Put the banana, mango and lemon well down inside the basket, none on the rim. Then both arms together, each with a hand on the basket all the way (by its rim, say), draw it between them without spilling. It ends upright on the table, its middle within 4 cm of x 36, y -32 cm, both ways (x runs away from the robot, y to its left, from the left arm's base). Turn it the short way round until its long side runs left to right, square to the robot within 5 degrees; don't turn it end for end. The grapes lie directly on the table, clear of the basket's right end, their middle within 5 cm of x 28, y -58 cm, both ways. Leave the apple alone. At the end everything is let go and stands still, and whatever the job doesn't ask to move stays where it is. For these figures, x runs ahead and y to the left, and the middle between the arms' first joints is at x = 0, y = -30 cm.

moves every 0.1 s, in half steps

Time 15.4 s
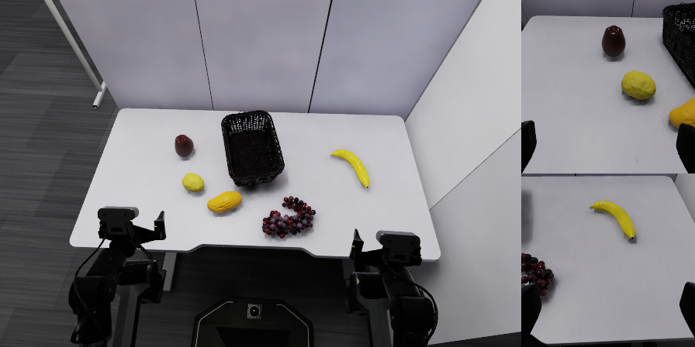C558 R573680320508548587600498492100 L419682333499551586600505498100

R487512509500494498500
R475524518500488496500
R456538531501472492500
R445544538501460488500
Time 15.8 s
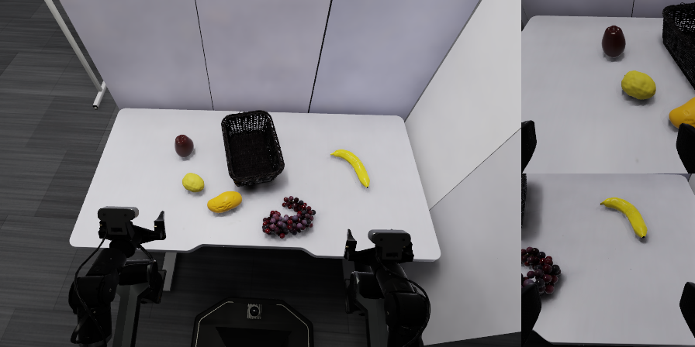C558 R569684323501548588600497501100 L419682333499551586600505498100

R439542541501454486493
R439538539501452486493
R443536536497452486494
R444534534495452486500
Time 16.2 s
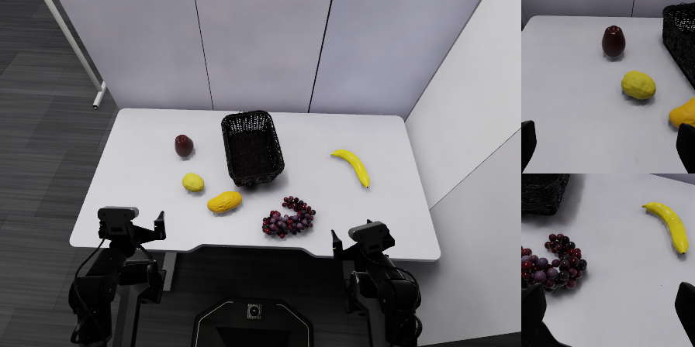C558 R560690329484549586597490523093 L419682333499551586600505498100

R446532532491452485500
R448532530491452483500
R452532530487454481500
R454532528487456481500
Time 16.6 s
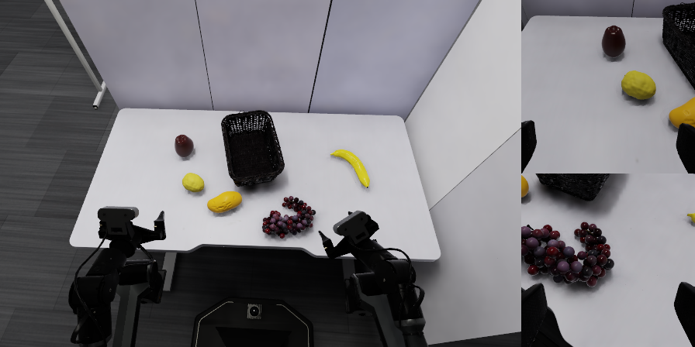C558 R550696335466558574584483552092 L419682333499551586600505498100

R458530527482458479495
R458526525482458479495
R458520525482458479500
R458518525482460479500
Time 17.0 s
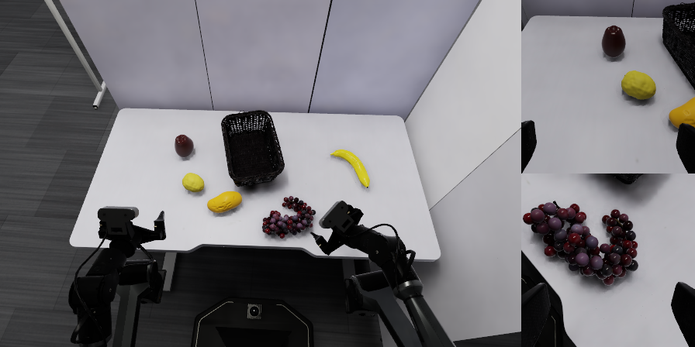C558 R543701339458571557567482572087 L419682333499551586600505498100

R460520525480462477500
R462520525478462478500
R464522525478462476500
R464524523476462474500
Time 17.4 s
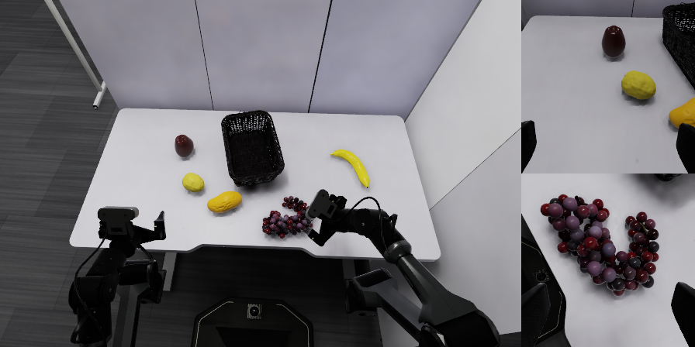C558 R536704343457581539550485585087 L419682333499551586600505498100

R463528519474462472500
R465528519472462472500
R465528517472464474500
R469528516474468476500
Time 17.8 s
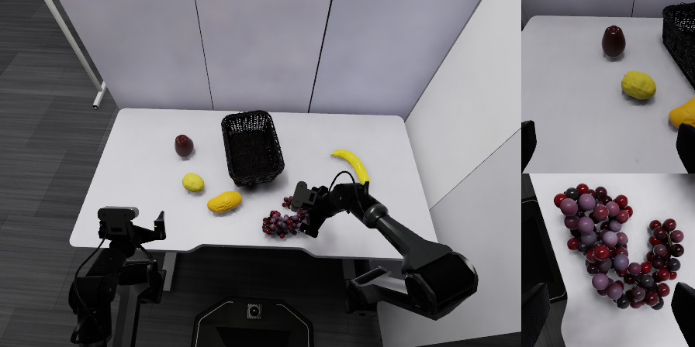C558 R530709347463591518531494595087 L419682333499551586600505498100

R475522512479474482500
R481520509483478485500
R486516507485482487500
R488514505487484489500
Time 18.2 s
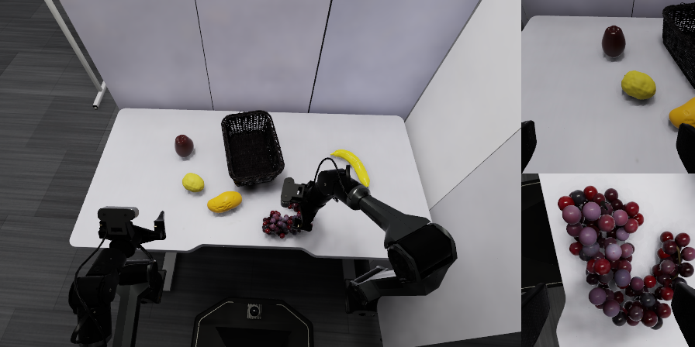C558 R526711349468594508522500597087 L419682333499551586600505498100

R490514505489486489500
R490514503489486491500
R490512505491488491500
R490512505491488491500
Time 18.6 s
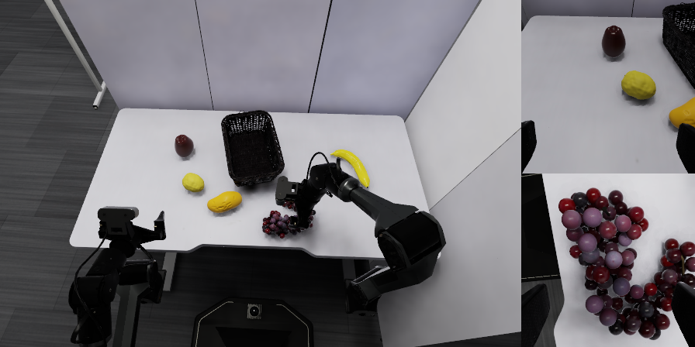C558 R523713351472596501516504599087 L419682333499551586600505498100

R494508502493490492500
R498506498494494494500
R502504496496496496500
R504504496498496496500
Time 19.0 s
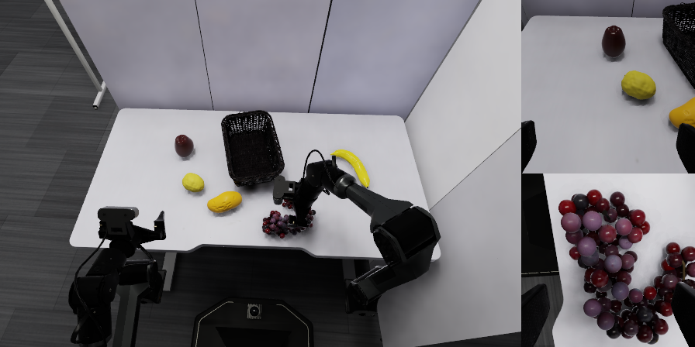C558 R523714351473596498515506599087 L419682333499551586600505498100

R502504498
R502504498
R502504498
hold
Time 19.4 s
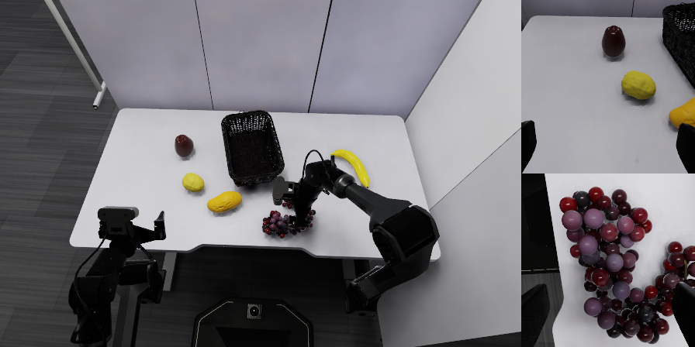C558 R523714351474597497514506599087 L419682333499551586600505498100

hold
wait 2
R498518498
R494536494500498500500
R491558493
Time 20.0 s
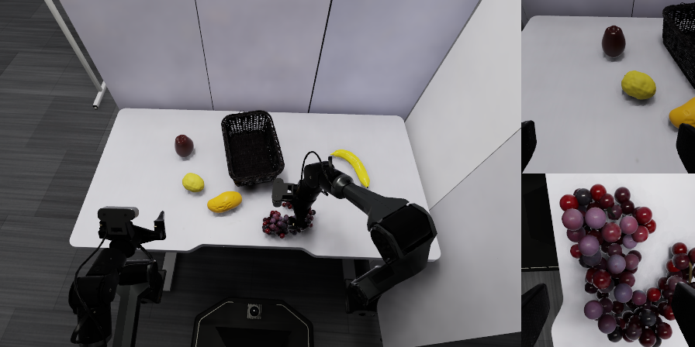C558 R523717350475597496512507599087 L419682333499551586600505498100

R489574493
R487572493
R486562495
R490544497
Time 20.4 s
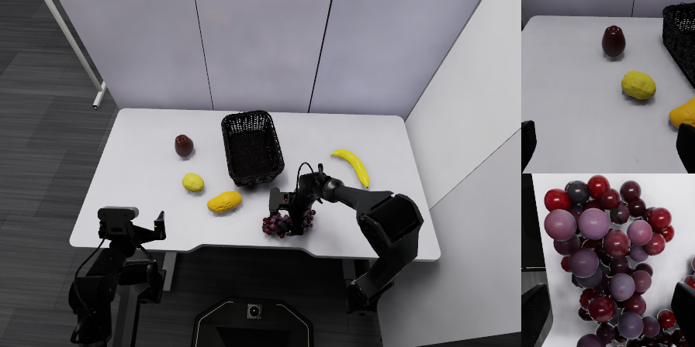C558 R521728349476597496511507599087 L419682333499551586600505498100

R492532497
R496518496
R498510496
R500506496498502502495
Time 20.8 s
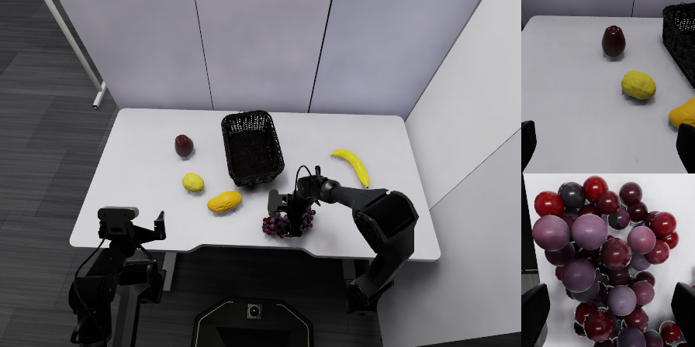C558 R520730350476597497511506599087 L419682333499551586600505498100

R500506496498502502495
R500506496498502502492
R502504496498502502492
R502502498500502500492
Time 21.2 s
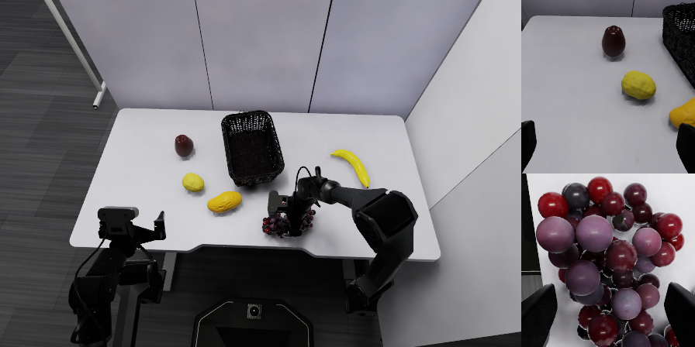C558 R520731349475597496511507599076 L419682333499551586600505498100

R502500500500502500492
R500500502500502500492
R500500502500500500492
R500500500500500500492
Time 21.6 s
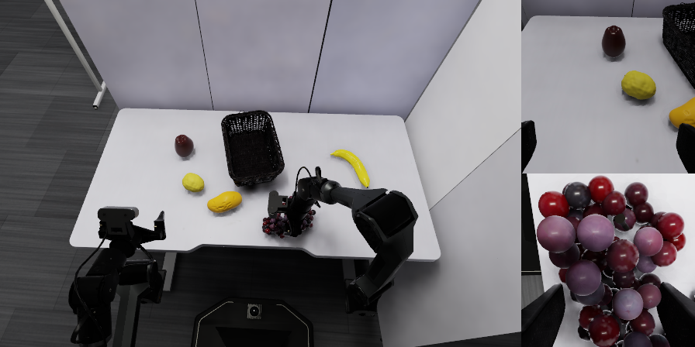C558 R520731349475597496511507599066 L419682333499551586600505498100

R500500500500502500492
R500500502500502500492
R500500500500500500492
R500500500500500500492
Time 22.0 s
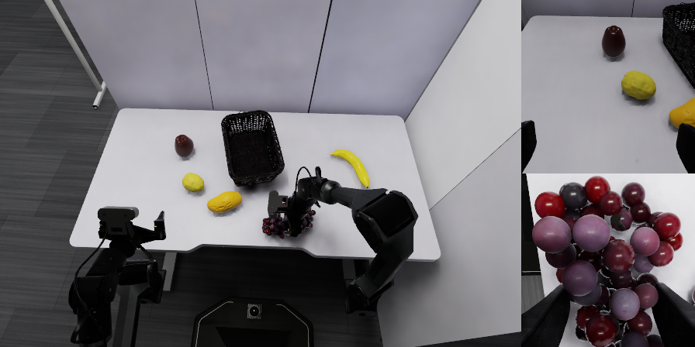C558 R520731349475597496511507599058 L419682333499551586600505498100

R500500500500500500492
R500500500500500500492
R500500500500500500495
R500500500500500500506
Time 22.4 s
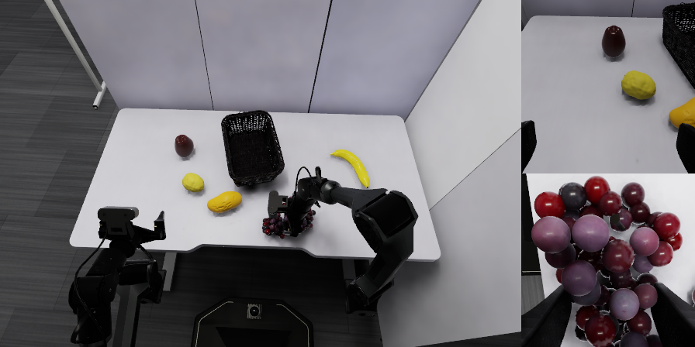C558 R520731349475597496511507599056 L419682333499551586600505498100

R500482500
R500464500
R500424502
R500388504
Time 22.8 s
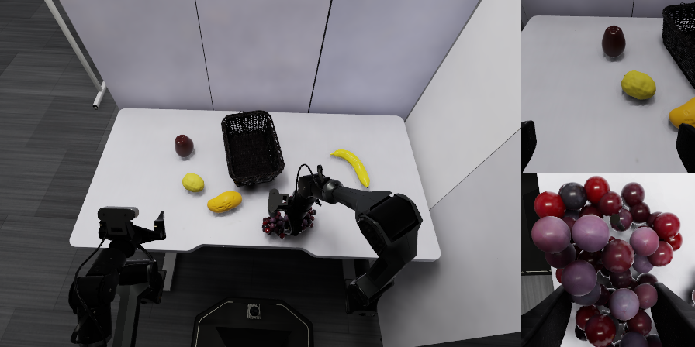C558 R520728348475597495512508599056 L419682333499551586600505498100

R500408506
R502446504
R504478502
R502486504
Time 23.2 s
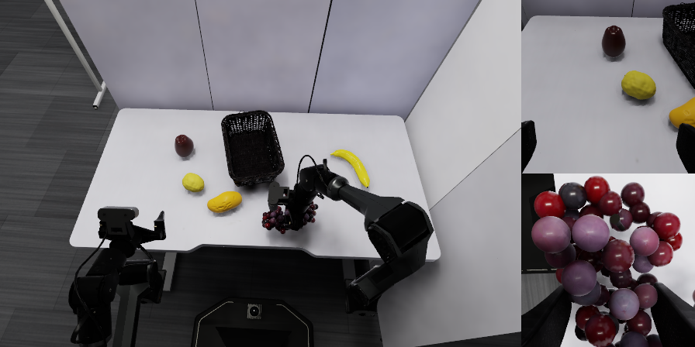C558 R520718348475597495512509599056 L419682333499551586600505498100

R500486506
R500486506
R500488506
R500492504
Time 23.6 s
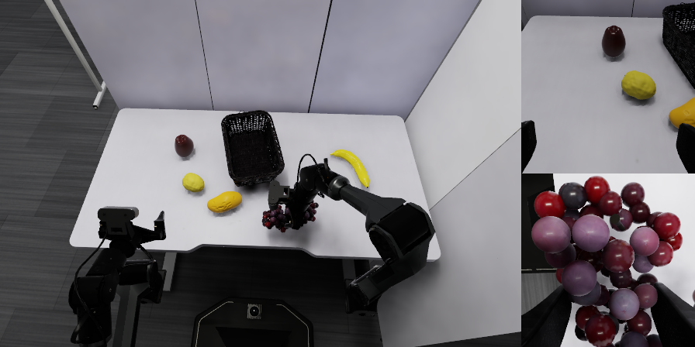C558 R520716349475597496511507599056 L419682333499551586600505498100

R500496502
hold
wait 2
R521504508
R541506517
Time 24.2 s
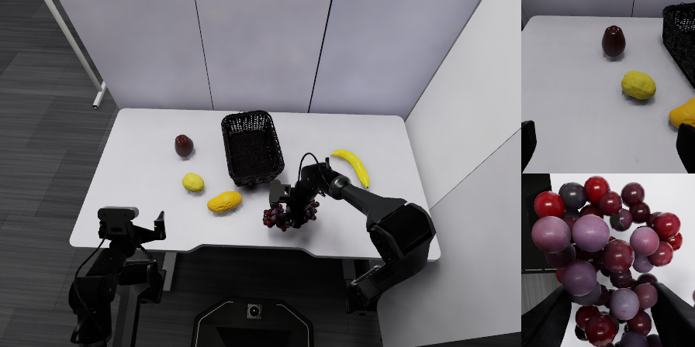C558 R521716350474597497512507599056 L419682333499551586600505498100

R564512523
R578518520
R584522518
R557516508
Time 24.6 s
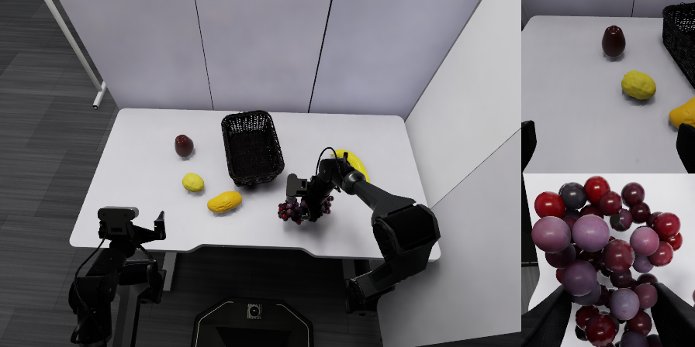C558 R534717356475597499513505599056 L419682333499551586600505498100

R555516508
R561520511
R575526514494498502500
R553524506494498502500
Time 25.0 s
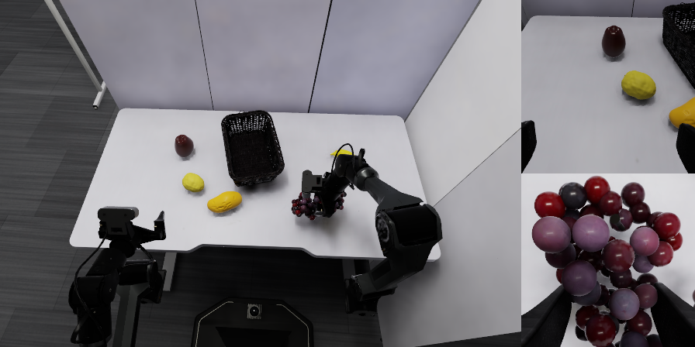C558 R543718359475597499512504599056 L419682333499551586600505498100

R551524508494498502500
R555526510494498502500
R559526514494498502500
R551528516
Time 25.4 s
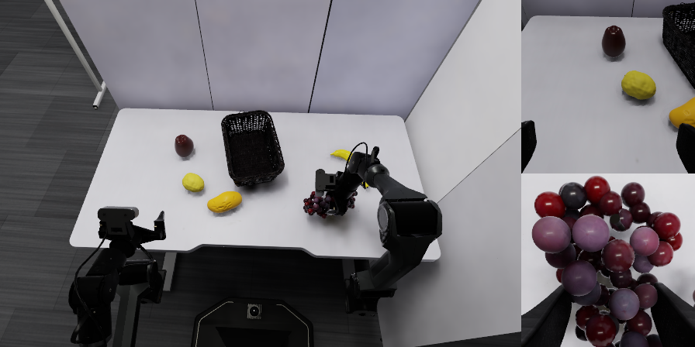C558 R554721362475597498512505599056 L419682333499551586600505498100

R541528513
R533528510
R525524510
R517524511
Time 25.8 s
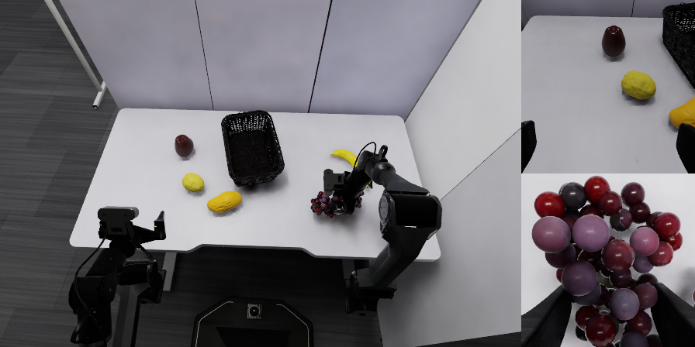C558 R560725364475597497512506599056 L419682333499551586600505498100

R509526507
R504526506
R502526504
R502526502
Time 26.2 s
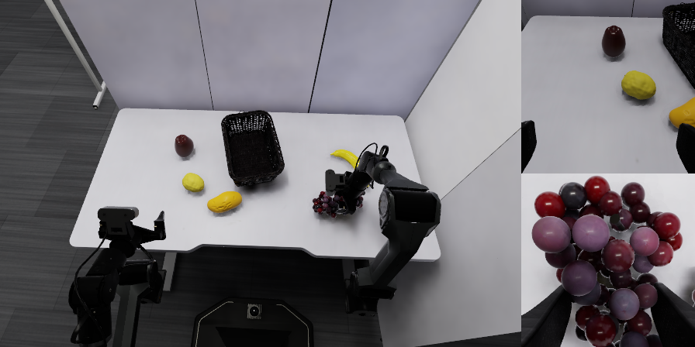C558 R562727365475597497511506599056 L419682333499551586600505498100

R502528500
R500524498
R498518494
R495514492
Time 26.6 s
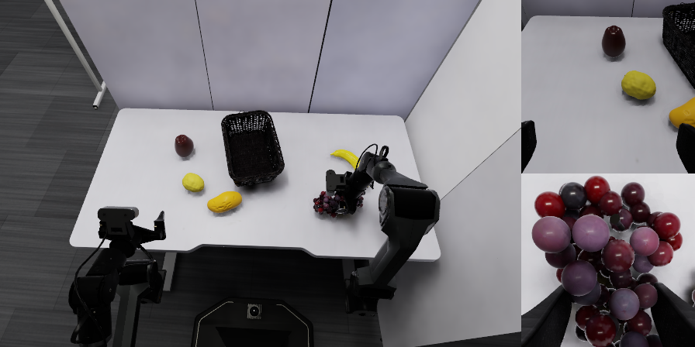C558 R563729366475597498511505599056 L419682333499551586600505498100

R495514492
R495514492
R493514492496500502530
R495510492496500502530
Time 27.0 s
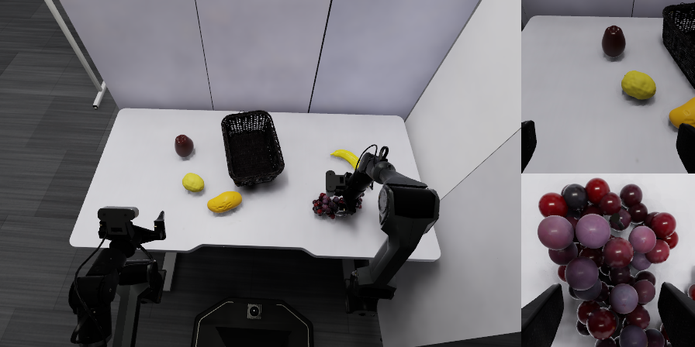C558 R563729366475597497511506599067 L419682333499551586600505498100

R498506494498500502518
R498504494
R500504496
hold
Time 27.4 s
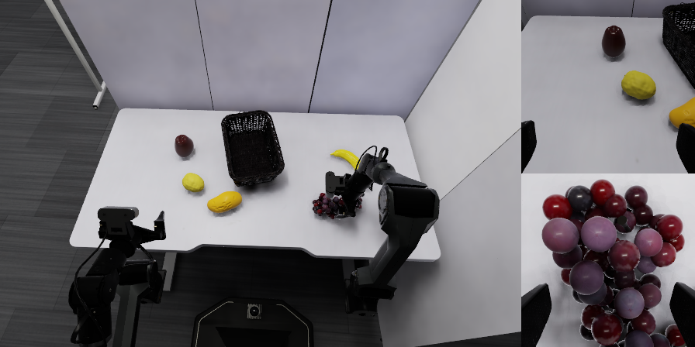C558 R562730365474596497511506599085 L419682333499551586600505498100

hold
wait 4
R506478506
R513456509
R524434526496516498500
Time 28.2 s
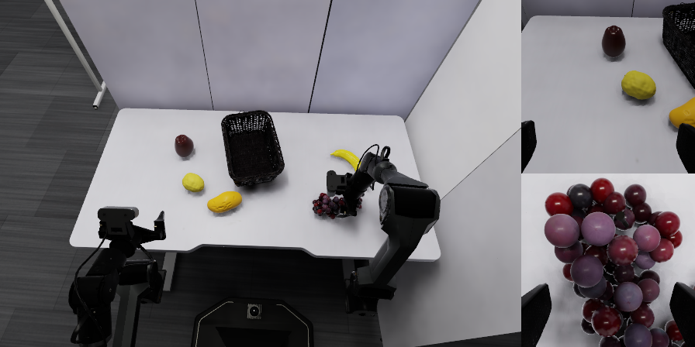C558 R563729365473596496511507599085 L419682333499551586600505498100

R535418541494532496500
R542426551492544495500
R544438551492548495500
R544458551492548495500
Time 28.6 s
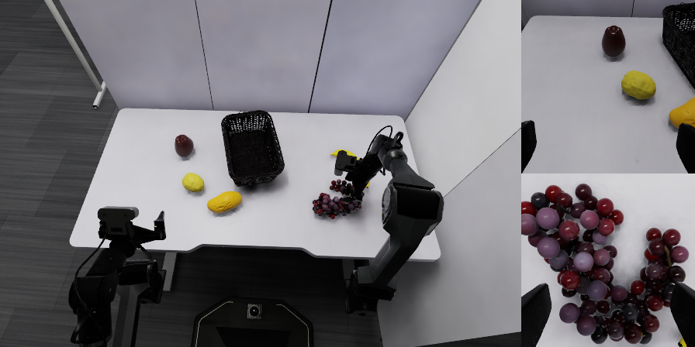C558 R569717374473596499534510594085 L419682333499551586600505498100

R542474551492548495500
R542486553494548494500
R540492555496548494500
R540498557498550494494
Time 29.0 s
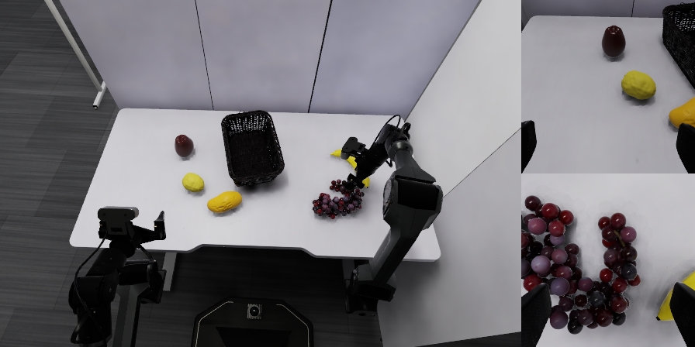C558 R576716382475597503558512581084 L419682333499551586600505498100

R540502557502550494494
R541504559506550494493
R541504563510550493500
R543504567512548493495
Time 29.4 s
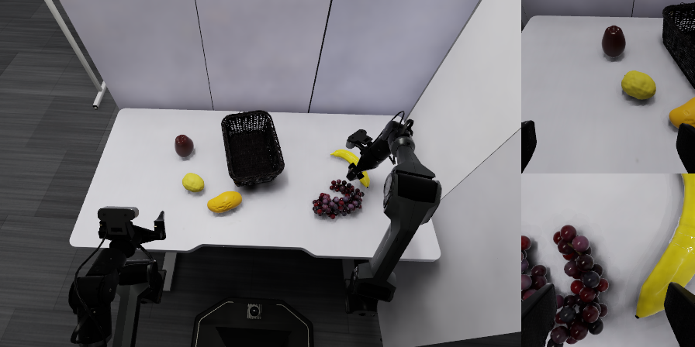C558 R581718390478597510578511562076 L419682333499551586600505498100

R541502565512544493500
R534500554512534493500
R532498546510526493495
R527494540510520493495
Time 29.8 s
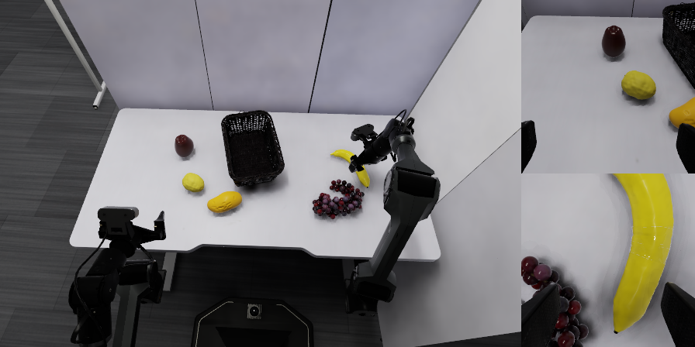C558 R586720397482597517588508547071 L419682333499551586600505498100

R525494536508516495500
R522494532508514495500
R520492529508512495500
R520492527506510496500
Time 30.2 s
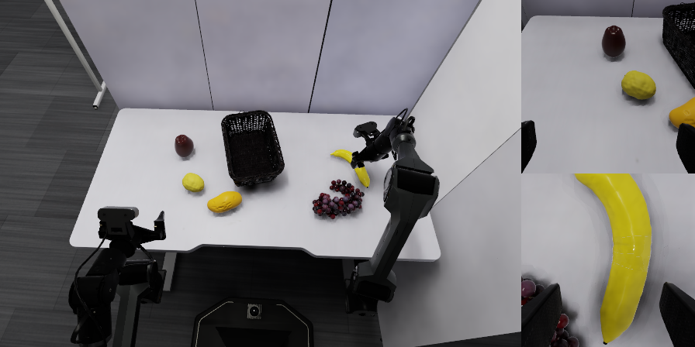C558 R588720401484597520591507541070 L419682333499551586600505498100

R518492527506510496500
R518492527506510496500
R516492521506508496500
R513490517506506496500
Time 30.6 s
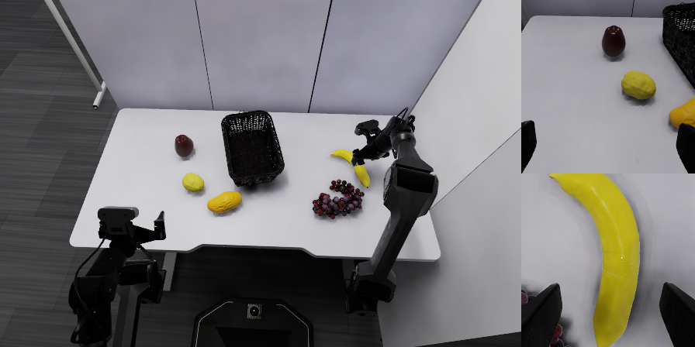C558 R589721403485597521593506537070 L419682333499551586600505498100

R513490513506504496500
R511488511506502496500
R511490511504502496500
R509490509504500496500
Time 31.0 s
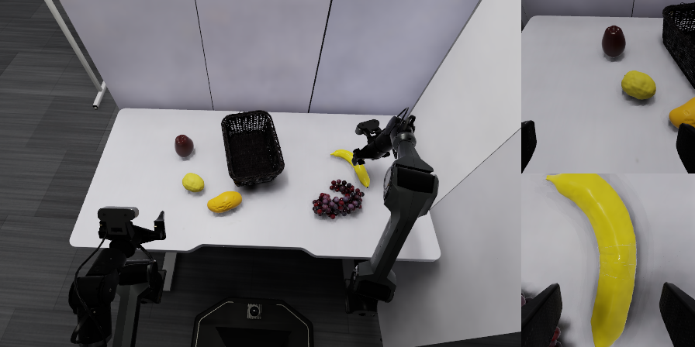C558 R590721403485596522593506536070 L419682333499551586600505498100

R509490509504500496500
R507492508
R504492506
R502494504
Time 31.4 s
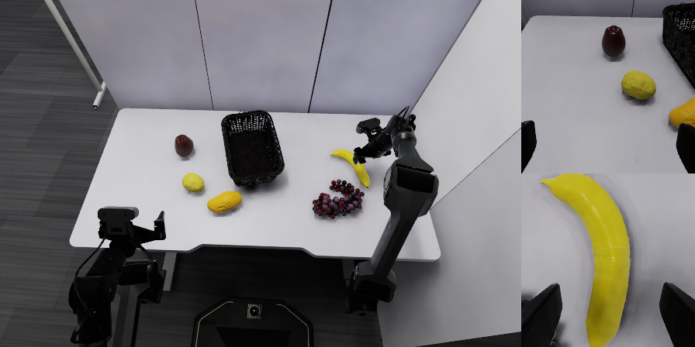C558 R591720404487596523593504536070 L419682333499551586600505498100

hold
hold
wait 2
R498518502
R496536506
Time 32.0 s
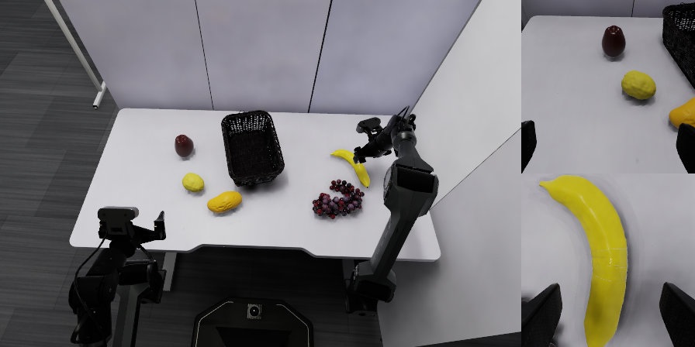C558 R591720405487596524593503536070 L419682333499551586600505498100

R493560509500500498500
R488580507
R486580503
R486572503
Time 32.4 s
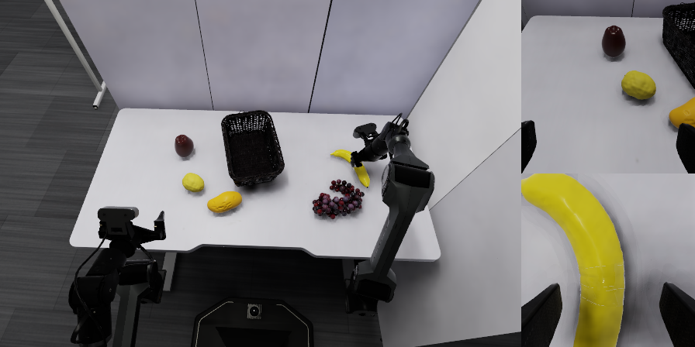C558 R592729407489596525594501535070 L419682333499551586600505498100

R488554501
R488540499
R488526495
R487518493
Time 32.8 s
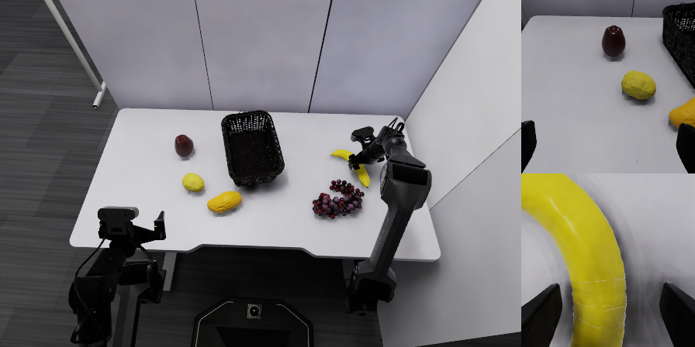C558 R591734408490596525594501535070 L419682333499551586600505498100

R489514493496500502495
R489512493496500502495
R489512493496500502492
R489510493496498502492
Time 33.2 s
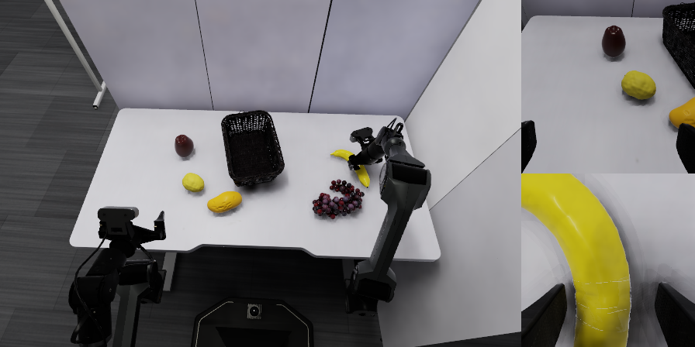C558 R591735408490596524594501535061 L419682333499551586600505498100

R494508494498500502492
R496504496498500502492
R498500498500500502492
R500498500500500500492
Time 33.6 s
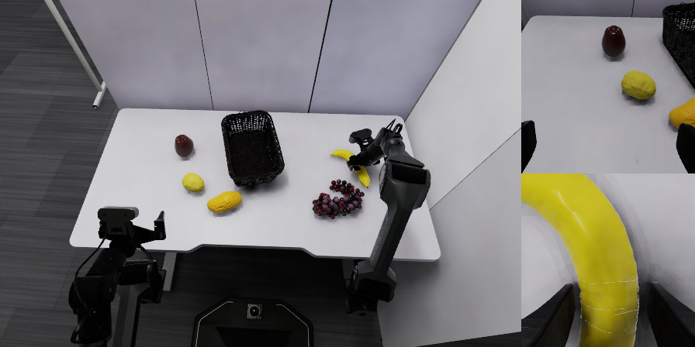C558 R590736407489597524594502535049 L419682333499551586600505498100

R500498500500500500492
R500498500500500500492
R500500500500500500492
R502498500500500500492
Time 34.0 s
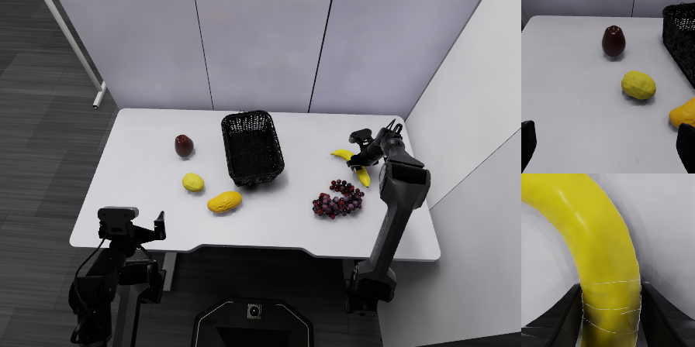C558 R590736407489597524594502535038 L419682333499551586600505498100

R502498500500500500492
R500500500500500500492
R500500500500500500492
R500500500500500500492
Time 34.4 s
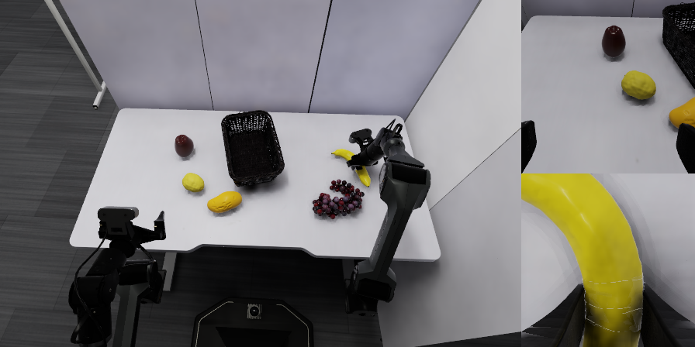C558 R590736407489597524594502535034 L419682333499551586600505498100

R500500500500500500495
R500498500500500500506
R500482500
R500464500
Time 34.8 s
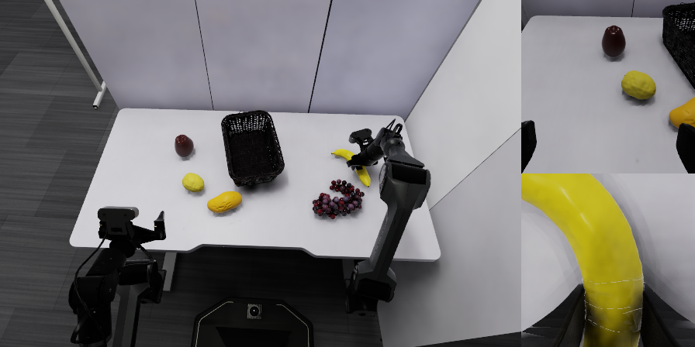C558 R590736407488597523594503535034 L419682333499551586600505498100

R500424500
R502386502
R504404504
R504442504
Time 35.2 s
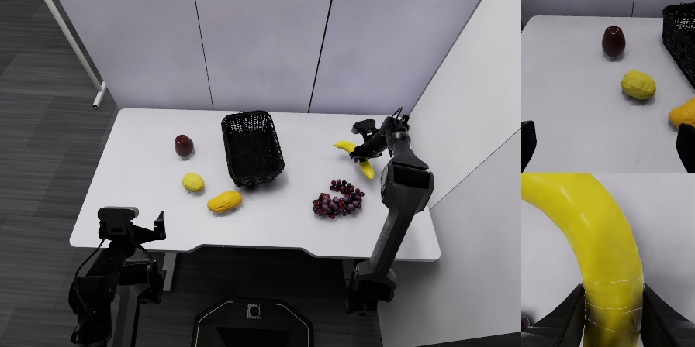C558 R589724407487596523593504536034 L419682333499551586600505498100

R504478502
R504490502
R504490502
R506490502
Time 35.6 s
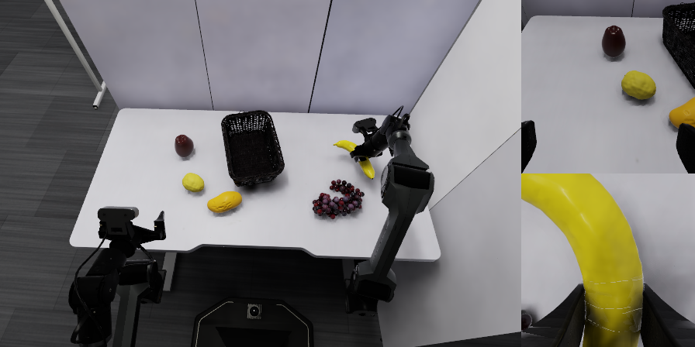C558 R589723407487597523593504535034 L419682333499551586600505498100

R504490502
R502492504
R502492502
R500496502
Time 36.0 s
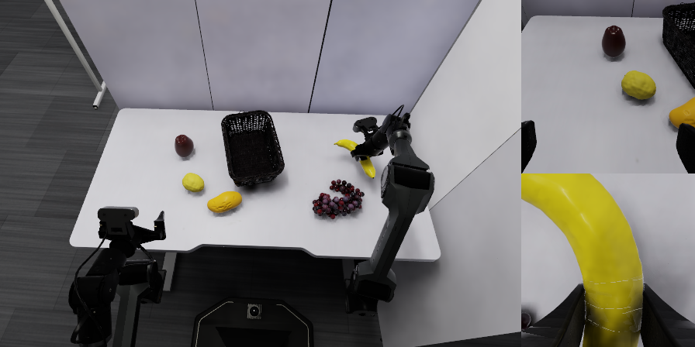C558 R589722407488597523593503535034 L419682333499551586600505498100

hold
hold
hold
R478494498
R454490497500502502500
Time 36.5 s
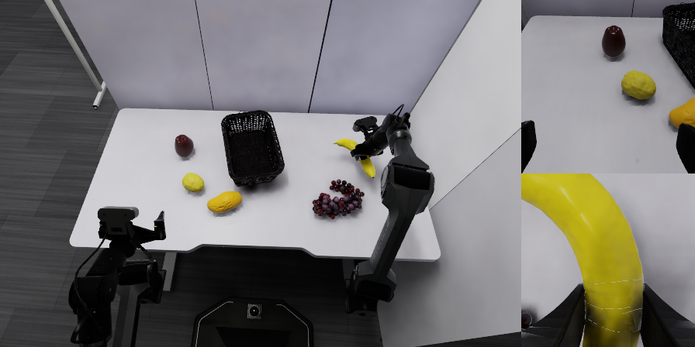C558 R589721407488596524594503535034 L419682333499551586600505498100

R429484495498504504500
R415484492498506506500
R411486491496508506500
R435492489496506504500
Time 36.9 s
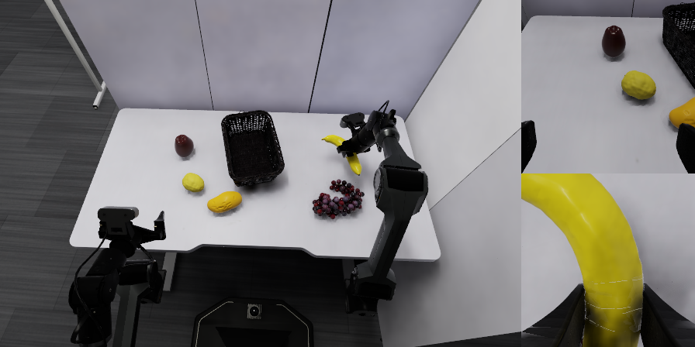C558 R577717407487596525594504533034 L419682333499551586600505498100

R435492491496506506500
R429490489496506506500
R419486490494508506500
R435490491496508506500
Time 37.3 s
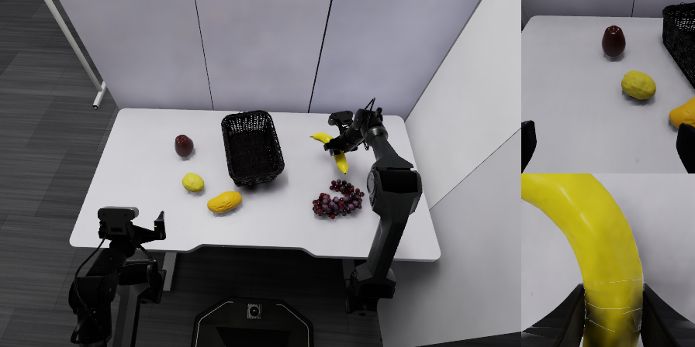C558 R566714407485596525595507530034 L419682333499551586600505498100

R435486493496508506500
R432480497498508506500
R422476498499510508500
R436480499498508506500
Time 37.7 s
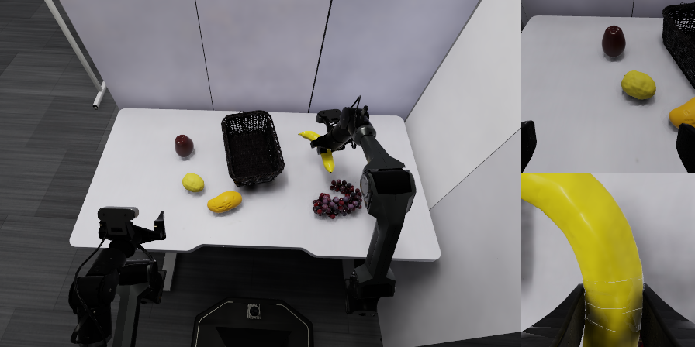C558 R553711406483596524596511525034 L419682333499551586600505498100

R436478501498508506500
R430478501498510506500
R420476502499512508500
R436484501498508506500
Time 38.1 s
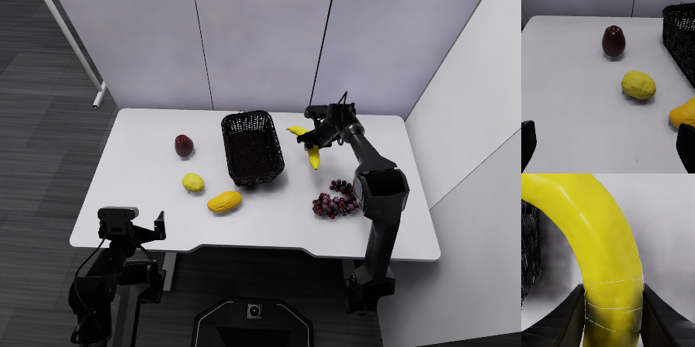C558 R541706406481595525597514520034 L419682333499551586600505498100

R436488501496508506500
R430490503496508506500
R420490504496510506500
R436498501496508504500
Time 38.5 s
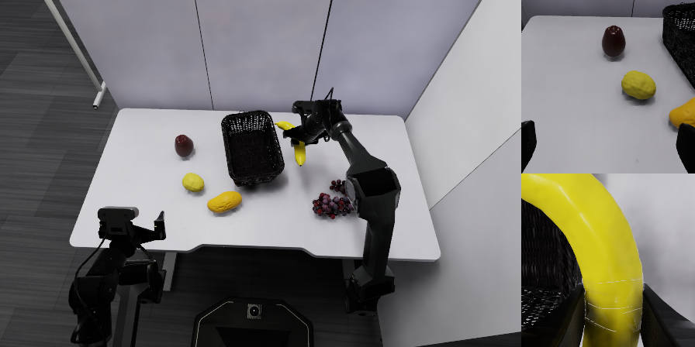C558 R530702406478594526597518516034 L419682333499551586600505498100

R436504503494508506500
R430506505494508506500
R418508508494510506500
R434508503496508504500
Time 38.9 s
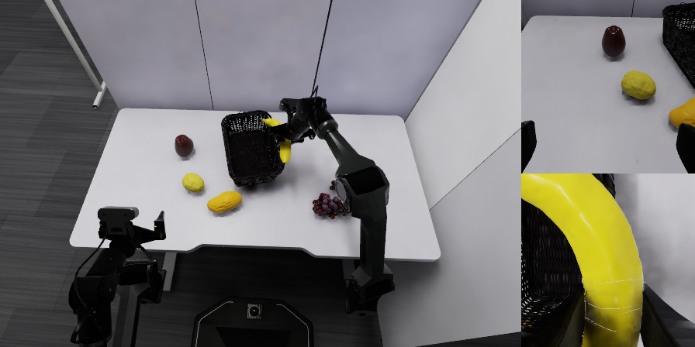C558 R518701407476594526597522511034 L419682333499551586600505498100

R434518505496508504500
R430526509496508506500
R421532514496510506500
R438528509496508504500
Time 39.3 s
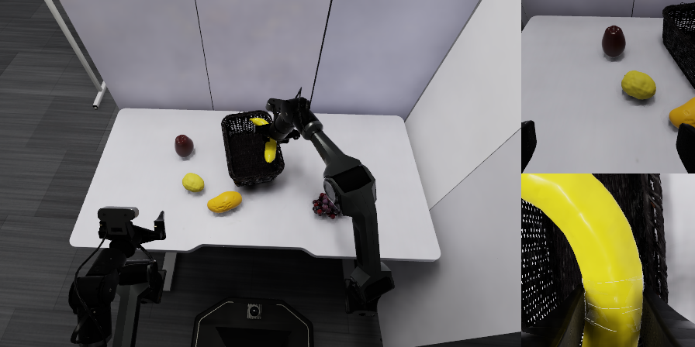C558 R508703409474593526597525507034 L419682333499551586600505498100

R440538508496508504500
R439550511496508504500
R433560517498508506500
R449550514498506504500
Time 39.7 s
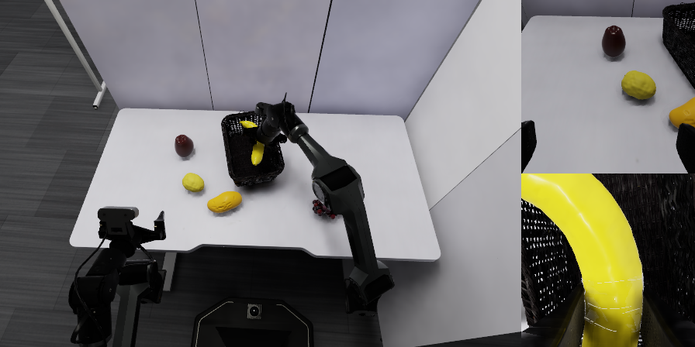C558 R498708410473593526596527501034 L419682333499551586600505498100

R453556514500506504500
R455564517500506506500
R455570519500508506500
R463574517500508506500
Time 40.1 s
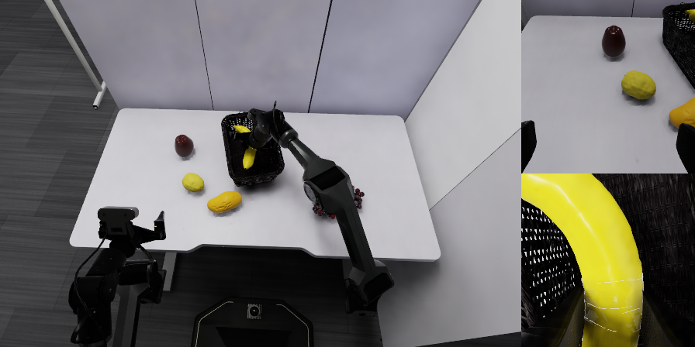C558 R491719411472592526595530497034 L419682333499551586600505498100

R469566512500506506500
R475554510502504506500
R481550507
R486546503
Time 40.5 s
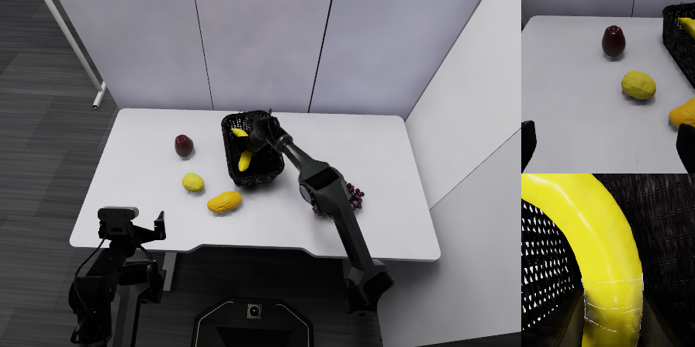C558 R487725413471591528595532496034 L419682333499551586600505498100

R490544499
R492540499496502502500
R494538498
R494536496
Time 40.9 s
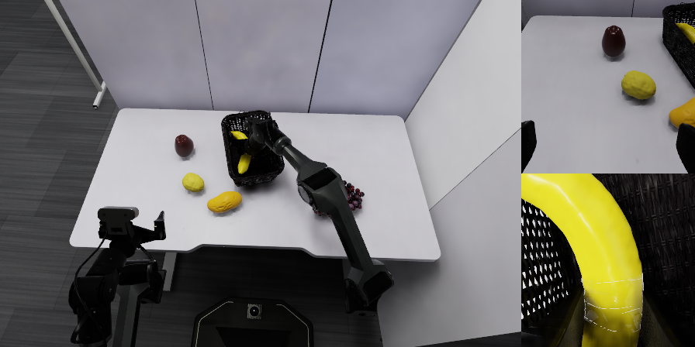C558 R487729414471591528595532495034 L419682333499551586600505498100

R494536498
R494532496
R496528496
R496524494
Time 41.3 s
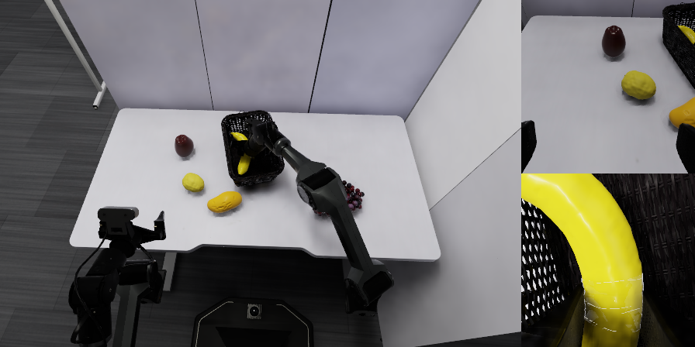C558 R487731414471591528595532495034 L419682333499551586600505498100

R496520494498502502516
R496520496498502502516
R496518496498502502510
R496512496
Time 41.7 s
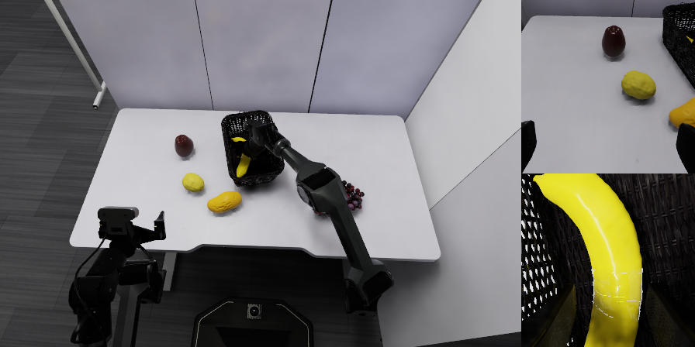C558 R486732414470591528594533494049 L419682333499551586600505498100

R498510496
R500508498
R500506498
hold
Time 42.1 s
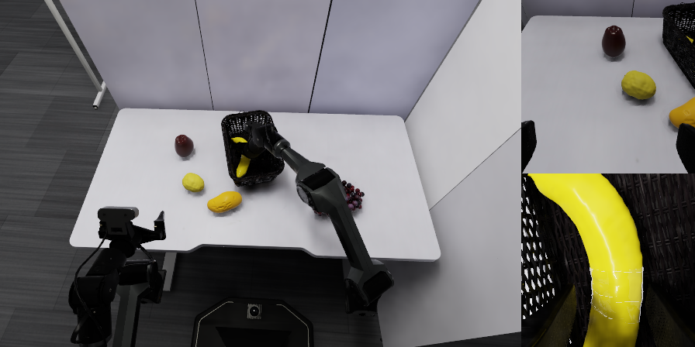C558 R486734413470591528594533493049 L419682333499551586600505498100

hold
hold
hold
R508478495498502498500 L503520510498504502500
R513458491498506496500 L508538521498506502500
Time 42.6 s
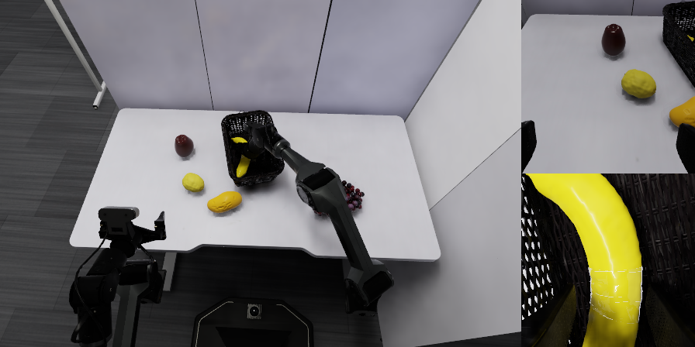C558 R486733413470592527594533493049 L419684334500552585600505497100

R522436478496510494500 L518550533496516506500
R528416472496514494500 L527548540497524508500
R532412468495516492500 L535542543495528508500
R537416461493518490500 L539536541493530509500
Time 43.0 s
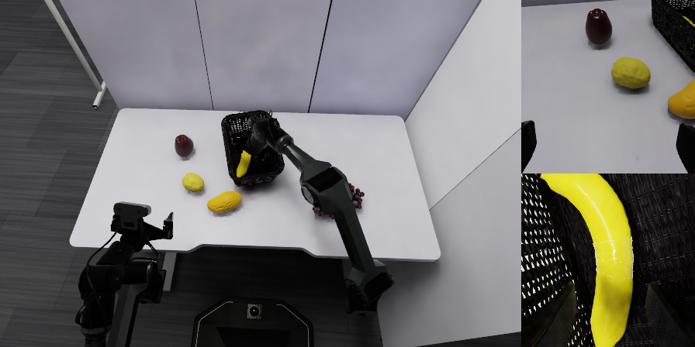C558 R489722408474593527594531484049 L423692339507556583598510485100

R543422455493520490500 L541530539493530509500
R545426453493520488500 L543526537493530509500
R550434450495520490505 L543524537491528509500
R556440446497522490505 L543522535491528509500
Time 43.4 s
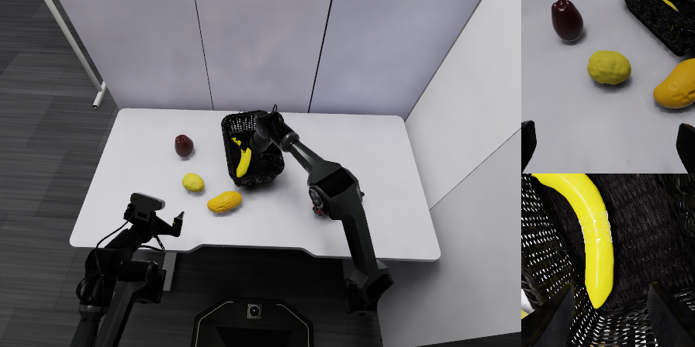C558 R495711401481595526592526472053 L429697345517561577594514469100

R560448445499522490500 L540520531491528509500
R568462447501522492500 L538518529489526509500
R574472446502522494500 L538518529487526509500
R576480450504522496500 L538514529489526509500
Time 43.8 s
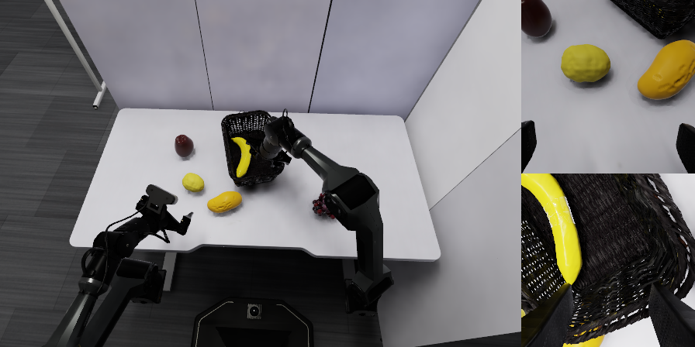C558 R505705390487596526589523461054 L435702349524569568587515454100

R575488454508522497506 L538508531489526509500
R579496460510524497506 L538508529489526509500
R581502462510524499500 L536508529489526509500
R581508462510522499500 L536508527487526509500
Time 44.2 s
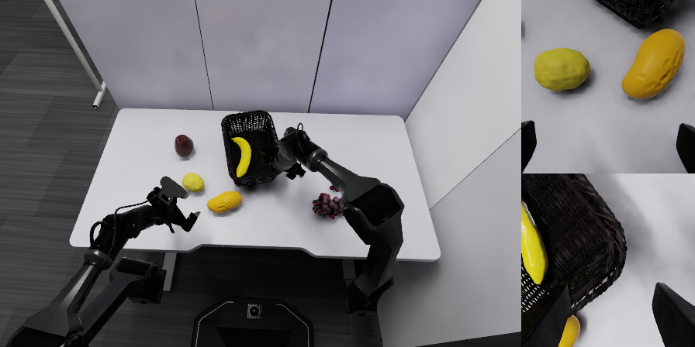C558 R515706382491595529584523452059 L439704353528575559580516442100

R579510462512520501500 L538508527487524509500
R577512460512518501500 L538510525485524509500
R575514458512516499500 L538512523485522511500
R573514456510512499500 L536514521483524511500
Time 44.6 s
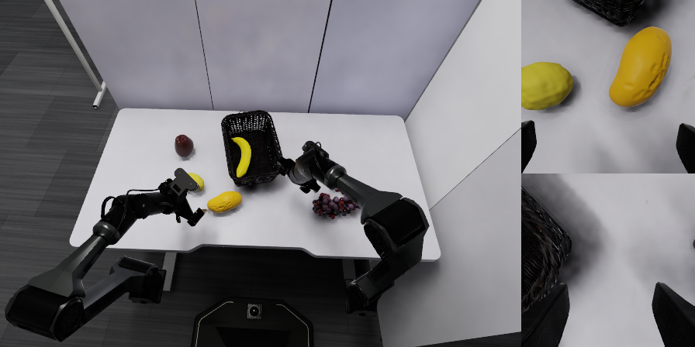C558 R528709373494594534578526443059 L446706358531582548570515430100

R573516456508510499500 L535514517481524511500
R550508474508506499500 L541518517477526516500
R527500490506504500500 L550522518473530518500
R512494503 L556524520469532518500
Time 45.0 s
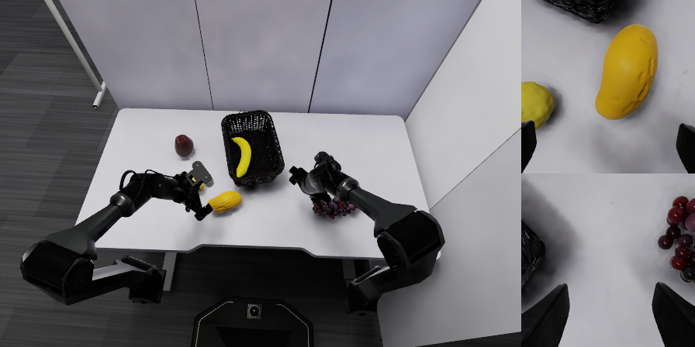C558 R534712368495593536575528440059 L452709362530589534559511420100

R508492505 L553524518471530516500
R508494505 L541518511477522514500
R508494503 L533516506483518511500
R508494503 L528516504487514509500
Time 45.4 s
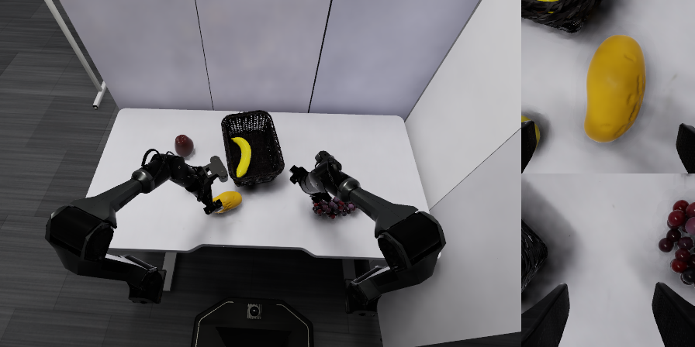C558 R535711368495593538575528441059 L460712366526595519547505412100

R506496502 L526514504488510507500
L522512504490508505500
L520510502490506505500
L518508501490506505500
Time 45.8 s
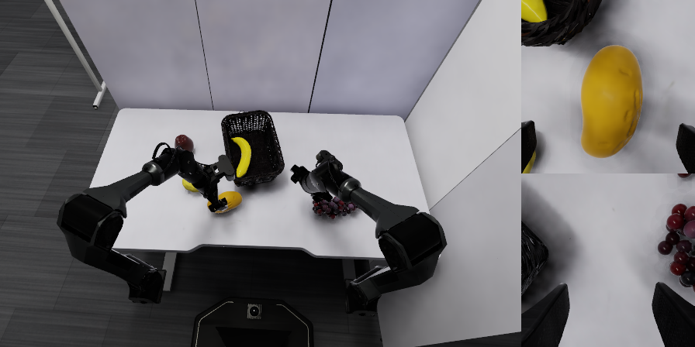C558 R535711369495592538575529441059 L464714367525596514543502410100

L518508501490506505500
L516508501492504505500
L514508499492504503500
L508506497494502502500
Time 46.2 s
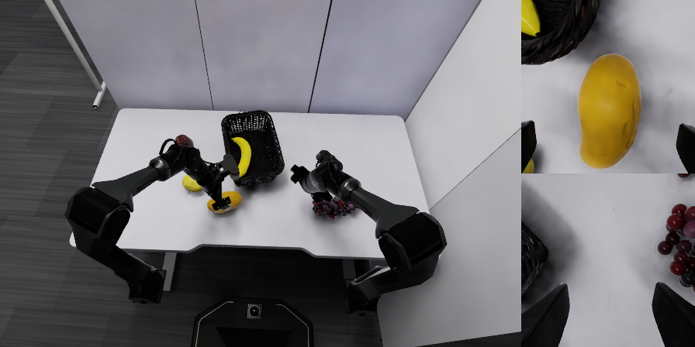C558 R535711369495592538575529441059 L466715368523597511540500408100

L504504496
L504502494
L502502494
L502502494
L502502496
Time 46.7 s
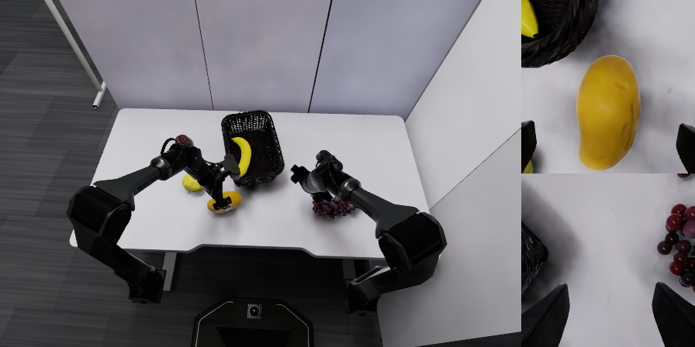C558 R535711368495592538575529441059 L467715368523597510540500408100

hold
hold
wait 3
L500516500
L500534500
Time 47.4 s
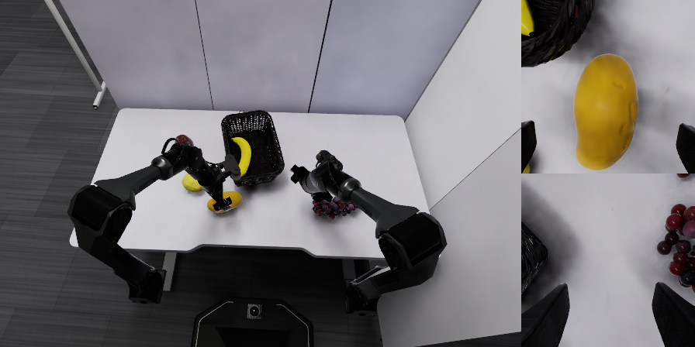C558 R535711368495592538575528441059 L467715368523597509540499408100

L502556500
L506572502500502500500
L510568505
L512560505
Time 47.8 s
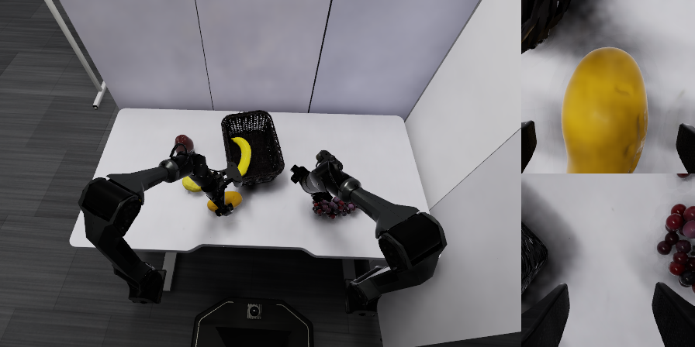C558 R535711368495592538575528441059 L467725368521597507540498408100

L510544505
L508532505
L504518504
L502508502
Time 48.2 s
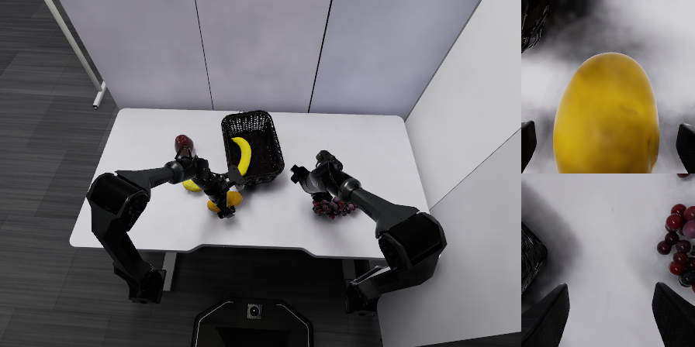C558 R535711368495592538575528441059 L468731368522597507539498408100

L502504500502500500495
L502504500502500500495
L500504500502500500492
L498504500502500500492
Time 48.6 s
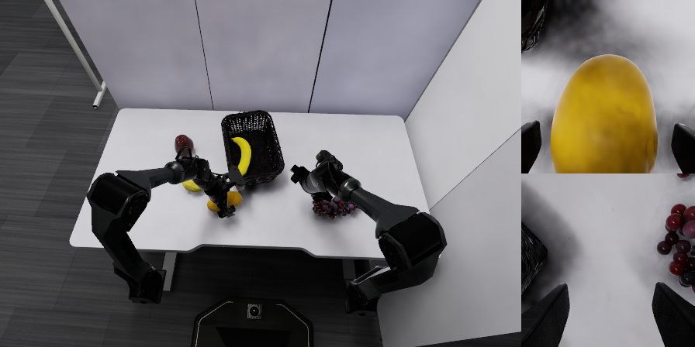C558 R535711368495592538575528441059 L469731368522597507539498408093

L498504500502500500492
L498502500502500500492
L500500500500500500492
L500500500500500498492
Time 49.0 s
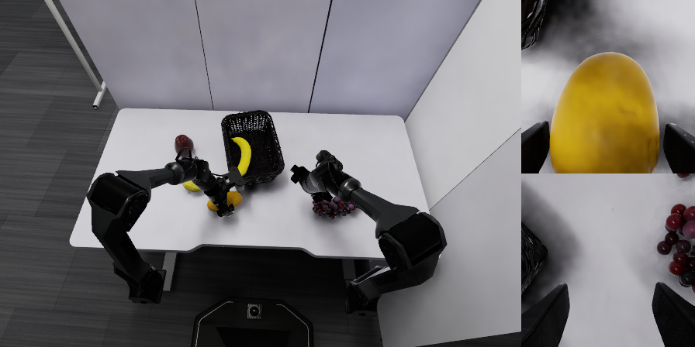C558 R535711368495592538575528441059 L468731368522597508539499408080

L500498500500500500492
L500498500500500500492
L500498502500500500492
L500498502500500500492
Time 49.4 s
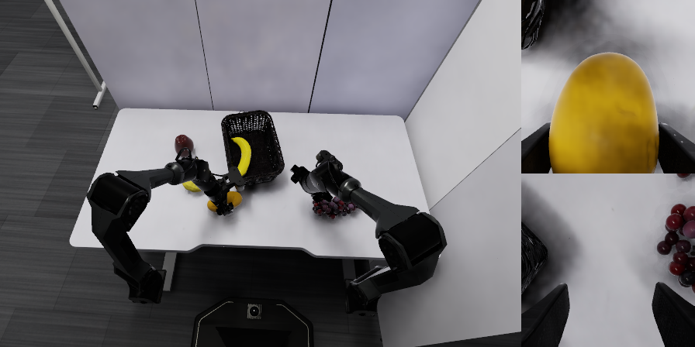C558 R535711368495592538575528441059 L469732368522597508539499408067

L500500500500500500492
L500500500500500500492
L500498500500500500492
L500500500500500500492
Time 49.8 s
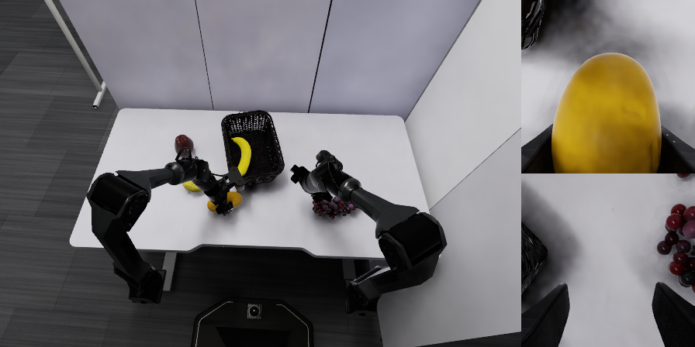C558 R535711368495592538575528441059 L469732368522597508539499408060

L500500502500500500492
L500500500500500500492
L500500500500500500495
L500500500500500500506
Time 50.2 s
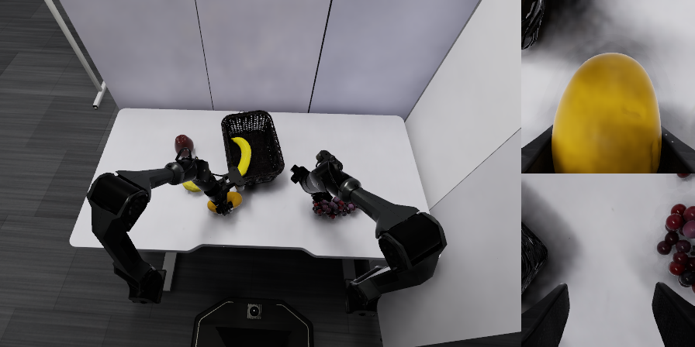C558 R535711368495592538575528441059 L469732368522597508539499408058

L500482498
L500464496
L499424490
L499390484
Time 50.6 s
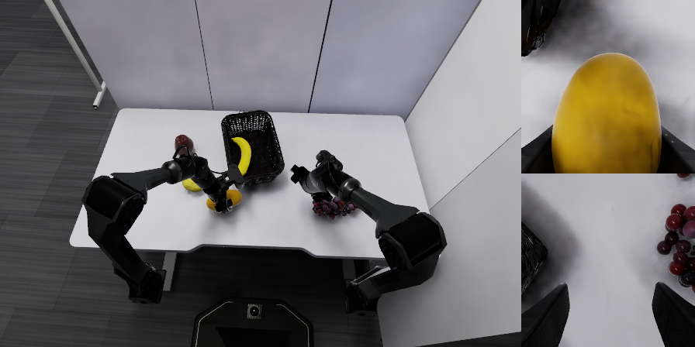C558 R535711368495592538575528441059 L468725368522597508539499408058

L501412486
L499450490
L499484492
L500492496
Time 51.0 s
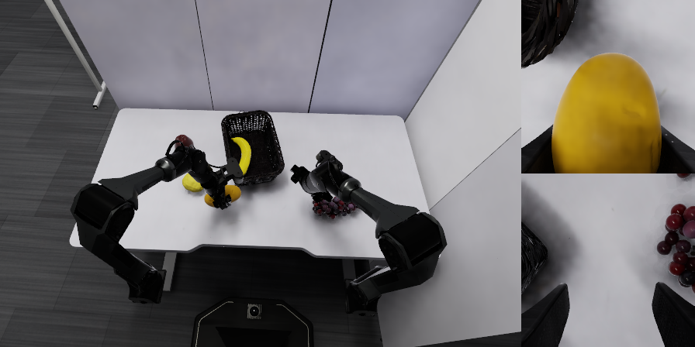C558 R535711368495592538575528441059 L468718367522597508539498408058

L502492498
L502492498
L502492498
L500494500
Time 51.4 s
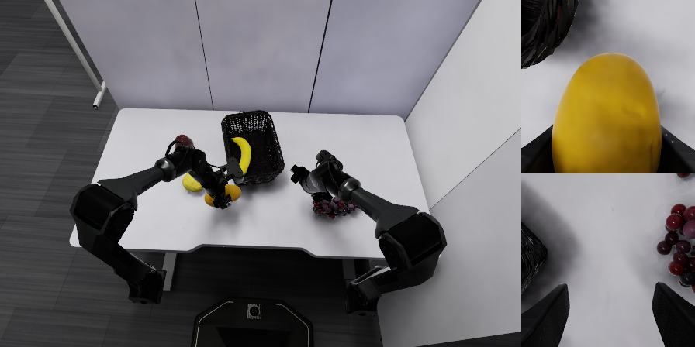C558 R535711368495592538575528441059 L469717366522597508539499408058

hold
hold
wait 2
L508478497
L514458495
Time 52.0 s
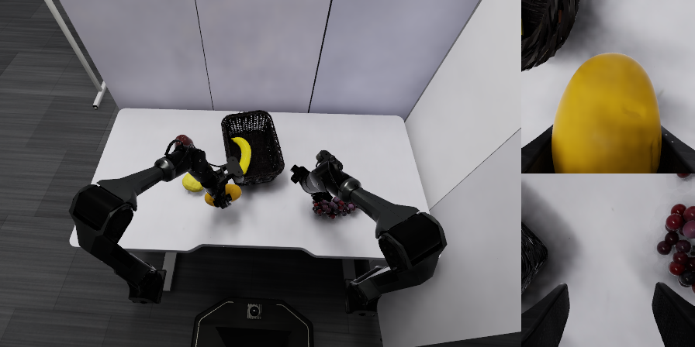C558 R535711368495592538575528441059 L469715367522597508539499408058

L531426510500494498500
L544408523498488498500
L547422545498480496500
L543450559496476498500
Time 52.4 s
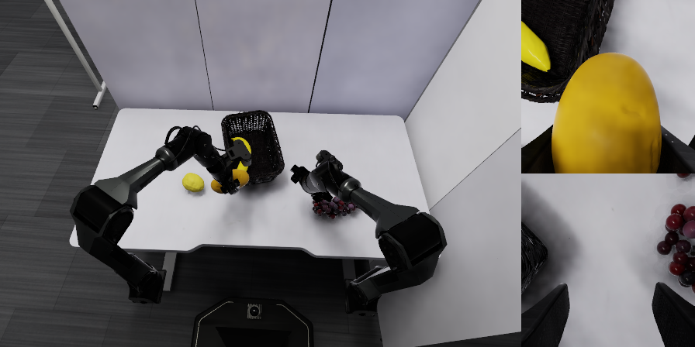C558 R535711368495592538575528441059 L475701370524597511543499410058

L537478565494474498500
L535494570492470499500
L536502574492468499500
L531506572492468499500
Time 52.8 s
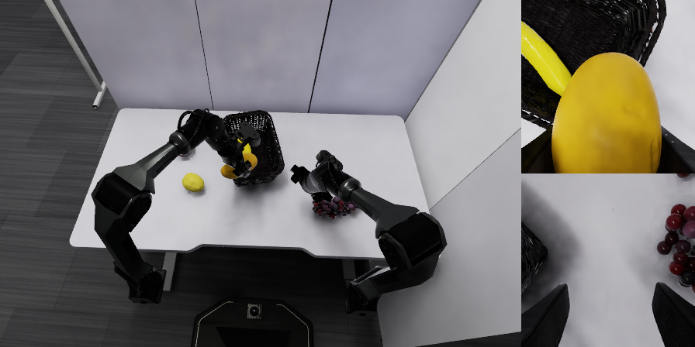C558 R535711368495592538575528441059 L483697383524596513559497419058

L534516574494468496500
L536526574494466496500
L531528566494470496500
L532546558492468499500
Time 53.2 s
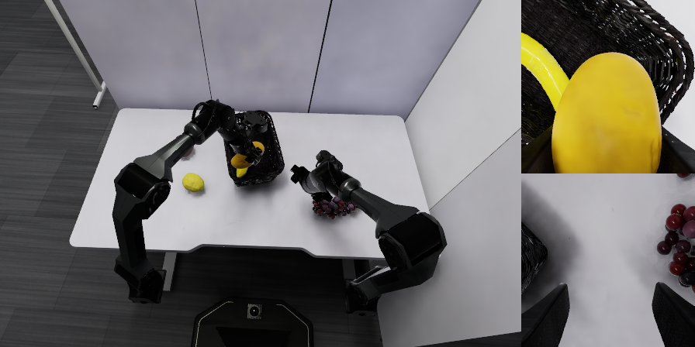C558 R535711368495592538575528441059 L489699394523596515571493430058

L534560552492466499500
L533562546494468498500
L535572536496470496500
L534576532498472494500
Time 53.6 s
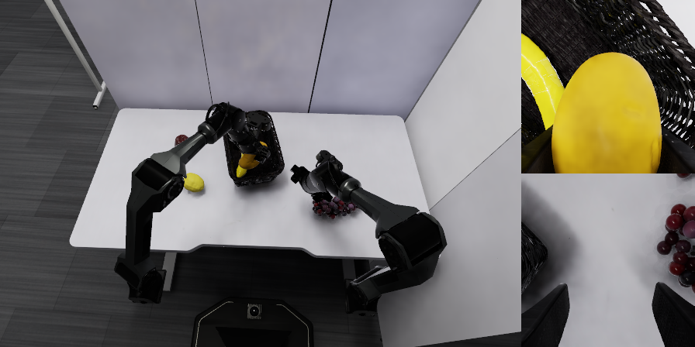C558 R535711368495592538575528441059 L493709400521597515583491444058

L532572526500474494500
L523572518498478496500
L517568511498484498500
L513560509498486498500
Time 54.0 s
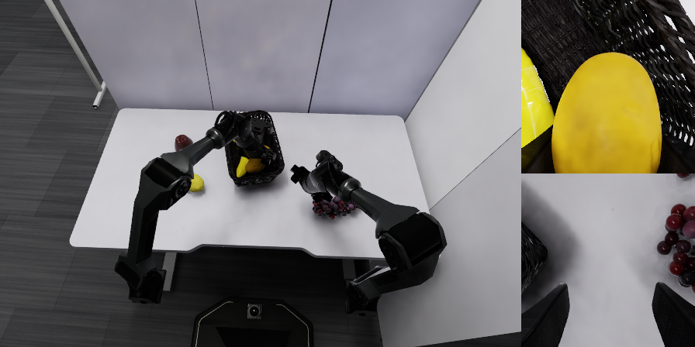C558 R535711368495592538575528441059 L496717402521597516588489454058

L509552507500490500500
L506544506500492500500
L504540504
L504536504500496500500
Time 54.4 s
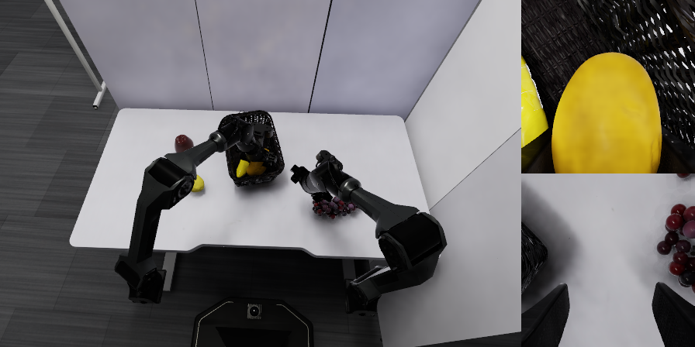C558 R535711368495592538575528441059 L496723402520597517590489458058

L504536504
L504534502500496500500
L504536502
L502530502
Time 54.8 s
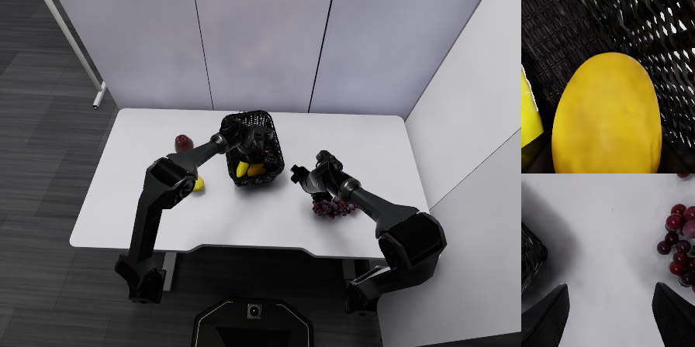C558 R535711368495592538575528441059 L497725402520597517591488460058

L502524502
L502520502
L502518502500498500516
L502518502500498500516
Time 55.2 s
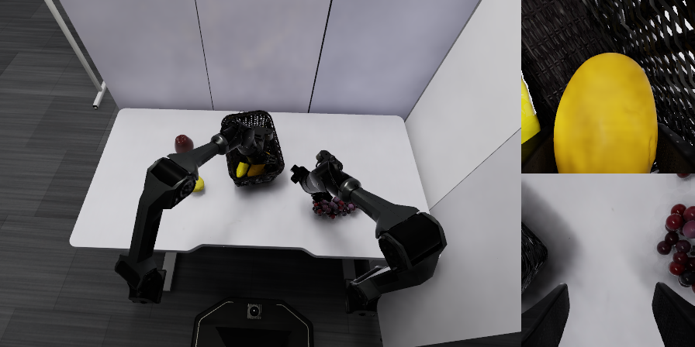C558 R535711368495592538575528441059 L497727402520597517591488461069

L502516500500500500510
L500510500
L500504500
hold
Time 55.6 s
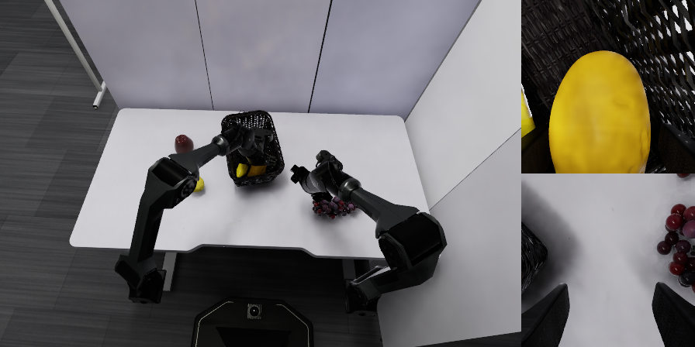C558 R535711368495592538575528441059 L497728402520597517591488461074

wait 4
L496478500500494500500
L492458499500490502500
L477422494502476504500
L465388489504464506500
L452376481504456506500
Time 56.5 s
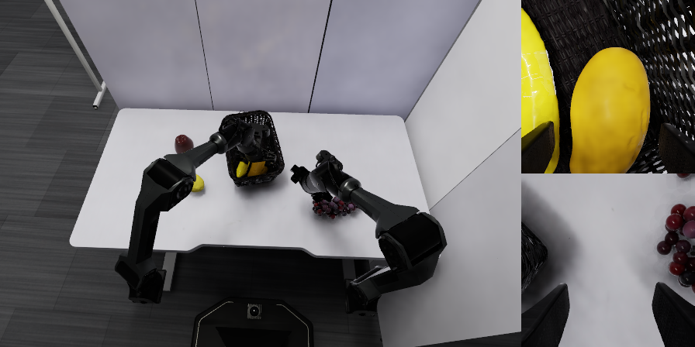C558 R535711368495592538575528441059 L494721402515597519595491469074

L442382478504452506500
L430404473504452506507
L422422470504452506507
L413446464505452508510
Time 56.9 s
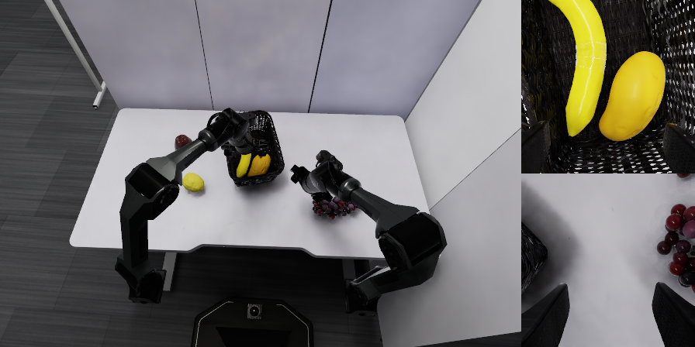C558 R535711368495592538575528441059 L485705399507596526600495493080

L409462463503454508506
L430476471502466506500
L428486473502468506506
L420494472504464506506
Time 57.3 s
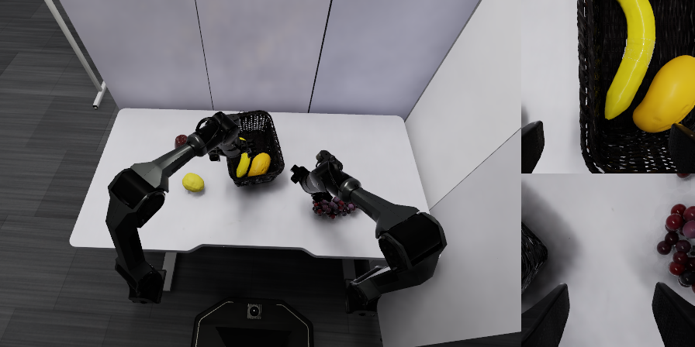C558 R535711368495592538575528441059 L473701393497596528599499514090

L426496475504468504500
L424500480506468504507
L422506482508468501507
L422508482508466501500
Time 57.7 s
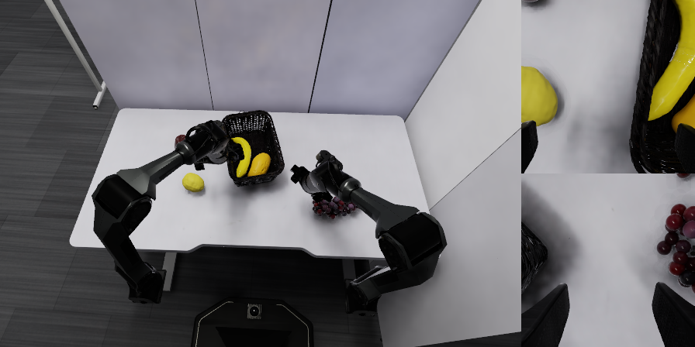C558 R535711368495592538575528441059 L461703388489595529595502530098

L422518482506470502500
L424526482506476502500
L429530483506480500500
L447520488506486500500
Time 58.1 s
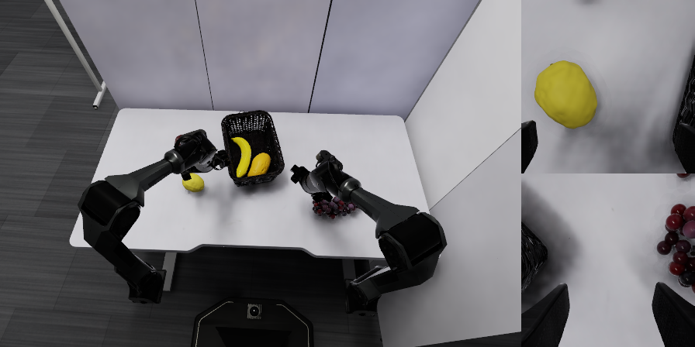C558 R535711368495592538575528441059 L450708384484594529591503541098

L459516493506490500500
L465516495506494498500
L467518494504496498500
L469514494
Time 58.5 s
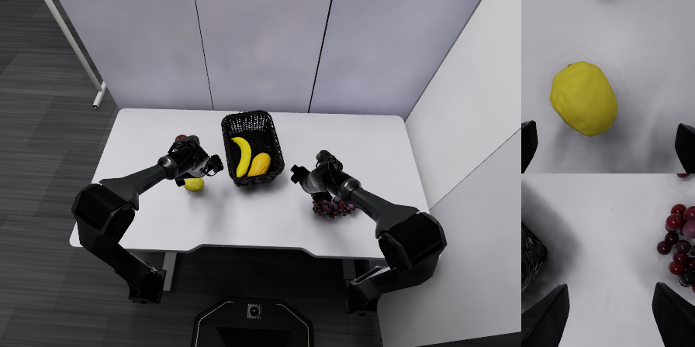C558 R535711368495592538575528441059 L445712382483594529590503543098

L476510496
L478506498
L480504499
L482504499
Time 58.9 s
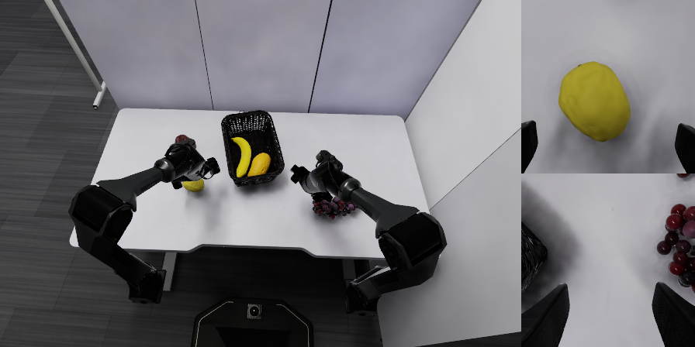C558 R535711368495592538575528441059 L442715381484594530590502543098

L482504497
L482504497
L486500499
L490496501
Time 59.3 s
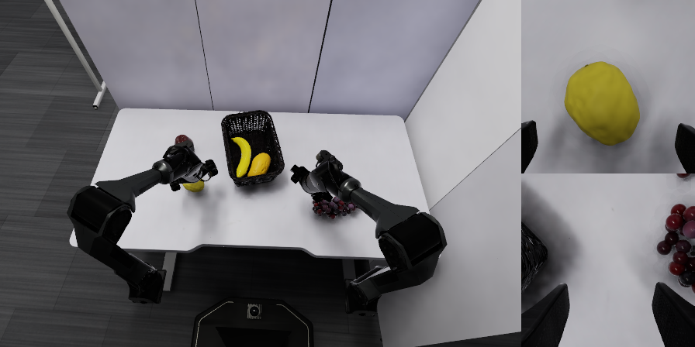C558 R535711368495592538575528441059 L441716380484594530590502543098

L492492503
L492492503
L492492503
L494494500
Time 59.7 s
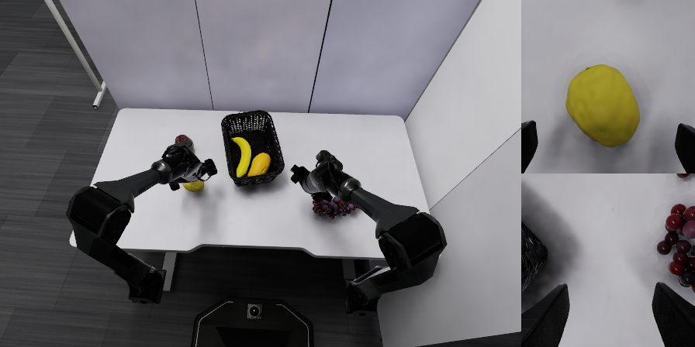C558 R535711368495592538575528441059 L440716381484594530590502543098

L496496500
hold
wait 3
L498518504
L495534508500498502500
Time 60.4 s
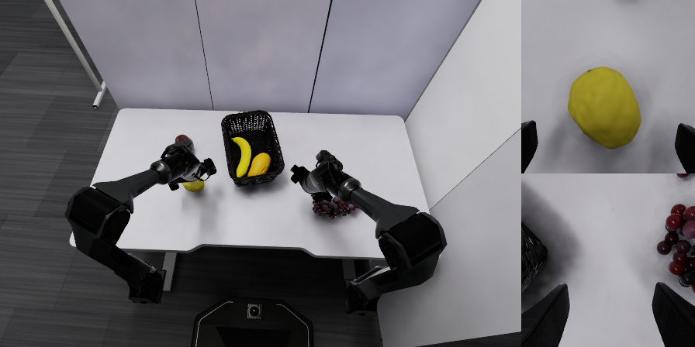C558 R535711368495592538575528441059 L440715381484594531590501544098

L493556513
L491576517
L493576517
L495568514
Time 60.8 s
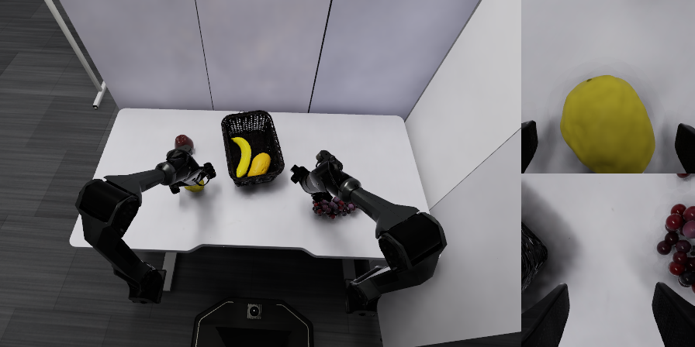C558 R535711368495592538575528441059 L438724383483593531589502545098

L499550512
L499536508
L500524504
L500516500
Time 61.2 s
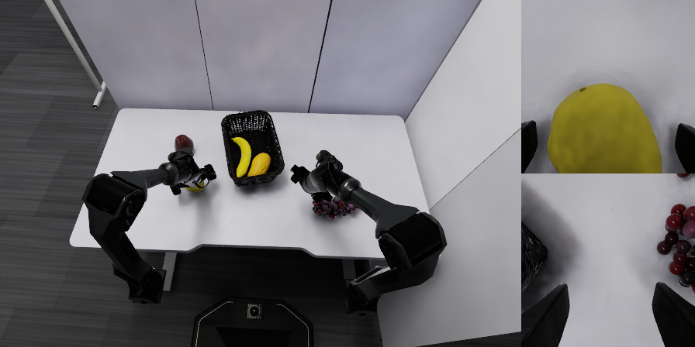C558 R535711368495592538575528441059 L438730385483593532589501545098

L500514498496498500495
L500512496496498500495
L500512496496498500492
L502510498498500500492
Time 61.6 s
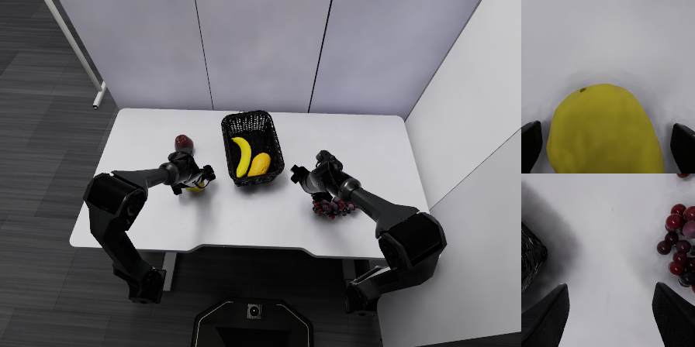C558 R535711368495592538575528441059 L437730385483593531589502545089

L502508498498500500492
L502506498498500500492
L502504500500500500492
L502502500500500500492
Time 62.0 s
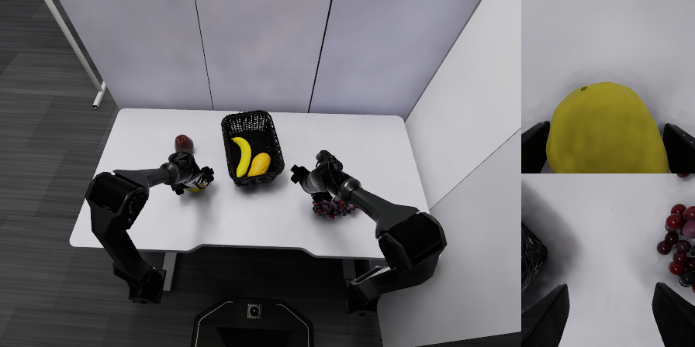C558 R535711368495592538575528441059 L437731385482594530589502545077

L502500500500500500492
L500500500500500500492
L500500500500500500492
L500498502500500500492
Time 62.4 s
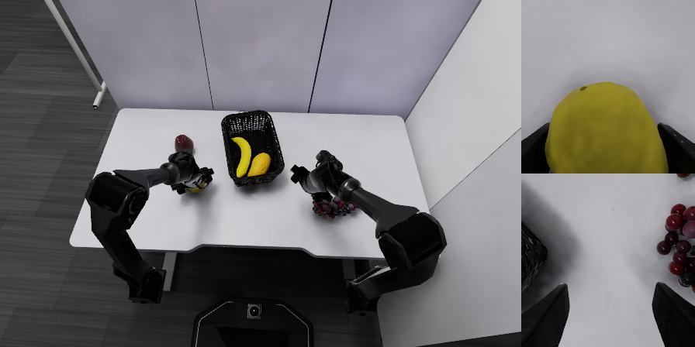C558 R535711368495592538575528441059 L437731385482594530589502545069

L500500500500500500492
L500500500500500500492
L500500500500500500495
L500500500500500500495
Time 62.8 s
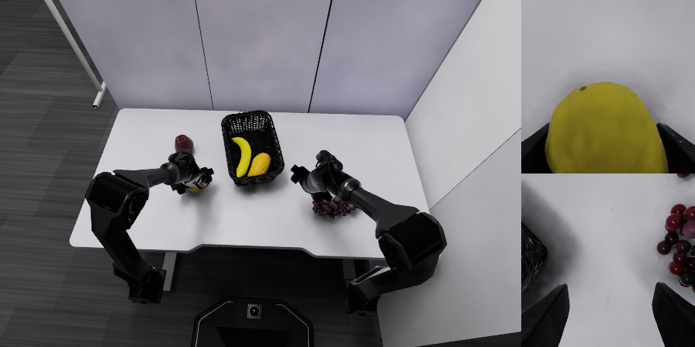C558 R535711368495592538575528441059 L437731385482594530589502545067

L500482500500500500506
L500464500
L500424500
L498388500
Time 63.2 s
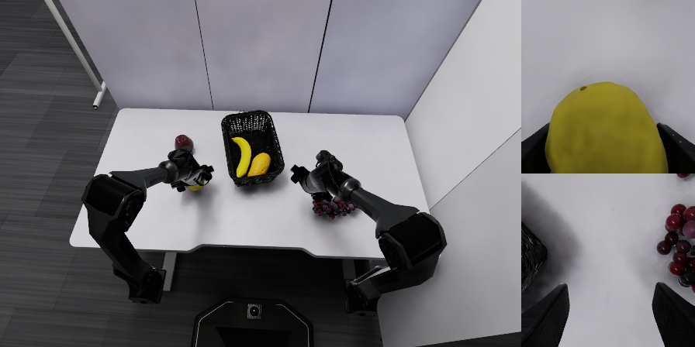C558 R535711368495592538575528441059 L438726385483594530589502546067

L498408498
L496446494
L495480492
L496490494
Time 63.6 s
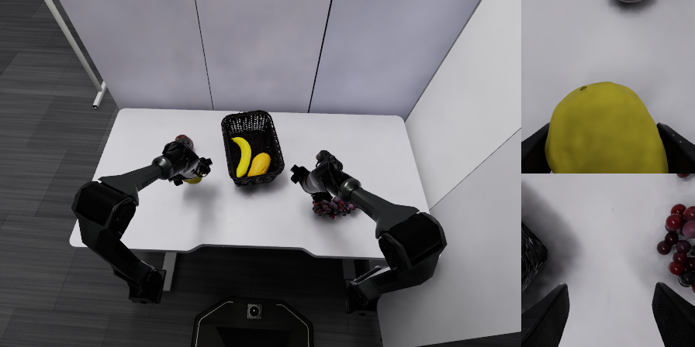C558 R535711368495592538575528441059 L438718385483594530589502546067

L498488498
L498488498
L498490498
L500492500
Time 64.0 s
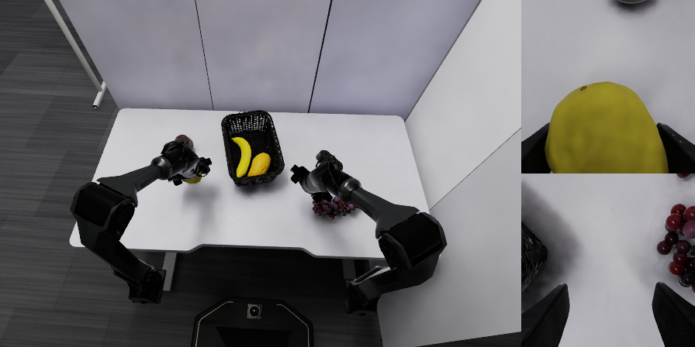C558 R535711368495592538575528441059 L437717385482594530589502546067

L500496502
hold
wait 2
L515486513
L528472524
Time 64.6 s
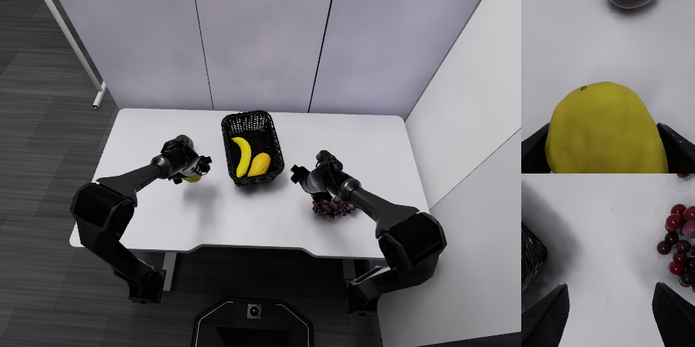C558 R535711368495592538575528441059 L438715386483593531589501546067

L556450546500506500500
L573442559498510502500
L577450558498520504500
L570462551498528504500
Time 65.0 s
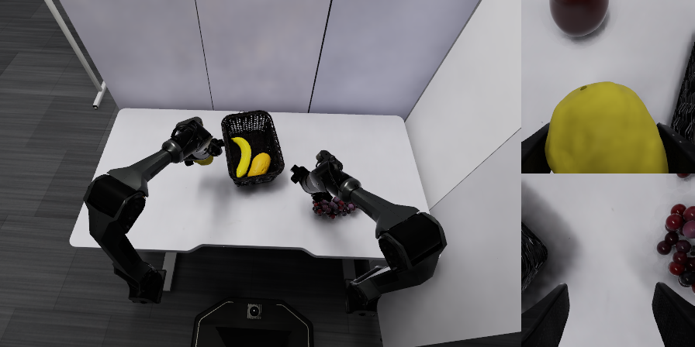C558 R536711368495592538575528441059 L449704396485593534592500540067

L559476542498530504500
L561482544500534506500
L566484545500538506500
L553490536500532506500
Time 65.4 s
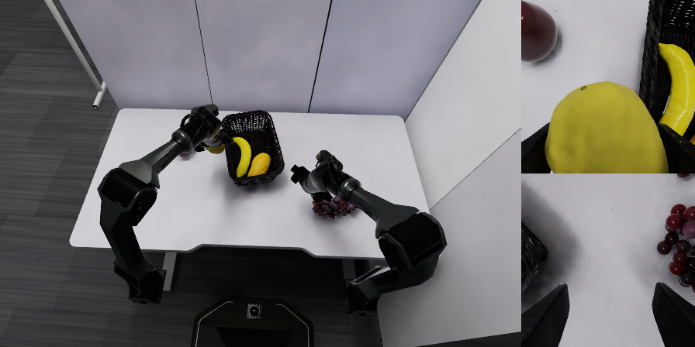C558 R536711368495592538575528441059 L459699404490592538597501522067

L555496538502536504500
L561500544502538504500
L551504534502532504500
L555510542504534504500
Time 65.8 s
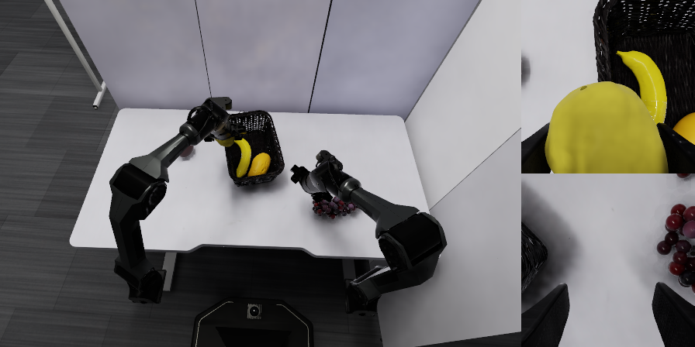C558 R536711368495592538575528441059 L466697410496591540600502506067

L562514548506538502500
L553514542506532502500
L554524548508534499500
L556534554508534499500
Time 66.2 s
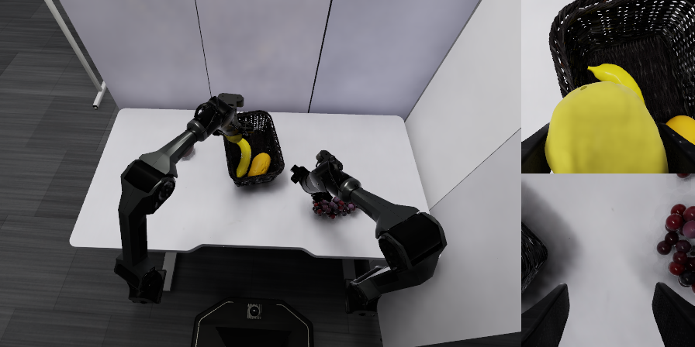C558 R536711368495592538575528441059 L475699417503590543599504486067

L548532551508530499500
L546542551508530499500
L540550555510530499500
L538552557510530499500
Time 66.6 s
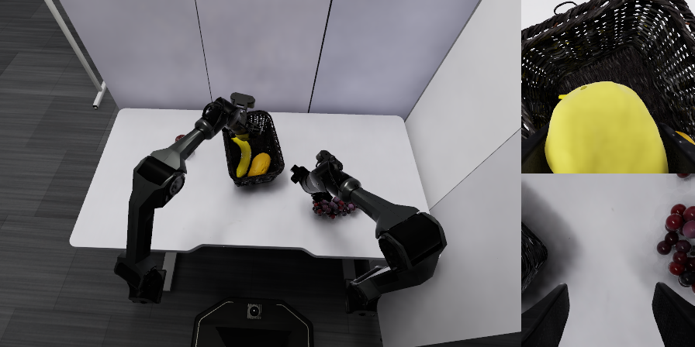C558 R536711368495592538575528441059 L482705424510589544595505469067

L536562555508526499500
L534568556508522497500
L532564552508516497500
L525562544506510498500
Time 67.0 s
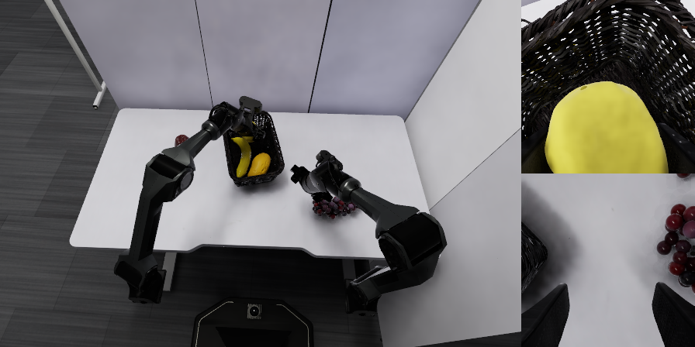C558 R536711368495592538575528441059 L486715431515588544590506458067

L519554537504504498500
L514546529
L512538525
L508532521
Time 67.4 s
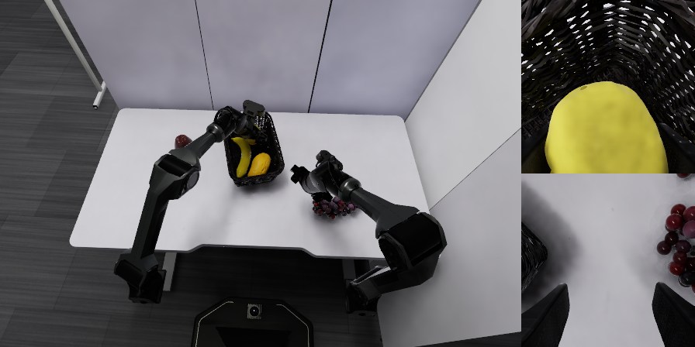C558 R536711368495592538575528441059 L489723434516588544590506456067

L507528519
L505524516
L503522516
L503522516
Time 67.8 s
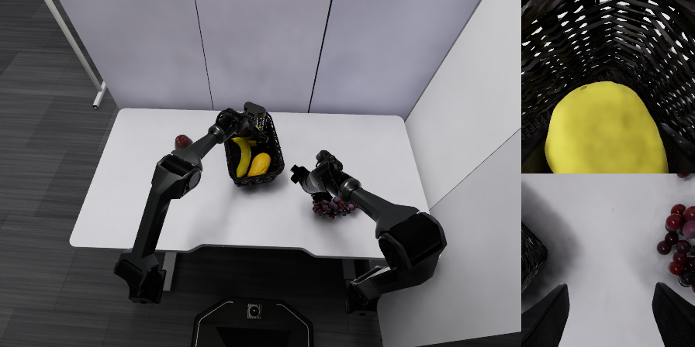C558 R536711368495592538575528441059 L489726435516588544589506456067

L503524514
L501524512
L501518512
L499514510
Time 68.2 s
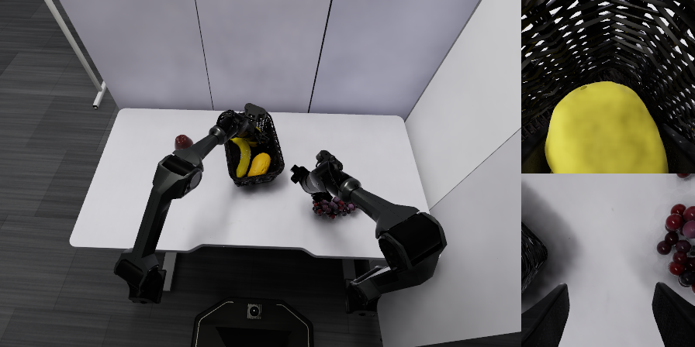C558 R536711368495592538575528441059 L490728436517588545589506455067

L499512510502498498516
L499510510504498498516
L499510510502498498510
L499510508
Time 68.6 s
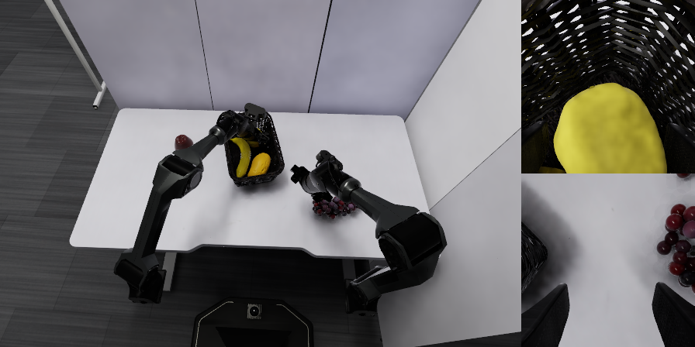C558 R536711368495592538575528441059 L490728436517587545589506455082

L498510504
L498506504
hold
hold
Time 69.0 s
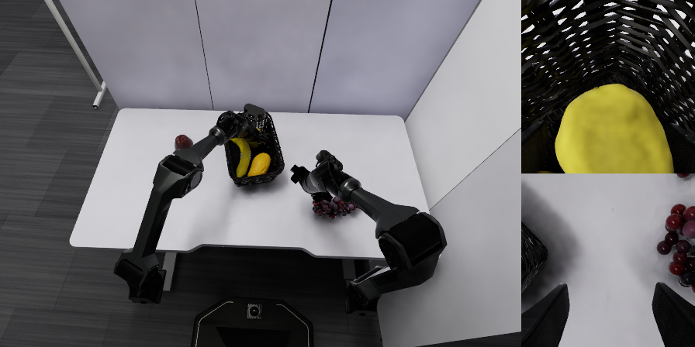C558 R536711368495592538575528441059 L490729437517587546590505456082

hold
hold
R485494511 L500478498
R469490520502504500500 L500456494
R454484533502512500500 L493430488504508498500
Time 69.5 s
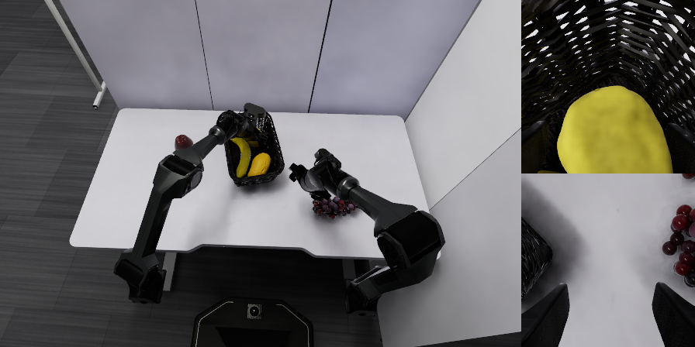C558 R533710370495592539575529440059 L490727437517587546590505456082

R445482540502520500500 L487410481506514496500
R445482542502524498500 L482400479508520495500
R445488540496526496500 L469404488510528493500
R447496540491526493500 L458414497510532493500
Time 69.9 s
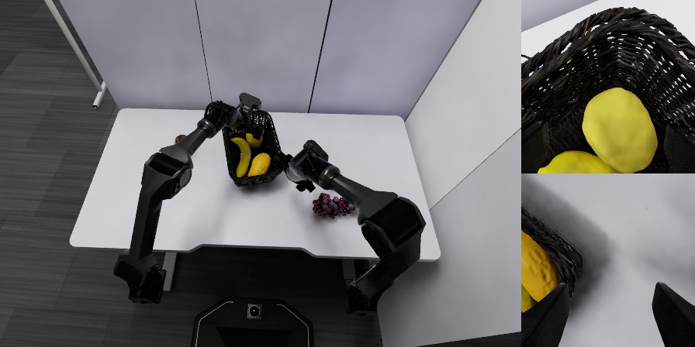C558 R524707377501592539567528431059 L486713436525585547585504448082

R454500532489522493500 L458432501508532495500
R456510529489520491500 L449444512506532496488
R456518527487520489500 L445454516502534496488
R456522527487518489500 L447456518502534496493
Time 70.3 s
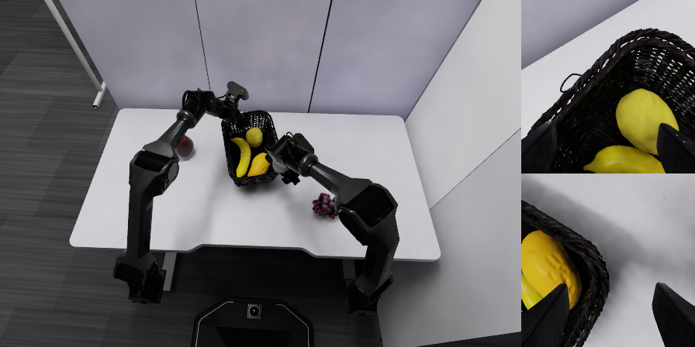C558 R516708382509594533560521423059 L477704440536581546576503435071

R471516516489512493500 L465472511502526498500
R486510507494508494500 L474502504498518500489
R494504500 L480520503496516500489
R494504498 L484524503496514500495
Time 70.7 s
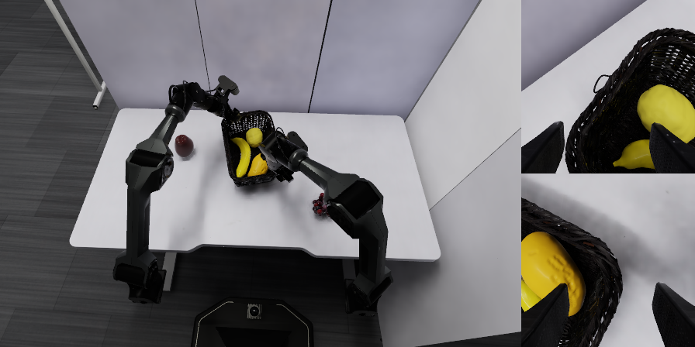C558 R514709384513595529557517420059 L471703444540581543570503429060

R494504498 L484520503496512498500
R494504500 L484514503498510498500
R496502500 L488508501498510498500
L492506499498510500500
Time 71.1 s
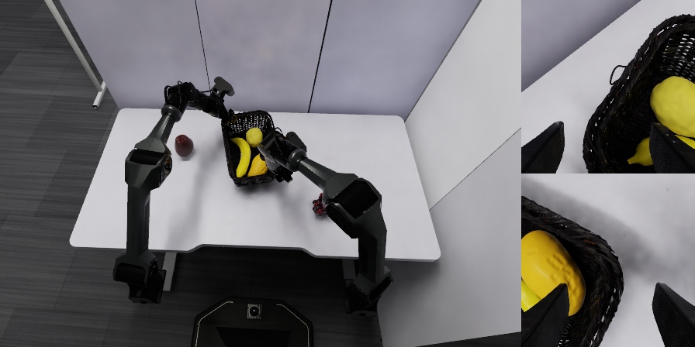C558 R514709384513595529557517419059 L467706446542581542568502427060

L494506496498508500500
L496508496498508500500
L496508496498508498500
L500504496496508498500
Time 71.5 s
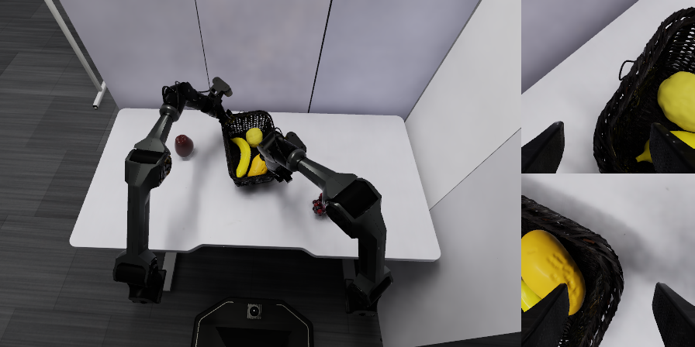C558 R513709384513595529557516419059 L465707447543581541567503426060

L502500494496506498500
L505498490498506498500
L507498489
L507498489
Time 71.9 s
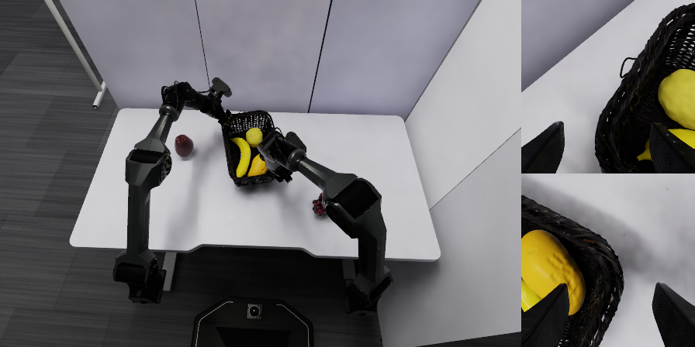C558 R513709384513595529557516419059 L465708447543581540566502425060

L505496492
L503496492
L503496492
L502496494
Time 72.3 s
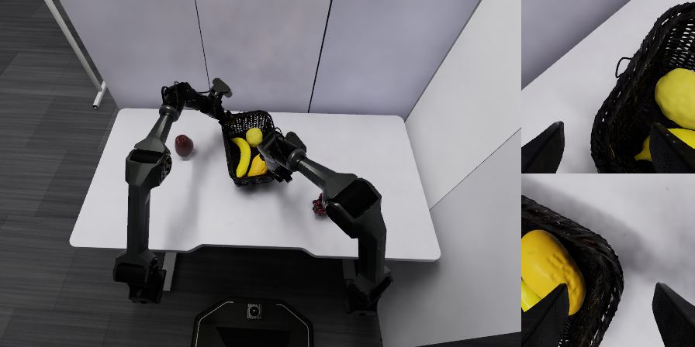C558 R513709384513595529557516419059 L466708446544581539565501424060

L500496496
L500496498
hold
hold
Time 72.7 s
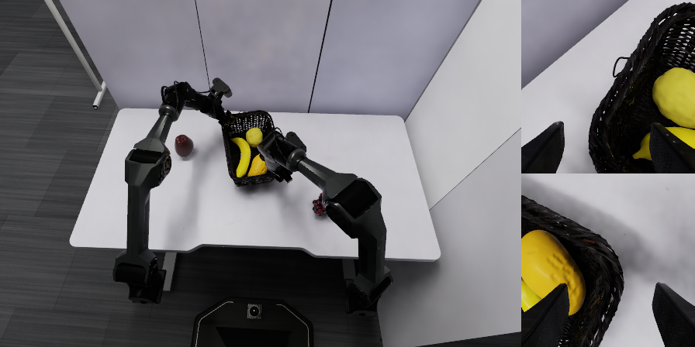C558 R514709384513595529557516419059 L466708446545581539565501424060

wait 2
R500516506 L504514506498498502500
R503530510500498500500 L507526512
R501530510 L507526512
R503532510 L507536512
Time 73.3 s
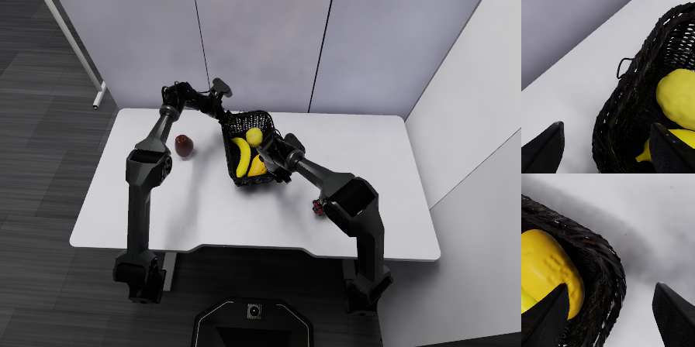C558 R513713384513595528557516420059 L466709447544581539565501424060

R505532510 L509538511
R507530510 L511534513
R507528508 L511530513
R506526506 L513524515
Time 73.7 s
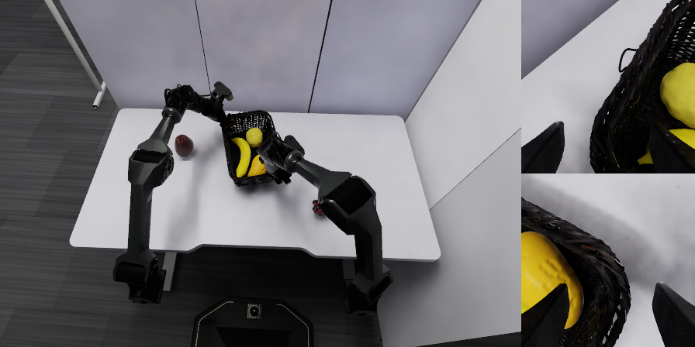C558 R513716385513595529558516420059 L466713447544582537565500424060

R506520506 L511520513
R506520506 L511520513
R506522506 L511522515
R506520504 L511522513
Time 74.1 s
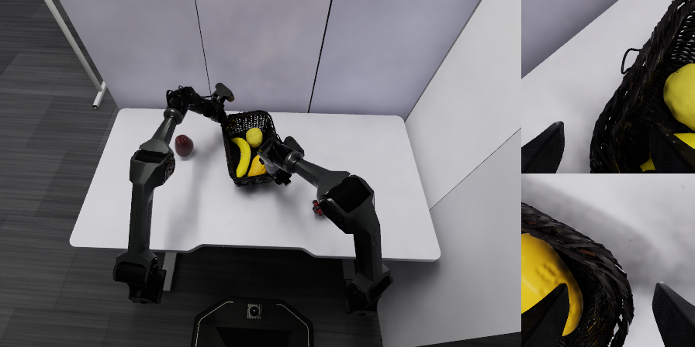C558 R513718386513595529558516420059 L467715448544582538565500424060

R506516504 L511518511
R506510502 L509512509
R506508502500500502477 L509508509502498502476
R506506500500500502477 L507508510502498502476
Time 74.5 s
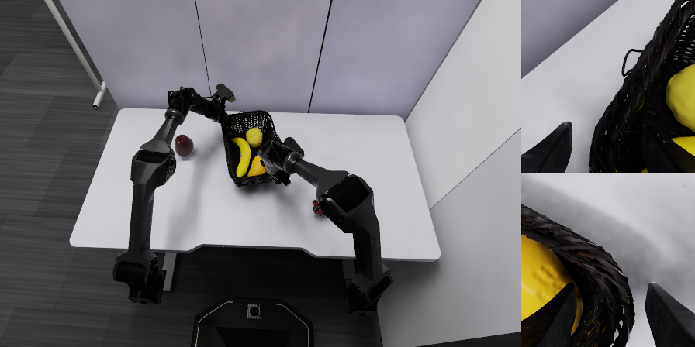C558 R514720386513595529558516420043 L468716449544582538565500424043

R506506500500500502487 L507508508500498500487
L502506504
hold
hold
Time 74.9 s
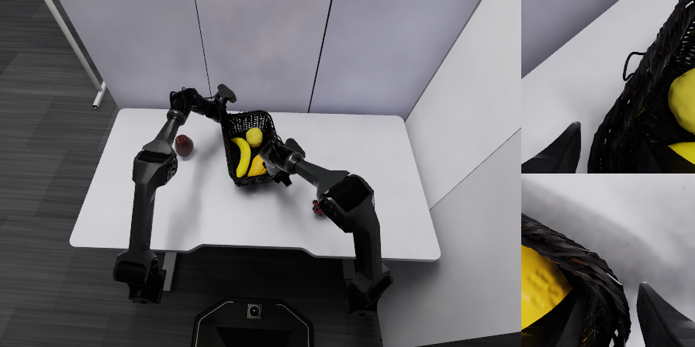C558 R514721386513595528558516420036 L468718449543582538565500424036

R498496500
R498496500500500500464 L500498500500500500463
R498496500500500500464 L500498500500500500463
R502498498500502498478 L496500502502500500477
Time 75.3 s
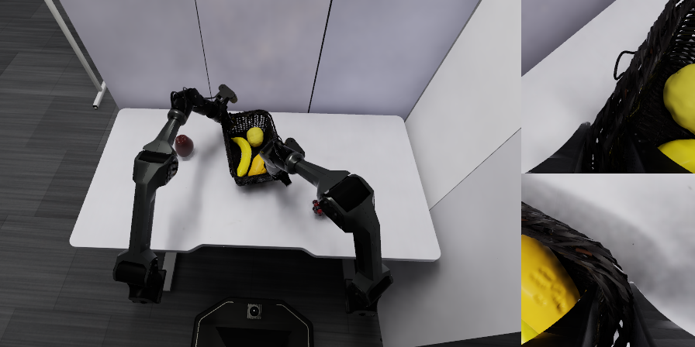C558 R514721387512595530558518421018 L469717449544582537565500424023

R502498496500502498482 L494500504502498500477
R502498496500500498482 L496500502502498500478
R502498496500502498482
L496500502
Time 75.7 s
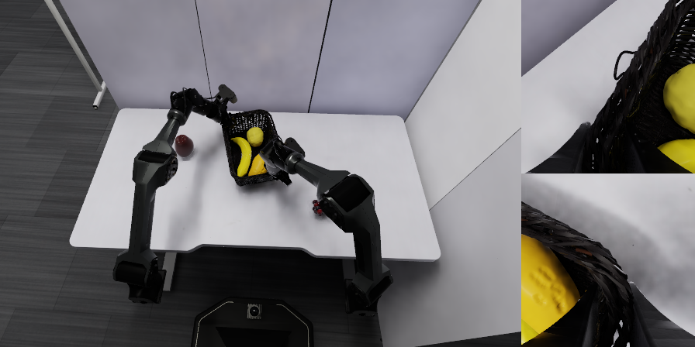C558 R514721387512595530558518421018 L469718449544581538565500424023

L496500502
L498500502
hold
hold
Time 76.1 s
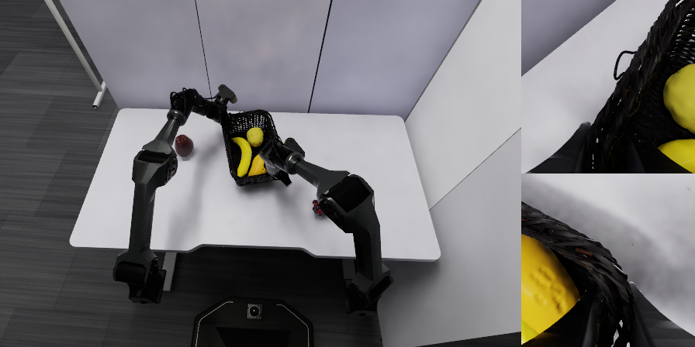C558 R514721387512595530558517421018 L469718448544581538565500424023

L498500504
L498500504
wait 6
R504494500498498502490 L496492498500496500490
R506486502498494502490 L494484494500494500490
R514488503500488500490 L489488485500486500490
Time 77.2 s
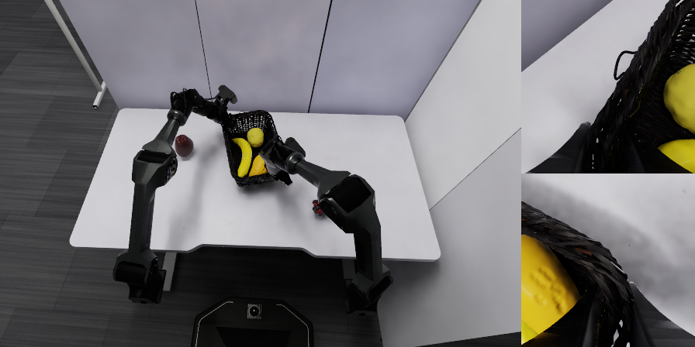C558 R515720386513595529560516421018 L469718447544582537566499425023

R520492504500482502490 L482488479500482500490
R529496510500472502490 L476488468504472500490
R535498515502466504490 L471490458504466500490
R538500521502460504490 L466490450504460500490
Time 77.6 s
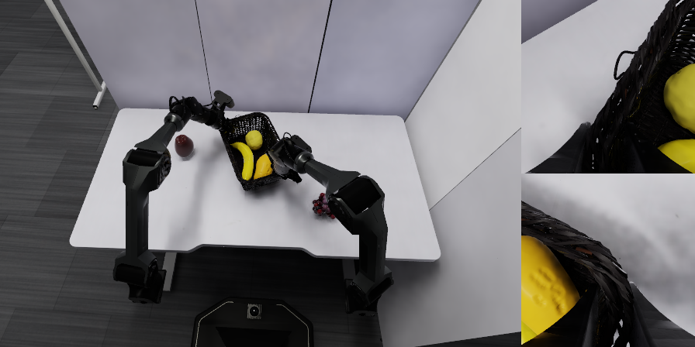C558 R520719387510595530569515429018 L467718441539582541575498434023

R538502521502458504490 L468490444504458500490
R534500524502458504490 L470490442506458500490
R532500524502460504490 L473490440504460500490
R526500522502464504490 L478492445504464500490
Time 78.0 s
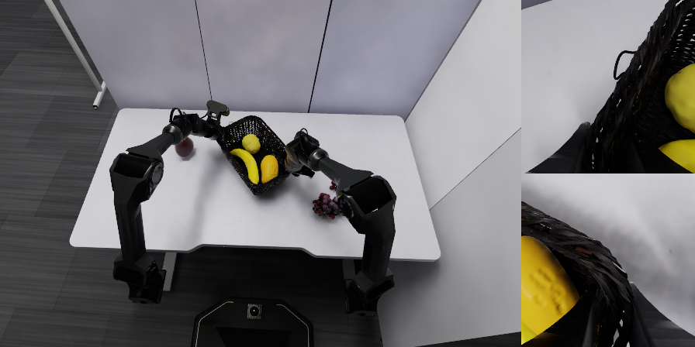C558 R527719390502595531585515449018 L462717430526583550589499455023

R522500522502468504490 L480492449504468500490
R518500521502472504490 L483492455502472500490
R513500519502474504490 L485492457502474498490
R511500517502476504490 L485492459500474498490
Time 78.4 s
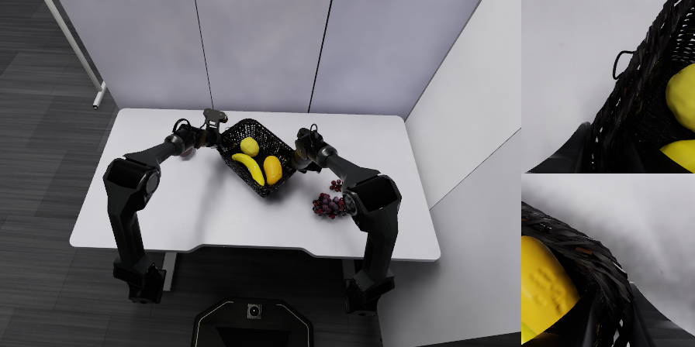C558 R531719393497595531591515462018 L460717422517582555595501469023

R509500517502476504490 L485492459500476498490
R507500518504476504490 L485492457498474498490
R505500518504476504490 L483492457498474498490
R505500520504474502490 L483492455498472498490
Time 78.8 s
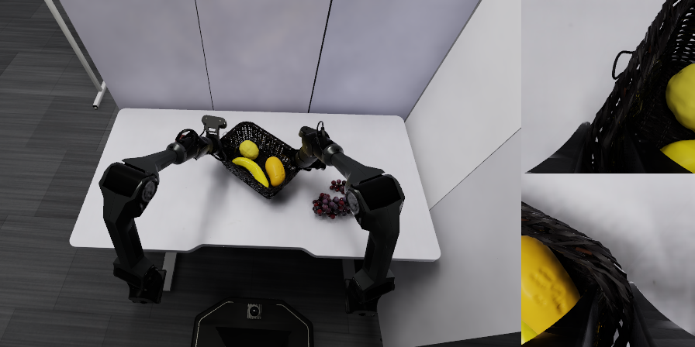C558 R534719394493595530595515472018 L460718415511581557598501479023

R506500522504472502490 L482492451498470498490
R504500526504468502490 L482492445498466498490
R504502528504466502490 L479492439496462500490
R502504530504460502490 L479494427496456500490
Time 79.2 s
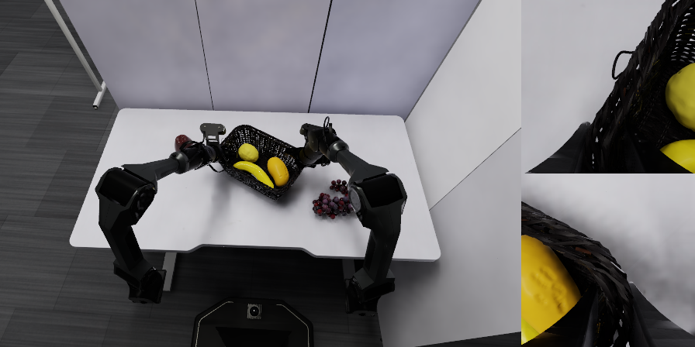C558 R536718396489595528598515486018 L460717407505581558600500492023

R500506532504458502490 L480494419496452502490
R497506534504454502490 L481492411496448502490
R493504537506452504490 L483490409498446502490
R487506535506452504490 L487492409498446502490
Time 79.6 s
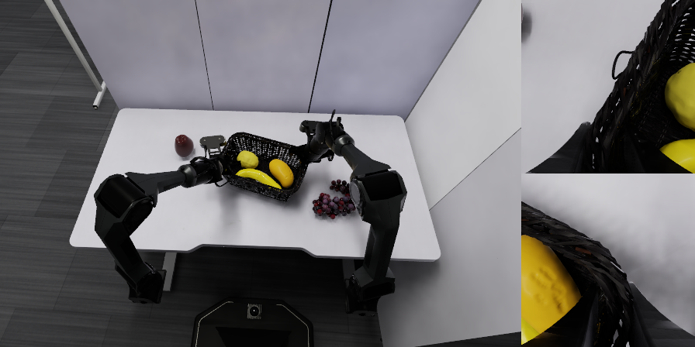C558 R538718400483596524599515507018 L462718394493582557599499514023

R484508531506456504490 L488492417498450504490
R482508527506464504490 L485492433498458504490
R478508524506470504490 L484492441498464504490
R478510522506474504490 L482494449498468504490
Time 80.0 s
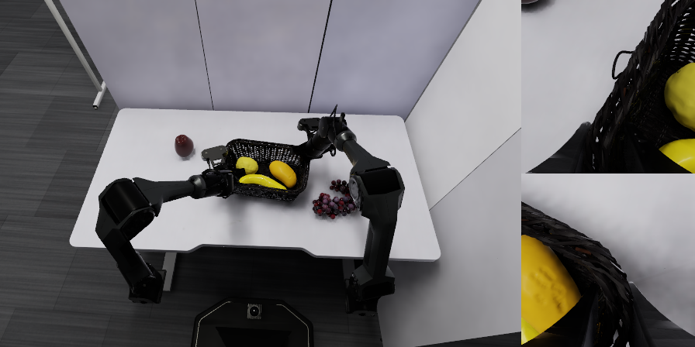C558 R539718402480596521596516522018 L464718385484582555596499529023

R478510522506476504490 L483494455498470504490
R479510520506480504490 L483494461498472504490
R479510518506482504490 L482494467498476506490
R481510517506484504490 L482494471498478506490
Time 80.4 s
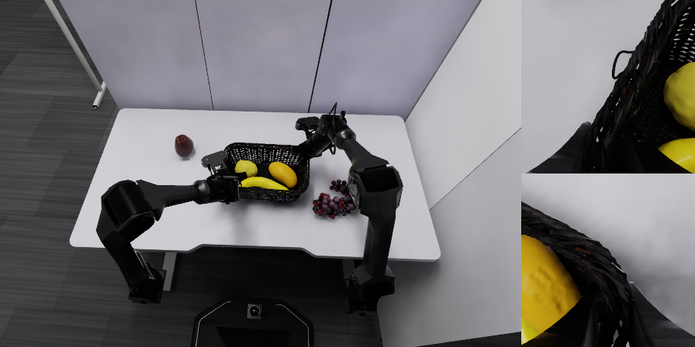C558 R538718403477595519594516531018 L465718379479582553593499538022

R481510517506486504490 L482496473498478506490
R481510517506486504490 L482496473498478506490
R481510517506486504490 L482496473498478506490
R481510515506488504490 L480496479498480506490
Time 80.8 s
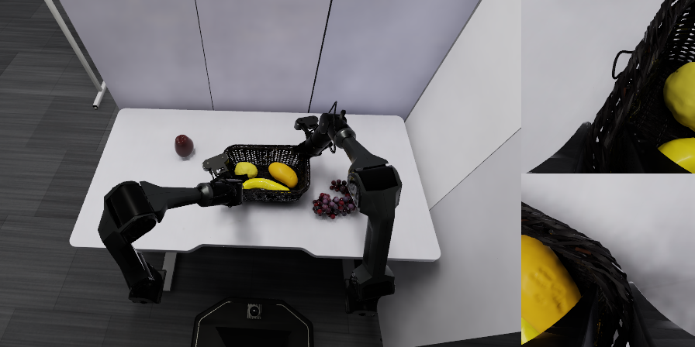C558 R537718404476595518592516536018 L466718377477582553591499542022

R481510515506490504490 L479496484498484506490
R483510513506492504490 L477494488498486506490
R483510513506494504490 L477494490498486506490
R483510513506494504490 L477494490498486506490
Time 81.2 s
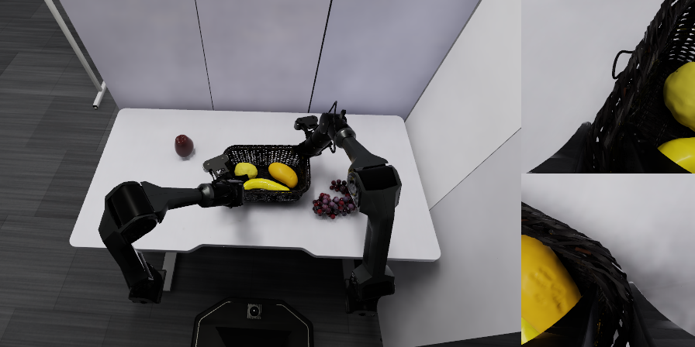C558 R537718404476595518592516537018 L466718376476582552590499543022

R483510511504494502490 L477496490498488506490
R487506509504496502490 L479496492498488506490
R493504509 L482496495500490504490
R496502506 L486496497500494504490
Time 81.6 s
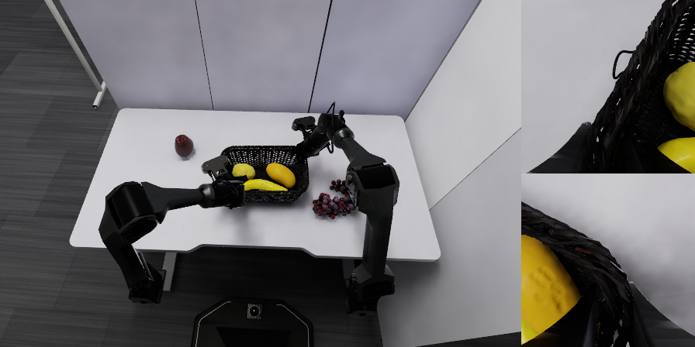C558 R535720405473595518590518540018 L464717375473582551589501546022

R498500504 L490498501
R502498504 L492498501
R502498504 L494498502
R504498502 L494498502
R504498502 L496498502
R504498502 L496498500
R504498502 L496500500
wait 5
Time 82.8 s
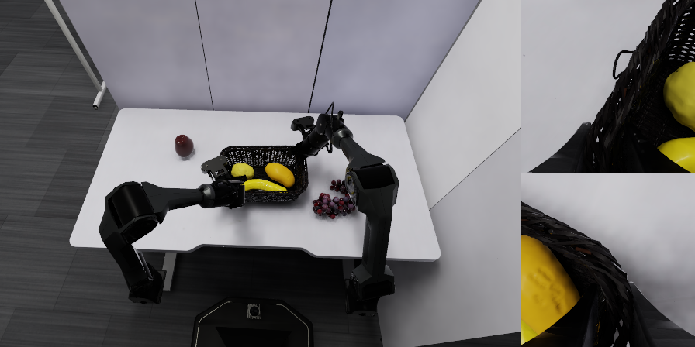C558 R534720406473595519590517540018 L464717375472582551588501547022

R502498500500502500540 L498500500500498500538
R502498500500502500540 L498500500500498500538
R502498500500498498534 L500502500498502500531
R502500496502490498514 L510508497496512502511
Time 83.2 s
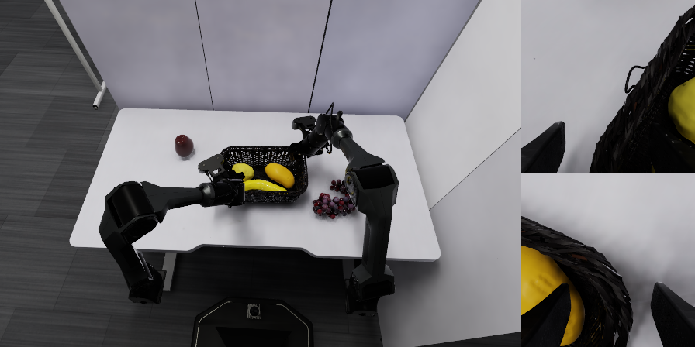C558 R535720406474595520592518534058 L462716375469581550585500552059

R502500496502488498500 L512508497496512502500
R500500496500490498500 L512508497496512500500
R500498498500494500500 L510506497498508500500
L506506498
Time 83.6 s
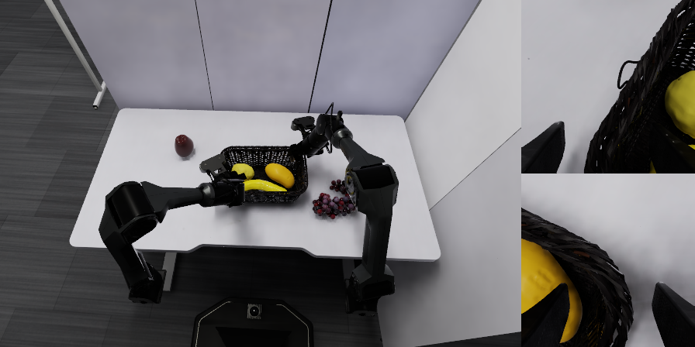C558 R535720406474595519591517538059 L463716375471581551587501549059

R504482498 L505488492500504498500
R510464495504500500500 L507470487500506494500
R514438495506502502500 L512444479501508490500
R520420495510504501500 L514426473503508488500
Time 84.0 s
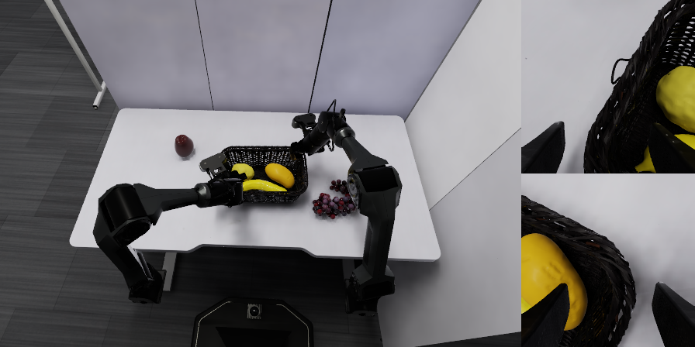C558 R535714405473594521590517540059 L465712374476582552589498545059

R526418494508504501500 L512420469503508488500
R526420496508504501500 L510418469503506488500
R518446499506504502500 L506442479503504492500
R512472501 L503464488
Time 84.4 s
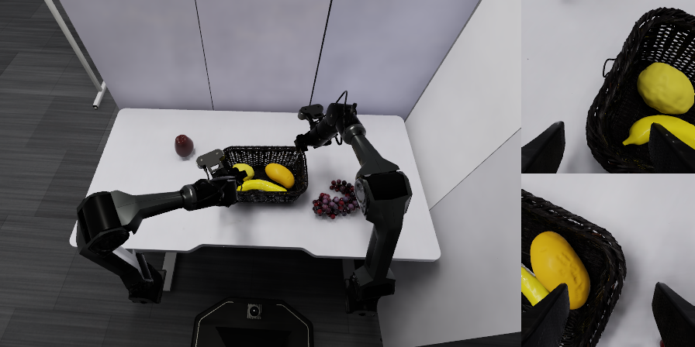C558 R538703404473593525590516540059 L466702370483582554591493541059

R506490502 L500482494
R506498504 L500488496
R506498504 L500488498
R504498504 L500488498
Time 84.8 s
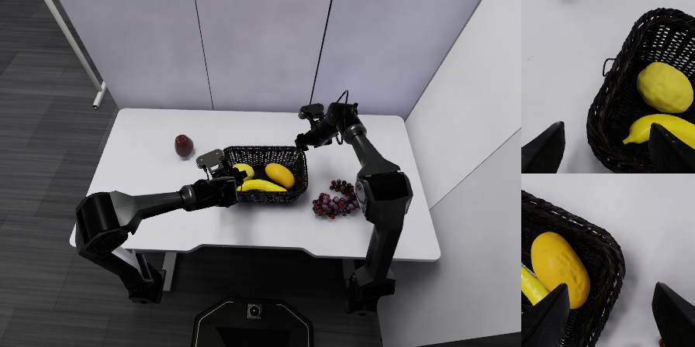C558 R538702404473593525590516540059 L466702370483582554591493541059

R504498502 L498488498
L500492498
hold
hold
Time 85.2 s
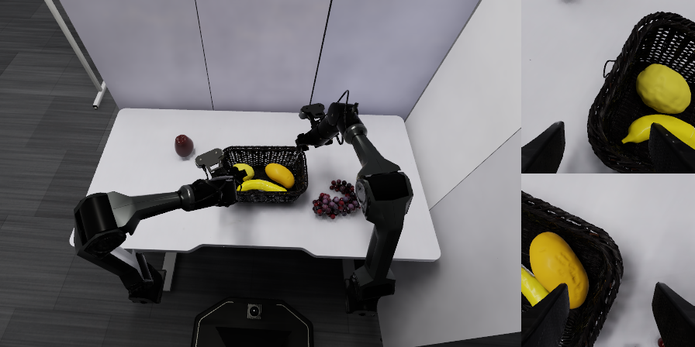C558 R538702404473593525591516539059 L466701369483582554591492541059

hold
hold
hold
hold
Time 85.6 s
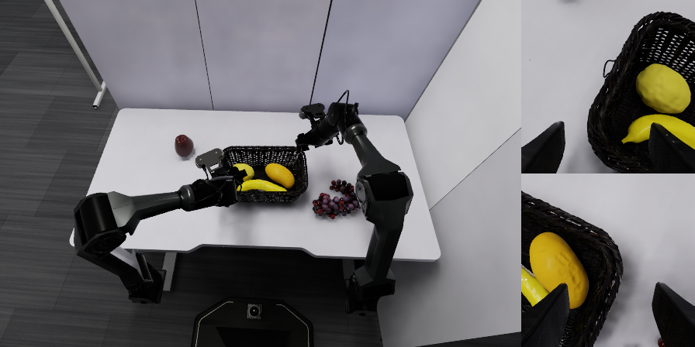C558 R538702404473593525591516539059 L466701369483582554591492541059

hold
hold
hold
hold
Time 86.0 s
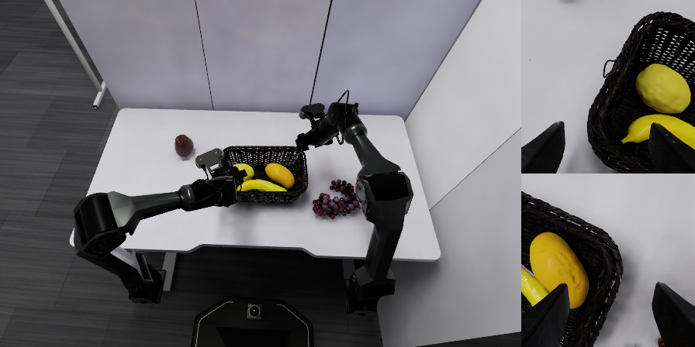C558 R538702404473593525591516539059 L466701369483582554591492541059

hold
hold
hold
hold
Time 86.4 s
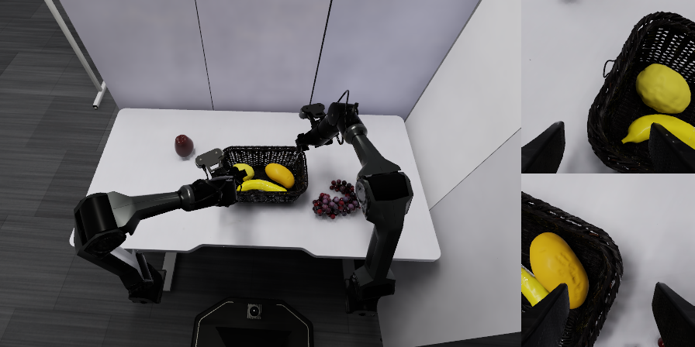C558 R538702404473593526591516539059 L466701369483582554591492541059

done
